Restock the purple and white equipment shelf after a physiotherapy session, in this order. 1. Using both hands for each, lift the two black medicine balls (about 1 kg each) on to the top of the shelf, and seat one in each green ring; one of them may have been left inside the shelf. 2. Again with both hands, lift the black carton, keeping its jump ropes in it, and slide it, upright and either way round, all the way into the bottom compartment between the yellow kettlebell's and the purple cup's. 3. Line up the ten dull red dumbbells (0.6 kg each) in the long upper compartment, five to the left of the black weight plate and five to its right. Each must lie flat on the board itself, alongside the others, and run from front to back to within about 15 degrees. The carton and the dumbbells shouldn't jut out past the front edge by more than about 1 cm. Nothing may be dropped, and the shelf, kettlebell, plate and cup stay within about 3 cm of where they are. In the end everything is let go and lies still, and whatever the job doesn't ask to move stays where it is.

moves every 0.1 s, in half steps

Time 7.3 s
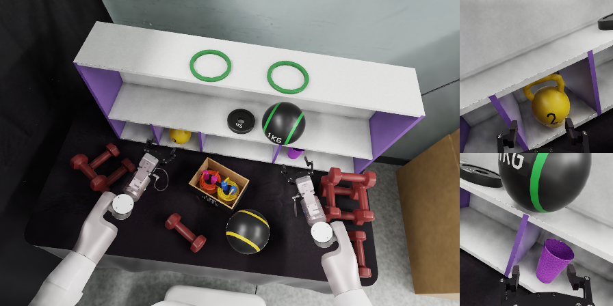C561 R571714358482512598590463521071e593685217 L457714375538510592587531460071e403689241

R495482497500504510500 L509496496501502504500
R490464494501508522500 L519490494501506506500
R486452491501512531500 L525488492500508508500
R487448489500514535500 L525488492500508508500
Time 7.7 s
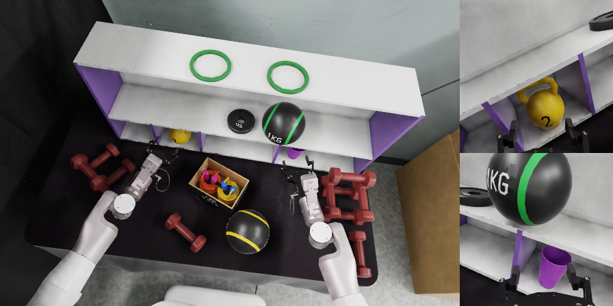C561 R570708357486510599596476516071e592686215 L460713374540512591584534458071e402688241

R493448489498514537500 L530482489502508510500
R500452490498514535500 L534482488502510510500
R508456490498514535500 L542476486503512512500
R510462490496514536500 L548474485504514516500
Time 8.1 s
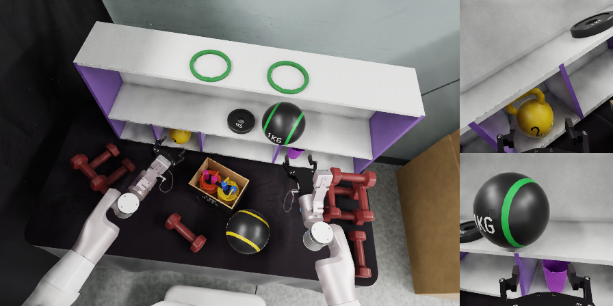C561 R570697355495510599600505504071e588689211 L468709371546514587578541452071e401687242

R517468492494514534500 L552470486504514516500
R517470494496514534500 L552470486504514516500
R519474495496516534500 L553468490504514516500
R520478497494516534500 L554470492504514516500
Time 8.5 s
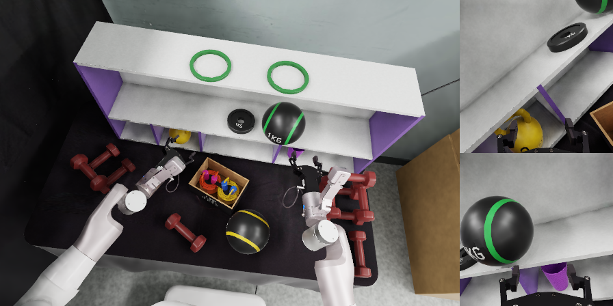C561 R573693354502514599596527494071e583692210 L477705369552518584569549447071e400685245

R520478499494514534500 L552468496504514516500
R521478501494514534500 L553470498504512516500
R520478506494514536500 L552468504504512516500
R516478509494514536500 L556468503504512516500
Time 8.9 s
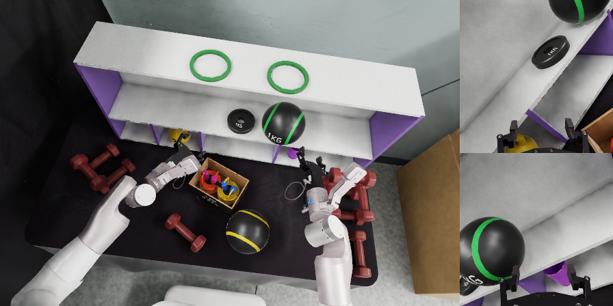C561 R577690354508521597585550483071e577694212 L487700368557523579557558442071e401684251

R517480512494514534500 L557468505504512516500
R515480513496514534500 L559468507501512514500
R514482515496514536500 L556470510502510516500
R510484516494512536500 L556470512504510516500
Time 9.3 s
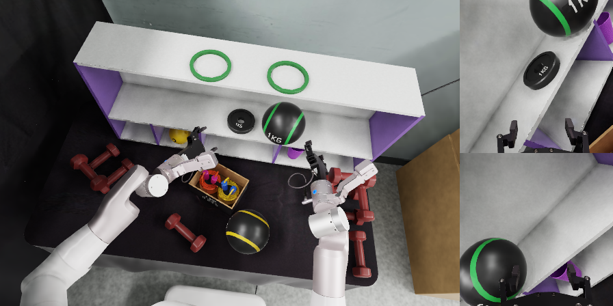C561 R580687357511528595567569472071e569696219 L498695369559530575546564439071e405681259

R508484519494512536500 L556472510504510516500
R507484521494512536500 L554474512502510516500
R503488522492510537500 L556474512502510516500
R503488524492510537500e497488548 L557472514502510516500
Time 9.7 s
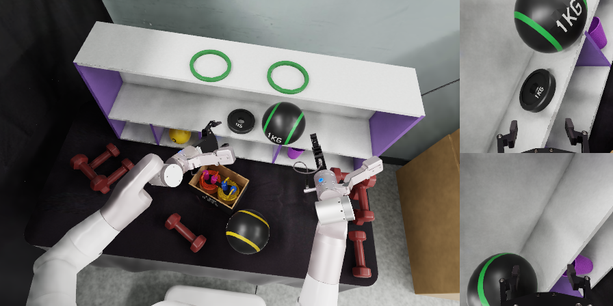C561 R582686360510537592544581463071e561696229 L508691371560536571533570437071e411678269

R502488524492510535500e508484545 L557474514502510518500
R502490524491508533500 L555476518504508518500
R496490526492508535500 L555478518502508518500
R495494524492510537500 L555482518503508520500
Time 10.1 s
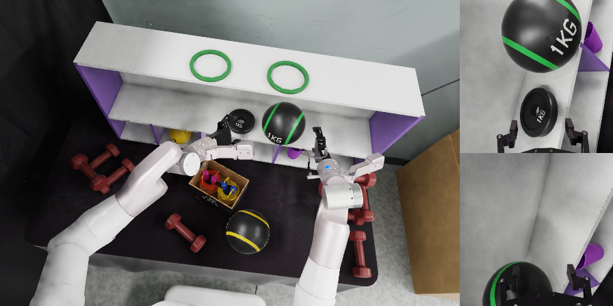C561 R581684365504546589516587454071e560692239 L521687375559544567518574435071e420671279

R491496525490508537500e515480538 L554482522503506522500
R493498522489506533500e530480530 L550486521503506520500
R501498514494504518500 L534488515503504514500
R495500513495502515500 L526494515503502512500
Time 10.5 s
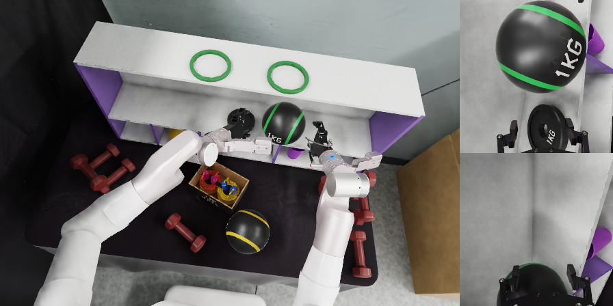C561 R580684369499551586498586449071e562689245 L528685378556549566508577436071e428665285

R494504512494502518500e520488514 L524500515501502514500
R494500512494504518500e529488510 L526496515503502514500
R499502506494504512500 L519496512502502510500
R496502507496500509500 L516498509500502508500
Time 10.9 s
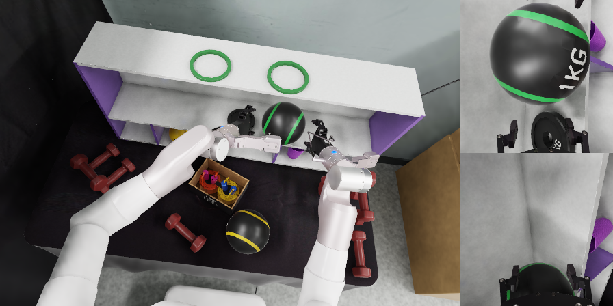C561 R578685371494554584487583446071e566687247 L533685381552554566500577437071e434660289

R496502507496500509500 L512498509502502508500
R496502507496502511500e523492503 L514496507502502508500
R495500505497502513500e529490501 L514500507502500510500
R501504504496502509500 L514498509502500510500
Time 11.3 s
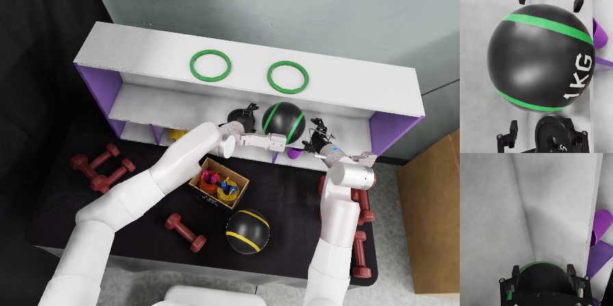C561 R577685372490556583479580444071e568685248 L535685382549556566495578438071e438658290

R499502504 L509500504
L502498501
hold
hold
R493510516 L513510511
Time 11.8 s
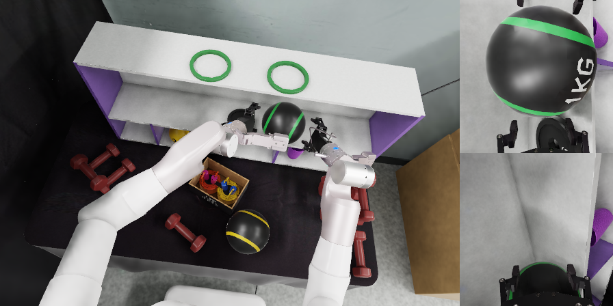C561 R577686372489556582478579443071e569685249 L536685383549557567494578438071e439656291

R488520529 L523520521
R477522534 L535520519
R470518531e505488513 L538516514
R470508519e510492508 L536508504
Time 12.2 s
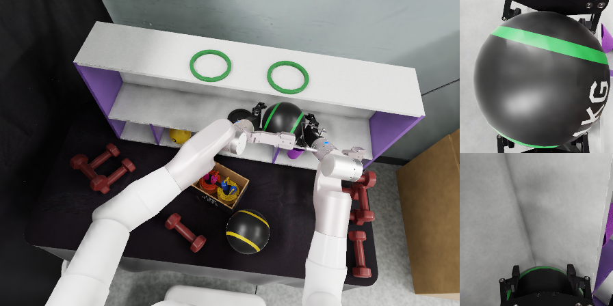C561 R573689379490556582477579443071e568683252 L542689386548557567494578438071e448655291

R479504509 L528502498
R481482496 L514480489
R480464486 L513460476
R478460466 L510454457503504497500
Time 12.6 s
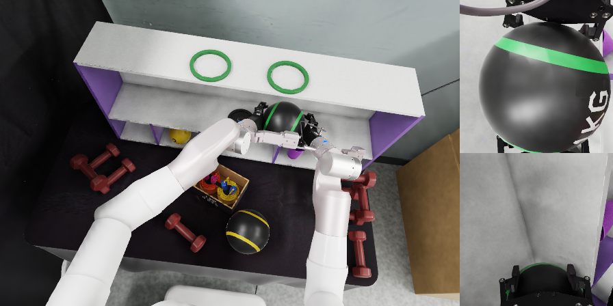C561 R572687376491557581477578442071e569683251 L542687385546558567494578437071e448655291

R479464452506496499500e522520462 L506464439505504497500
R478474439510496498500e526528445 L506474427509506496500e448514498
R477478436514496497500 L505478423511504495500e448516496
R475476436516494496500 L503474423516504496500
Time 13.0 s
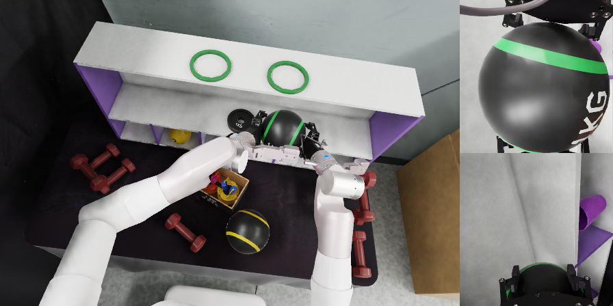C561 R570683364491553584479582447071e572689241 L540683372547553571496581442071e438658290

R475470436518494496500 L503470423517504494500
R474462440522494497500 L502462428519502494500
R472458443522494497500e513518431 L500458430521502493500
R472448449524494497500e514512437 L499450434523504493500
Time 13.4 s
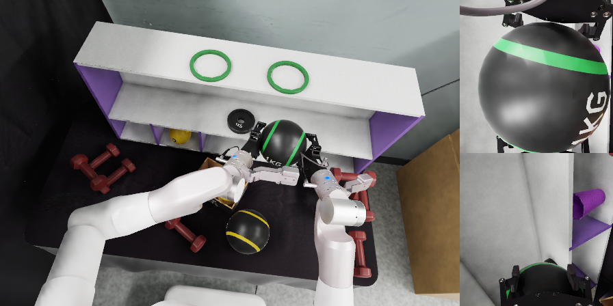C561 R567676353491541591482589458072e573693228 L537676360547541578499589454071e431662288

R471444453525492494500 L498446437523504493500
R472436459525492494500 L500438445523502495500
R473432465524494497500 L501434451523502495500
R475424473526494496500 L503426460523502495500e495504495
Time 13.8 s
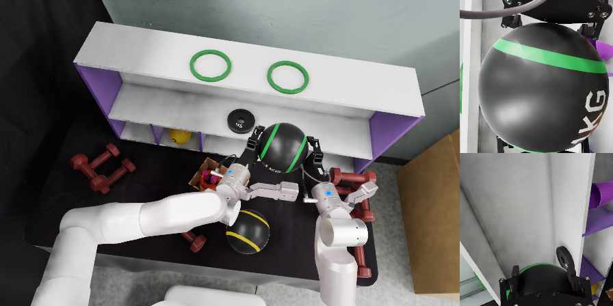C561 R564665346490527596486595472072e574695219 L534664352546527585502595469071e427662287

R475422479526494496500 L503424467523502495500e497504497
R476420485526494496500 L502424473521502493500
R475418489523492495500 L503424477521504493500
R476416493523492495500 L504420483521504495500
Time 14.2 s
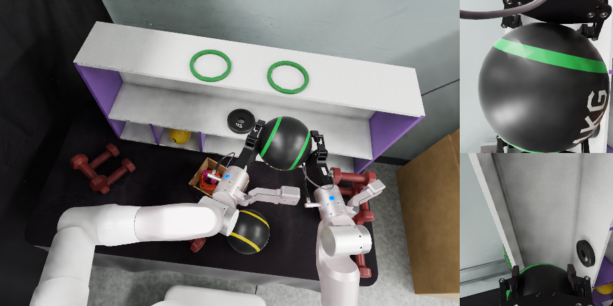C561 R563651343489513599490598486072e574695219 L532651349545513588506598483071e426662287

R475412498524492497500 L505416487522502497500
R476412502520494497500 L504416491518502498500e508490506
R476412503518494498500 L504418493516504496500e509496504
R479414507516494498500 L508420498513504495500
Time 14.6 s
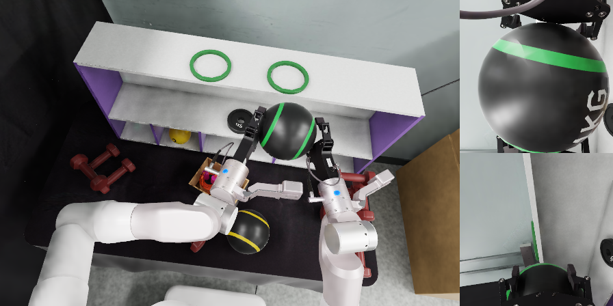C561 R561636344488503599492600496072e575693226 L531636350544502590508600494071e426659288

R480416511514494499500 L509420502512504497500
R479416515510494500500 L508418508508504498500
R480418519506494499500 L509420512e521482512
R481420525506496499500 L510422518e527488508
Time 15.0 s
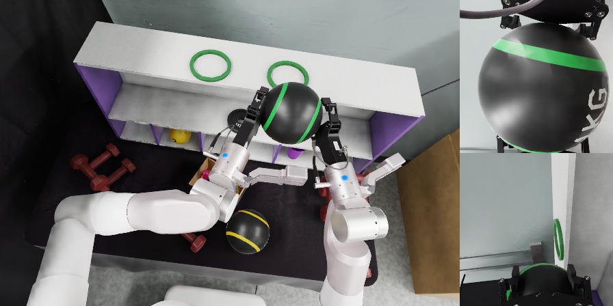C561 R561622348487499599492600500072e576688238 L530622354544499590508600497071e428653291

R482422531506496499500 L512428524
R485440534504496499500 L515444527
R488452536504496499500 L517456529
R487474522 L516476515
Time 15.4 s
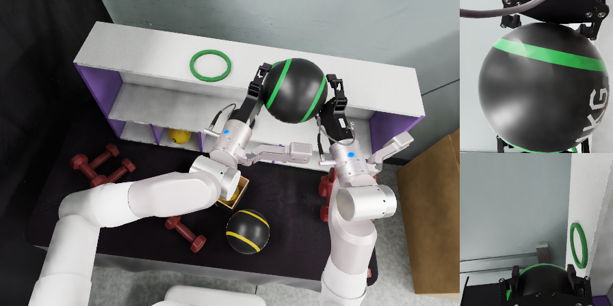C561 R561614356488499599492600500072e577682248 L531613361544499590509600497071e431651292

R482484504504494499500 L514486497e514508499
R483488496504494499500 L512492489e512510497
R483490498 L514494489
R485490497 L514496489
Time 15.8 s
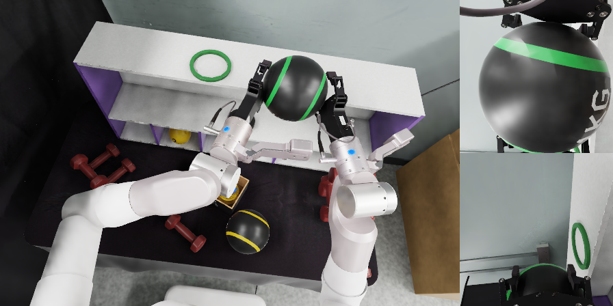C561 R561613356487499599492600500072e577681249 L530613361544498590509600497071e432652292

R485490495 L514494489
R485490495 L514494489
R485490495 L514494489
R485490495 L514494489
R485490495 L514494489
R485490495 L514494489
R485490495 L514494489
R485490495 L514494489
R488488517 L519492510
R491486539 L522490532
R492486555 L521490546
R493486559 L522490552
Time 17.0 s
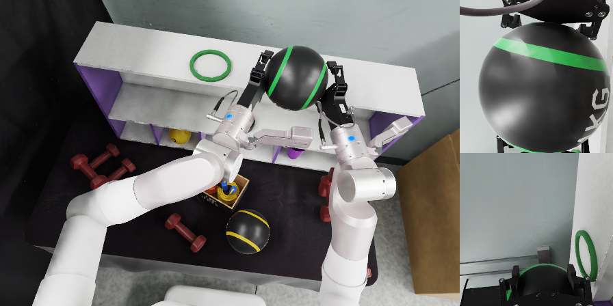C561 R563613365487498599492600501072e577678253 L532612370544498590508600498071e435652292

R494488561 L523490554
R492486561 L523490554
R492488561 L523492554
R494488561 L523492554
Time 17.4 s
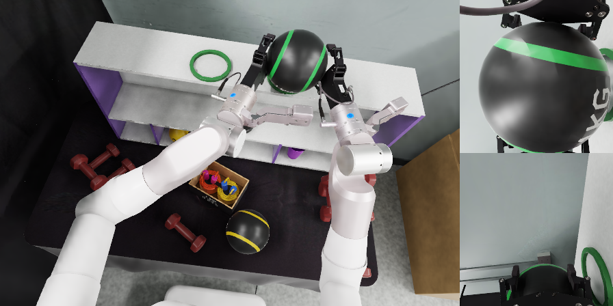C561 R564613377487498599492600501072e576674259 L534612382544498590508600498071e439650293

R493492557 L522496552
R492494555 L521498548
R488502538 L519506530
R486508520 L517512512
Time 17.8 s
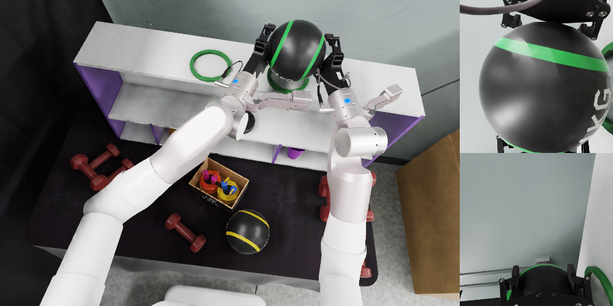C561 R566615388487498599492600500072e575670263 L535615393544498590508600498071e444649293

R485514507 L516518500
R484520502 L515526494e494504499
R483520498 L514524491e492502500
R483516496 L514518489
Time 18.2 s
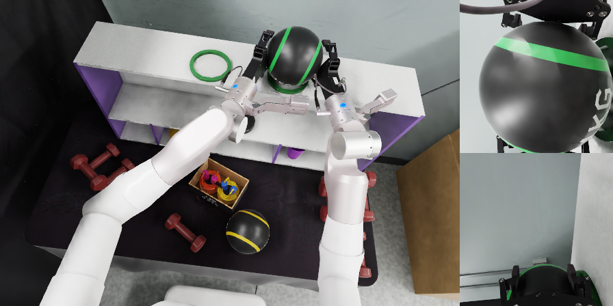C561 R566620389487498599492600501072e575672261 L536620394544498590509600498071e444650293

R483504496 L514508489
R489502496 L506506492
R495502497 L501506494
R497502497 L501506494
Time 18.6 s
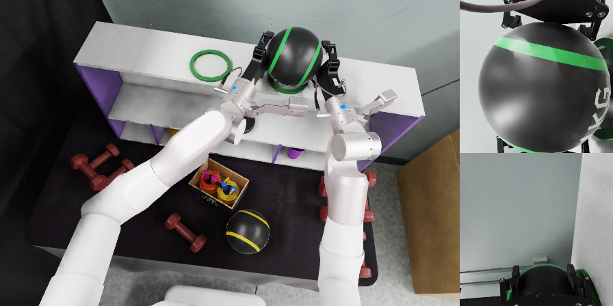C561 R566620388486497599492600502071e575672260 L536620393545497589509600498071e442650293

R503502495 L495504495
R509500494 L489504496
R515500493 L485502497e478494503
R513500493 L489500498e482492502
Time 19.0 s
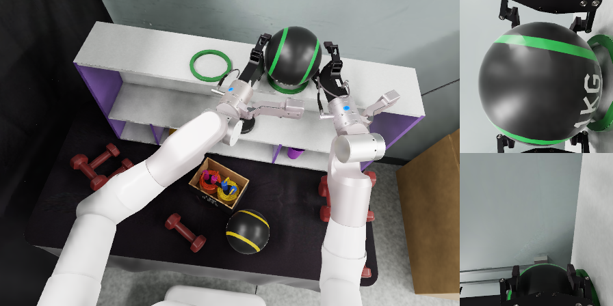C561 R567620387485497599492600502071e576672260 L534621392546498589509600497071e440651293

R505502497 L492496500
hold
hold
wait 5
R511496477 L484496485
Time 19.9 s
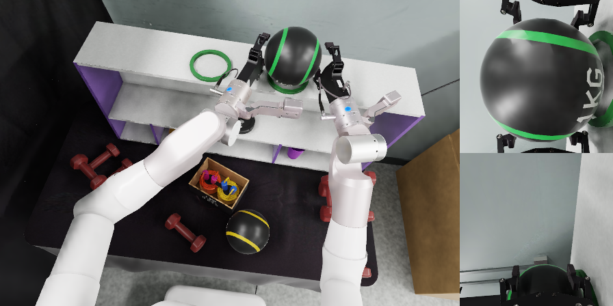C561 R568620386485497599492600502071e577673259 L533620392546498589509600498071e438650293

R521492456 L470492468
R520490454505500487500 L468494460505506511500
R512490462510498473500 L474492457509512521500
R506492466513496466500 L478494456512514526500
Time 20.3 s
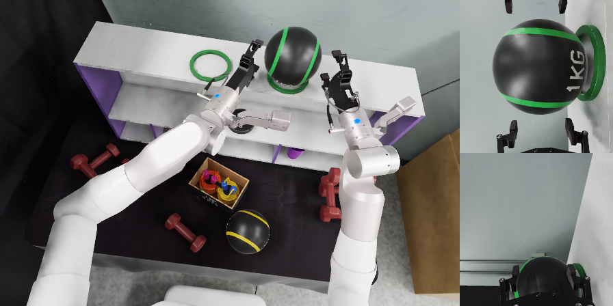C561 R571618378483494598505600507071e582675253 L527619384551499586499600502071e427650292

R501494467512494464500 L483492455513516530500
R495498468512492464500 L487502454512516532500
R490498467512492464500 L487502454513516532500
R488504466510492463500 L491514451512516532500
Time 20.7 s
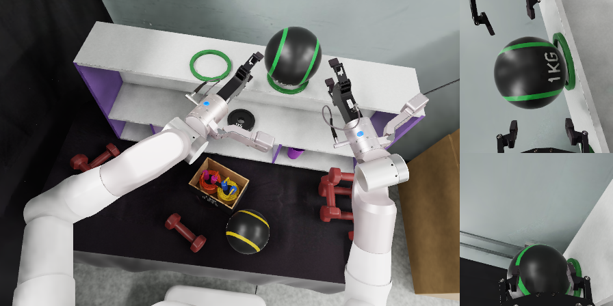C561 R569617371475491596530594517071e590675247 L525620374561504579478597512071e416645290

R486506466510490463500 L491520451512516532500
R486512466510490463500 L493526450512516532500
R484518465508490463500 L491532453510514533500
R482526465506488464500 L493538452510514533500
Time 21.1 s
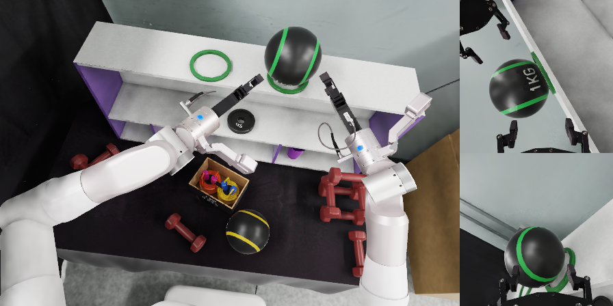C561 R566619363465493593552581526071e597674240 L524626363567514573458588522071e407641288

R482528465506486464500 L493540452512514532500
R482536465504488462500 L493544452510514533500
R480540466504488462500 L495546452510516533500
R477546464502486463500 L495546454510516533500
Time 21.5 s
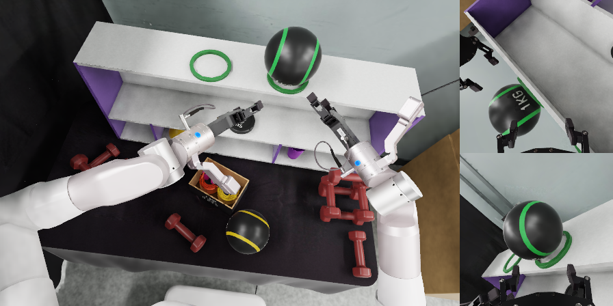C561 R561626356455500589569564535071e604670232 L523635353571525566442574534071e402638285

R482552465500486463500 L494550454508514533500
R482554465500484465500 L494550454509514531500
R482556465500484465500 L494550456509516529500
R481560463500484463500 L494552456507516531500
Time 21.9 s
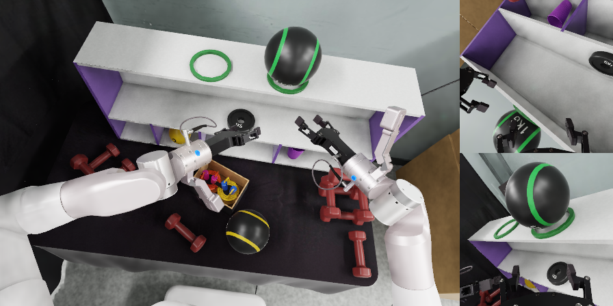C561 R558636350448511584578546542071e609666226 L522645345571535561433560544071e398636283

R481560463500484463500 L494550456509514531500
R483562463500484463500 L494550456509514529500
R485564460498484466500 L494554456507516529500
R487564460498484466500 L492552459509516529500
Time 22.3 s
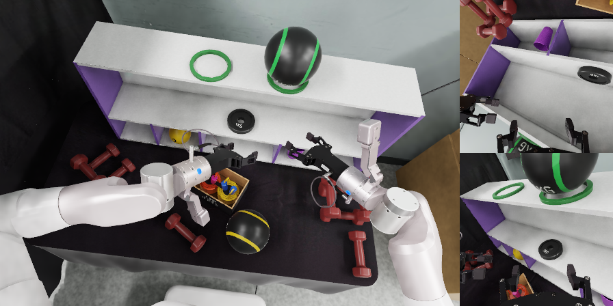C561 R554650341443528577582522553071e615659219 L520657335568548555427540556071e397634282

R487564462498482466500 L491552459509516529500
R487562462499482467500 L491554459507516529500
R489562461499482467500 L492554459509516529500
R491562459499482467500 L492552459509516529500
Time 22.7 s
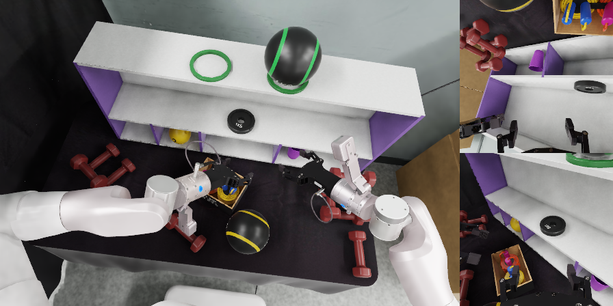C561 R552663333442542569577503563071e619652215 L518668327563559551428521566071e397633282

R491562459501482467500 L494554456507518529500
R491562459499480469500 L494552458509518529500e510508508
R490562457499480469500 L492554459508518527500e512512507
R493558461501480469500 L494556454506518527500
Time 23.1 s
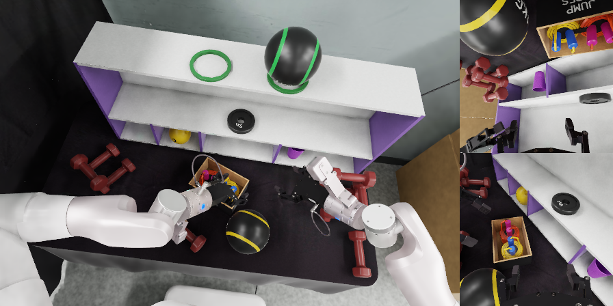C561 R550674326444554563568488572071e621647212 L516677320557567547433505574071e398633283

R492558459499480469500 L492558457506518527500
R495558460499480469500 L494554458508520527500
R492558459500480471500 L491556459508520527500
R492558459500480471500 L491556459508520527500
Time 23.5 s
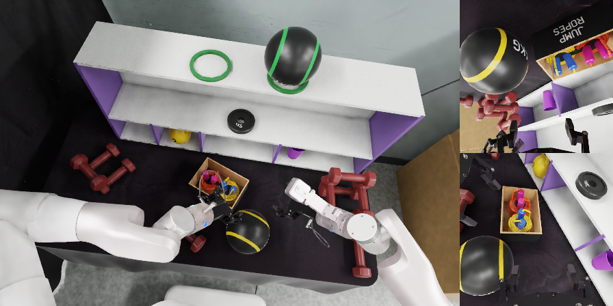C561 R549688316450568554551473582071e621644211 L513690311548576544445487583071e402634286

R494558458500478471500 L491556461506520527500
R494556458500478473500 L491556461506520527500
R494558458500480473500 L491556463508520527500
R494558456500478473500 L491558463508522527500
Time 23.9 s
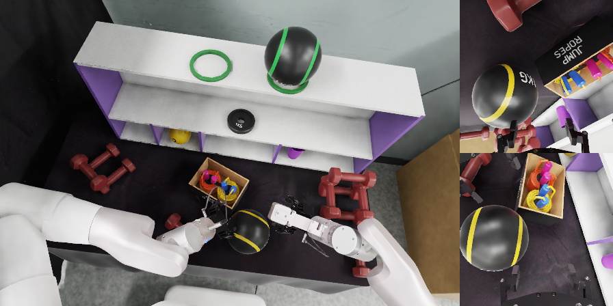C561 R549701308458578547531464588071e622643211 L511702304539582542461473588071e407634289

R492554459498480476500 L491556463508522525500
R494532475499488486500 L495536477504514516500
R493526479500490490500 L497530480503510514500
R495528479501488487500 L496532484505512513500
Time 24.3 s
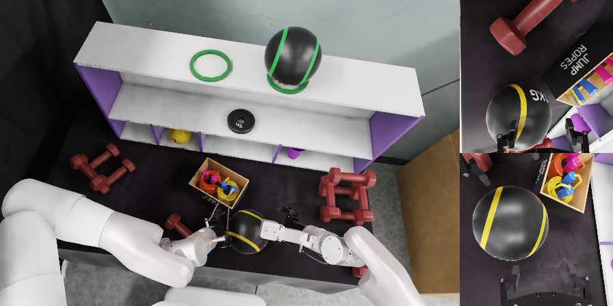C561 R549708303463582544520461590071e621644211 L509708300534584542473466590071e412635291

R492530475499488488500 L498534482505512513500
R494524481500490492500 L497528486503508512500
R495514489499494496500 L500516490501506506500e518486508
R496512491499496496500 L499512494501504506500e516480507
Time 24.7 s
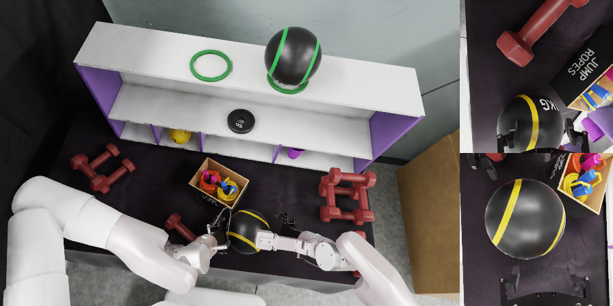C561 R548712299466584541511460591071e621644211 L508714296530586541481463591071e416635292

R496512491501494494500 L500510498503506505500
R495512489501494496500 L499512496503506505500
R496512491499496496500 L497514497503504505500
R498512490499496496500 L499514494503504505500e520488508
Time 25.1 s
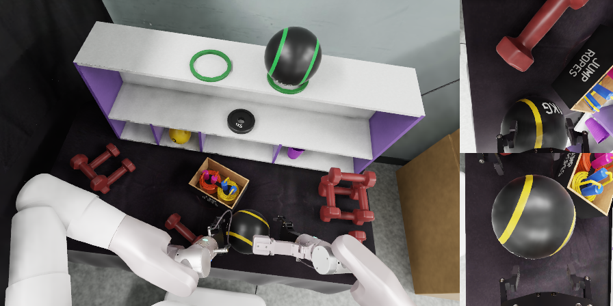C561 R548715297468586540507460591071e621645212 L508716295528586542485461591071e418634293

R496512491501494496500 L501514494503504505500e522484507
R497508495 L502506500
R497504497
hold
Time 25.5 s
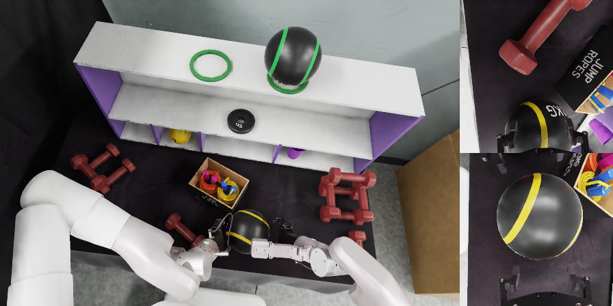C561 R548717296469586540504459591071e621646212 L508718295527586543488459591071e421633294

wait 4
R500514508 L499514506
R501530514 L499530515
R502546518 L499548515
R502554518 L499556515
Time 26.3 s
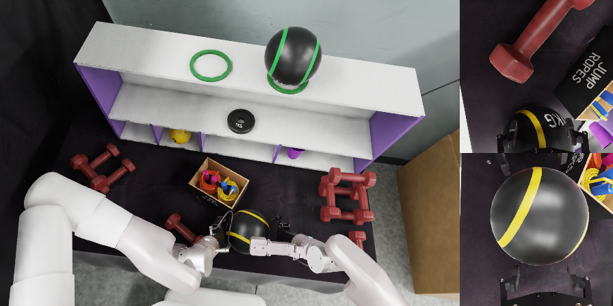C561 R547723299469586540504459591071e620650214 L508724298528586544487458590071e422635294

R498552517 L503554514
R494548518 L506550515
R485534514 L513536511
R480524511 L518528506
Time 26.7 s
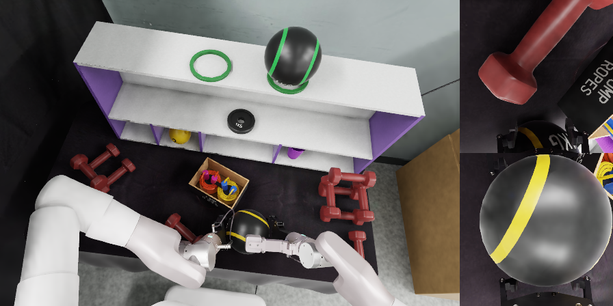C561 R545731302468586540504459591071e617656216 L510732302527586543487459590071e424639294

R481510506 L523514501
R484504504 L520508497
R488476503 L516476500
R486450501 L515446505
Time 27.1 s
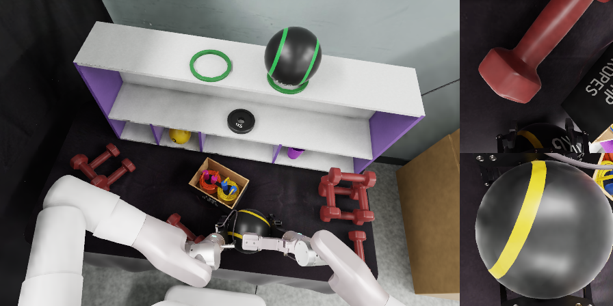C561 R544731303471587540504460592071e616658218 L512732301525587542488460591071e427638295

R487430513 L516426517
R486420528 L513422528
R484420537 L510420537
R478422540 L507420539
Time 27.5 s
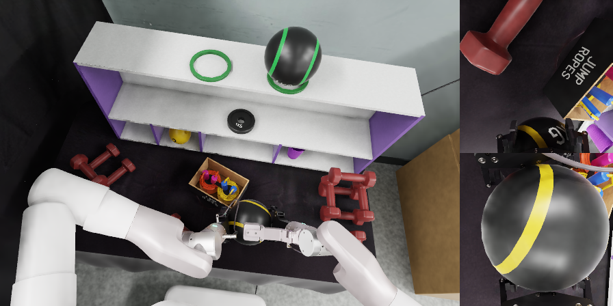C561 R544718307471587539504460592071e616655222 L512719306525587542488460591071e424630295

R473426543507498504500 L502424543507502496500e483434496
R471428544509500504500 L500426545509502496500e484432493
R469428542513500503500 L498428546513504495500
R467430543517498504500 L496428546518504496500
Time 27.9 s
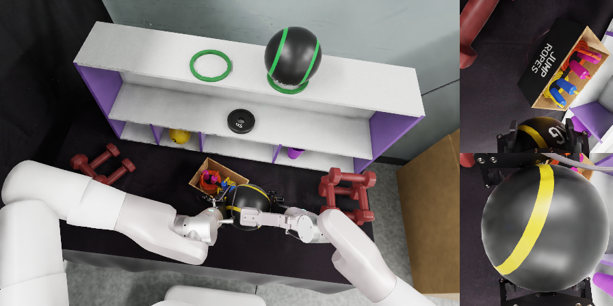C561 R541706316471585545506455589071e615655228 L509707315525585547490454588071e420619293

R464432541521498503500 L493430543521504495500
R464432541523500503500 L493430543523506495500e482448484
R460432538528500504500 L491432541526506496500e483444481
R460430538530500503500 L491430543528506496500
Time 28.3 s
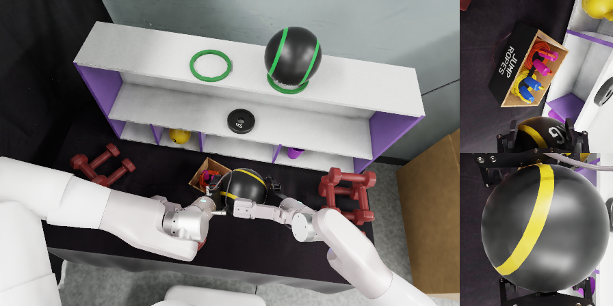C561 R537695324473576559509441580072e613656232 L505695324527576559492440580071e416611290

R459430536529500501500 L491432539528506496500
R457430535531500501500 L491434539530506495500
R456432533533500503500e478522521 L488434538532508495500
R453432529533498503500e476524522 L487434534532508495500e474468477
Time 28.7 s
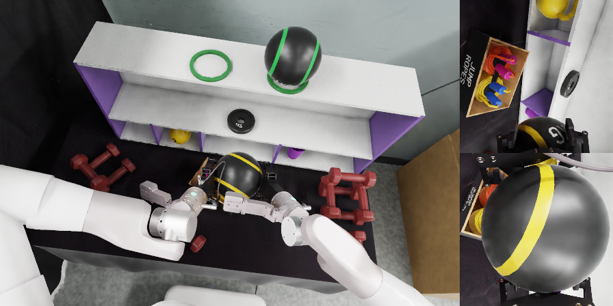C561 R533683332476562575511425566072e610659236 L500683334529562573494425566071e410606287

R453432527533500503500 L487434532532508495500e474470475
R455430527533500501500 L487432532534510494500
R452430525533500501500 L486432530531510493500
R452428525534498498500 L486432528531508493500
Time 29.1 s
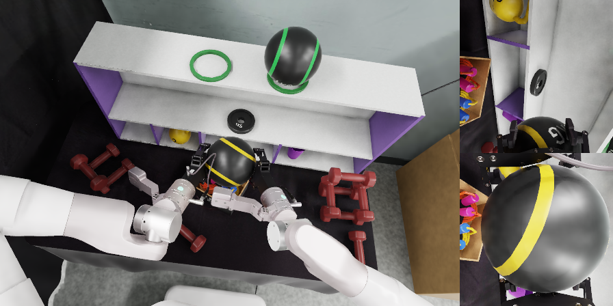C561 R527671339480544588512412547072e605662241 L495671342533543584496412547071e404602282

R454428523534498498500 L487432525531508493500
R454428523533500499500e464520531 L487430524532508495500
R454430521531500499500e463520533 L487430522530508495500
R455430519529498500500 L488432519529510493500e460516476
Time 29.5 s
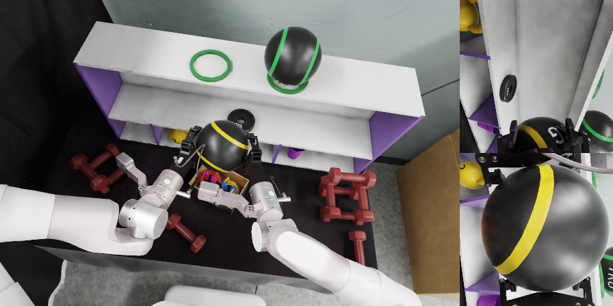C561 R522658344484524596510404526072e599665247 L489658349537524590496404527071e398601277

R457428518528498498500 L490430519527510494500e457518475
R455426519526498498500 L488432517525508492500
R457422518524500498500e457508537 L490426517523508493500
R457422518524498498500e455510535 L490426517521508493500
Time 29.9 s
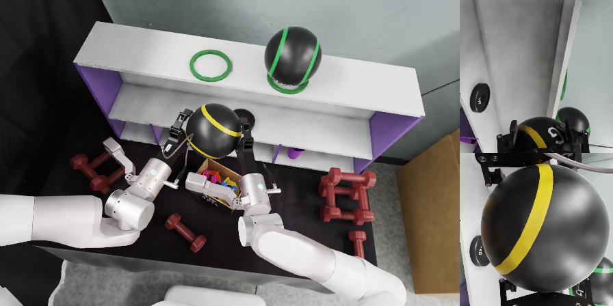C561 R516646349487508599508401509072e593665254 L484645354540507591494401511071e391602272

R459422518520498499500 L491426514517508494500
R458422516516498498500 L491426514515508494500
R460418515512496499500 L493420514511506495500
R460420515508496500500e457490537 L493420514507506496500
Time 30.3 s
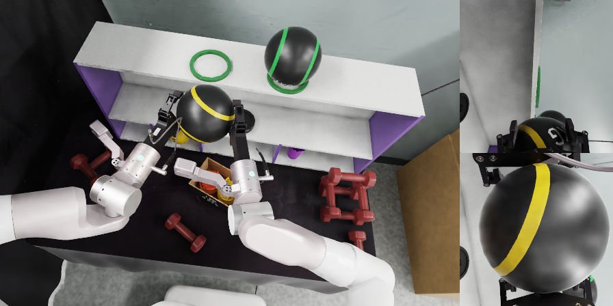C561 R512633354488501599507400501072e587662261 L480633359541500591492400504071e387600266

R463416517506496499500e455490535 L497418513508506498500
R465418516504494501500 L497418515506504499500
R472416521506494501500 L504420518503506497500
R477416526506496501500 L509420522503506497500
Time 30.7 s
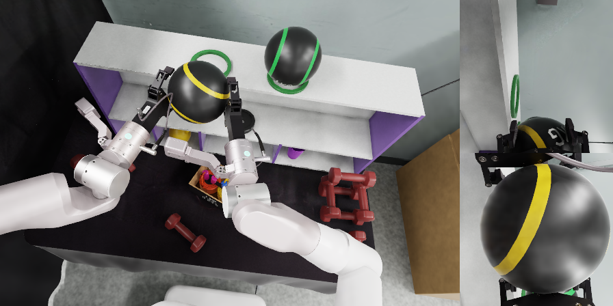C561 R508620359488500599507400501072e580659267 L476620365541499591492400503071e386596261

R484432530 L516436525503506497500
R489448533e469494517 L521450528504506499500
R490468517e475506508 L522472513502506500500
R490484500 L522486497
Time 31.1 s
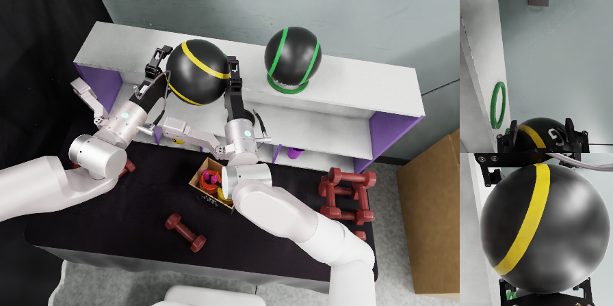C561 R508613365488499599507400500072e576657270 L476613370541498591491400502071e388594262

R488490494 L521494491
R488490494 L520492489
R487488495 L520492489
R486488493 L518492490
R486488493 L518492490
R486488493 L518492490
R486488493 L518492490
R486488493 L518492490
R486488493 L518492490
R486488493 L518492490
R486488493 L518492490
R491486514 L523490511
R496484536 L528490533
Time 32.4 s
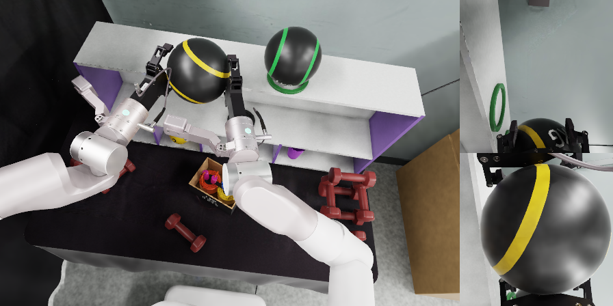C561 R509613368488499599507400500072e575657271 L477613373541498591491400502071e389593263

R500484551 L531490546
R500484555 L533490552
R501484557 L531490554
R499484558 L531492556
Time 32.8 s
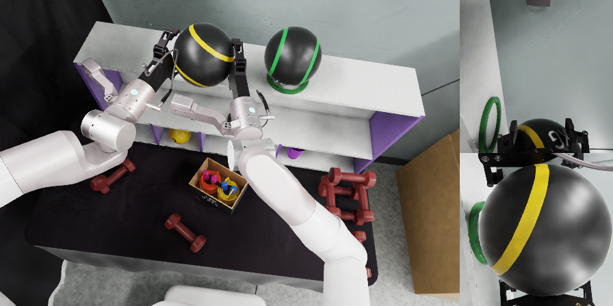C561 R511613380488499599507400500072e572656272 L479612386542498591492400502071e396593270

R499486558 L531494556
R499486558 L529494555
R499490556 L529498553
R498492554 L528500551
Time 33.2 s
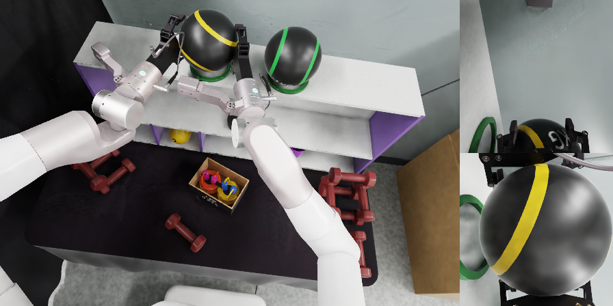C561 R513614393488499599507400500072e568654275 L481613398542498591492400502071e404594277

R494502534 L526510533e536502524
R491508516e499490504 L522516515e526502516
R489514505e506498499 L519524502
R487516499 L519528494
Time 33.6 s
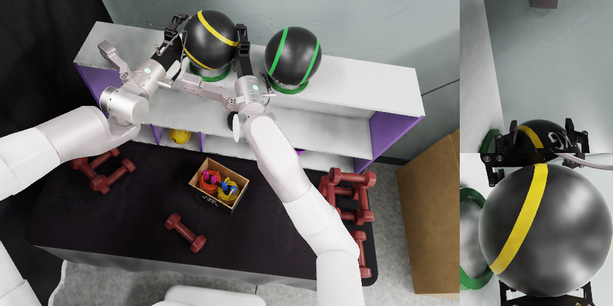C561 R514618397488499599507400500072e567653275 L482617402542498591491400502071e408595280

R487514495 L519526492
R487514495 L521524491
R488502494 L521512491
R495500495 L513510493
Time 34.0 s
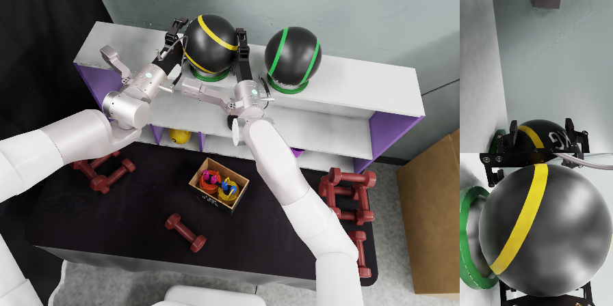C561 R514620397488497599507400498072e567655274 L482619402542497591491400500071e408596281

R501498494 L507510494
R501498496e516492498 L505510495
R505498495e518492498 L497508495
R508498492 L488508494
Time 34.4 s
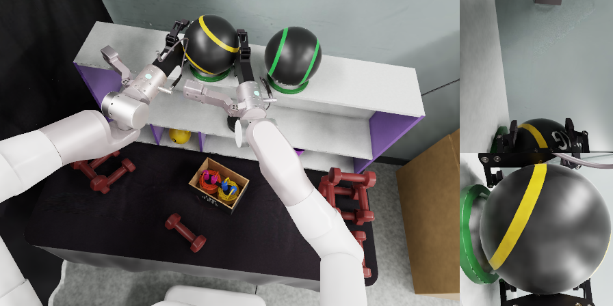C561 R514620396486497599507400498072e570654274 L482620402544497590491400501071e407596281

R513498493 L483504498
R513502495 L485502499
R510502498 L493502497
R504500501 L498504499
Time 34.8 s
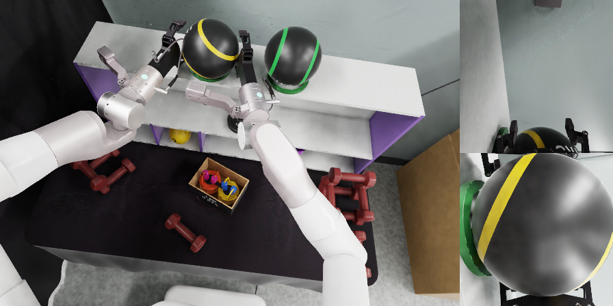C561 R516620395486497599507400498071e571655273 L481620401544497590491400501071e406596280

R504500501
R504500501
hold
hold
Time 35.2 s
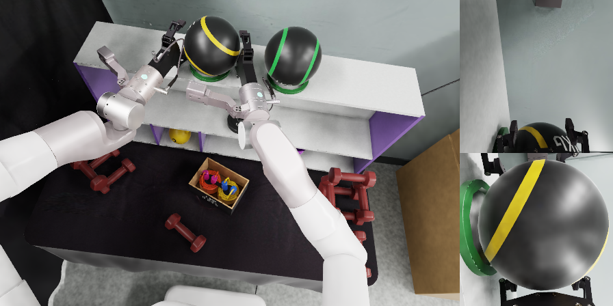C561 R516620395486498599507400499071e571655273 L480620401544497590491400501071e406597280

hold
hold
hold
hold
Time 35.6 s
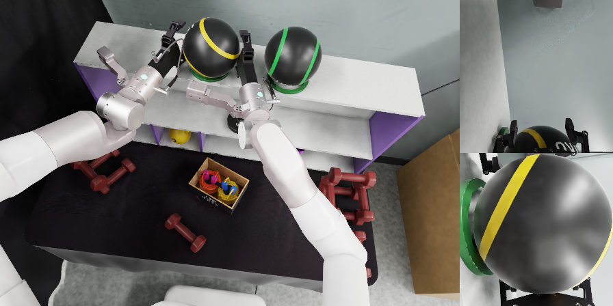C561 R516620395486498599507400499071e571655273 L480620401544497590491400501071e406597280

hold
hold
hold
hold
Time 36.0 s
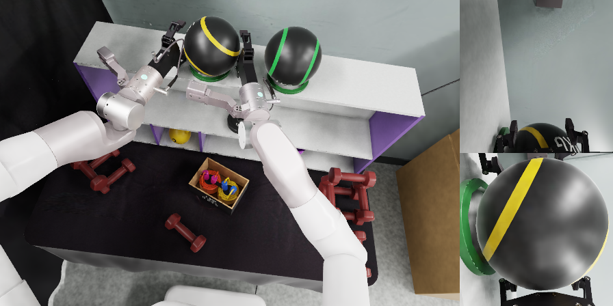C561 R516620395486498599507400499071e571655273 L480620401544497590491400502071e406597280

hold
hold
hold
hold
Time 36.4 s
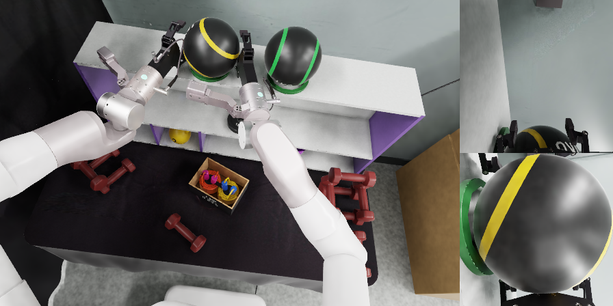C561 R516620395486498599507400499071e571655273 L480620401544497590491400502071e406597280

hold
hold
hold
hold
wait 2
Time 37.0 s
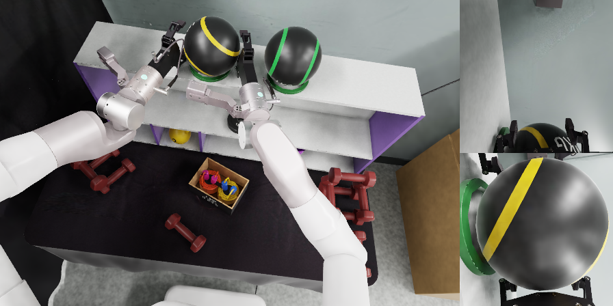C561 R516620395486498599507400499071e571655273 L480620401544498590491400502071e406597280

hold
hold
hold
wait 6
R510496479 L484496483
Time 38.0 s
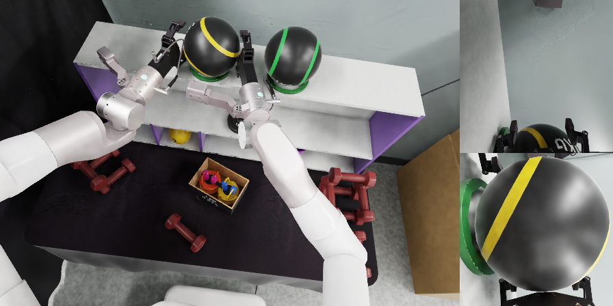C561 R517620394486498599507400499071e573654273 L480621401544498590491400502071e405597279

R519492459 L468492466
R516492445491496490500 L463486463495494489500
R508492439483492481500 L471486464489488480500
R499488434482490475500 L482486459484488475500
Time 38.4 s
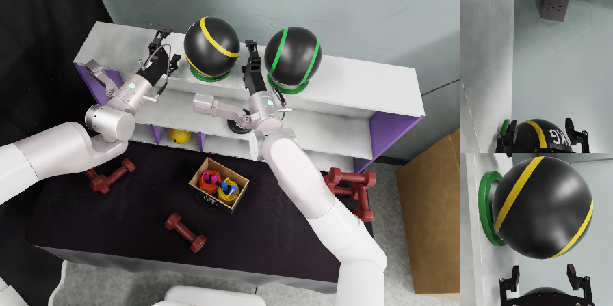C561 R520619383483508598499400508071e581652270 L473621394538500592482402508071e398596274

R491500432481488472500 L488484456481488472500
R486518438481490472500 L491494453479490472500
R486530442480492474500 L495502450478490474500e463526482
R486542450480492476493 L497518449476490477500e468530485
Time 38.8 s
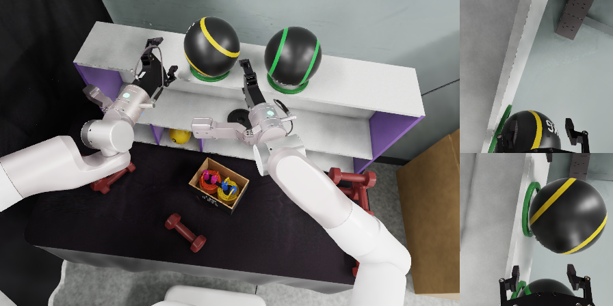C561 R518625371481527594480405523070e588645269 L470622384531510595463410521071e391599270

R488546456482492477493 L503534450474492477500
R489556460482492477491 L506546455473494482493
R489558461483494479494 L505548460474494485493
R490560465483494479491 L504554466476494487490
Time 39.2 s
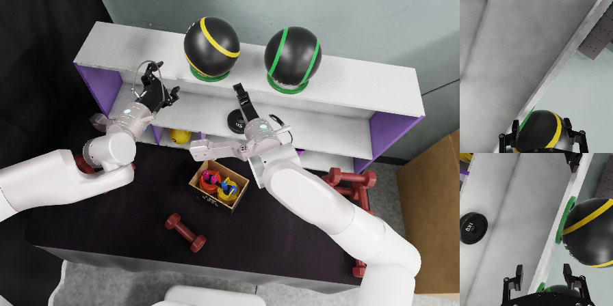C561 R516636363482543589464413535060e591641268 L471633375528525593451421536065e388602268

R490560467485494479494e514466497 L507556470477496489493
R493560469485494481491e516462498 L506560472475496491490
R495558470485494481494 L506558474477494491493
R495562468483494481491 L507560476477494491490
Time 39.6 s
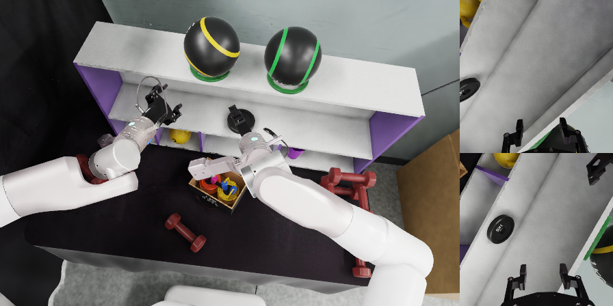C561 R515649356485555582452423543049e593636268 L472646369526539588443432547053e388604269

R492564467483494481494 L507562476477494491493
R490564467485494481491e501464504 L507562478479494490490
R490562467485494481494e501456504 L509562477478496493493
R500558471487494480492 L511564477478496493491
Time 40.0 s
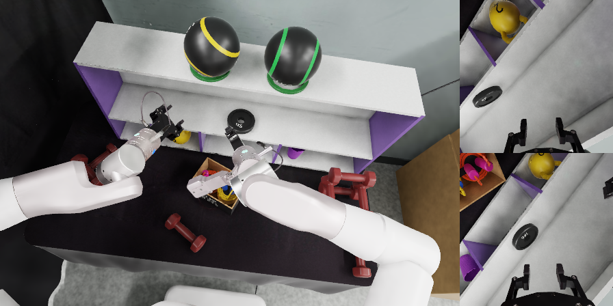C561 R514662350490565575441435549039e592631269 L473660364525552582437444555042e388607271

R497562470485494481495 L512562479478494493494e504526516
R494566466483492481493e492472508 L510562479477492491492e506528515
R495562468486492483500e490464509 L509562477477492491494
R501558471487494480495 L510562479480492492493
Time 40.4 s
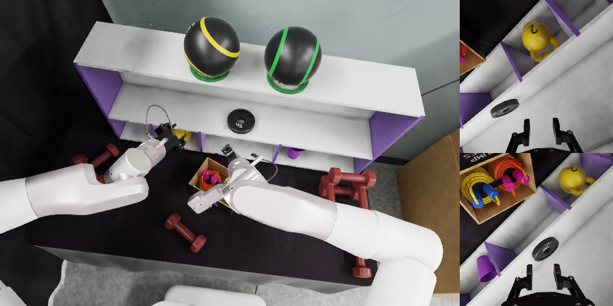C561 R514674343496574567432449553031e591627270 L474673359524564573431458559033e389611274

R499562467485494481500 L512560479480494492500
R499564467486494483500 L511562477480492492500
R499564467486494483500e476470514 L509562477480492492500
R500566465485494481500e473462515 L511562477478492493500
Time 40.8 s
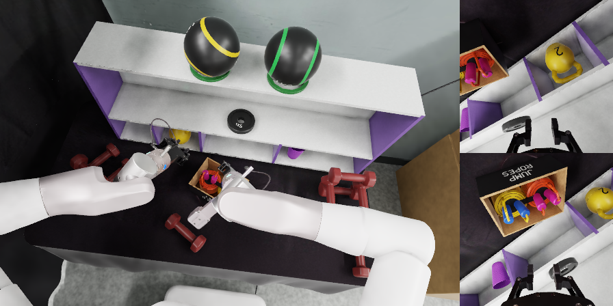C561 R514688336503581558424464555029e587625272 L476686353524573564426471561030e391615277

R505556470487494480500 L511562477478490493500
R504560466485494481500 L511560477480490492500
R502562463485494481500e465482516 L511560477480490494500
R501564461485492481500e460476515 L511560475480490494500
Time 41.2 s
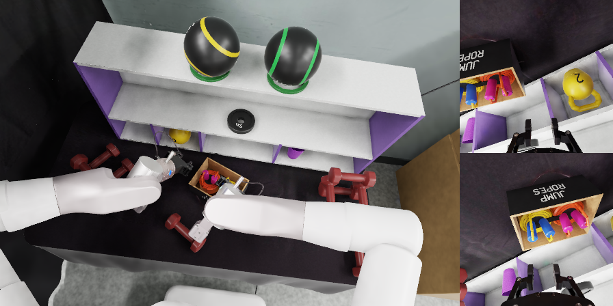C561 R514698329511586550419478555029e581622275 L477698348524580555421483559030e394618279

R505552470490492482500 L511556477480490494500e511530514
R504534481493496487500 L505536487487494497500e506526509
R504530481491498490500e471480509 L507530488491496496500
R501532479492496492500e467472508 L507530488491494496500
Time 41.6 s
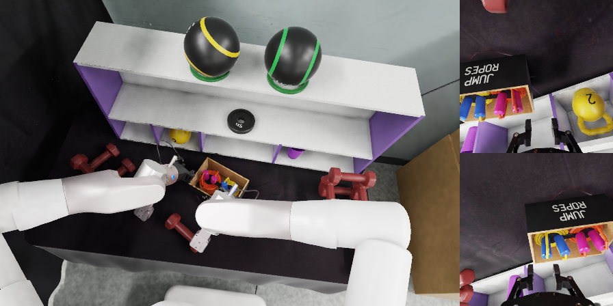C561 R515707323518588544416491553029e575619277 L479707344524585546417493556030e395622281

R505526487496496491500 L507530486489494496500
R505522487496496491500 L506522490491494498500
R502516489497498495500 L505514497
R500516490497498495500e472472502 L505510497498498499500
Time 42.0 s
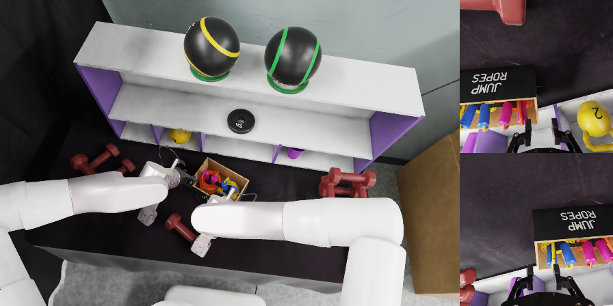C561 R516711321521588542415496552029e571617278 L479712341524587542416497554030e396624282

R502516489497498495500e468466503 L503510497496498499500
R503508497501496494500 L503512495496496499500
R503510495499498496500 L505512495
R501512494497498497500 L505512495496498499500
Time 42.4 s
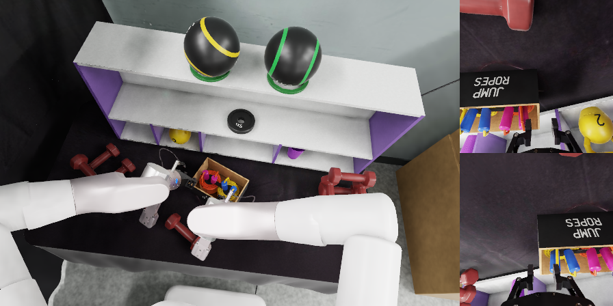C561 R516713319524588541414499551029e567613279 L480714340523588541415499552030e397625283

R501512494e480484501 L503508497
R501508494e482482500
R503498503
hold
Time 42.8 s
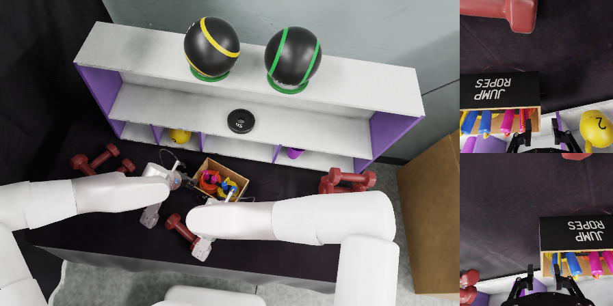C561 R516714319524588540414500551029e565611279 L480715340524589539414500552030e397625283

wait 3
R500518508500500498495 L506518507500498500495
R504536518500500498495 L509536514500498500495
R507544521500500500494 L510544516500500500493
R510544518 L508544517
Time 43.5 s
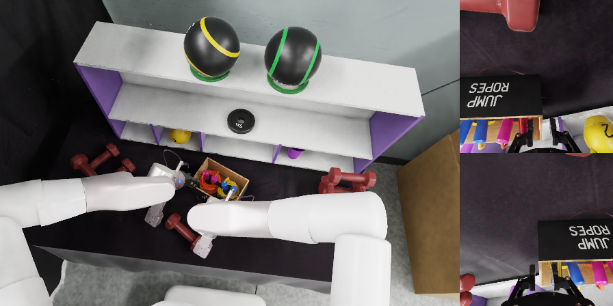C561 R517720322524588541414501551023e563615280 L482721343524589540414500551023e401628285

R509536514 L507536515
R509530512 L507530513
R504516507500498500478 L502516508500500500478
R502506501500498500478 L499506502500500500478
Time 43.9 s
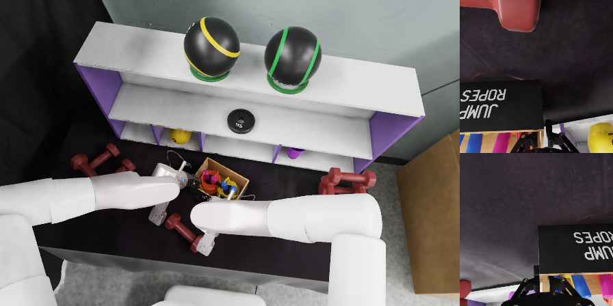C561 R518725324525588540414501551008e563618280 L483726345523589539414500551008e403630287

R500502500500500500488 L498500500500500500488
hold
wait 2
R498484500 L502482500
R498466500 L502466500
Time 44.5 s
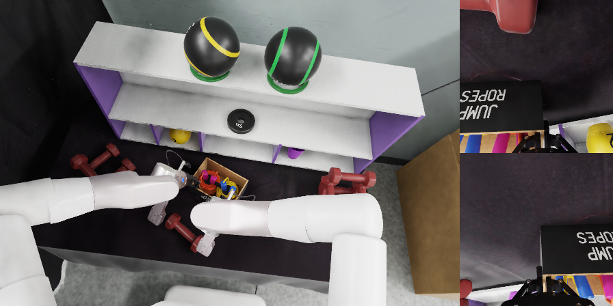C561 R518725323525588540414501551004e563618280 L482726344523589539414500551004e403630287

R501458504 L504458501
R501462506500498500497 L504460501502498500497
R499478504 L504474501
R499488504 L505486503
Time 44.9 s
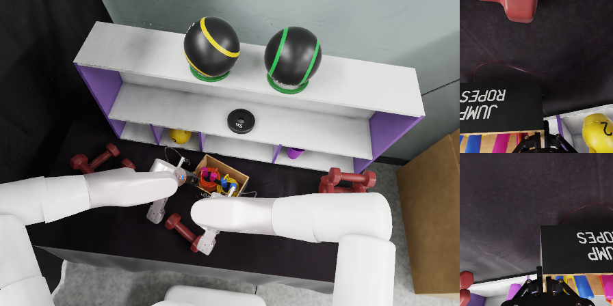C561 R519719324524588540413502550004e565614279 L482720344522589539414500550004e402627286

R500496502 L504494501
R500496502 L504494501
R500496502 L504494501
R499496502 L504494501
R499496502 L504494501
L504496501
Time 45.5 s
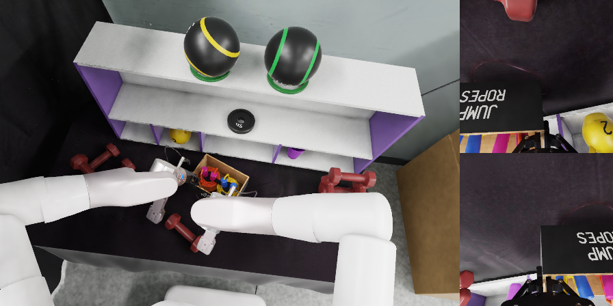C561 R519718324525588540413501550004e565613279 L482719345523589539414500550004e402627286

L504498499
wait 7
R506482501500494500497 L506480492500494500497
R515462501500486500497 L509462484500488500497
R529466501502482501497 L524464478501482498497
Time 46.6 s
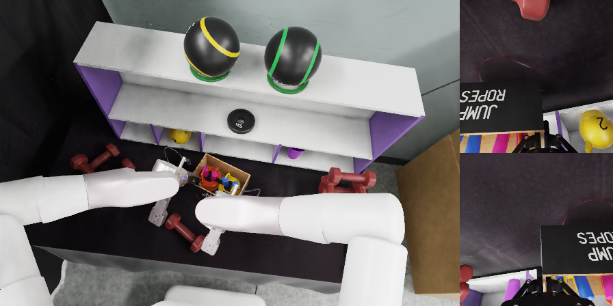C561 R520715324523589540411502546004e568610278 L483716343520589540411499546004e402626286

R541480501502478501497 L533478472501480498497
R553502508500474500497 L545502473500478500497
R558514519500474500497 L549514482500476500497
R553520533500476500497 L547520497500476500497
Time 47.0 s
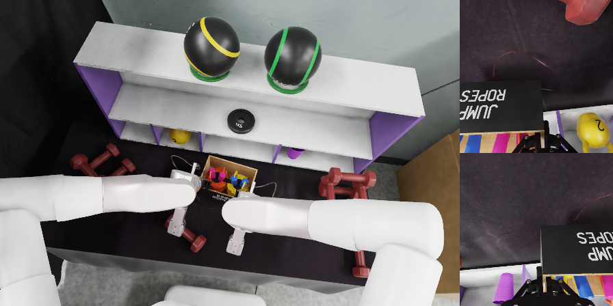C561 R531714327514588545404501527004e580607273 L491715339512589544404499527004e410628290

R545518545500476500497 L542520511500476498497
R534514558500482500497e531528493 L534514531500482498497
R525510562500488500497e524538498 L526510543500488500497
R513508565 L519506557
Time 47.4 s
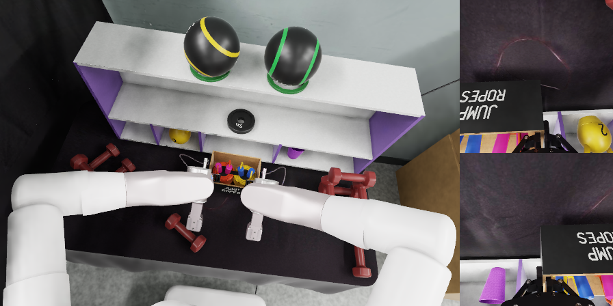C561 R538716339508588546401501515004e585611271 L496717345507589545401500516004e419631294

R509504566 L515504564
R508502568 L514502569
R508502568e485532514 L514502569
R508502568e483536514 L514502569
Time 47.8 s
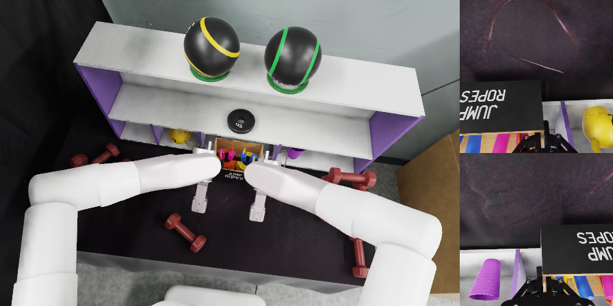C561 R540716353508588546401501515004e582615274 L499717359507589545401500516004e426631295

R504504563 L513502565
R501504539 L508502541
R501504533 L508504533
R501506533 L508506533
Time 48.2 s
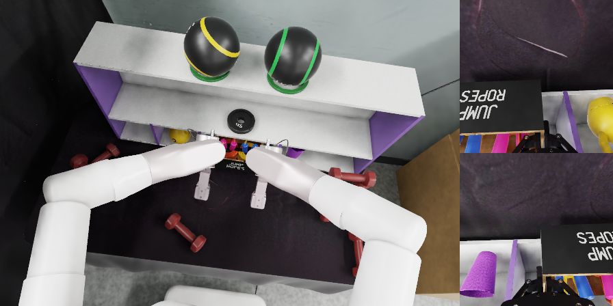C561 R542717362508588546401501515004e578619276 L500717368507589545401500516004e432632296

R499506533 L508504533
R500506527 L506504527
R497504515 L506504515
R496508511 L505508511
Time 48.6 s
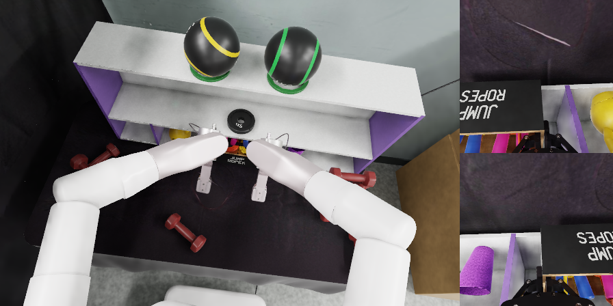C561 R543717367508588546401501516004e575621277 L501718373507589545401500515004e437633296

R496510511 L503510512
R496512511 L505512511
R496512511 L505512511
R496512509 L505512511
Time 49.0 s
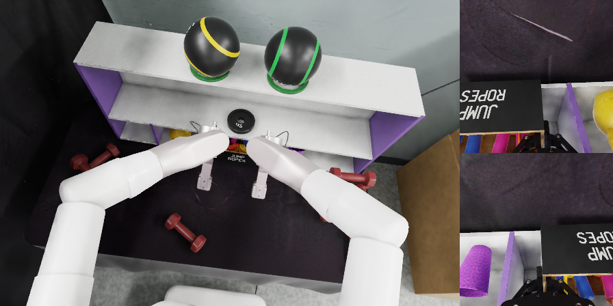C561 R543718370508588546401501516004e573622278 L501719376507589545401500515004e439634296

R496510509 L504510509
R495508503500498500517 L503508503500500500517
R494506499500498500517 L502506500500500500517
R495506497500500500513 L500506498500500500513
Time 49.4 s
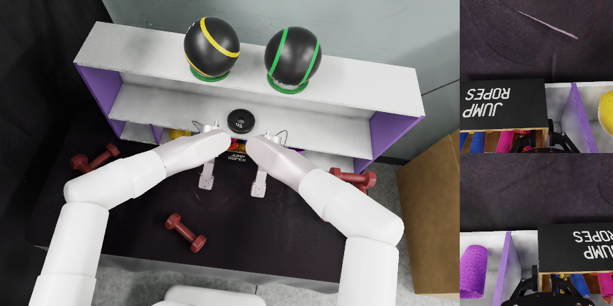C561 R542719371507588547401501515018e572623279 L503719376508589545401501516018e441635296

R501506498 L492506502
R501506496 L488506503
R503506495 L488506503
R503504497 L488504503
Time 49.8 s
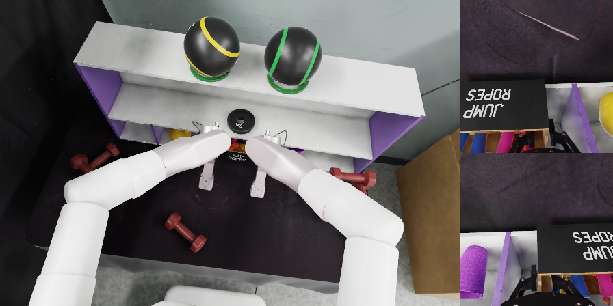C561 R542719371508588547401501515020e572624279 L503720376508589545401501516019e441635296

R504504499 L491502504
R502502500 L493502504
hold
hold
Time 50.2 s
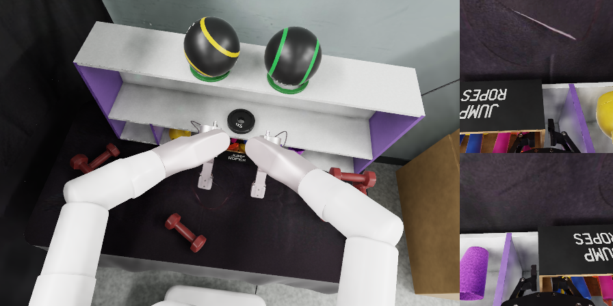C561 R542719371508588547401501515020e572623278 L502720377507589546401500515019e440635296

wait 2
R500480490 L499482488
R497462478 L497462478
R492452467 L499450467
R488456458 L497452460
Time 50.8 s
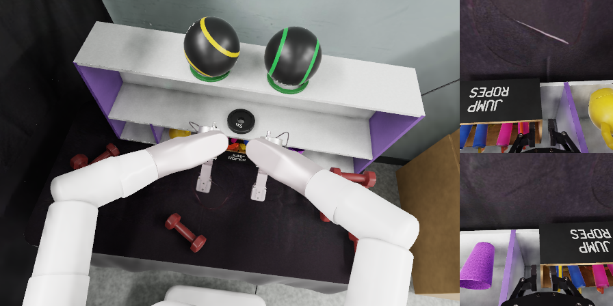C561 R542714367509588547401501516020e576619277 L501715372506589545401499515019e436632296

R485480452501496504496 L499476453501504496500
R483498453502494508500 L501496452500504492500
R484526457500494510490 L502524454498506490490
R484544465501492512492 L506544462497506488490
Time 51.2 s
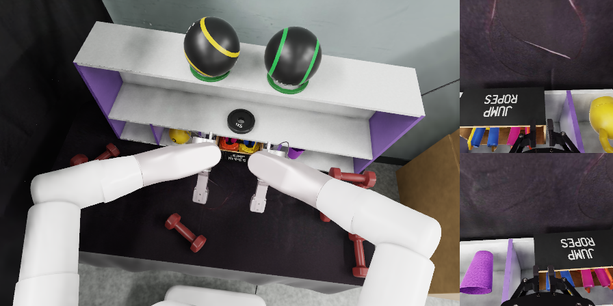C561 R539713358503588548401497513013e582616274 L501714363512588545402504518016e427631295

R486562476501492512492 L506560474497506486490
R491566486500494510500 L507566484497506488495
R497556505499496506494 L505556505496502493493
R501546522e490544509 L505546521
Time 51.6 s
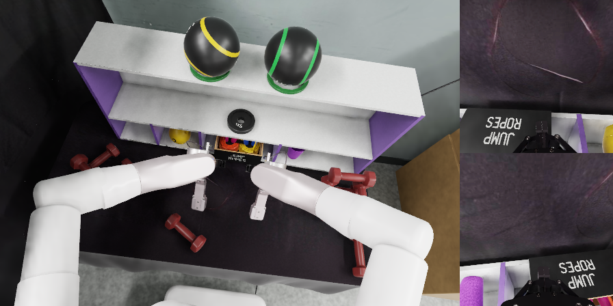C561 R537726356495587548401490509000e583623274 L503726361520588543403512522000e426637295

R503526532e486536509 L507526531
R501514531 L509514531
R501502533 L507502531
R503500530 L507498531
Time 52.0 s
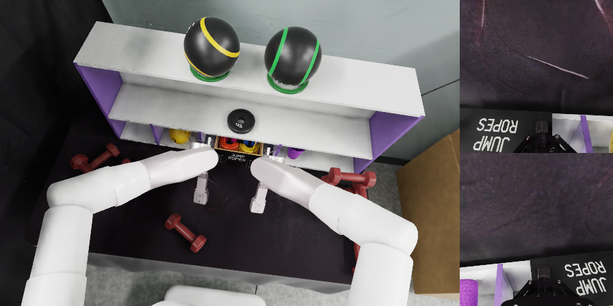C561 R538728362495588548401489509000e580628276 L504729368520588542403512521000e431639295

R503498532 L508498533
R504498536 L508498535
R502498534 L507500531
R502500528 L506500527
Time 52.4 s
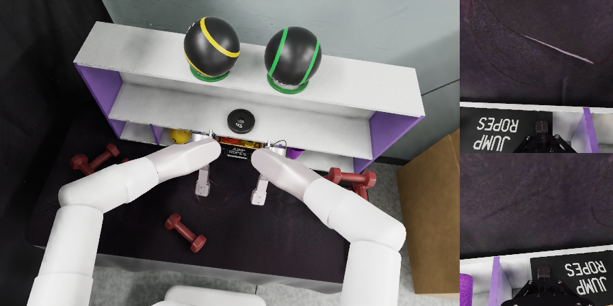C561 R539728369495588548401489509000e576630277 L505729374520588542403512521000e437640295

R501500522 L507500521
R502500516 L506500515
R501500514 L505500513
R501500514 L505500513
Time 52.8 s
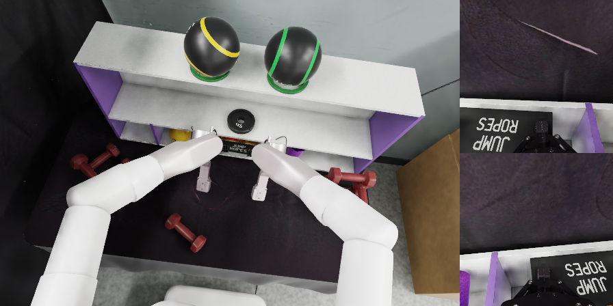C561 R539728372495588548401489509000e573631278 L505729377520588542403512521000e441641295

R499500515 L506500515
R499500515 L506500515
R500500510 L505500511
R499500506 L503498505
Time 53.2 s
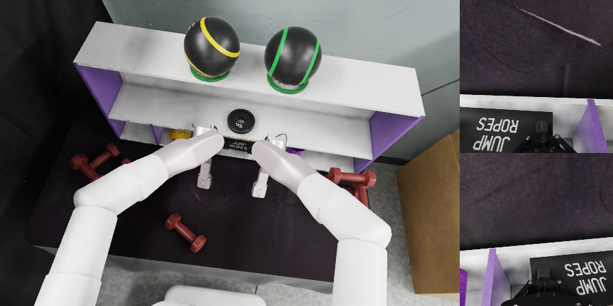C561 R540728375495587548401489509000e571632279 L506729380520588543403512521000e444641295

hold
hold
hold
hold
R495490479 L499492480
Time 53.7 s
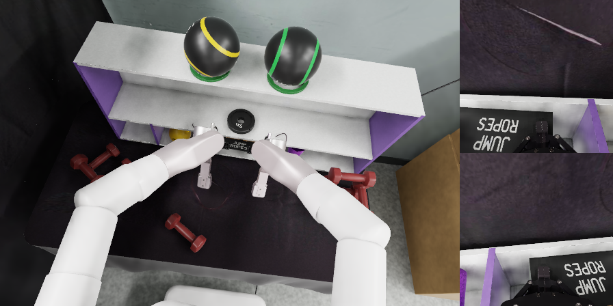C561 R540728375495587548401489509000e571632279 L506729380520588543403512521000e444641295

R492482457 L495484460
R491474443 L492474448
R488470439 L491470443
R498468437494498499500 L488470441497506505500
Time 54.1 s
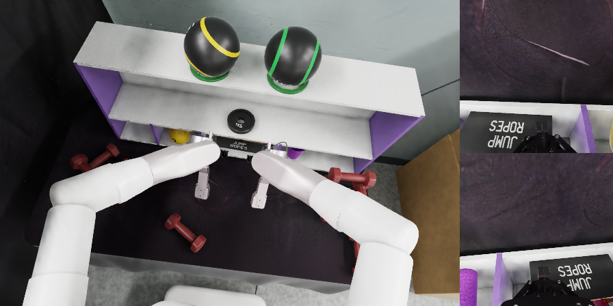C561 R538724363495588547401490508000e581625275 L504725368519589542403511522000e432637295

R506466439489496496500 L485470442494512510500
R523466448487498495514 L478468448491512514500
R533466449488498494505 L466470452490512517500
R545466455490500492505 L461468456491512516514
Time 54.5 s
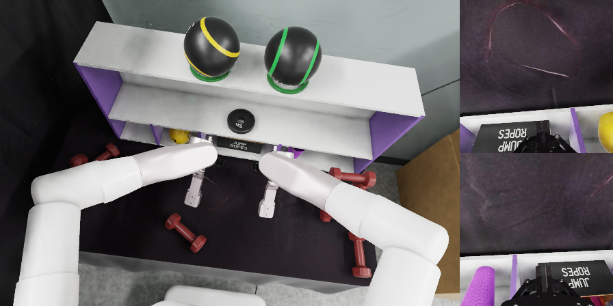C561 R542718353497591540400493507007e587619272 L500721358514593535404504529000e427632295

R545468455488500493500 L458470458494510518507
R545468457490500494510 L458470458494510518509
R548466458490500494509e538480469 L458470458491510516500
R550468458490500494515 L454470461491508516513
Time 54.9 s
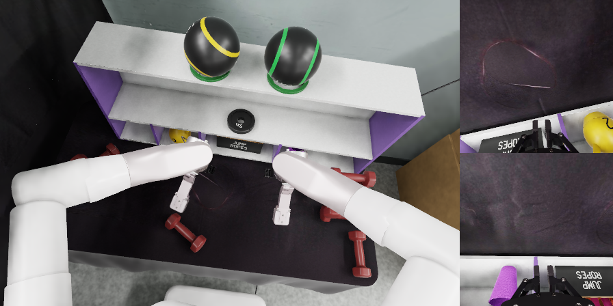C561 R553712342502595532400500507014e594613265 L490715348503596527407492537012e421625294

R546466461492502494510 L454470461493508516510
R548468458492502494516 L454470459493510516517
R548468458492500494511 L454472459493510514512
R550470458492500494515 L454472461493508514516
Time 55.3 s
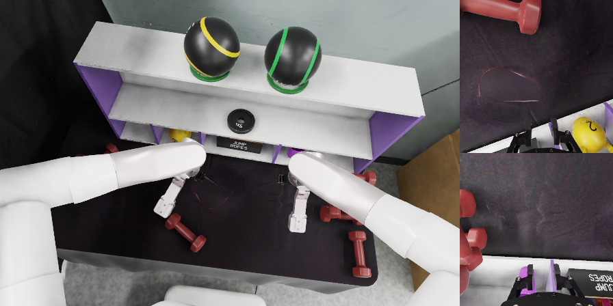C561 R562706334507596526400505507032e600609259 L480709339494597522411485544030e417619292

R548470458492500494510 L452472462493508516511
R548470458492502494513 L453470464493510516514
R548468458493502496508 L452470462493510516509e494436483
R548470458493500496509e533500457 L452472462493508516510e498428482
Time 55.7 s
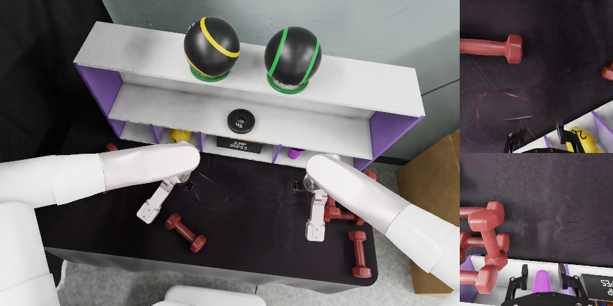C561 R572700325511597520401510507047e606605251 L471704330484597516417478551046e414611290

R550470458492500494505e533504457 L451468464496510517506
R544472459493500496500 L453470464495510515500
R544470459495500495500 L452472462493508514500e497442476
R548470458495500495500 L452472462493508514500e504436472
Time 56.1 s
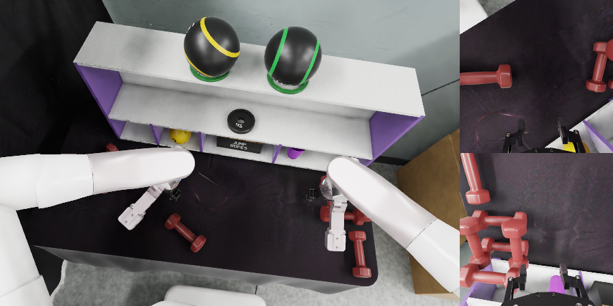C561 R582694316515598515401515506050e611605243 L461699322475596512423473557050e413601286

R544474459495500495500 L454470468495510515500
R529484475 L472480478498506511500
R522486479498500499500 L478486483498504509500
R524486478 L477486481496504507500
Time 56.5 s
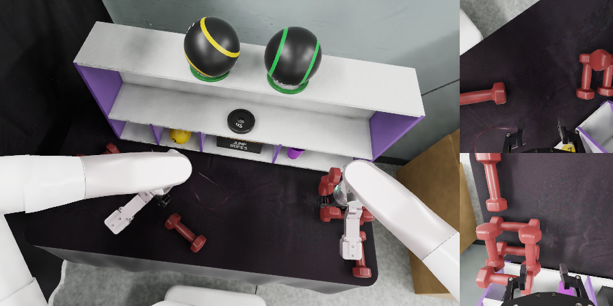C561 R587691311518598513402517506050e614605237 L456695318469594511427469561050e413595283

R522488481498500499500 L477486481497504507500e505470485
R518490481 L480488486499502506500e507470484
R513492487498500499500 L486490491499502506500
R512494489 L490494490
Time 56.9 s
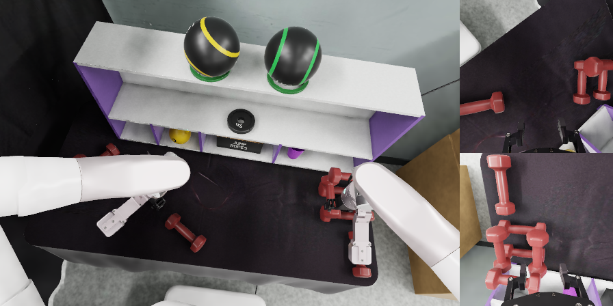C561 R592689308519598511402518505050e616605233 L452693314465593510430467563050e414590280

R510494490500500498500 L490494490499502502500
R510494490 L490494492499502502500
R510494490498500499500 L490494492499502502500
R512494489e500490492 L490494490499502504500
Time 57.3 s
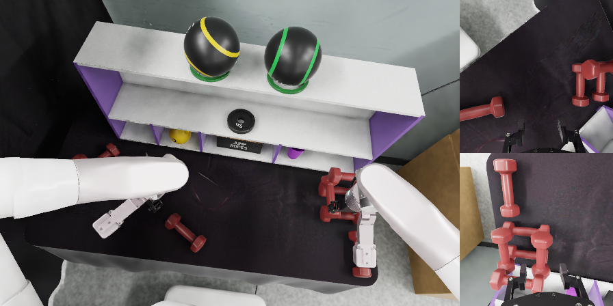C561 R594688306520598511402519505050e616605231 L450692313463592510432466565050e413589279

R507496494 L492496494e507488494
R503498497 L498498499
hold
hold
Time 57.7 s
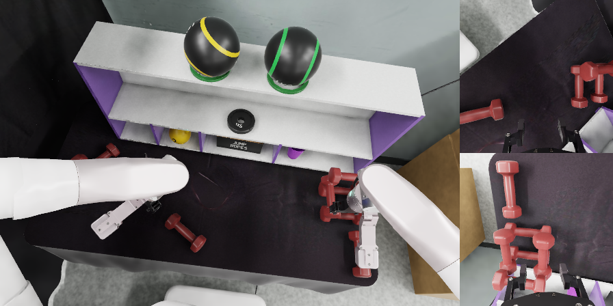C561 R594687305520597510402519505050e616604231 L449692312462592510432465565050e414588279

hold
R502504516506512501500 L491508514506490490500
R504508534513524503500 L484516530512482483500
R508512543515530503500 L477524532513474478500
R509514547515532503500 L474526531513472478500
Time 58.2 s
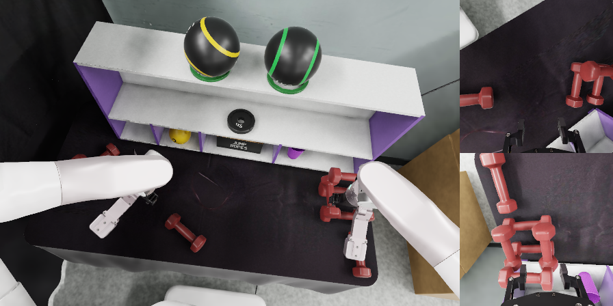C561 R595689312521597516404516524050e615605233 L446695319471595514421468552050e405593277

R508514545515532503500 L468524530516470480500
R510512543517532502500e496514519 L467522528516470482500e431554479
R510510543517534502500e496516519 L465520527514470482500e433560476
R511510540515534503500 L467520524516468480500
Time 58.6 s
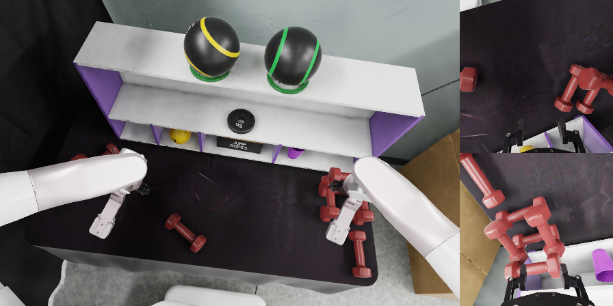C561 R598691322524594523413510548050e614606238 L439699326480596521408474530050e393602273

R510510537515534501500 L463518525517468484500
R512508536515534501500 L462516521517468486500
R510508535515534501500 L459516520517468486500e454548468
R512508532514534499500 L457516518515468486500e455552467
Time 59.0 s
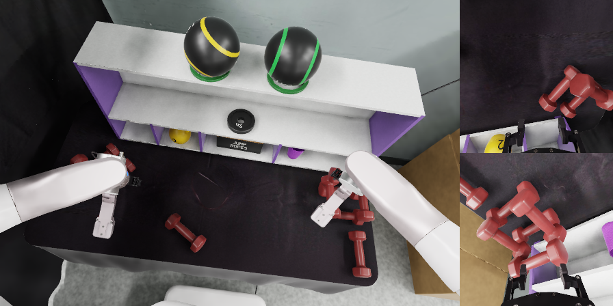C561 R600692330530592527428503570050e612607243 L432702332483594530402481505050e384609267

R511508528512532499500 L458516516515466486500
R511506528512534499500 L457514516518466488500
R510504526514536497500 L456512514518468490500
R510504524514534497500 L453512511516466490500
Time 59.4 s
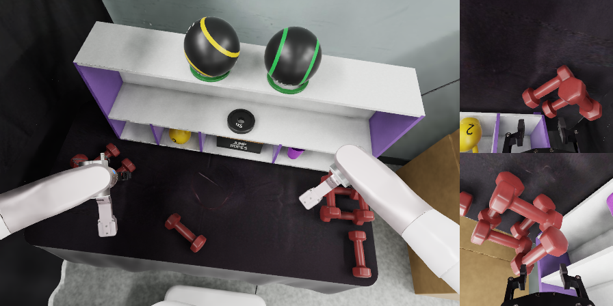C561 R603693336538588528448495585050e609608249 L423704336483591539403490480050e378616261

R509506521512534497500 L455512508516466490500e476536469
R510506518511536495500 L453512509516468490500e478538468
R508506517511534493500e468496538 L454514506516466490500
R507508513509534494500e466496539 L454512506518466490500
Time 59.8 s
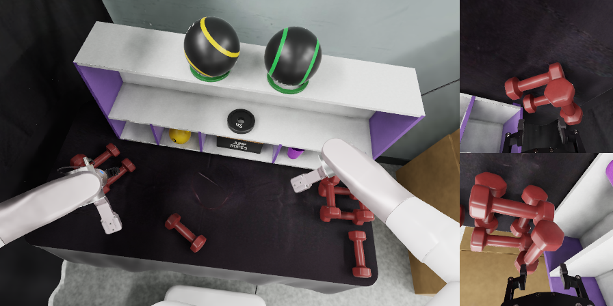C561 R605694339548584525471489595050e604609255 L414705339478586546410501456050e374621255

R510506510508534492500 L454512505517468492500
R509508504508534492500 L453514503515468493500
R502508501503522495500 L471512499509480496500
R500508500501518498500 L475512498507484496500
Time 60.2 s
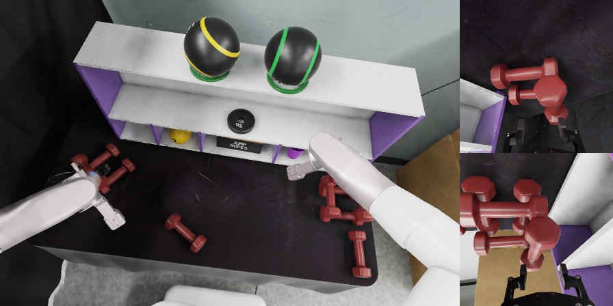C561 R607695341556581518490485598050e598610261 L407707340473582550420510441050e373624252

R502506500505520495500 L475512500509482496500
R501508498503518495500e474494520 L473512498509482496500
R501508496501514498500e475490518 L477512499507486496500e495514489
R504498501503508497500 L485508497503492497500
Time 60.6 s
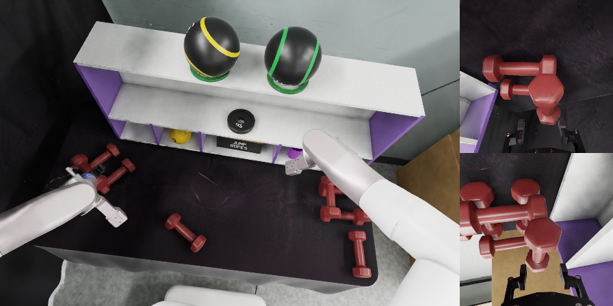C561 R607696340560579514501483598050e594609265 L403709341470580552426516434050e372625251

R502498501501506498500 L489506496503492497500
R502500500501508498500 L485506499505490497500
R501504496501510496500 L485506499506490499500
R501506496501512496500 L484508500506490499500
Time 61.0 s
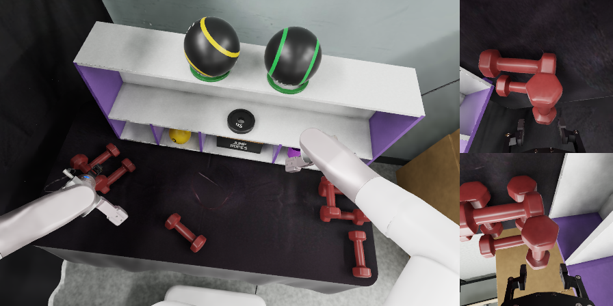C561 R608696340562577512506481598050e592609266 L401709341468578554431520431050e372626250

R499506496501510498500 L485508499503492497500
R499504496 L489506496
R499504496 L493504497
L497502497
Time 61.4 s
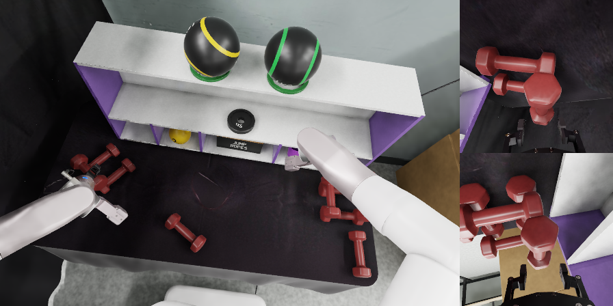C561 R608696340563577510509480598050e591610267 L399710341468578554433521429050e372627250

hold
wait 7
R513514501 L490514510
R525528500 L482528521
R533538501500498500500 L475538526
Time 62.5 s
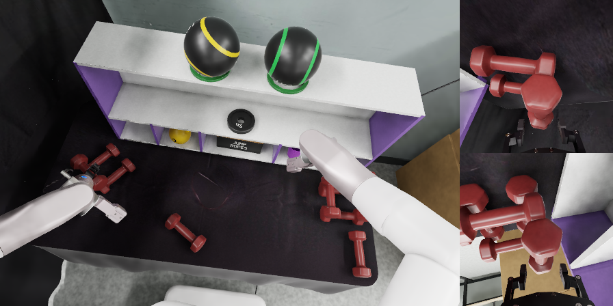C561 R611700340563577510509480598050e592613267 L397714343468578554433522429051e372627252

R534540504 L478542528
R530536505500498500495 L481538525499500502495
R528532504500498500495 L485534524499500502495
R521524503500500500494 L488528519500500502493
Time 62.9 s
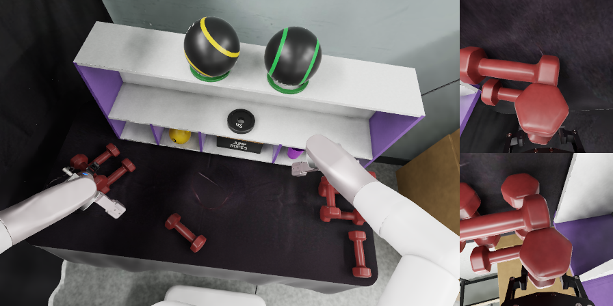C561 R616707341563577510508480598046e593617267 L393721348467578553433521428046e374628256

R517520504 L490522517
R509510504500500502460 L494512510500500500460
R500504502500498502460 L499504504500500500460e500508500
R499498504500498500469 L502500501500500500469
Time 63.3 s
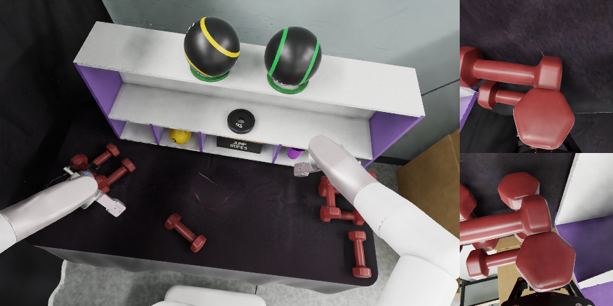C561 R618709341563577510508480598026e594619267 L392723350467578554434521428026e375629258

R500500502500500500475 L500502500500500500475
R500500500500500500475 L500502500500502500475
R500500500500500500475 L500502500500502500475
R500484502 L500486500
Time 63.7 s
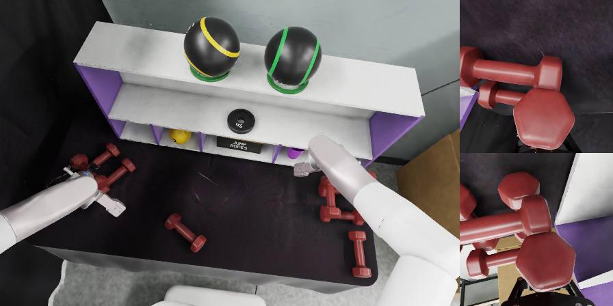C561 R618709341563577510508481598026e594618267 L392723349467578553433521428026e375629257

R500468502 L500470500
R501452504 L501452504
R504442507 L501440512
R504450507 L504446516
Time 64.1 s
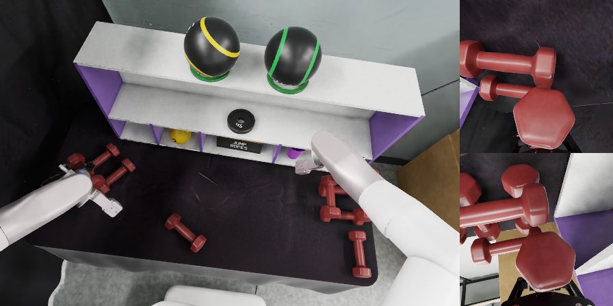C561 R617702340562578509508482598026e594615266 L392717348467579552433519428026e373628254

R504458507 L501456514
R503476505 L503472512
R504486507 L501480512
R503490505 L502486510
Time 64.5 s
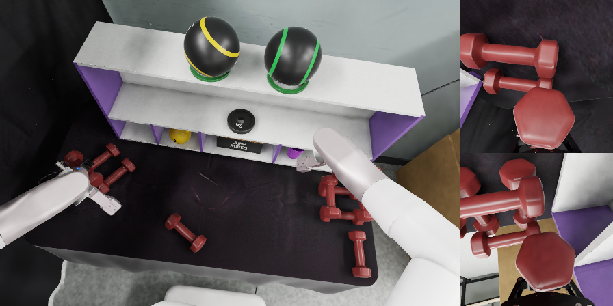C561 R617699341562578509508482598026e594613265 L392714348467579552433520428026e373627253

R503490505 L502486510
R503490505 L502486510
R503490505 L501486512
R503494503 L502490508
R502496501 L501494504
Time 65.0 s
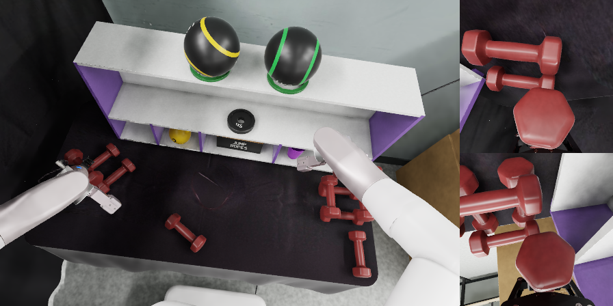C561 R618698341563577510508481598026e595612265 L392712349467578553433521429026e373627253

L500496502
L500498502
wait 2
R494496499501486504490 L510492510500508500490
R489490498499472506490 L523482519500518500490
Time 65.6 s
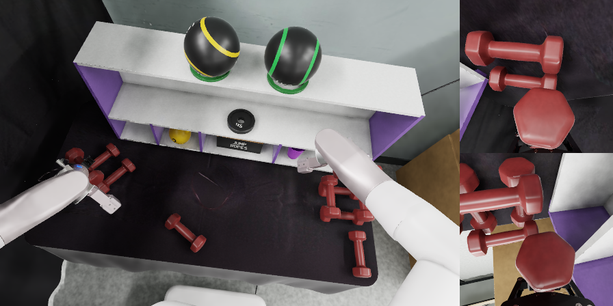C561 R617697341561578514502481598026e597611263 L394711350469578554430520432026e373627253

R485484495499466506490 L533474529501526498490
R483482496499462506490 L536470531501528498490
R483480496499462506490 L535468529502528500490
R485478497503462503490 L535468529502528500490
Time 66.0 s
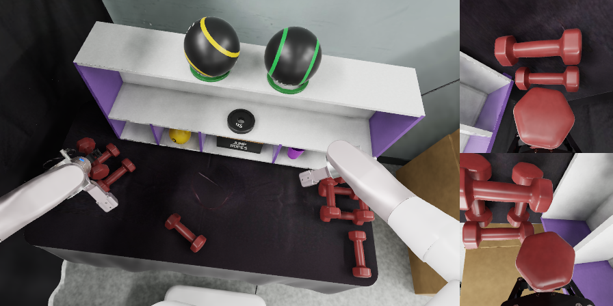C561 R614694341552580529476481595026e605607253 L402706356482578560418521448026e373626253

R488478501505462503490e544506443 L537468528502528500490
R488480501502462501490e544518443 L537468528502528500490
R489482505502462501490 L539466528502528500490
R487486507504462501490 L539466528504528499490
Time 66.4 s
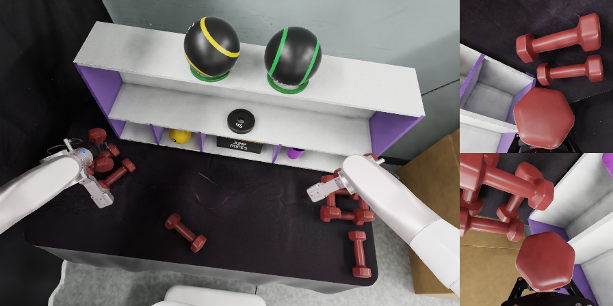C561 R613690342542579544450479584026e613609243 L410700361495577563409522466026e373625253

R494486508506462501490 L539466528504530499490
R496490507504462499490e528526452 L541468527502530500490
R496494507504462499490e527532457 L540468530502528500490
R492500510504464501490 L542468529502528500490
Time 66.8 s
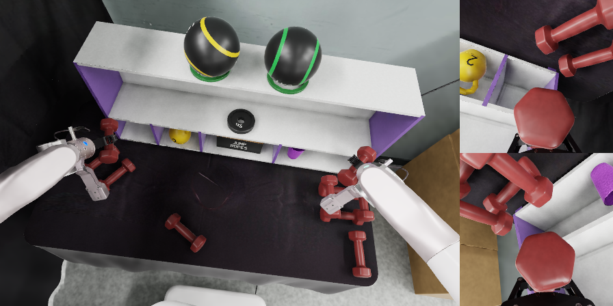C561 R612688343528577557428478565026e618612234 L418694366509577564404523487026e374623256

R496504507502464500490 L538476532500530502490
R499504506501462498490 L539480536499530502490
R503502505503464497490 L530488542499524502490
R503504505502464500490e511522477 L523494548499520502490e529498547
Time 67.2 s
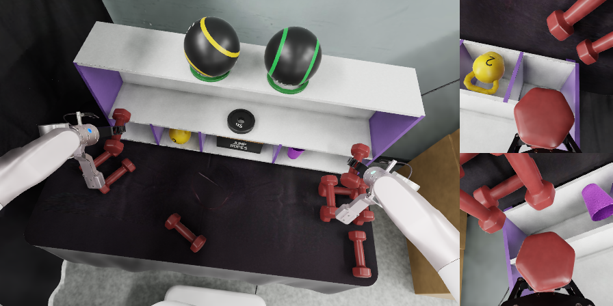C561 R611689345514576563413479545026e619614229 L424691372520577561402522505026e378620262

R503504503500464500490e509520484 L514500550497510503490e532504548
R502502501498466500490 L510504553
R502500518498476500490 L513504555
R508498535498488500490 L513504555
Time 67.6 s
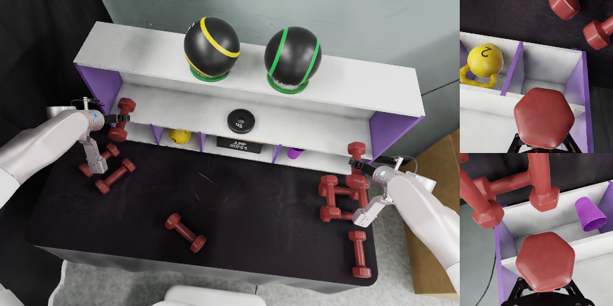C561 R612690347499577564405480522026e620616229 L426690384521578559402520509026e386621272

R507498556 L513504555
R508500568 L513502555
R506500572 L512504553
R506500572e469512569 L510504553
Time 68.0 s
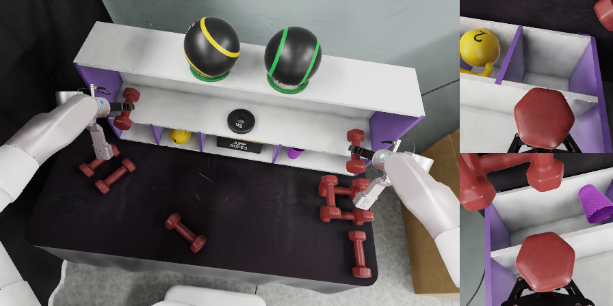C561 R614690360499578563404481521026e614615242 L428691395521578559402520509026e395621281

R506502572e466518567 L510508553
R505502567 L509508547
R502504545 L507508531
R502504536 L505508523
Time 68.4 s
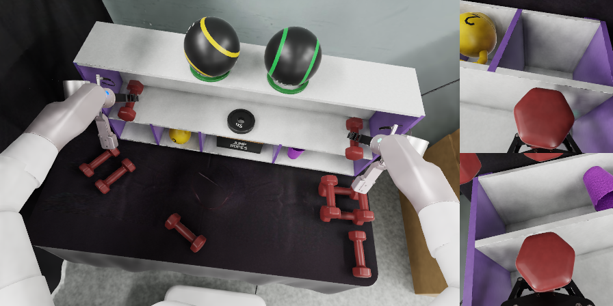C561 R616690370499578563404481521026e608618253 L430691404522578559402520509026e404623287

R502506534 L505510519
R499504531 L504510518
R500504525 L503510514
R498502519 L500508508
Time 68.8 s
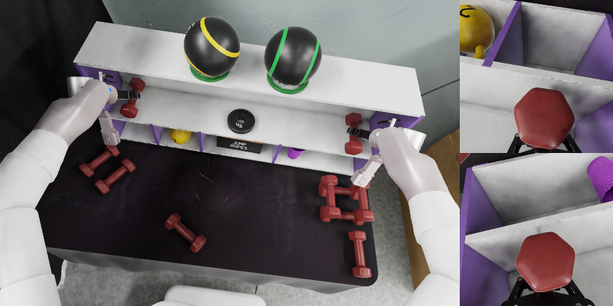C561 R617691376499578563404481521026e604620259 L431692407522578559402520509026e410625290

R495504515 L501510506
R497508513 L501512506
R497510513 L501512506
R497510513 L501512506
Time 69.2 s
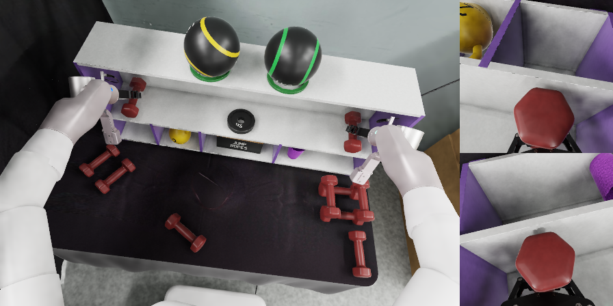C561 R617693378499578563404481521026e601621261 L431693408522578559403520509026e412626291

R497508513 L501510504
R496506507502500501515 L502508501500500500515
R495502503502502501515 L500504500500500500515
R496500501500502502512 L500504500500500498513
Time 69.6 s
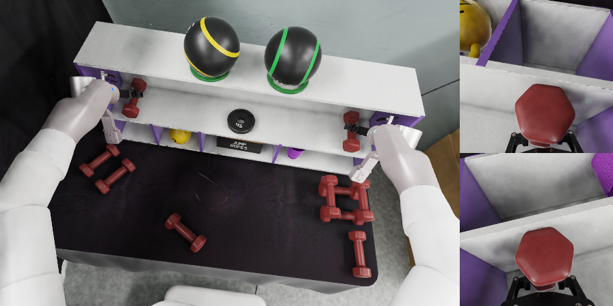C561 R618693380499577564404481522038e600622262 L431693409522577560403521509037e414627292

R494506499 L499506496
R493508497 L501510496
R491508498 L501510496
R495508497 L499508496
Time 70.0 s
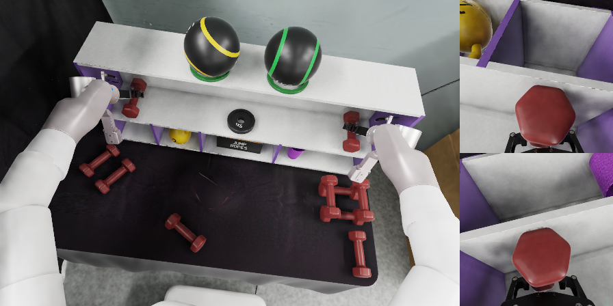C561 R617693380499577564404480522039e600623262 L431694409522578559403521509039e414627292

R500504498
hold
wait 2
R499486488 L494482485
R501472477 L489466472
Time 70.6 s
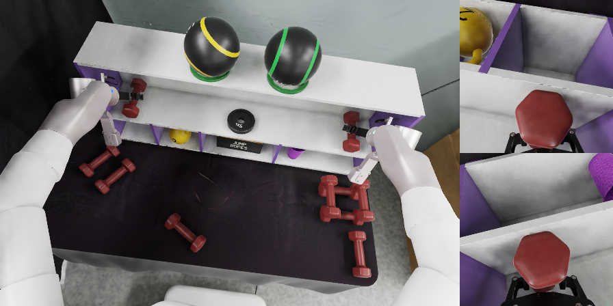C561 R617693378499577563404481522039e601622262 L431695407522579558403521508039e412627291

R501456471 L487444468502502501500
R501452467 L490438467
R492452465502496491500 L503440458507514503500
R486452464503492485500 L512446452510524506500
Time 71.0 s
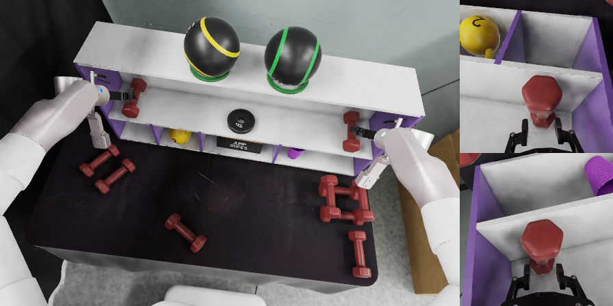C561 R617684371501577564403484521039e609615251 L429684398523578558403518516039e398619283

R480464459502488481500 L505466443508526506500
R485474452501490479500 L498482439507524504500
R488494447502492481500 L484508440507520504500
R492508446502492483500 L479524443507518503500
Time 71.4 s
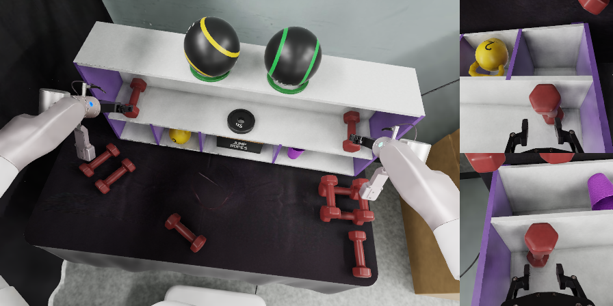C561 R614681361508576565401498514039e614612241 L428683386530576558406513533039e387617273

R500522445500494484505 L476536448504516501505
R502526448500496484505 L475540452504512501505
R505532452501498485506 L475544454504512501506
R507534451501498485500 L476548456502512501500
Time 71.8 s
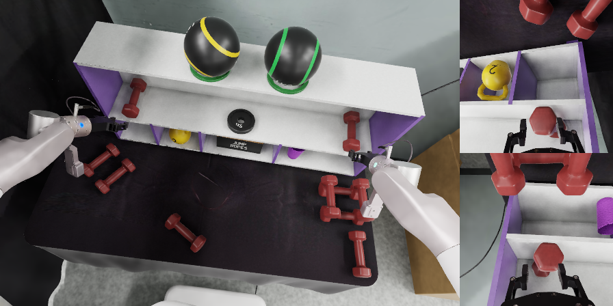C561 R615686351515574565401510512046e618614233 L423691377535575557410510542045e380620265

R510536453499498486500 L472550457502510501505
R510536453499498486500 L474550457502512501500
R510536455501498487500e514528462 L474552457502512501500
R510538455501498487500e514532462 L474550457504510501500
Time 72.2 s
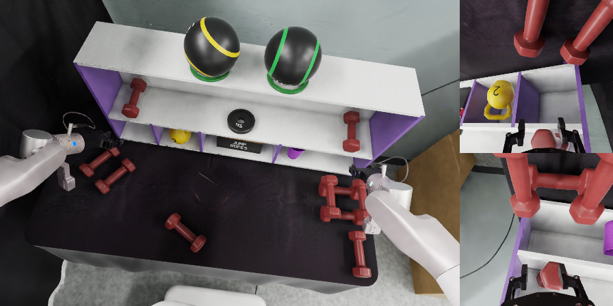C561 R618693342522572566403520511047e621618226 L418701368539574555414508550049e376623259

R508540453499498488505 L473550455504510501500
R506538454499498488505 L473552455503510503500
R510540453499498488500 L473550455503510503500
R509540451499498488500 L475548454502512501500
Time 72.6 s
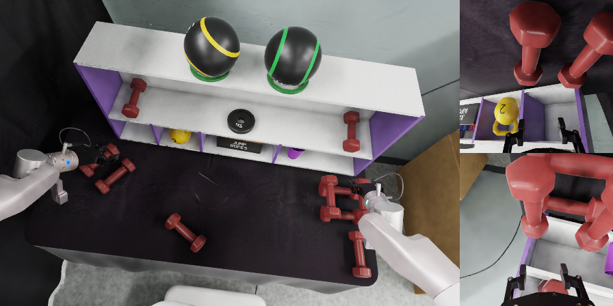C561 R620701333528570566405530510051e622622219 L413711359542573554418505558049e373626253

R509540451499498488500 L473548453502512501500
R508536455500498490500 L472544457503510503500e489520472
R505524470501500494500 L479528472e491516479
R502518475501500494500 L487520478502504500500
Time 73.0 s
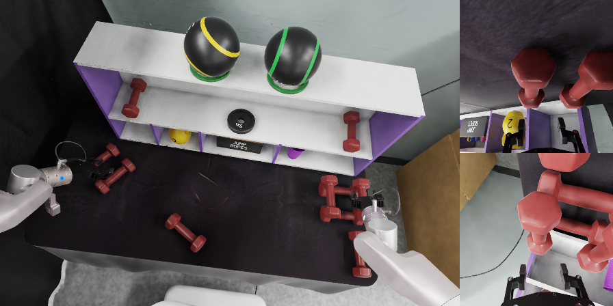C561 R622706325533567566407536509051e623624215 L409718352544573552422503563049e371629249

R503516477501498494500 L489516480502506501500
R502520475499498494500e502516481 L485520479500506502500
R504516481 L488516482
R502512483500500498500 L489512488502502501500
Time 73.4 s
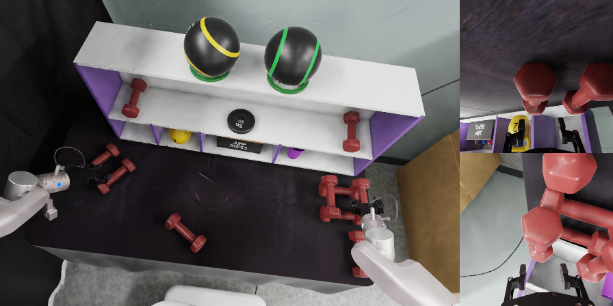C561 R623709321534566566408539508051e623626212 L407722348546573551424502565049e371630247

R502506489 L491510490
R500506492500500498500 L493508489500504502500
R502508489499500496500 L493508489
R502506489 L492508492502502501500
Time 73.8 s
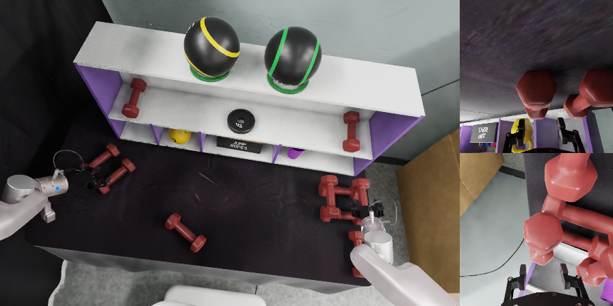C561 R623710320536566566409541508051e623626211 L406723346546573550426501567049e370630246

R500506490 L492508492
R501504494 L495506495
R499502496
hold
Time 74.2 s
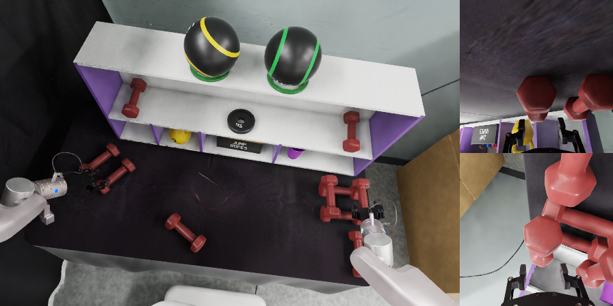C561 R624711318536566566409541508051e623626211 L405724345546573551426500567049e370630246

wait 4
R507512513 L510512508500502500500
R512524524 L522524515
R515534531 L527536520500504500500
R518538533 L528540522
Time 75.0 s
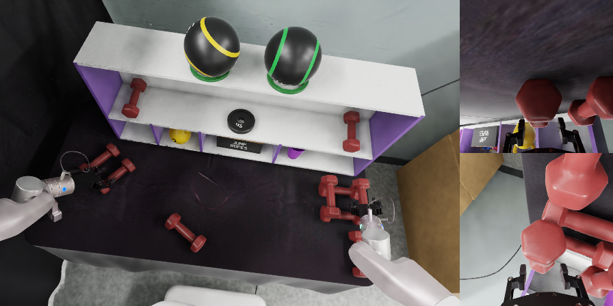C561 R626716324536565567409541508051e623626217 L409729348547572551427500568049e372631252

R517534529500500498494 L523538521
R516530525500500498494 L521532518
R511524520498500500493 L516526515498502500493
R510520516 L513522513498502500493e510518518
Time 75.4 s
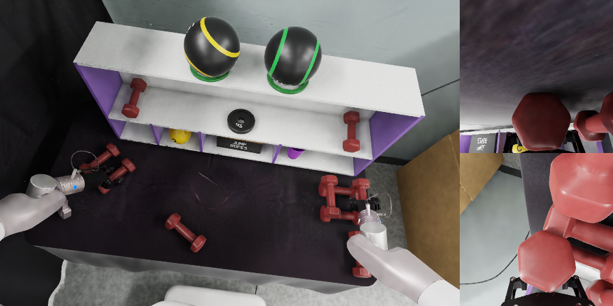C561 R629721328536565566410542508044e622627224 L413735352548573550428500569046e376633259

R504510509500500500460e498512509 L508510508500500500460e505514505
R501504504500500500460e500510500 L503504503500500500460
R502502500500500500470 L500500502500500500468
R500502500500500500474 L501498504500500500474
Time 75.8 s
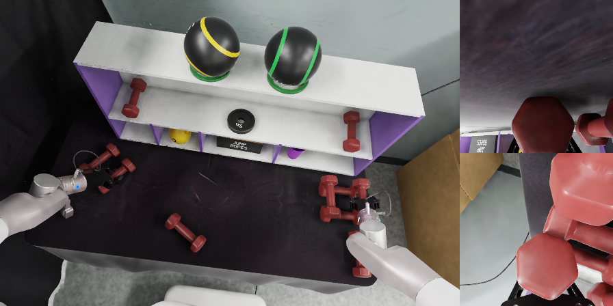C561 R629722329536565567410542509026e622628225 L413736352548573549428500569026e376634259

R500502500500500500474 L501498504500500500474
R500502500500500500474 L500498502500500500474
R500486500 L500484502
R500470500 L500468502
R501454504 L501450506
R501440512 L502440510
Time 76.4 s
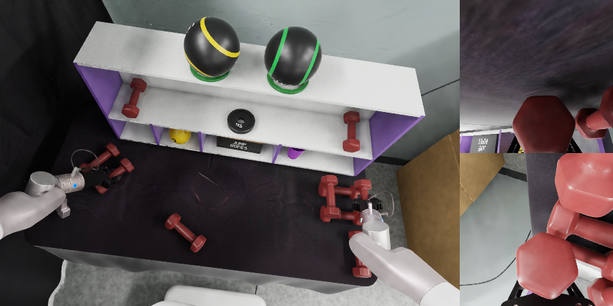C561 R629718327536567565410542508026e622627222 L413732351547574548428501569026e375633257

R499444515 L505444511
R499454513 L504454509
R498470511 L504470509
R500480510 L504482509
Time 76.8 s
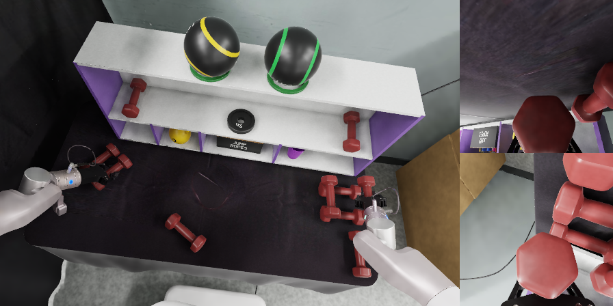C561 R629712328536566565409542508026e623626219 L413726352547574549428501569026e373631254

R500486510 L504488507
R500486510 L504488507
R500486510 L504488507
R500486510 L504488507
R502490508 L503490505
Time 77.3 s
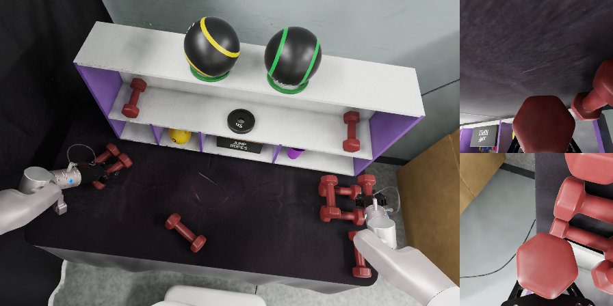C561 R629711329536566566410542508026e623626219 L413726352547573549428500569026e373631254

R501496504 L502494501
hold
hold
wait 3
R483488506 L514484509502492500490
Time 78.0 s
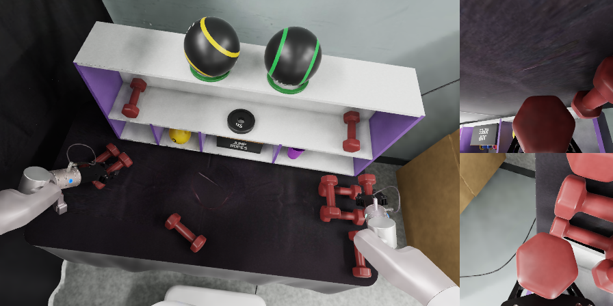C561 R629710329537565566410542509026e623626219 L413725353547573550427500568026e373631254

R464476512500502500490 L531468518501482498490
R445468519 L546454520501480496490
R440466518500500502490 L548450522501480496490
R440464516 L548446520501480498490
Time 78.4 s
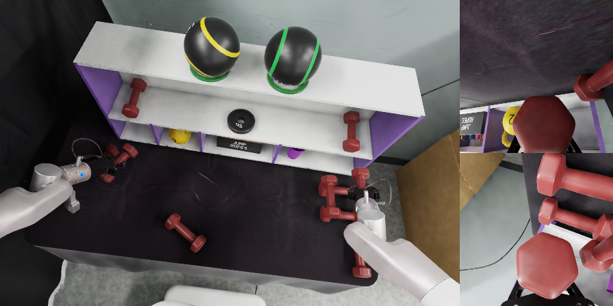C561 R620704332538565566410542510026e622625223 L421716357540572557417502555026e373630252

R440462516500500502490 L547444518502482500490
R440462518 L547442516502482500490
R441462520 L545442516502482500490
R441464520 L549440515500484500490
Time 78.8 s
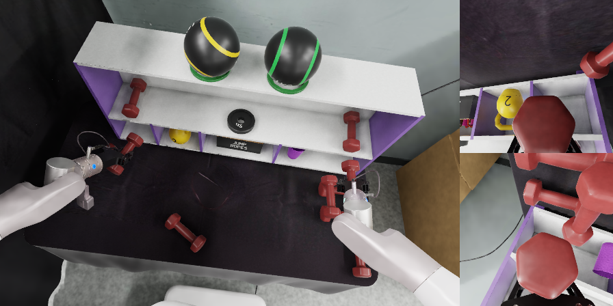C561 R609697336538565566409541511026e621623228 L429705360531571563409502542026e373628253

R441464522 L549440515500484500490
R443470530500500500490 L548440522502484501490
R445472537 L547444526502484501490
R458480549500502498490 L546454539500482502490
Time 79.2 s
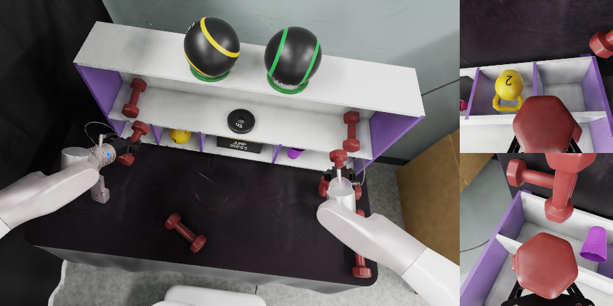C561 R599691341538565566409541511026e618621237 L436695364523571566405502530026e375626258

R469486554499504496490e470504564 L544462547499478504490
R487496560e472510556 L534478560499482506490
R500506562498502500490 L526488570499488504490e550506564
R512506563 L513498573499492502490e548510555
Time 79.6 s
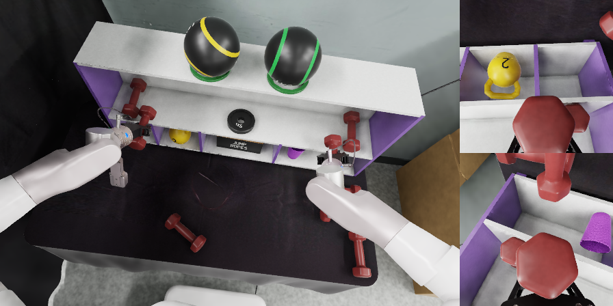C561 R595689353540565565410542514026e612622248 L443690375512573568401501517026e384624271

R513504565 L512504571
R513504567 L512506571
R513506565 L510504572
R512508563 L510506570
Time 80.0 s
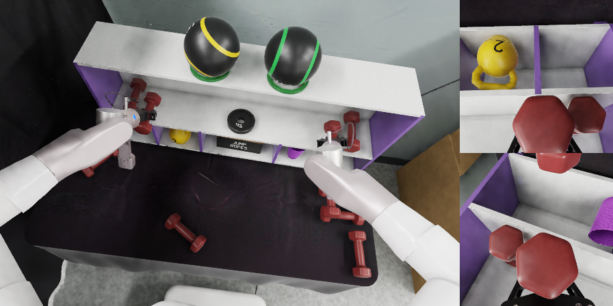C561 R598689369540565565410541514026e605623257 L446690391512573568401501516026e394625281

R511508555 L508506562
R509506537 L506506544
R509508529 L504508534
R508512525 L503510530
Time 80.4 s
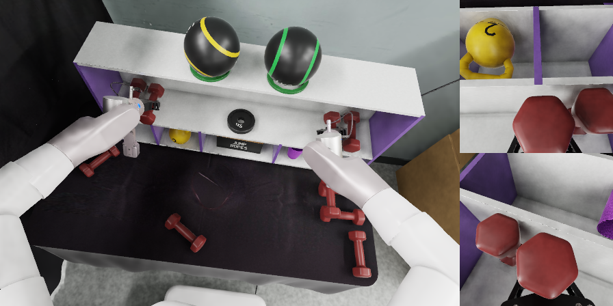C561 R599690377540565565410541514026e600623263 L447691400512573568401501516026e402626286

R507512523 L504510528
R506512517 L503510522
R505510511 L499510515
R504512507 L498512511
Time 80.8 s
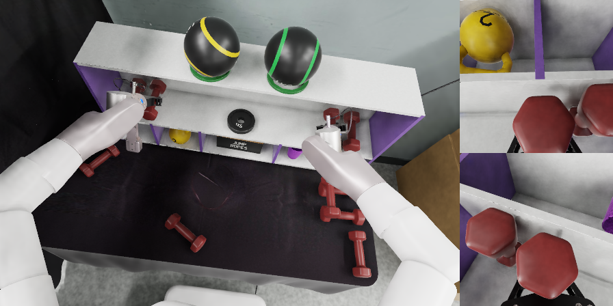C561 R600691381540565565410541514026e597624266 L448691405512572568401501515026e407627289

R503514505 L498516511
R503516505 L500518510
R504516507 L498516511
R504514507 L498514509
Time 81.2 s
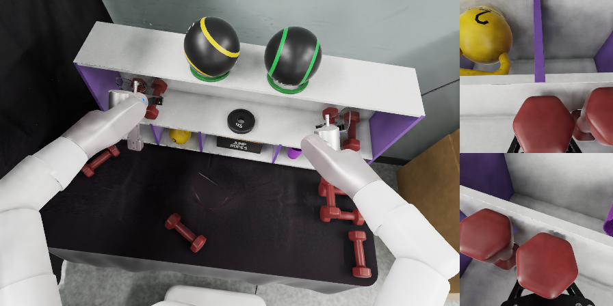C561 R600692383540565565410542514026e595625267 L448693407512573568401501516026e409628290

R502510501498500499514 L499510502501500504514
R501508498498500499514 L498508500501500504514
R501506498498500500512 L498506499499500502512
R501510496 L497510497
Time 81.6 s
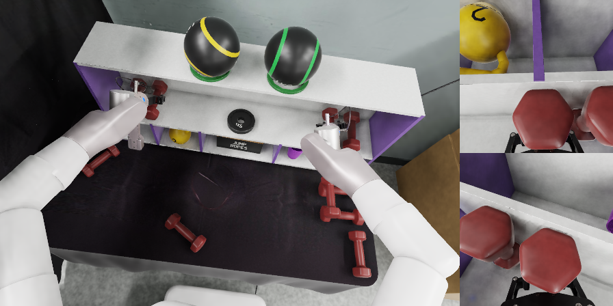C561 R600692384540564565410542514039e594626268 L448693408511572569401501515038e410628290

R499512494 L499510496
R499510494 L499510496
R499510496 L497510497
R501508496 L497508497
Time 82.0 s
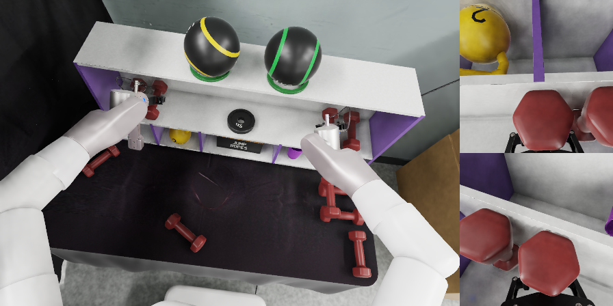C561 R600693383540565564410542514039e594626268 L448694407511572568401500515039e410628290

R501504498 L500506498
L500504498
hold
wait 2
R493490489 L496484484
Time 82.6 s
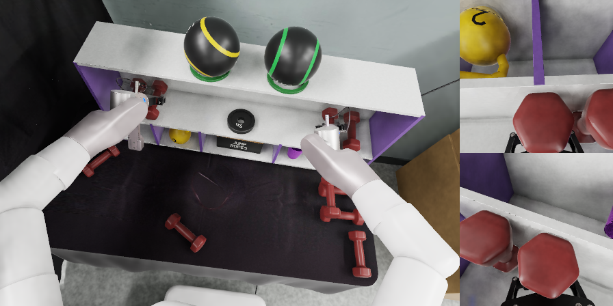C561 R600693382540566564410542513039e595625267 L448694406510573567401500515039e409627290

R487478478 L495468468
R480464474 L493448463501502498500
R477460470 L492442459503506497500
R474458469503496503500 L482442459505514495500
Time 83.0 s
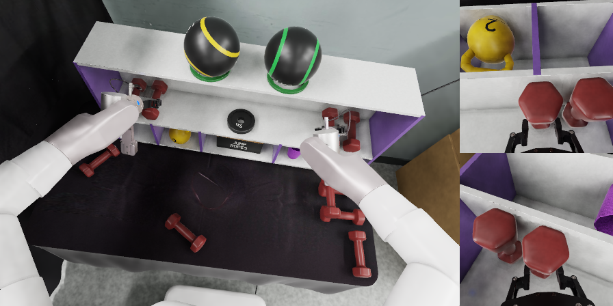C561 R597688376540566564410541513039e599623263 L447686398514573567402500519039e400624285

R474458469504494507500 L473444461505520495500
R481462463506494509500 L453458464503518497500
R486466456507492511500 L444474464503516497500
R493482450505492513500 L438494463503512497500
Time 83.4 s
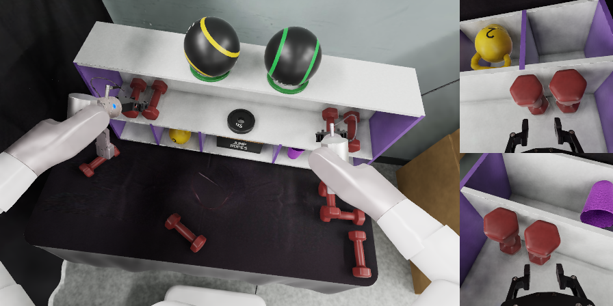C561 R594682369533566567407536510039e606620256 L440680391523571567405502532039e390621276

R497492449503494514500 L436506463501510498500
R503506450503496512500 L441518466501510498505
R503510452503498512500 L444526472501508498505
R508520453502498510506 L448536471500508498506
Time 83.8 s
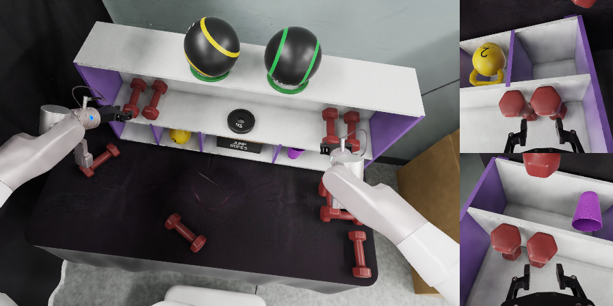C561 R594683358524568569404526508040e614621244 L427684384530570565408502540044e381623267

R508526453500498508506 L451544472498508499500
R510532453500498508506 L451548474498506499500
R508530455500498510500 L449548477500506498500
R510534455500500508500 L449550477500506500500
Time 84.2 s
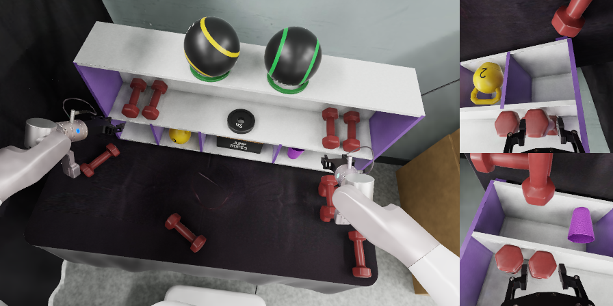C561 R595689350519569569402520507047e618623235 L420692379535570562411504545046e378625263

R509530457500500508500 L448552477498506500500
R506534455500500508500 L450550479498506500505
R508532455500500508500 L448550479500506500505
R508534453500498508505 L449550477500508500500
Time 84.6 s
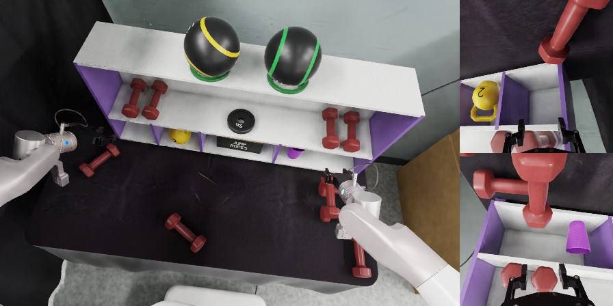C561 R597696340514571569401514506048e621625226 L410703374539570560414504552050e376628260

R508532455502500508505 L449552473499508502500
R508534455500500508500 L449550473499506502500
R506534455500500508500 L449548473500508502500
R508532455500502508500 L449548473500508502500
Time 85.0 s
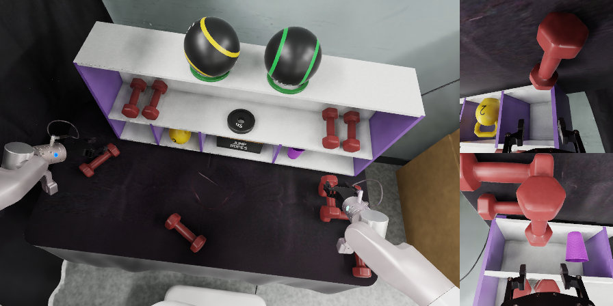C561 R599703331510571570401508507051e623626217 L401713369542571557418502557050e376630259

R506530455499500506500 L451546472499506502500
R504518472 L467530481
R503514479501500504500 L474522485499504502500
R502512481 L478520485500506502500
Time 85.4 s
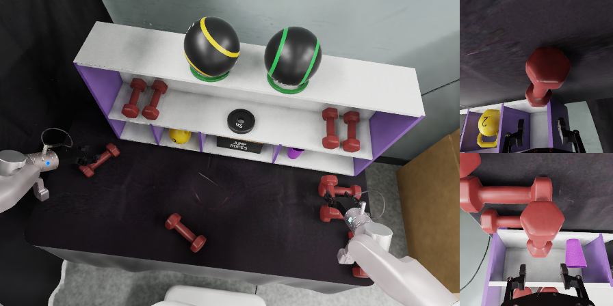C561 R600707325508571570400504506051e623627212 L394719365543572555420502560050e376632259

R503514479499502502500 L476522485501504504500e499514496
R500510484 L483518488
R501508487500500502500 L484508493502502500500
R502506489 L487506495
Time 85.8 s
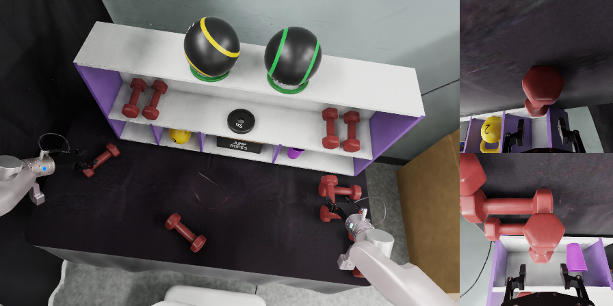C561 R600709321507572569400503507051e623627209 L391722362543572554422501562050e376634259

R500504492500500502500 L489506496500502500500
R499504494 L493506496
R501504494 L491508496500502502500
R500504492 L490508494
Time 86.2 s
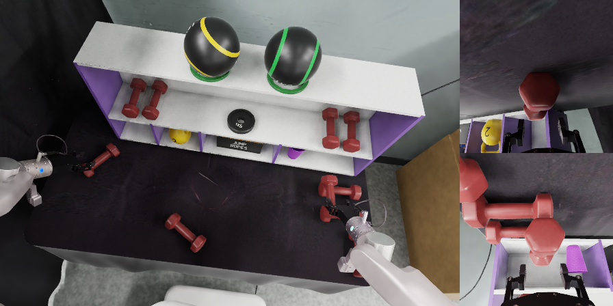C561 R600710320507572569400502507051e623627208 L389724361544573553422500563050e376634259

R499502496 L495504497
hold
hold
hold
R499512515500500502500 L509512510
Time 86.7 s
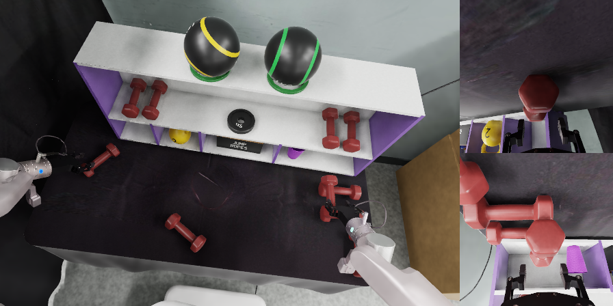C561 R600710320507572569400502507051e623627207 L389724361544573553423500563050e376634259

R498526525 L519524520
R501536533500502500500 L526536525
R502538534 L527538529
R503536532500502500494 L522534526500500500495
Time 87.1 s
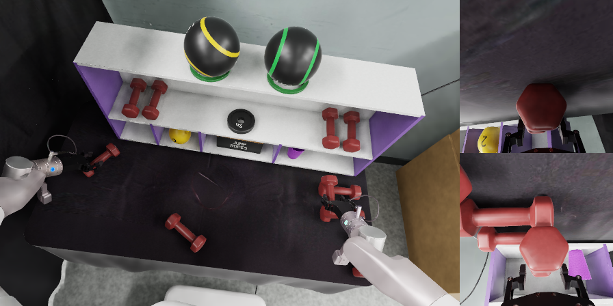C561 R600717327507571570400501508051e623628217 L393731366544573553423500563050e381638266

R502532528500502500494 L520530524500500500495
R503526522500502500493 L515524519500500500494
R502520518 L516520515
R502512510498500500460 L509510510500500500460
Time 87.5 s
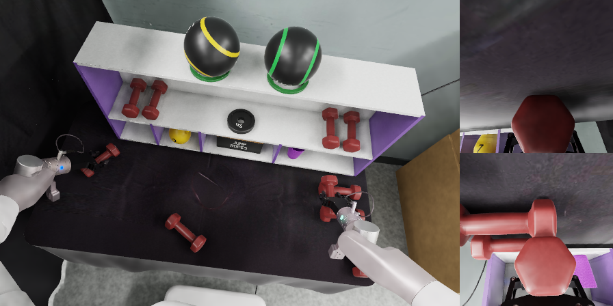C561 R601722331507571570400501509037e622630223 L396736369544573553423500563038e385642270

R500504502498500500460 L503502505500500500460
R500500500500500500469 L501496504502500500468
R500498500500500500474 L497496503502500500474
R500498500500500500474 L497496503502498500474
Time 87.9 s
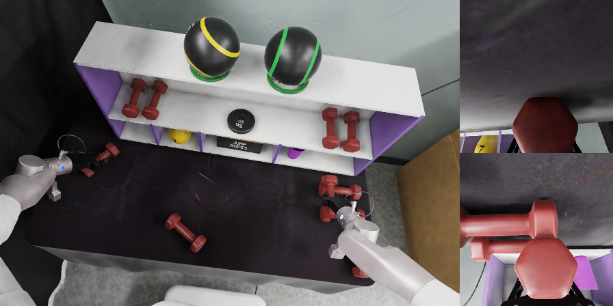C561 R601722331507572569400501509027e622630224 L396737369544573553423500564026e385643270

R500498500500500500474 L499496502500498500474
R500484500 L499480502
R500468500 L499466502
R501450506 L499450506
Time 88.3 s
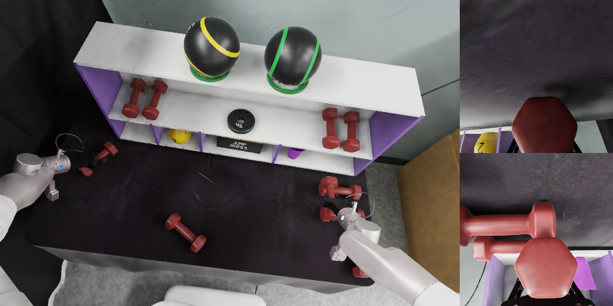C561 R600721329507573568400501508027e622629222 L396734368543574552423501563026e384641269

R501438514 L501446506
R501444514 L503452505
R501456512 L503462505
R502472510 L503478503
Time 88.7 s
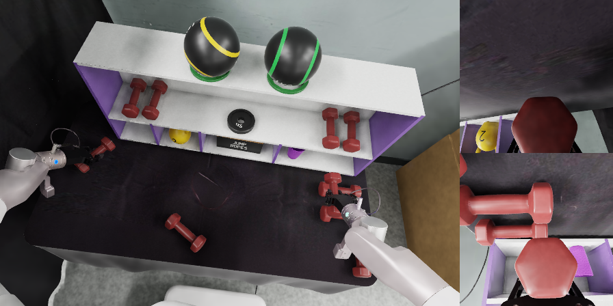C561 R600713330507573568400501508027e623628219 L396726369543573552423500563026e381636267

R502482510 L501488504
R502488510 L500496502
R502488510 L502496501
R502490508 L502496501
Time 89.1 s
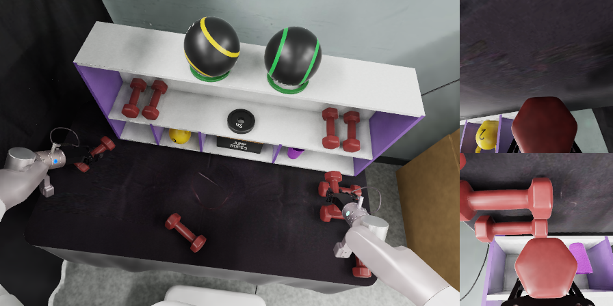C561 R600711330507572569400501509027e623627219 L396725369543573553423500563026e381636266

R503494503 L502496501
R503496503 L500496502
hold
hold
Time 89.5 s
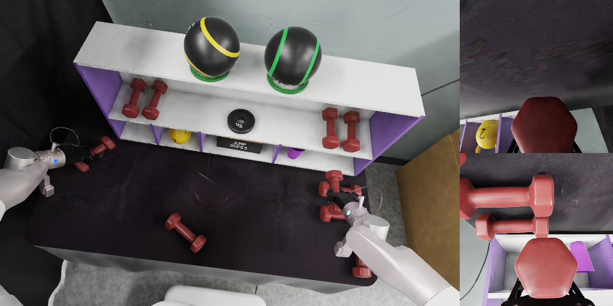C561 R601711331507572569400501509027e623627219 L396725369543573553423500563026e381636266

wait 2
R489490505 L522492497501496498490
R480482511 L542484496501492496490
R471474515 L562474492498490492490
R467470516500500500490 L569468494500490492490
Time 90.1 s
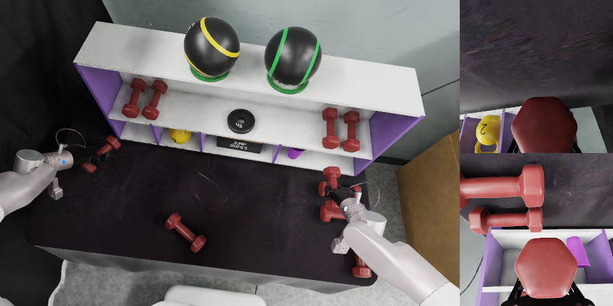C561 R597707333507572569400501510027e622627221 L404723368541572555418502558026e378633262

R465468516 L570464492501490494490
R462468515502500500490 L568464491501490496490
R464468514 L568460492501490496490
R465468516 L568460492501490496490
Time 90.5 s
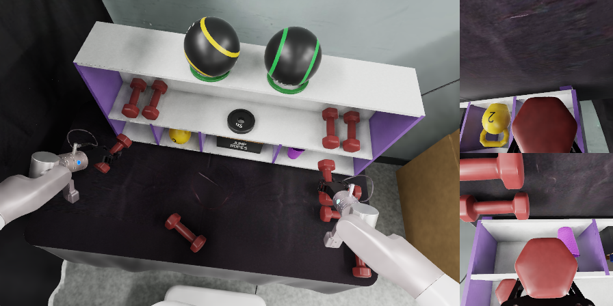C561 R591701336508571570401501510027e622626224 L415717366538572558414504551026e375631258

R465468518500500500490 L568460491501490498490
R465468518 L565460489500492498490
R465470518 L565458489500492498490
R468470520500500500490 L564456491501492498490
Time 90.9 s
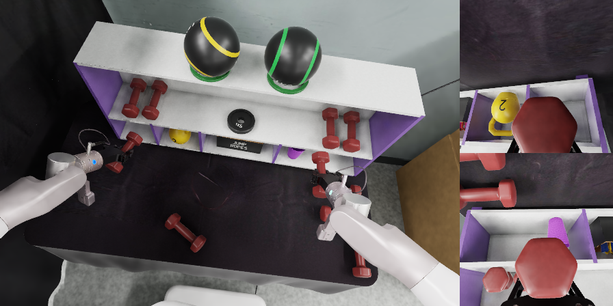C561 R584694340508571570401501511027e620625230 L428710364533572561410506543026e375630257

R469474524 L566456491502494500490
R470474530500502500490 L564456491502494500490
R473482535 L568454492502494500490
R476486540500502498490 L569454494502494500490
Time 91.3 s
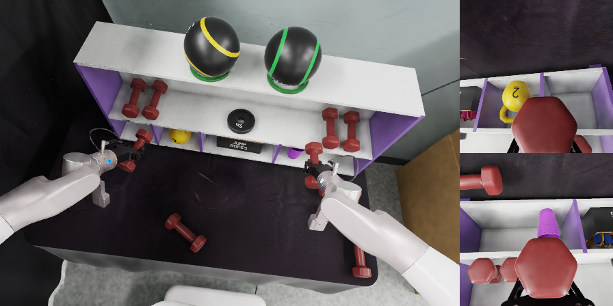C561 R578690346509571570401500512027e618623237 L439702362529572563407505536026e376629259

R490494543500504498490 L569454498502494500490
R498498546500506498490 L568454503502492501490
R506502546 L568456511503492503490e528504543
R506504546 L570458519503492503490e534506550
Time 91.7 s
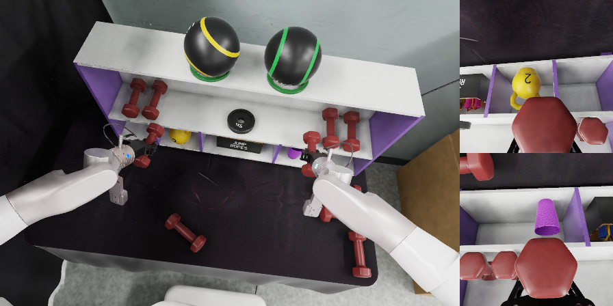C561 R578689356512571569401501515027e613623246 L451694363522572566404503528026e380628266

R508504545e484512528 L564472530501486504490
R508504545e482514529 L558480540499480506490
R508506545 L541486554501486504490
R508506545 L531492565502494501490
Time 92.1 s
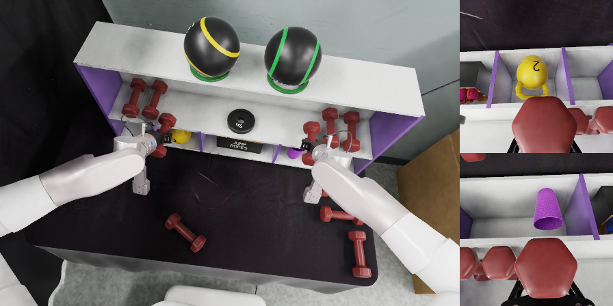C561 R579689365511571569401501515027e610624252 L460691372512573567401501517026e390628277

R510504545 L514496571
R510504545 L516498568
R509506547 L516498570
R508508545 L514500571
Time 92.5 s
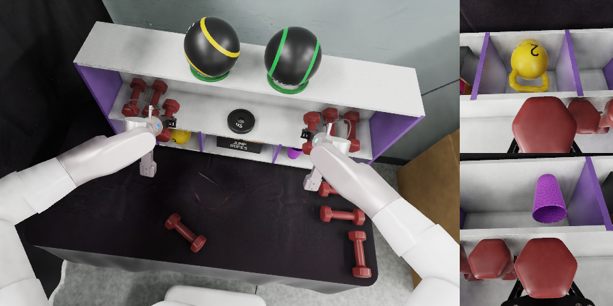C561 R580689375511571569401501515027e605625258 L462691385511573568401500516026e399628284

R509508541 L516502568
R510510535 L512502561
R508510525 L510502543
R506510517 L508506533
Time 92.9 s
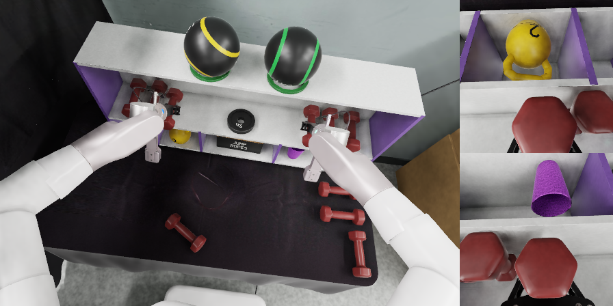C561 R582690382511571570401501515027e600626263 L464691396511572568401501516026e407629289

R505512513 L509508529
R505512511 L506508525
R504512507 L505508521
R503510505 L504506516
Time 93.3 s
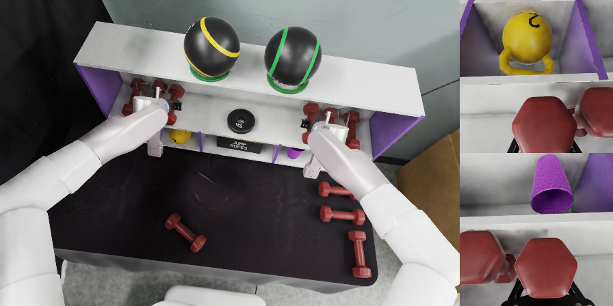C561 R582691384512571570401501516027e598626264 L464692401511572568401501516026e412629291

R503512503 L505508511
R502514501 L505512511
R502514501 L504514509
R503514503 L504514509
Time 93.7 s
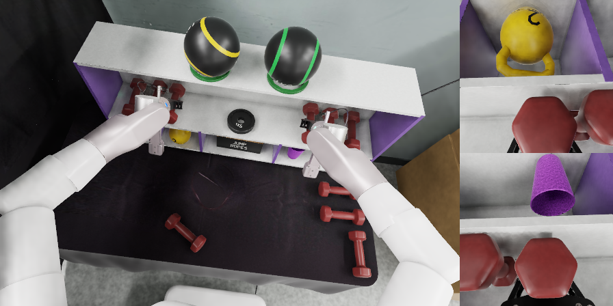C561 R582692385511571569401501515027e597627265 L465693403511572568401501516026e414630292

R503512503 L506510509
R504510499498500500514 L505506505499500502514
R503506497498500500514 L504504501499500502514
R503506497498500499512 L502502500500500500512
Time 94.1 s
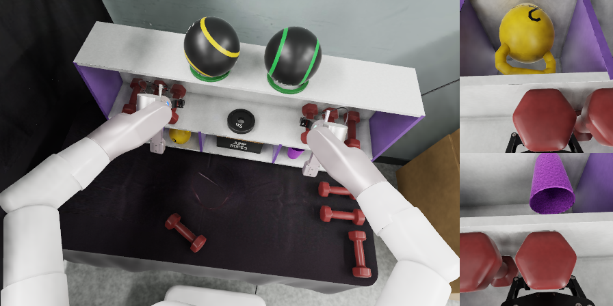C561 R582692387511571570401500515038e596627266 L465693405511572568401500515037e417630293

R503510495 L501506496
R501512494 L501508496
R501510494 L501508496
R501508496 L501508496
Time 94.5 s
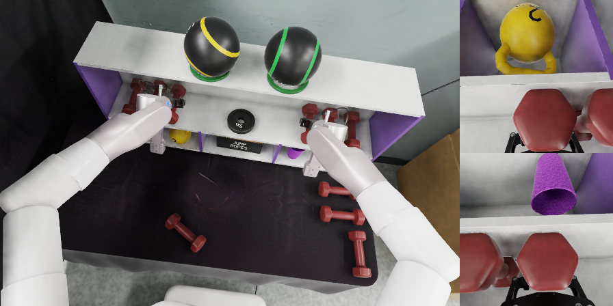C561 R583692386512571569401501515039e596627266 L465694405511572568401500515039e416630293

R499506496 L501506498
R500504498 L501504498
hold
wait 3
R499490488 L496484484
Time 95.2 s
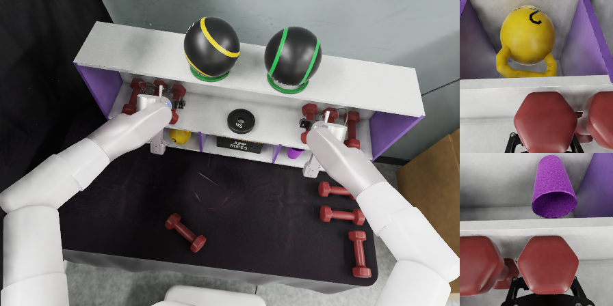C561 R582693385512572569401502515039e597627265 L465694403511573568401500516039e415630292

R497478478 L495468468
R496464474 L492452465502504500500
R493458471 L491448463502506500500
R495458470503504503500 L494454466504518499500
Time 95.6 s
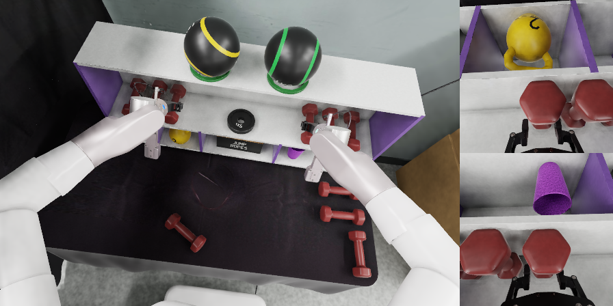C561 R582689380512572568401502516039e601625262 L465688397512573567402500518039e408627290

R495458470505510505500 L501460469508532498500
R500460471508518506500 L498470466508536500500
R501464471506522509500 L499476461506534501500
R505470468504524509500 L506482454504534499500
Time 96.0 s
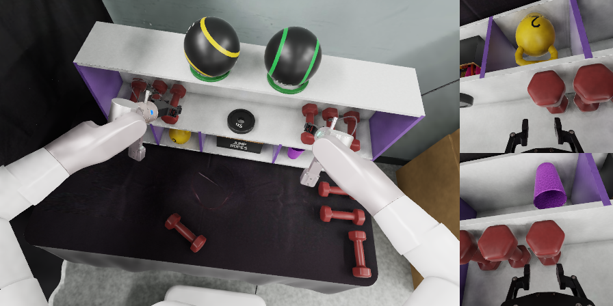C561 R582682373519571568405496530039e605623257 L467681388532569565411499545039e397624283

R509474467504526509500 L507488451504536499500
R511484467504526509500 L506500447502536500500
R513488466504526507500 L508506445502536500500
R514498464502526508500 L509516442500536500500
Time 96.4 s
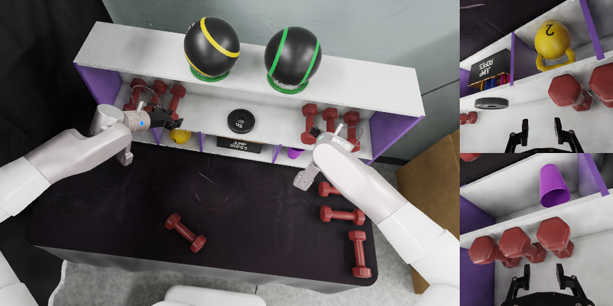C561 R585679366527571566412491546039e607623255 L470681378547568556425498566039e391623278

R516504463500526508500 L509522440500536498500
R519512465500526508500 L507528441500534500506
R517514467500526508500 L505534441500534500506
R519524465499526506506 L507534441498534500506
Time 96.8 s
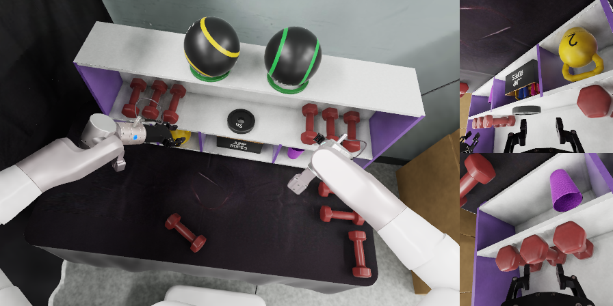C561 R589681359535573559423486562039e609625253 L473686366561568542445498583044e387623274

R519526467499526506506 L503538442498532500500
R518534469497526507506e499492502 L503540442498532500500
R518536473497526507500e495488505 L501542440499534502500
R521534477499524504500 L501542442499534502500
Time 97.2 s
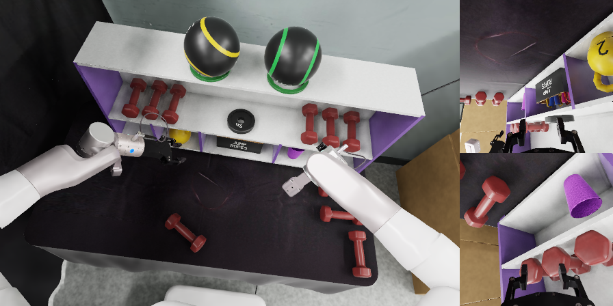C561 R592688352542575551437484576047e608624253 L475693353569569525468498595046e386624273

R522538479499524504500 L498540445499532502500
R520544479499526504500 L497542443499532502505e500518500
R518544479499526504500e487496515 L499542443499532502505e503518503
R518546479499526502500e486492518 L499540443498532500500
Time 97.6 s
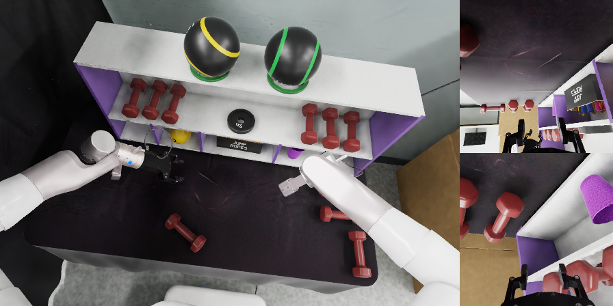C561 R597698347548578540455482588047e607626256 L475702340571570505495498600050e387627274

R524538486502524500500 L497538443499534502500
R521540485500524500505 L497542443499534502500
R520546481499526502505 L497542443499534502500
R519546483500526502500e479500523 L492542440499534502500
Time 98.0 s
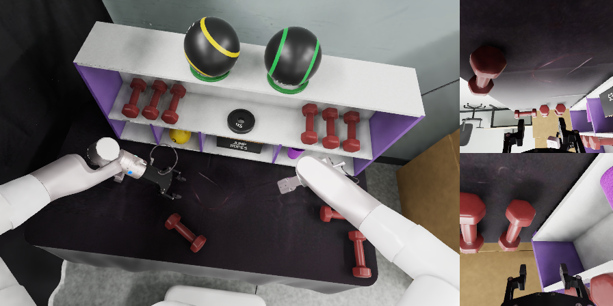C561 R601707343554578531472482594051e604628259 L474710327569571487521498598051e389629276

R519546483500526500500e475496526 L493540442499536502500
R522538489501526496500 L491542443499536504500
R520536489501524498500 L494540446499532504500
R512528489500516500500 L494526466499520502500
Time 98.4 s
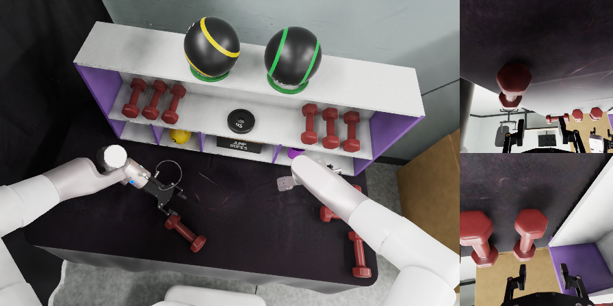C561 R604715341559578522488482598052e599630263 L473717317563572471543499590051e391631278

R508522492502514500500e485494514 L494520473500518500500
R508520492502514500500e481490517 L493520471500520500500
R513512495501512498500 L493522471499518502500e520486516
R512512497501510498500 L495518477500514502500e521480518
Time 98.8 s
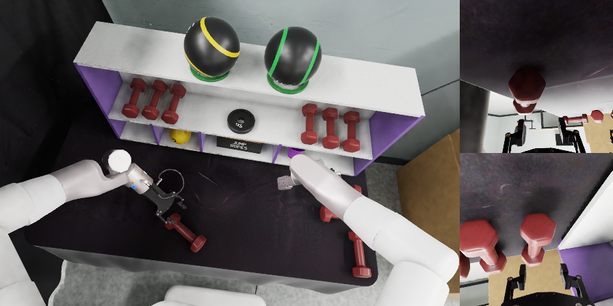C561 R606719339561578516498481598052e597630266 L472721311559572463554500584051e394631281

R506510499502506500500 L493510489500510502500
R503508497502506500500 L495508489500508502500
R503506497502506500500e486488511 L495508489500508502500
R501508498502506500500e485484514 L495508487500510500500
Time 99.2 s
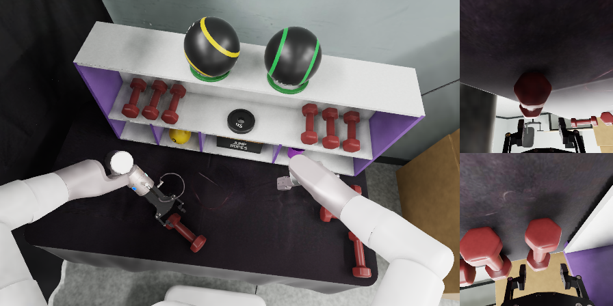C561 R606722337561578514502481598052e595630267 L472723309556573460558500581051e396629282

R509500502501504496500 L497508486500510500500
R508502500501506498500 L495510487500508500500e512492509
R504504499 L495508489500506500500e512490509
L495504497
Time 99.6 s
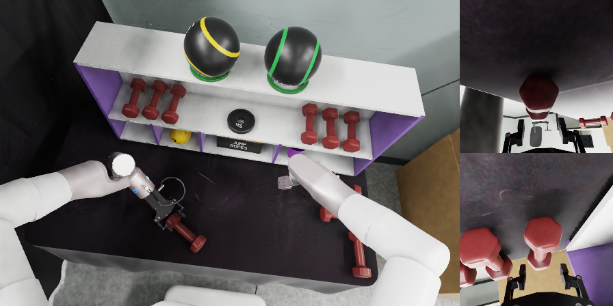C561 R607723337563577513504481598052e594630268 L471724306554573457563500578051e397629283

hold
R500498502
R500498502
hold
R512512506 L511512493
R522526507 L519526485
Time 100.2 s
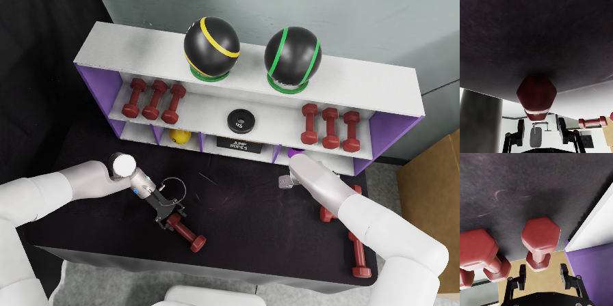C561 R608723338563577513505480598052e593630268 L472725306554573458563499578051e398628283

R530538503 L525536474
R531542503 L526540471
R530538503500500500494 L525536474498502500495
R525534502498500500494 L521534477497502503495
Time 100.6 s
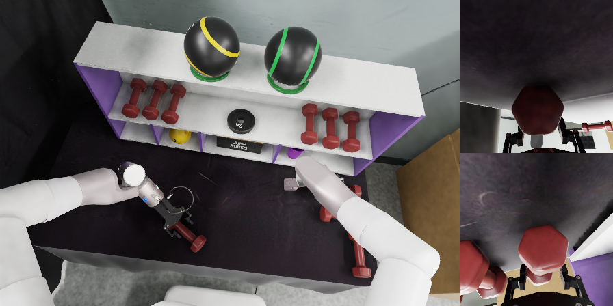C561 R615732339563577513504480598049e593636268 L478732301554573457563499577048e401632285

R519526504498500500493 L516528482499500502493
R515522503 L511522485
R506512501500500500460 L504512489498500500460
R502506500500500500460 L501506494498500500460
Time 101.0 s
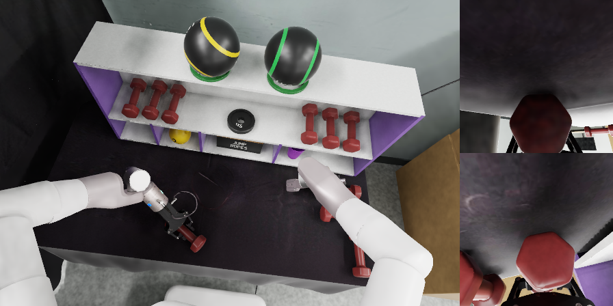C561 R618735339563577512505480598029e592639268 L479736299553573456564500577029e402634286

R500500500500500500469 L500502498500500500469
R500500502500500500475 L503502503500498500474
R500500502500500500474 L503502503500498500474
R500500502500500500474 L503502503500498500474
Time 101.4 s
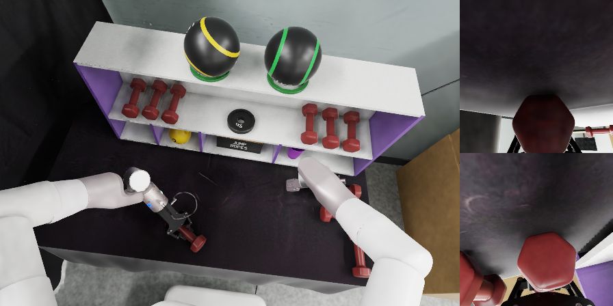C561 R618735339563577512505480598026e592639268 L479736299553573456564500577026e402633286

R500484502 L503486503
R499468502 L503470503
R501452504 L503454503
R506442507 L501448504
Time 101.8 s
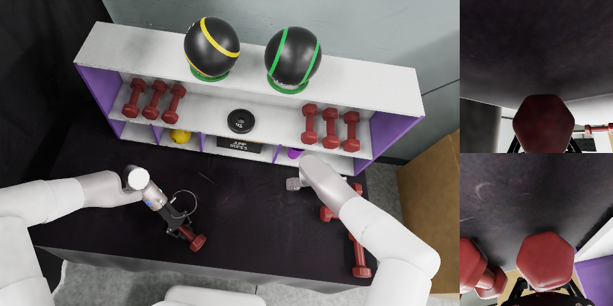C561 R617730339562578511505482598026e593636267 L479731299552573456563501577026e401631285

R508450506 L503454503
R506460507 L505462505
R505476505e500476502 L505476505
R505486505e499482502 L503486505
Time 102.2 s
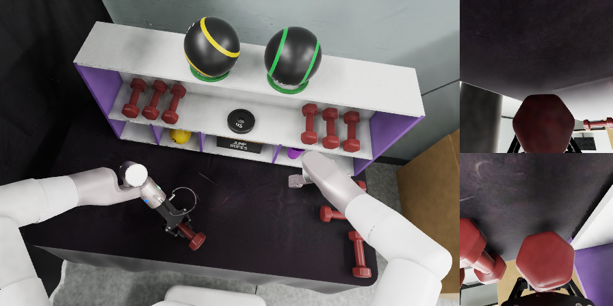C561 R617725339562578511506481598026e595631267 L479726299552573456563501577026e399628284

R506490507 L503492503
R501492506 L505494503
R501492506 L505494503
R501494504 L504492501
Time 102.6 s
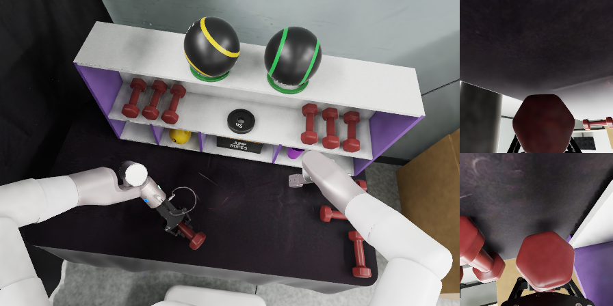C561 R617724339562577512505481598026e595630267 L479725299553573456563501577026e399628284

R501496504 L502494501
hold
hold
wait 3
R486490501498490500490 L505494513500488498490
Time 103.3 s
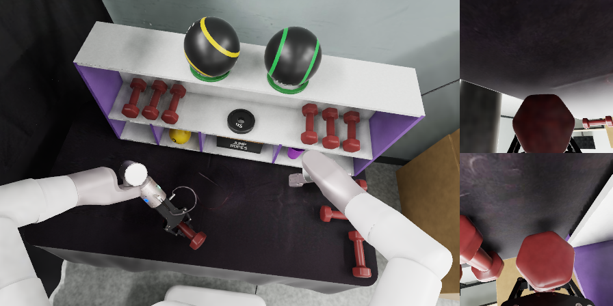C561 R617724340562577513504481598026e595630267 L480725300554573457562500579026e398628284

R470482503497480503490 L510488526498474499490
R458476504495476503490 L512482536498466499490
R455472502495474503490 L513478538497464497490
R451470501497472503490 L512478542499464496490
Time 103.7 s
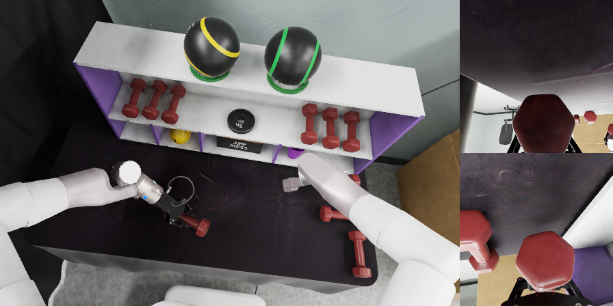C561 R609719341558579521487484598026e597624265 L482721307564571470541501591026e394627281

R452470499497472503490 L512478542500462498490
R452472499497472503490 L512476542500462498490e472506476
R452470499496474501490 L512476542499464496490e474508475
R452470499496474501490 L510476543499462496490
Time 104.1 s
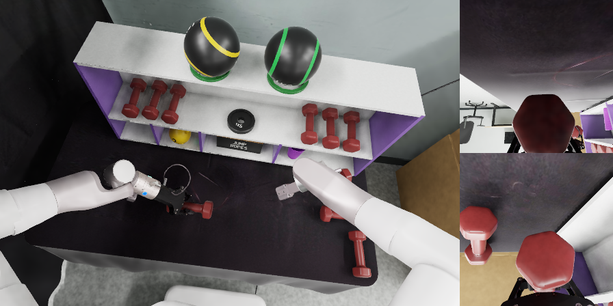C561 R599713341552580530468486594026e599618263 L484717317571570489514502599026e389627277

R452470497496472501490 L508478541500464498490
R454470496498472500490 L506476542499464496490
R452470497499474502490 L505474546501464496490
R452470497499474502490 L502474545501464498490
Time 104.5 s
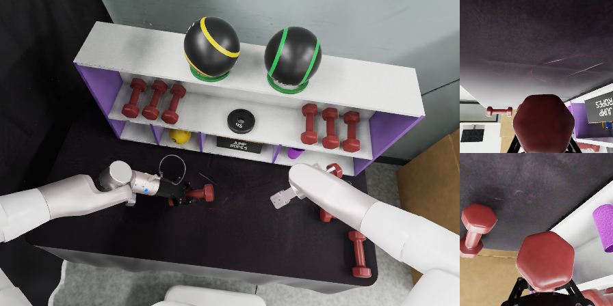C561 R589707340545581538451487586026e601613260 L485712327572569509486502599026e386627273

R452470499498472500490 L502472545502464500490
R452470499498472500490 L502472545502464500490
R453470501500472500490 L500470545501464498490
R453468503500472500490 L498470544501464498490
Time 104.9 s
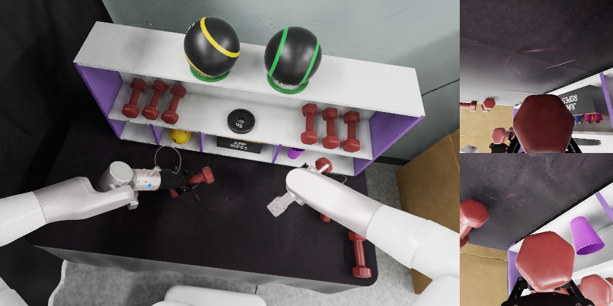C561 R580701341537581546434488574026e602609258 L484707337567568529459502591026e384627271

R451468503500470500490 L496470544502464500490
R452468507502470500490 L496468544500464500490
R453470509502470500490e508498490 L496466544502464500490
R456472512501470498490e508502492 L496464544502466500490
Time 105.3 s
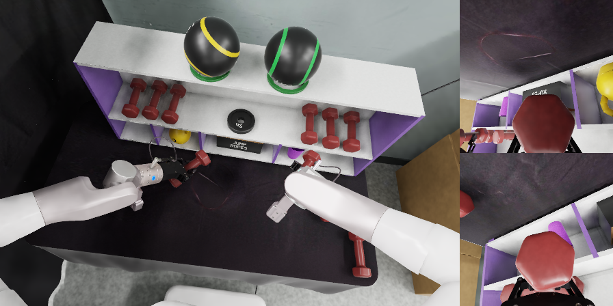C561 R571695342527580553419489558026e603607255 L482702346556569546434503575026e384627271

R456474514502472500490 L497466542502466500490
R459480518502470500490 L496466544502466501490
R462478523504470499490 L495466542500466502490
R470482530503472497490 L495468542500466502490e521508522
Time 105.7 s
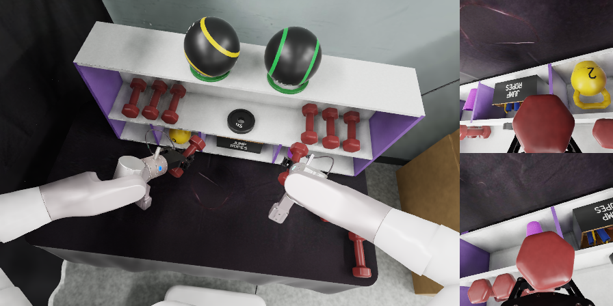C561 R562691346515579559408489538026e603606255 L479696355541570559416503555026e387626275

R475486534503472497490 L496466544503466503490e526508525
R487492540501476498490 L495476540500464502490
R498498544501480496490 L499480539499464502490
R507500550501490498490e490514517 L500484537497466505490
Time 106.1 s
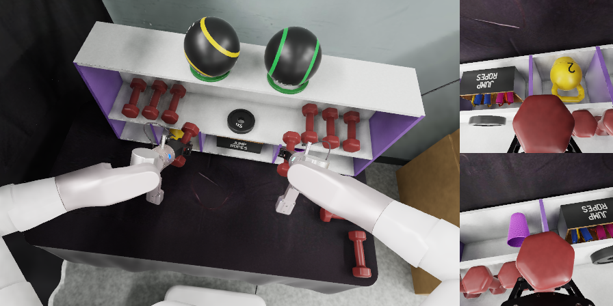C561 R560689355507578562403491522026e601605257 L477692363522572566405501530026e394627280

R509502549e487518522 L502486536497466505490
R508500554 L508490545499478502490
R505500556 L515494554500490502490
R507500556 L512498563
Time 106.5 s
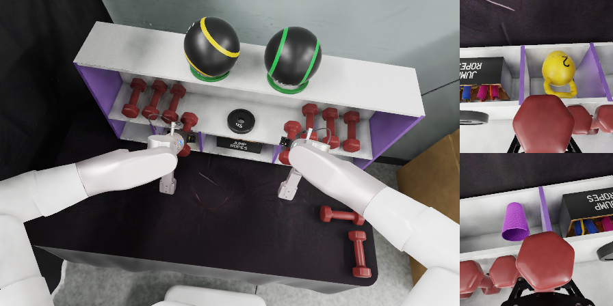C561 R562690366507578562403491522026e597608262 L478691372511574567401500516026e403627287

R506500554 L514500569
R506502554 L513498573
R506504554 L511498573
R506506552 L512500569
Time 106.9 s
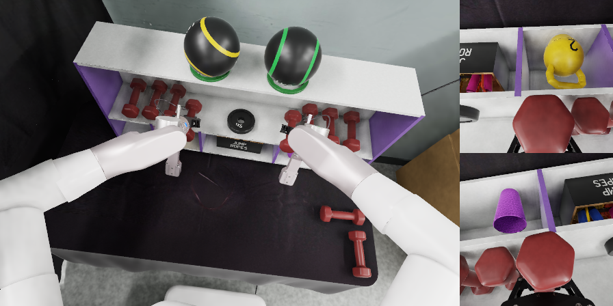C561 R563690375507578562403491521026e592610267 L480691384511574567401500516026e411627291

R506506546 L510502561
R503504532 L506502544
R503504524 L504504536
R501506520 L503506532
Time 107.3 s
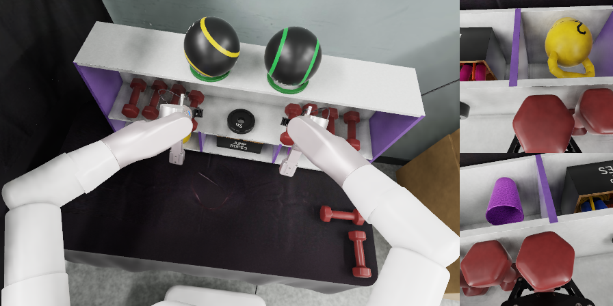C561 R565691383507578562403491522026e586613271 L482691395511573567401501516026e419628294

R502508518 L505508530
R499506515 L503506524
R500504510 L502506516
R498506509 L501508512e511512502
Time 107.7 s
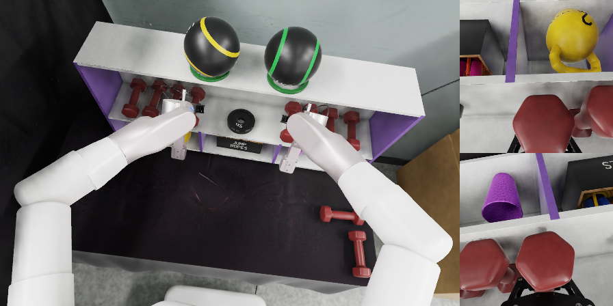C561 R565691386507578562403491522026e584615273 L482692399511573567401501516026e423628295

R499508506 L501510512
R499510506 L503510512
R499510506 L505508511
R499508506 L502508510
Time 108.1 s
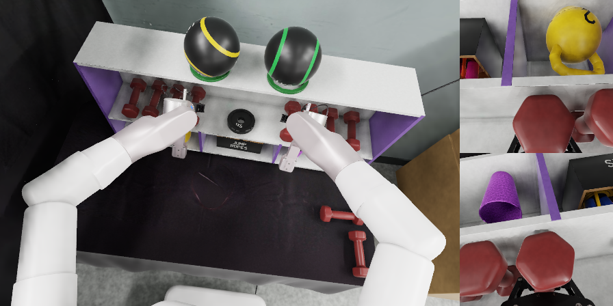C561 R565693387507578562403491522026e583616274 L483694401511573567401500516026e426630295

R499506502498500500515 L501506506502500501514
R500502500500500500515 L499502502502500501514
R500502498500500500513 L499502502500500502513
R497508495 L498506499
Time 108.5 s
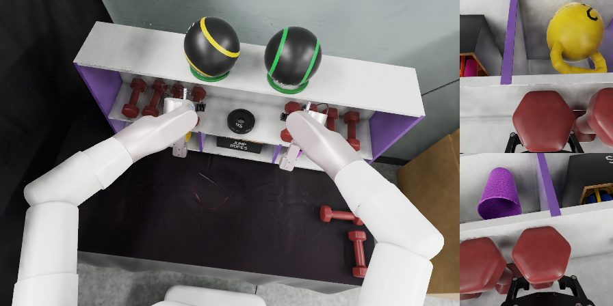C561 R565692388507577563403491522039e582616274 L483694402511573568401501515039e426630295

R497510495 L500506498
R497510495 L501506498
R499506496 L501506498
R500504498 L500504498
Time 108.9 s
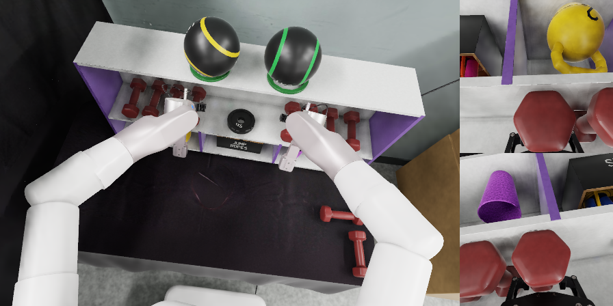C561 R565693388507578562403491522040e582617274 L483694402511573568401500516040e427630295

L498504499
L498504499
hold
hold
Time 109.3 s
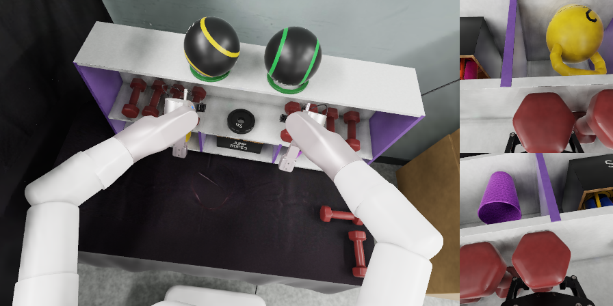C561 R565693388507578562403491522040e583616273 L483694401511573568401500516040e426630295

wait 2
R499482486 L499494494
R497462470 L497486488
R496444464 L496476482
R493440463503498503500 L495470481
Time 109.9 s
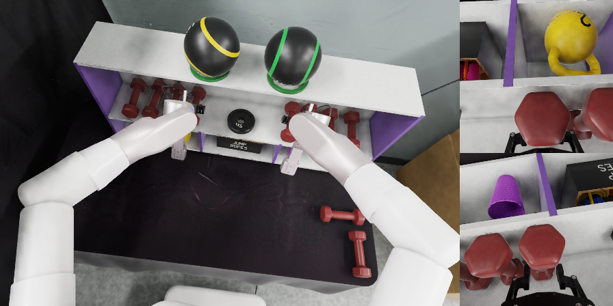C561 R565687381507578562403491522040e588611269 L482693398510573567401499516040e423629295

R497446453505492503500 L497468480
R506452447506488501500 L498468482
R519472440506490499500 L498466482
R527488438507490496500 L497466480
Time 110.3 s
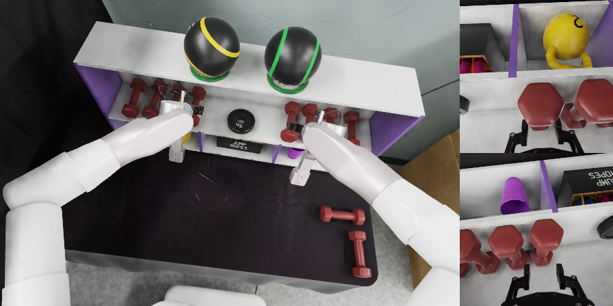C561 R567679371502576565402490515040e599606259 L481688394510573567401499516040e419627293

R533508437505492497500 L494466481499502496500
R533520439503494497500 L492466483
R534528443503496495500 L484466485497500497500
R533530445503498495500 L485470481
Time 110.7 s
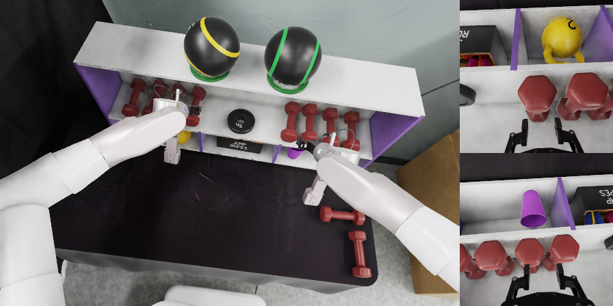C561 R573683360502574567401493511040e607606250 L480683390512575566401501517040e414625292

R533532445503498495500e540530452 L478474483496500499500
R533534447503498495500e540536450 L477480481
R531540446501500496505 L473484482496500499500
R531538446501500496505 L473490480
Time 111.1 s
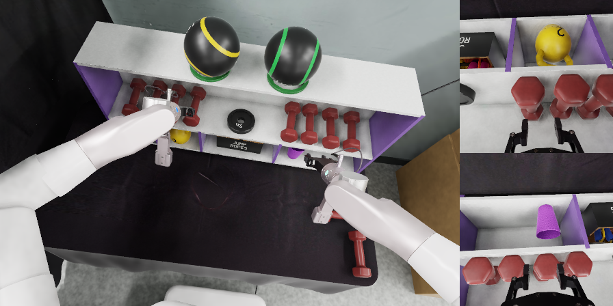C561 R581690348505572569401497510042e615612239 L475680385512577563402501517040e409623289

R532540443499500496505 L471492482496500501500
R532540443499500496500 L473496480494500501500
R531536446499500496500e523536448 L473496480494498501500
R528536444499502496500e522540446 L471500482
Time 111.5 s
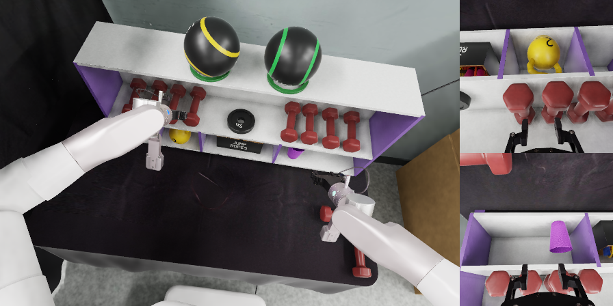C561 R588698337508572569401501510046e620617229 L469680381511580560401501517040e404622287

R528538444499502496500 L471502482496500499500
R528538442499502494500 L471504480494500499500
R530536442497502495505 L471504480
R527536440497502497505 L471504480496498501500
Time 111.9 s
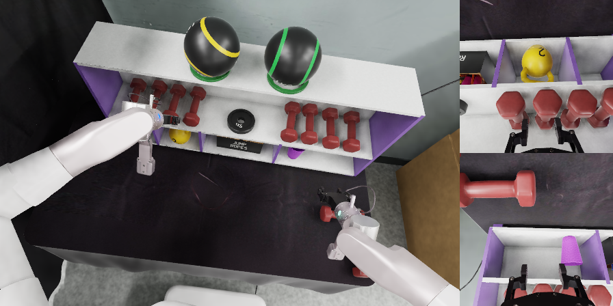C561 R594704326512573568401506512049e622622219 L463682376511582557401501517040e399622284

R528534442497502497500 L471506480494498501500
R527534440497500497500 L473506482
R527532438497500495500e502524438 L471506482496500501500
R528534436497502495500 L471508480494498501500
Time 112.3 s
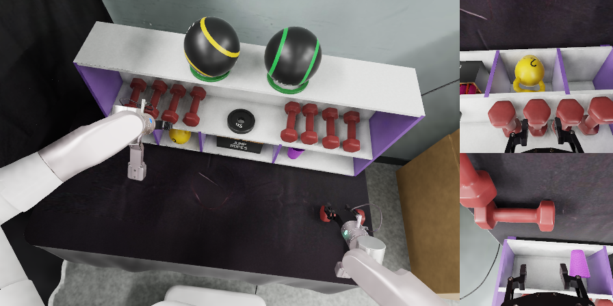C561 R601711315516573566401510512050e623626207 L458684372509584554401501516040e395623281

R529532438497502497500 L473506480494498501500
R527528438497502497500 L473506480
R526526436495502497500 L471506480496500501500
R526526434495500497500 L471508480494498501500
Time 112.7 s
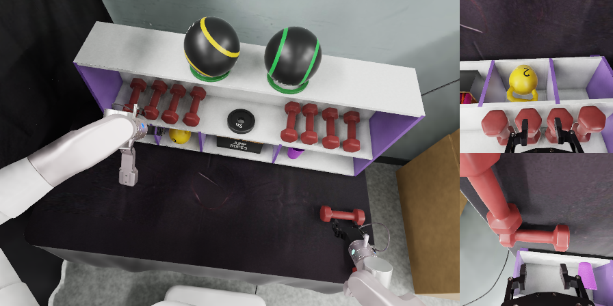C561 R607716303519574565402514513050e622628195 L452686368508586551401500515040e391623278

R528524434497500497500 L473506482
R527524432495502497500e486488448 L473506482496500501500
R526520434495502495500e485482454 L471508480494500501500
R523516439495498495500 L475506481
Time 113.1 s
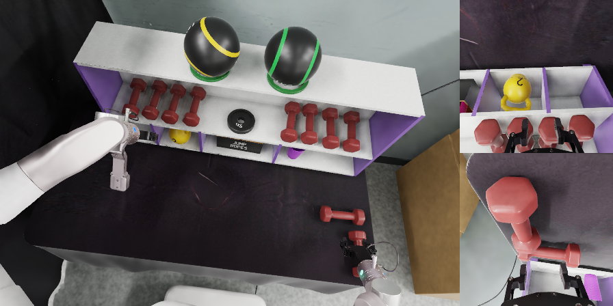C561 R613720290522575563402518512050e619627185 L447688364507588548401500515040e388623275

R513510460 L485502487
R513508468498500499500 L488500493498498500500
R512506471 L490500494
R511506469498500499500 L490500494e492510494
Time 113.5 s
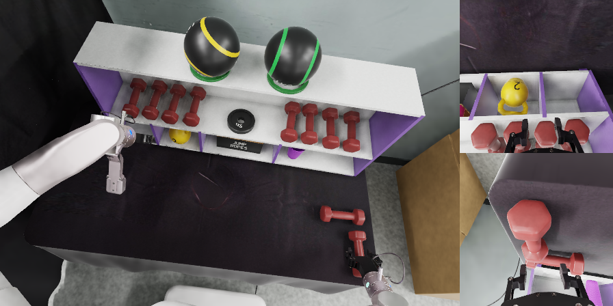C561 R616722283523576561403519512050e617626179 L445688362506588547401499514040e387623274

R507504476497498497500 L490500494
R504502481e497484495 L495502495
R502500489e500484502
R502502489 L498498500498500499500
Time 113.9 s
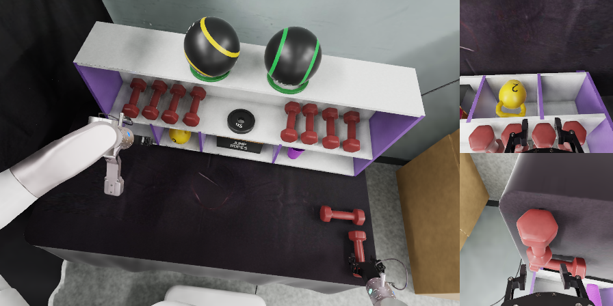C561 R617722279523576560403521511050e616623177 L443689361506589546401499514040e385625273

R502502489 L498498499
R503502487498500499500 L498496500
R503502487 L498496499
R502500489 L498496499
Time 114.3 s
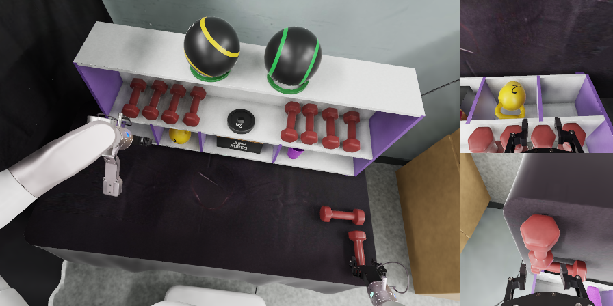C561 R618723277524577559403522511050e615623176 L443689360506589545401499514040e385625272

R501500494
Re501490504 L502496500
Re501490506 L502496501
L500496502
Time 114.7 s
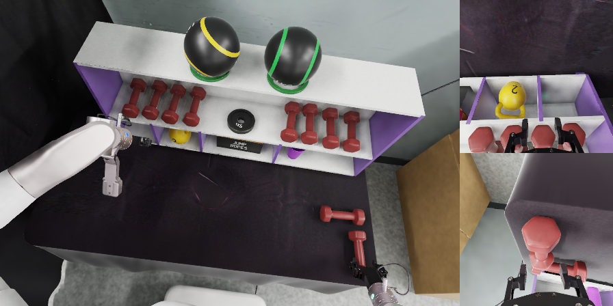C561 R618723276524577559403522511050e615621176 L443689360506589545401500514040e385625272

hold
hold
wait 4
R505514511500498500500
R509528522
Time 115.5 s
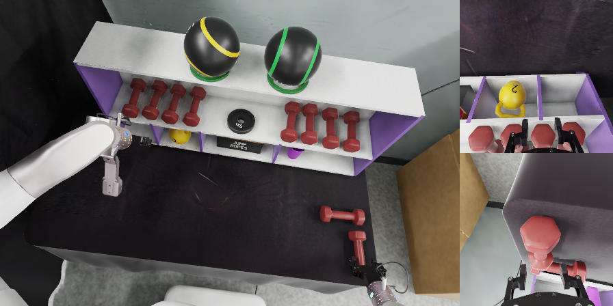C561 R618724277523576560403522510050e616622177 L443689360506589546401500514040e385625272

R513538528500496500500
R515540529
R514536525498498500495
R511532522498500499495
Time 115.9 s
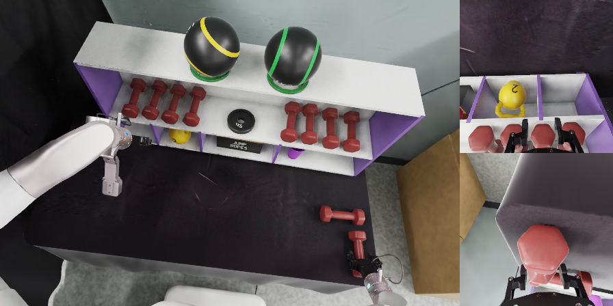C561 R621732283522577560403522508048e620625188 L443689360506589546401500514040e385625272

R508526519500500498494
R507522515
R506512507500500500460
R504504501500500500460
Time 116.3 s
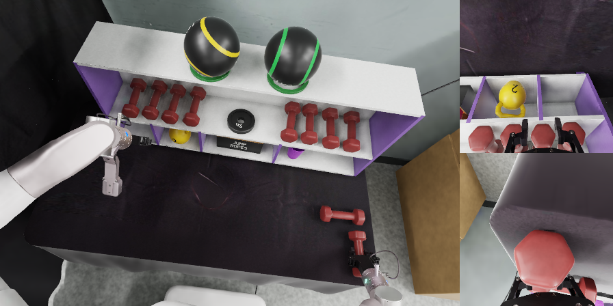C561 R622735286522576561403522508029e622626193 L443689360506589546401500514040e385625272

R502502500500500500469
R500502498498500500475
R500502498498500500475
R500502498500500500475
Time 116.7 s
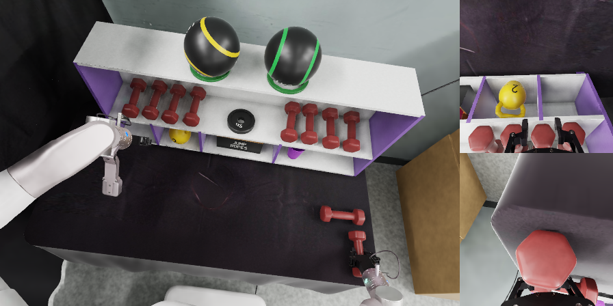C561 R622735286523576560403522508026e621626193 L443689360506589546401500514040e385625272

R500486498
R500470498
R501454504
R503442514
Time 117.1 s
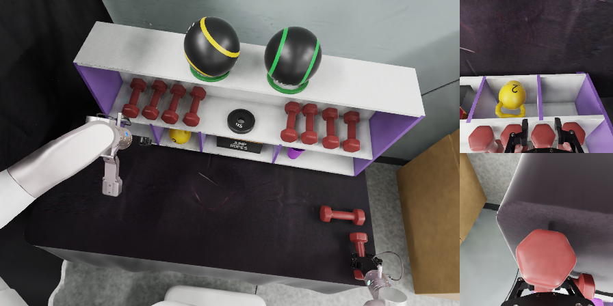C561 R621732284522578559403522508026e620625189 L443689360506589546401500514040e385625272

R503448514
R505458513
R505474511
R504482509
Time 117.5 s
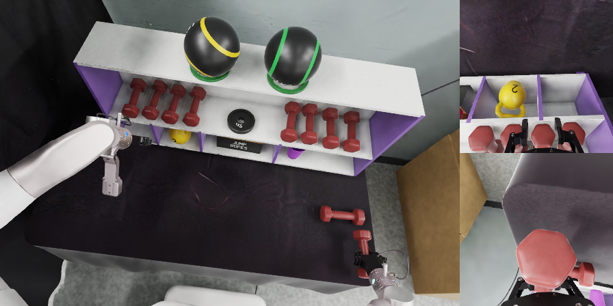C561 R622726285522578559403522508026e619624184 L443689360506589546401500514040e385625272

R502488508
R504490509e501492506
R504490509e501492506
R504492507
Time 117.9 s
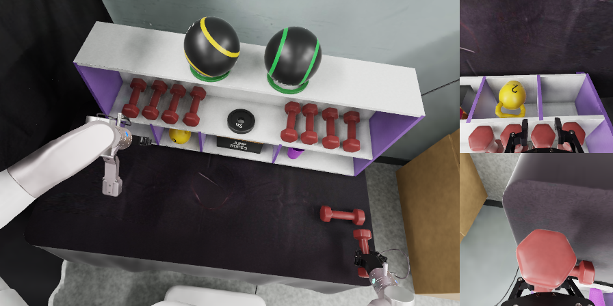C561 R622725285522577560403522508026e619623185 L443689360506589546401500514040e385625272

R503494505
R503496503
hold
hold
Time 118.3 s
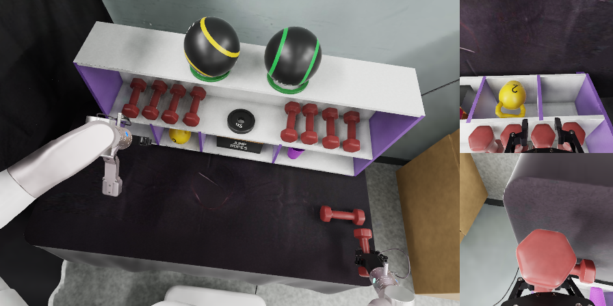C561 R622724286522577560403522508026e619623185 L443689360506589546401500514040e385625272

hold
hold
hold
R481494515501500504490
R464486529504500509490
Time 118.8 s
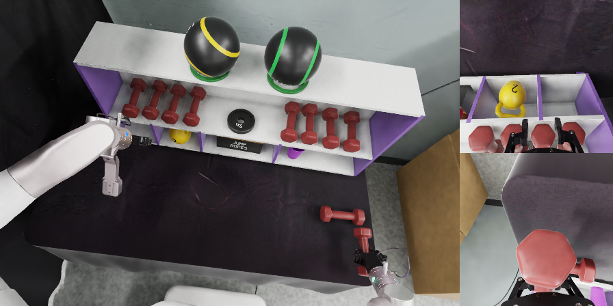C561 R620724287522577560403520509026e619624186 L443689360506589546401500514040e385625272

R446480541507498511490
R445478546507498511490
R441476546507498513490
R441476546507498513490
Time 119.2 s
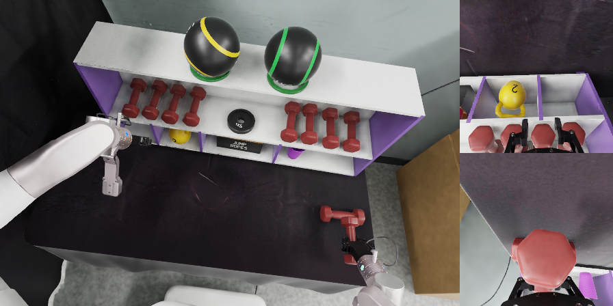C561 R611720294516576563401513509026e621625190 L443689360506589546401500514040e385625272

R440478545505498511490
R438478543505496511490
R436478543505496513490
R438480541505496513490
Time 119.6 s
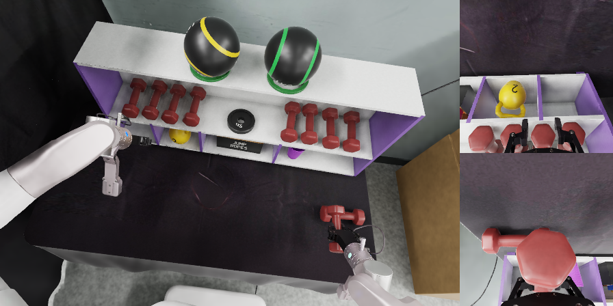C561 R599717302509575566400504509026e622627196 L443689360506589546401500514040e385625272

R436480542505496511490
R435480540505496511490
R433480540505496513490
R435482540503496512490
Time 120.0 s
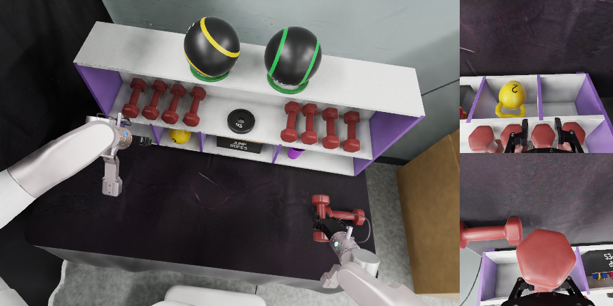C561 R585713311500574568400494507026e623628206 L443689360506589546401500514040e385625272

R435482540503496512490
R435480540503496512490
R437482537503496512490
R437482537503496512490
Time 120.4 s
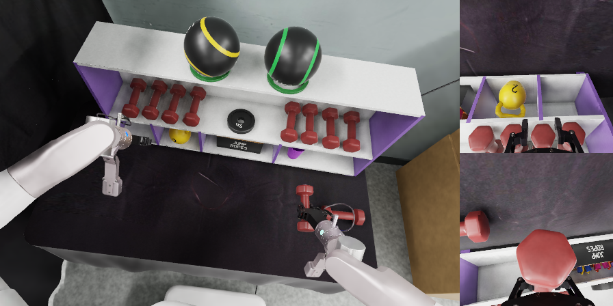C561 R573710317494573568401487505026e623629215 L443689360506589546401500514040e385625272

R437482537503496512490
R435482538503496512490e492518547
R435482538503498512490e490522545
R434486534501498512490
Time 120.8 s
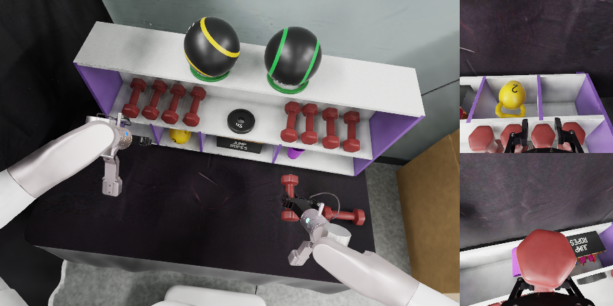C561 R561707325487571569402479503026e622632225 L443689360506589546401500514040e385625272

R431484532501496512490
R434482534501496512490
R434482534501498512490
R434480536501498512490
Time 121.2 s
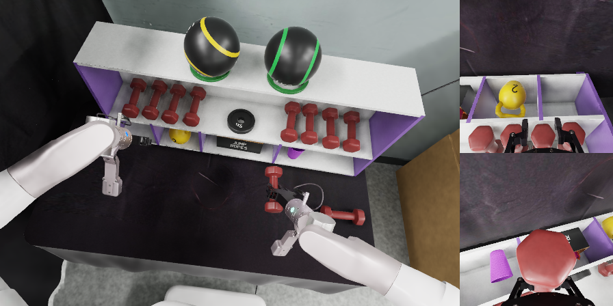C561 R546704331479570569405469502026e618634236 L443689360506589546401500514040e385625272

R432478534501498512490
R434478534503498512490
R432478534503498512490
R434480534501498512490
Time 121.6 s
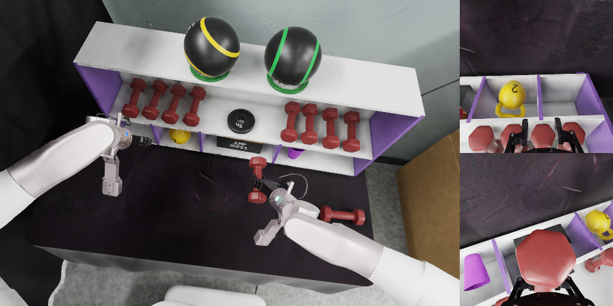C561 R535701337474568569407463502026e614636245 L443689360506589546401500514040e385625272

R433480532501498512490
R433480532501500514490
R431480530499500515490
R433480532499500513490
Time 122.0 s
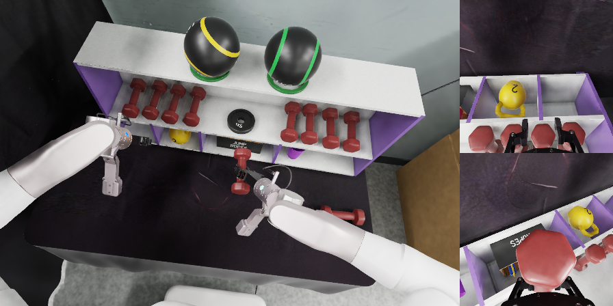C561 R522698343468565569411455502026e607638253 L443689360506589546401500514040e385625272

R434478534501500512490e463522537
R433480532501500512490e461524536
R431480532499500515490
R431480532499500515490
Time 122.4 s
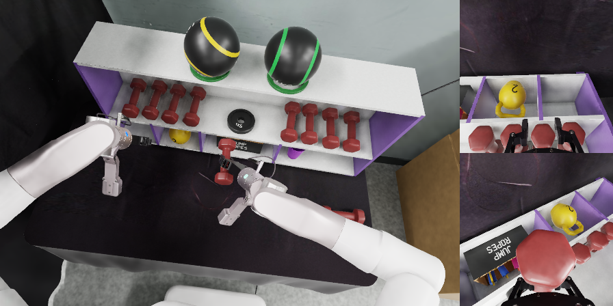C561 R508694351463563569416446504026e599642262 L443689360506589546401500514040e385625272

R434476536499502515490
R435478538499502515490
R440480545498504517490
R445482548496508519490
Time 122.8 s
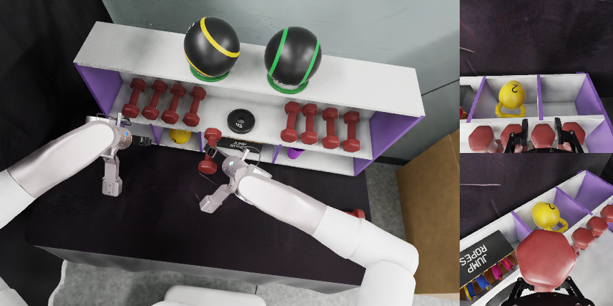C561 R497691357459560568421439506026e590644268 L443689360506589546401500514040e385625272

R470486556497508513490
R488492562498504509490
R504494569
R506490572
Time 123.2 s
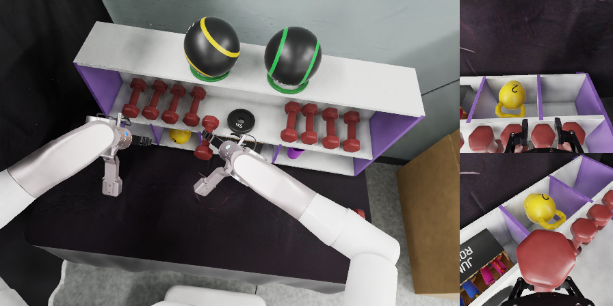C561 R494691371458560569425435511026e581645273 L443689360506589546401500514040e385625272

R507490574
R507490576
R508492572
R507492564
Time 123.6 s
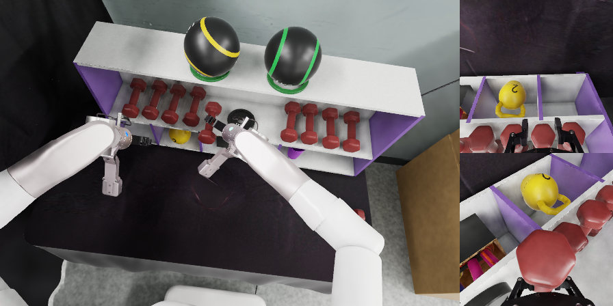C561 R497691385458560569425434511026e573643276 L443689360506589546401500514040e385625272

R503492547
R502494536
R499496533
R501496531
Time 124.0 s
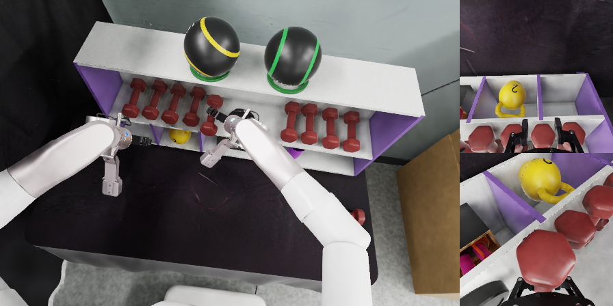C561 R498691392458559569426434512026e566642278 L443689360506589546401500514040e385625272

R500496525
R498496519
R497498515
R497500513
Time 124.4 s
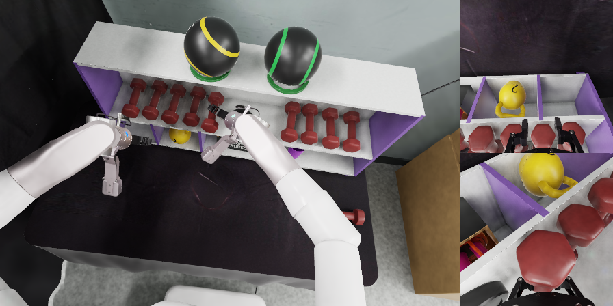C561 R498692396459559569426434512026e561642280 L443689360506589546401500514040e385625272

R496500511
R496502511
R496502511
R497500505500500500514
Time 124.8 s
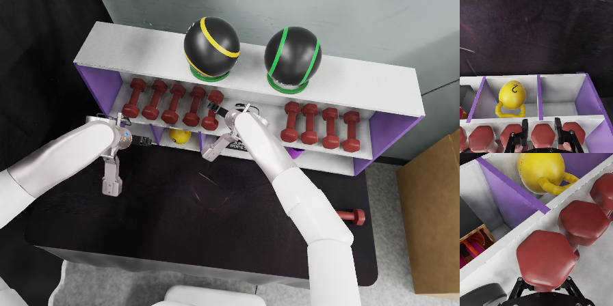C561 R498693398458559569426434511026e557641280 L443689360506589546401500514040e385625272

R498500500500500500512
R498500499500498500510
hold
hold
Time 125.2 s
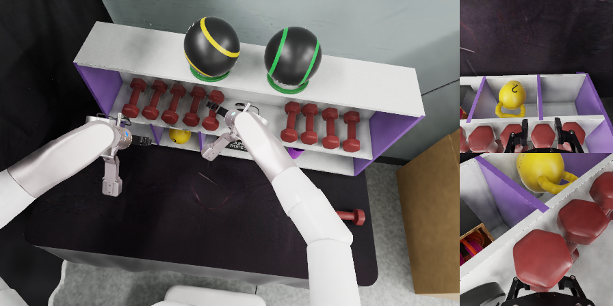C561 R498692398458558570426434511037e557641280 L443689360506589546401500514040e385625272

R498504499
hold
hold
hold
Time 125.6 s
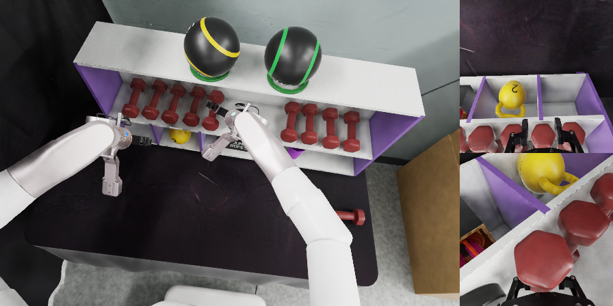C561 R498693398458559569426434511037e558641280 L443689360506589546401500514040e385625272

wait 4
R510486483
R521472466
R531460458500504500500
R528456454500506498500
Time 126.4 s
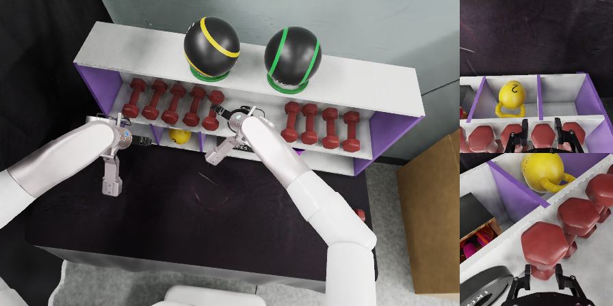C561 R503688392460560570425435513037e570640278 L443689360506589546401500514040e385625272

R537462455495514495500
R550470458490524492500
R555480461490526490500
R557486462490526492500
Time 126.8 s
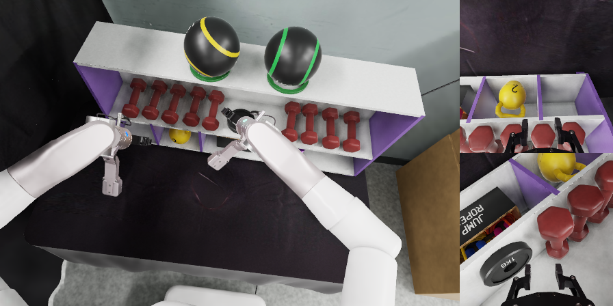C561 R514684383476567570425441530037e580638275 L443689360506589546401500514040e385625272

R559498464490526494500
R560504466490524494500
R559512464490522492500
R561516463490524492500
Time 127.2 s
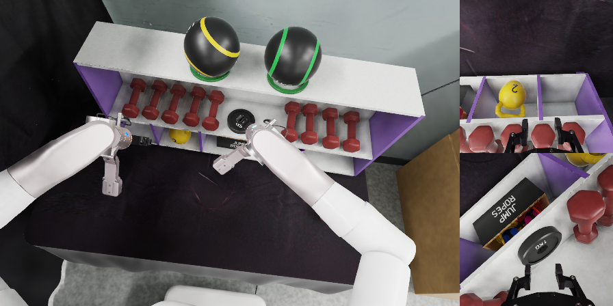C561 R526685376492573568429448548037e586637272 L443689360506589546401500514040e385625272

R559520462490524494500
R557522462490522494500
R559526462488520494506
R559528462488522494506
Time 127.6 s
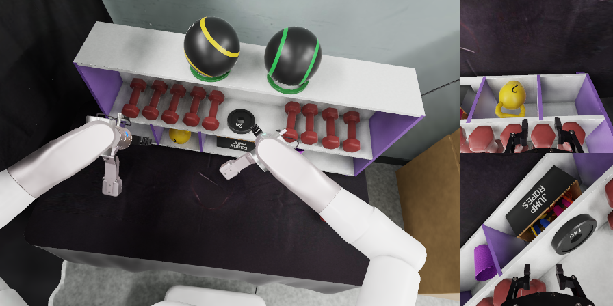C561 R538689369506578563436455562040e590637270 L443689360506589546401500514040e385625272

R558528460490522494506
R556528458490520494500e522482487
R558530460490522494500e522476489
R561522461492522492500
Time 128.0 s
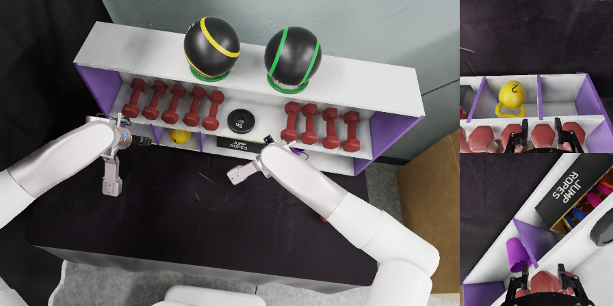C561 R550695360519581555445462575044e594634267 L443689360506589546401500514040e385625272

R558526460492520494500
R558526460492520494500
R558530458492522494505e514476491
R556530458492520494505e511470493
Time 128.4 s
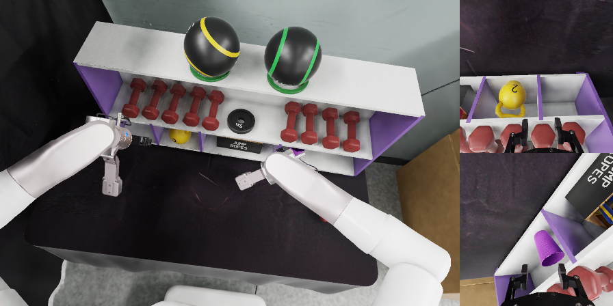C561 R561701352530583547456468584047e597633265 L443689360506589546401500514040e385625272

R559522462492520492505
R557526460492522494500
R554528457492520494500
R556530456492520494500e509476494
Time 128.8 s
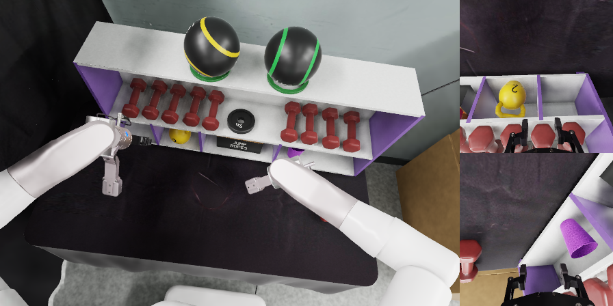C561 R573706344540584537468475591051e599630263 L443689360506589546401500514040e385625272

R556530456492520494500e505470497
R558522460494520491500
R556526456494522493500
R553528455492522494500
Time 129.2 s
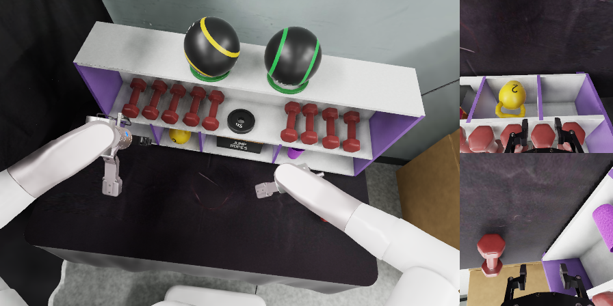C561 R583711337548583528479479596051e600628263 L443689360506589546401500514040e385625272

R553530453492520492500e501482498
R555528452492520492500e500478500
R556522456494520491500
R550522458494518493500
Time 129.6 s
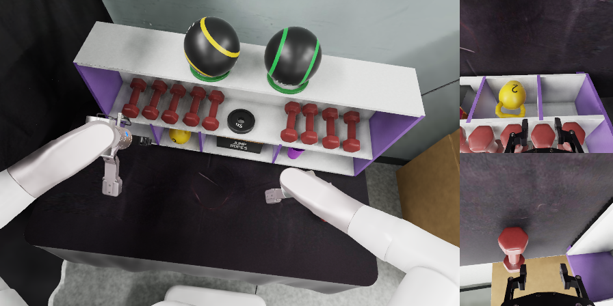C561 R594717326556581515494486599051e600625262 L443689360506589546401500514040e385625272

R534518468495512495500
R527514473497510497500e493482506
R525514476497512497500e490476509
R528506481498510492500
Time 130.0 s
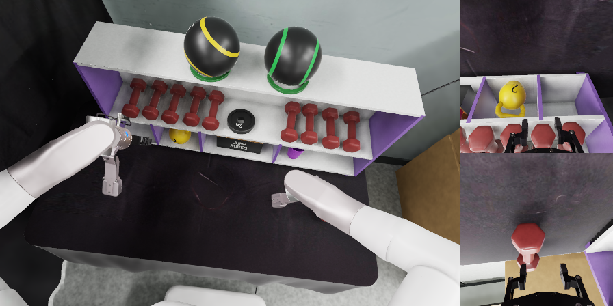C561 R599720321558581509501488599051e600623262 L443689360506589546401500514040e385625272

R521508483499508494500
R513508487498506499500
R511508487e493488506
R513506485498504499500e493486506
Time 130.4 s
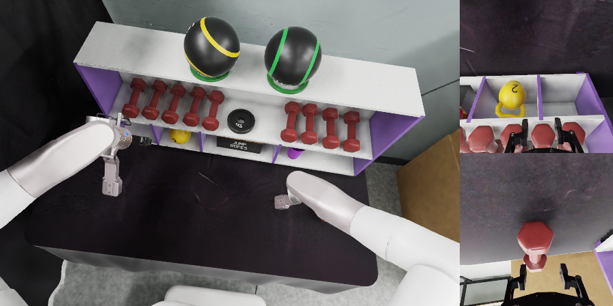C561 R603722318560580505505490599051e600622263 L443689360506589546401500514040e385625272

R514500491499504494500
R510504490
R510506490498504499500
R508506490
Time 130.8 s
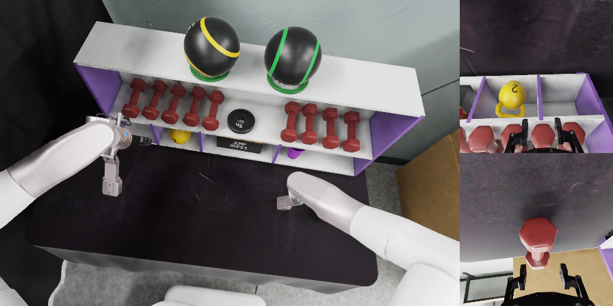C561 R605722317562578504507490599051e599622263 L443689360506589546401500514040e385625272

R504504493
R501502496
R501502496
R501502496
R501502496
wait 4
R511514502
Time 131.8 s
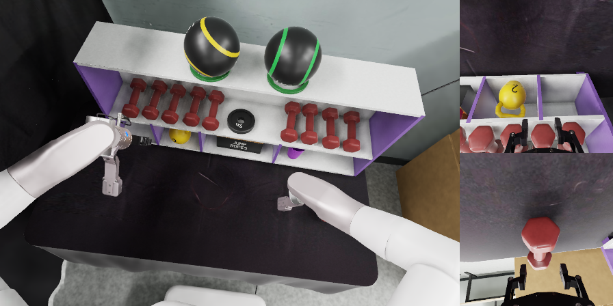C561 R605723316562578503507491599051e599623263 L443689360506589546401500514040e385625272

R523528501
R531538501
R531540503
R530538503502502500495
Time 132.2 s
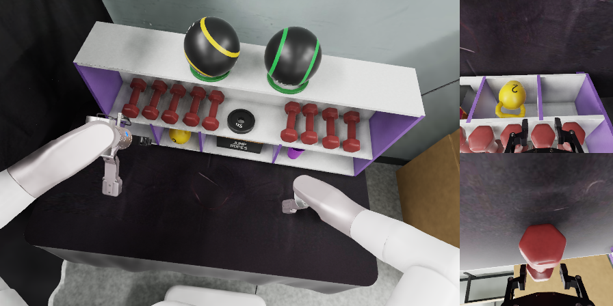C561 R610729316562578503507491599051e600627262 L443689360506589546401500514040e385625272

R525532502502502500495
R519526502500500500494
R515520503
R509510502500500500460
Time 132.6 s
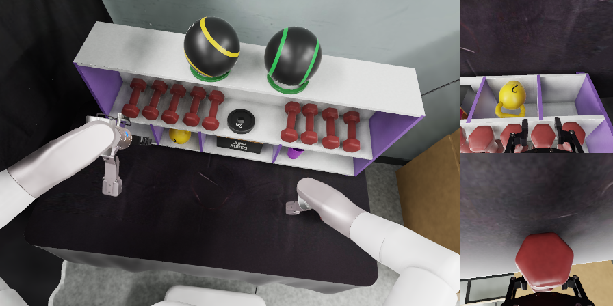C561 R615735316563578503508490599044e601631262 L443689360506589546401500514040e385625272

R502504501500500502460
R499500504500500502469
R499500504500498500474
R499500504500498500474
R499500504500498500474
R499484504
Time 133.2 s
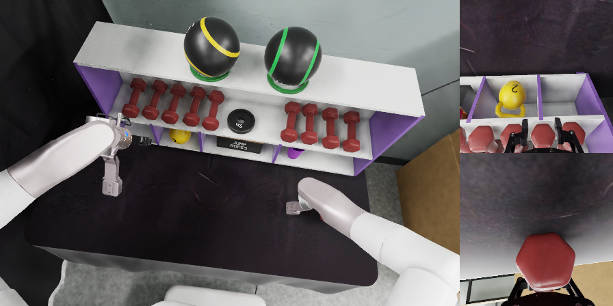C561 R615735316562578502508491599026e601631262 L443689360506589546401500514040e385625272

R499468504
R501452506
R503444512
R502454510
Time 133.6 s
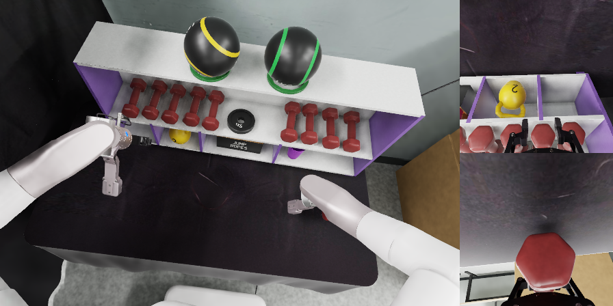C561 R615729315562579501508492599026e602626261 L443689360506589546401500514040e385625272

R502462510
R502478508
R502488508
R502492508
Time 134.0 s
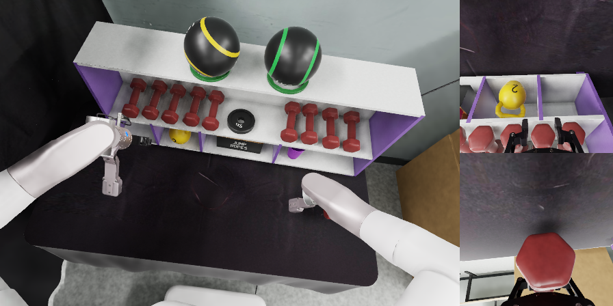C561 R615725315562579502508492599026e603624260 L443689360506589546401500514040e385625272

R502492508
R502492508
R502492508
R501494506
R501496504
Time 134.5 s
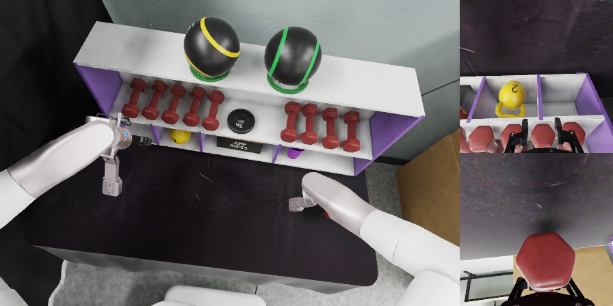C561 R615724316562578502507491599026e603623260 L443689360506589546401500514040e385625272

hold
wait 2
R482492512500492502490
R462484523501482504490
R446478531501474506490
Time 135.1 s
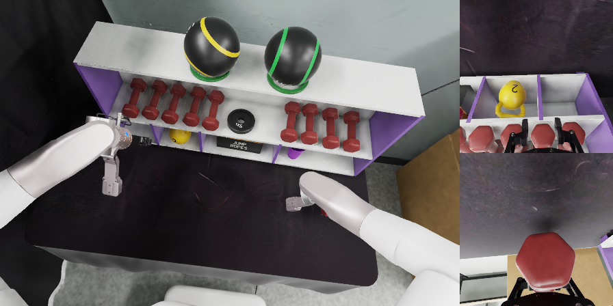C561 R611722319561579507500491600026e602622260 L443689360506589546401500514040e385625272

R442476534501472506490
R440474534501470506490
R440474534501470504490
R439472530501470504490
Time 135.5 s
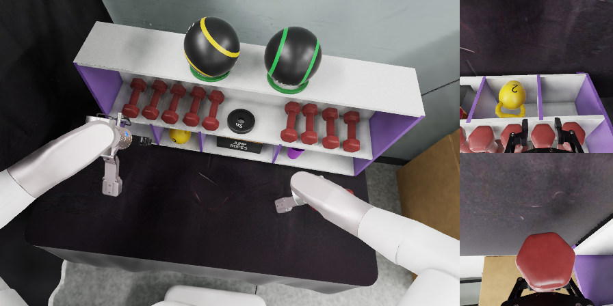C561 R601718325556581518482491598026e601618261 L443689360506589546401500514040e385625272

R439472530503470503490
R439470530503470503490
R439470528500470502490
R438468527500470502490
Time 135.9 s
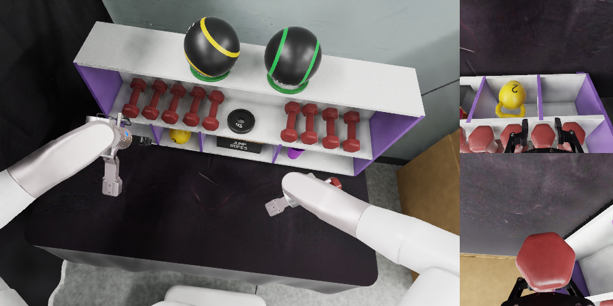C561 R589712331549582529462490592026e600614261 L443689360506589546401500514040e385625272

R436468527502470501490
R438468525502470501490
R438468525502470500490
R438466525502470500490
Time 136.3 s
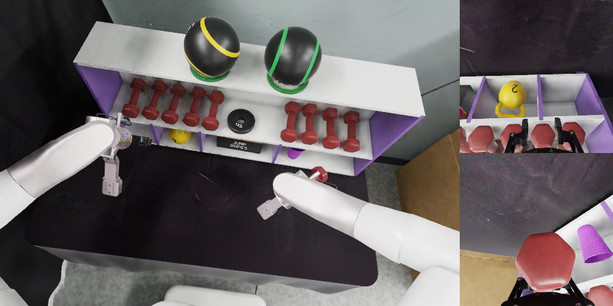C561 R576705336541582541442489581026e598610262 L443689360506589546401500514040e385625272

R436466523502470500490
R437466523502470500490
R437468523502470500490
R438468525502470500490
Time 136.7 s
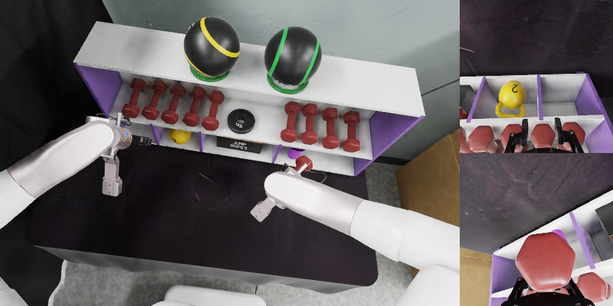C561 R563699341532581549426489566026e595606263 L443689360506589546401500514040e385625272

R436466525504468499490
R438466527504468499490
R438468527504468499490
R440472532504466499490
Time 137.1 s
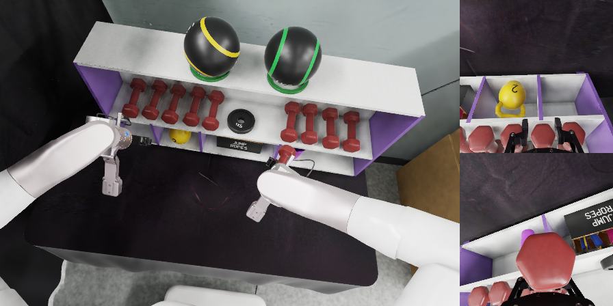C561 R551693346520580557412489547026e593603263 L443689360506589546401500514040e385625272

R443474536504466499490
R455480543503466497490
R464486549503466495490
R487494558503478497490e491516514
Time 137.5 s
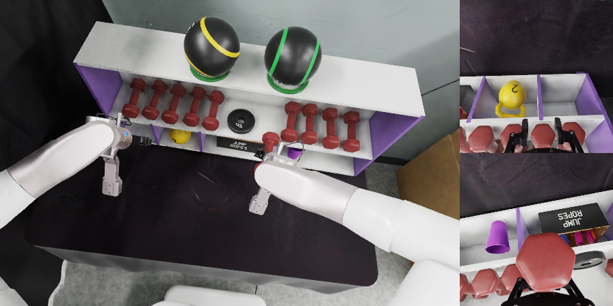C561 R542689355508578562403491524026e590602265 L443689360506589546401500514040e385625272

R505500565501490498490e488524517
R511504567
R508500568
R508500568
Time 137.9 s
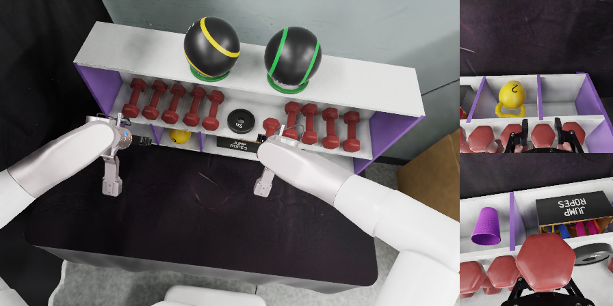C561 R545690368507578562403492521026e586606269 L443689360506589546401500514040e385625272

R508500570
R509504568
R510504559
R506504542
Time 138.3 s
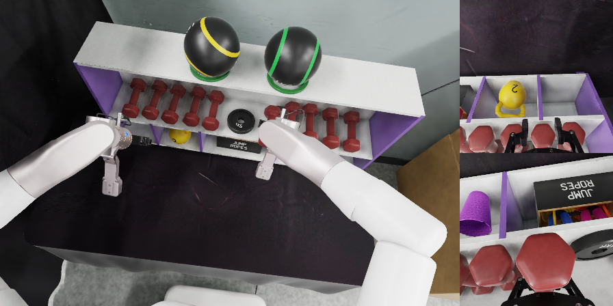C561 R547690381507578562403492521026e579611274 L443689360506589546401500514040e385625272

R502504534
R501506531
R502508526
R503506520
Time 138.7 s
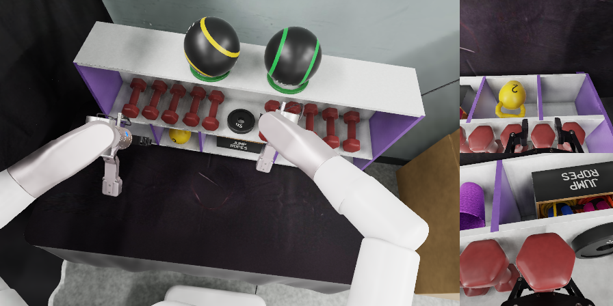C561 R547691386507578562403491521026e575614276 L443689360506589546401500514040e385625272

R501504514
R501506512
R499510513
R498514511
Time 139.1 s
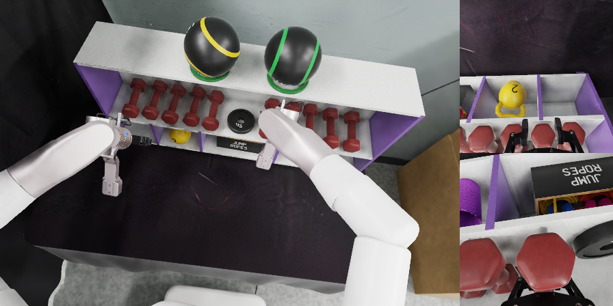C561 R548692389507578562403491521026e572616278 L443689360506589546401500514040e385625272

R500514510
R502510508
R501506504500502502514
R498502500500500502514
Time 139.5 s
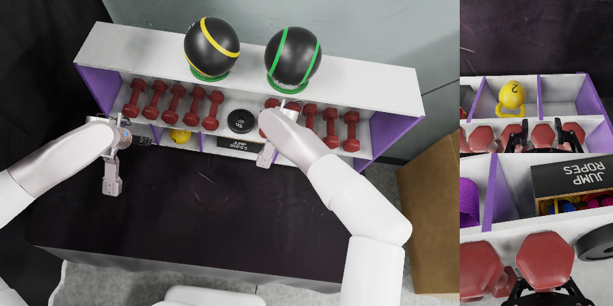C561 R548693391507578563403491522032e571617278 L443689360506589546401500514040e385625272

R498502499498500500512
R499508496
R497508497
R497510495
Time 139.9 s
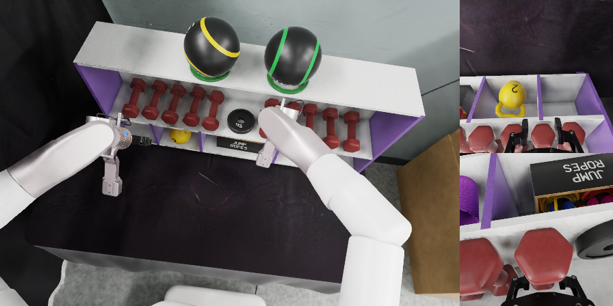C561 R548693391507578562403491522039e571617278 L443689360506589546401500514040e385625272

R497506497
R500504498
hold
hold
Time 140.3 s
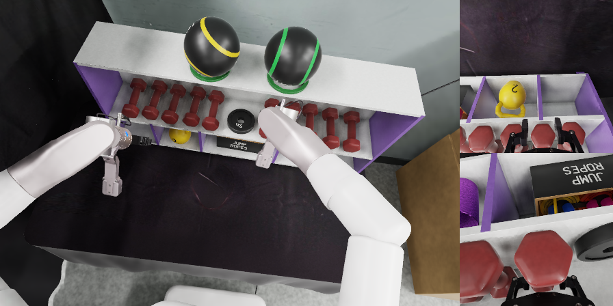C561 R548693390507578562403491522039e571617278 L443689360506589546401500514040e385625272

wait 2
R499482486
R498464472
R496446466
R495442462
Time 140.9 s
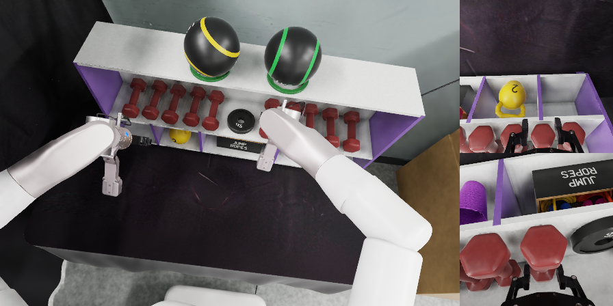C561 R547687384507579561403492522039e576611275 L443689360506589546401500514040e385625272

R505444458497498503500
R514446454493498506500
R528458451491500504500
R533470447490498502500
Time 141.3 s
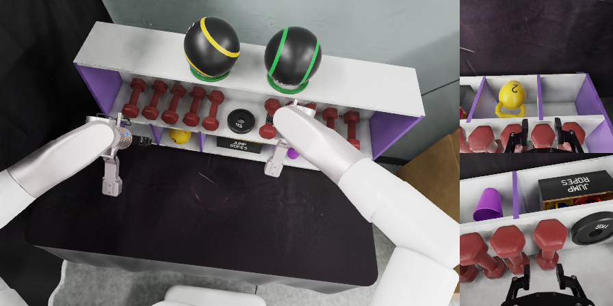C561 R551679374504582556403490522039e585604269 L443689360506589546401500514040e385625272

R537482446490498500500
R541488445490500500500
R542494443490502500500
R542494443490502502500
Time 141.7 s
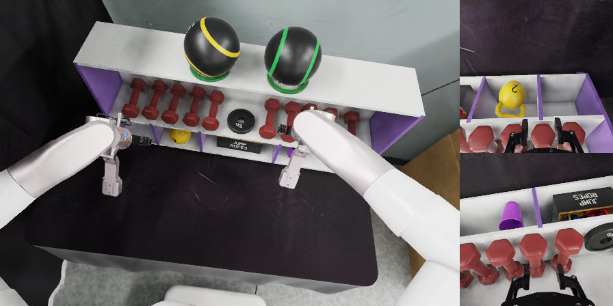C561 R559677363504587550403491522039e593601262 L443689360506589546401500514040e385625272

R540496443490500502500e546502461
R543498445490500500500e544504461
R541498445490500502500
R535498449492500502500
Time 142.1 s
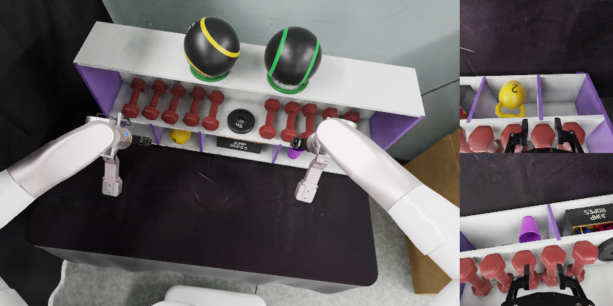C561 R567678351503590543403492523039e601601254 L443689360506589546401500514040e385625272

R525498467
R518498473496500501500
R520498473496500501500
R521498475496502501500
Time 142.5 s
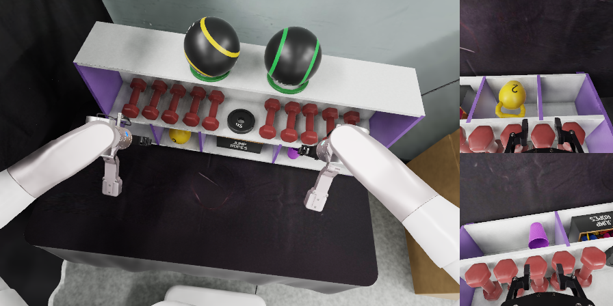C561 R571678345502592540403492524039e605601250 L443689360506589546401500514040e385625272

R517500478
R513498485498500500500
R511498487
R510498490
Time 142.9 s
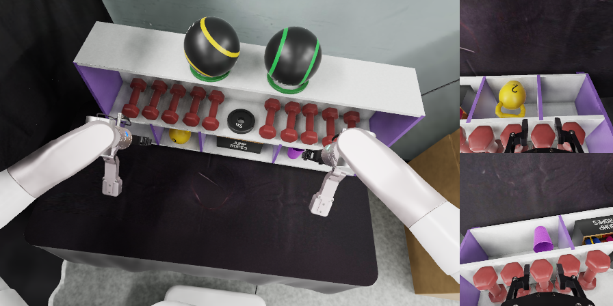C561 R574678342502592538403492524039e607601247 L443689360506589546401500514040e385625272

R509498488498500499500
R509498488
R509498488
R506498492
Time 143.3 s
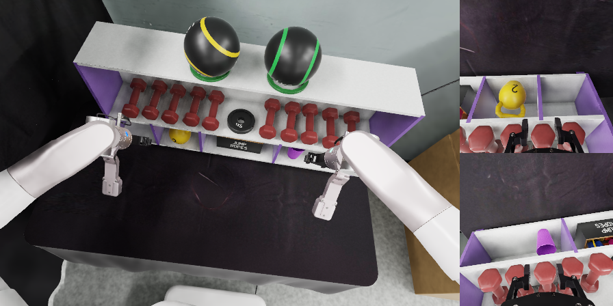C561 R575679339502593537403493524039e608601245 L443689360506589546401500514040e385625272

R504498499
hold
hold
hold
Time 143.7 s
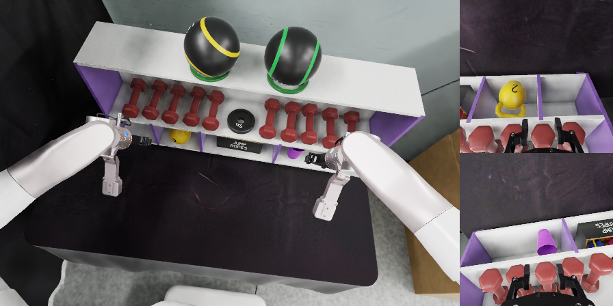C561 R575679339502593537403493524039e608601245 L443689360506589546401500514040e385625272

hold
hold
hold
hold
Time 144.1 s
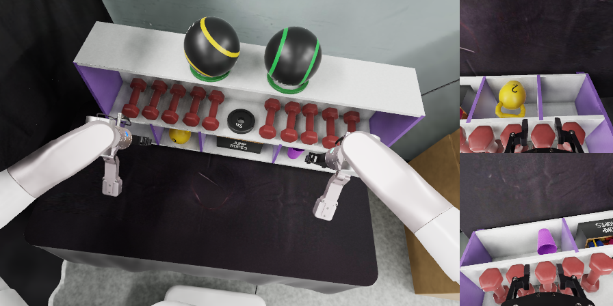C561 R576678339503593537403493524039e608601245 L443689360506589546401500514040e385625272

hold
hold
hold
hold
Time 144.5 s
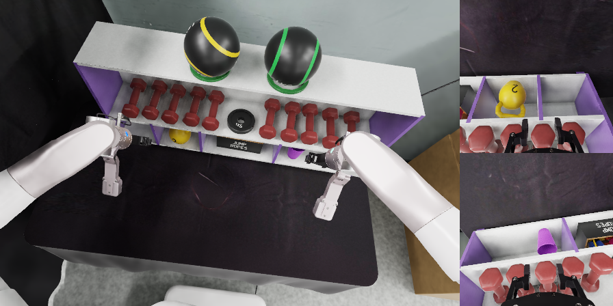C561 R576678339503593537403493524039e608601245 L443689360506589546401500514040e385625272

done
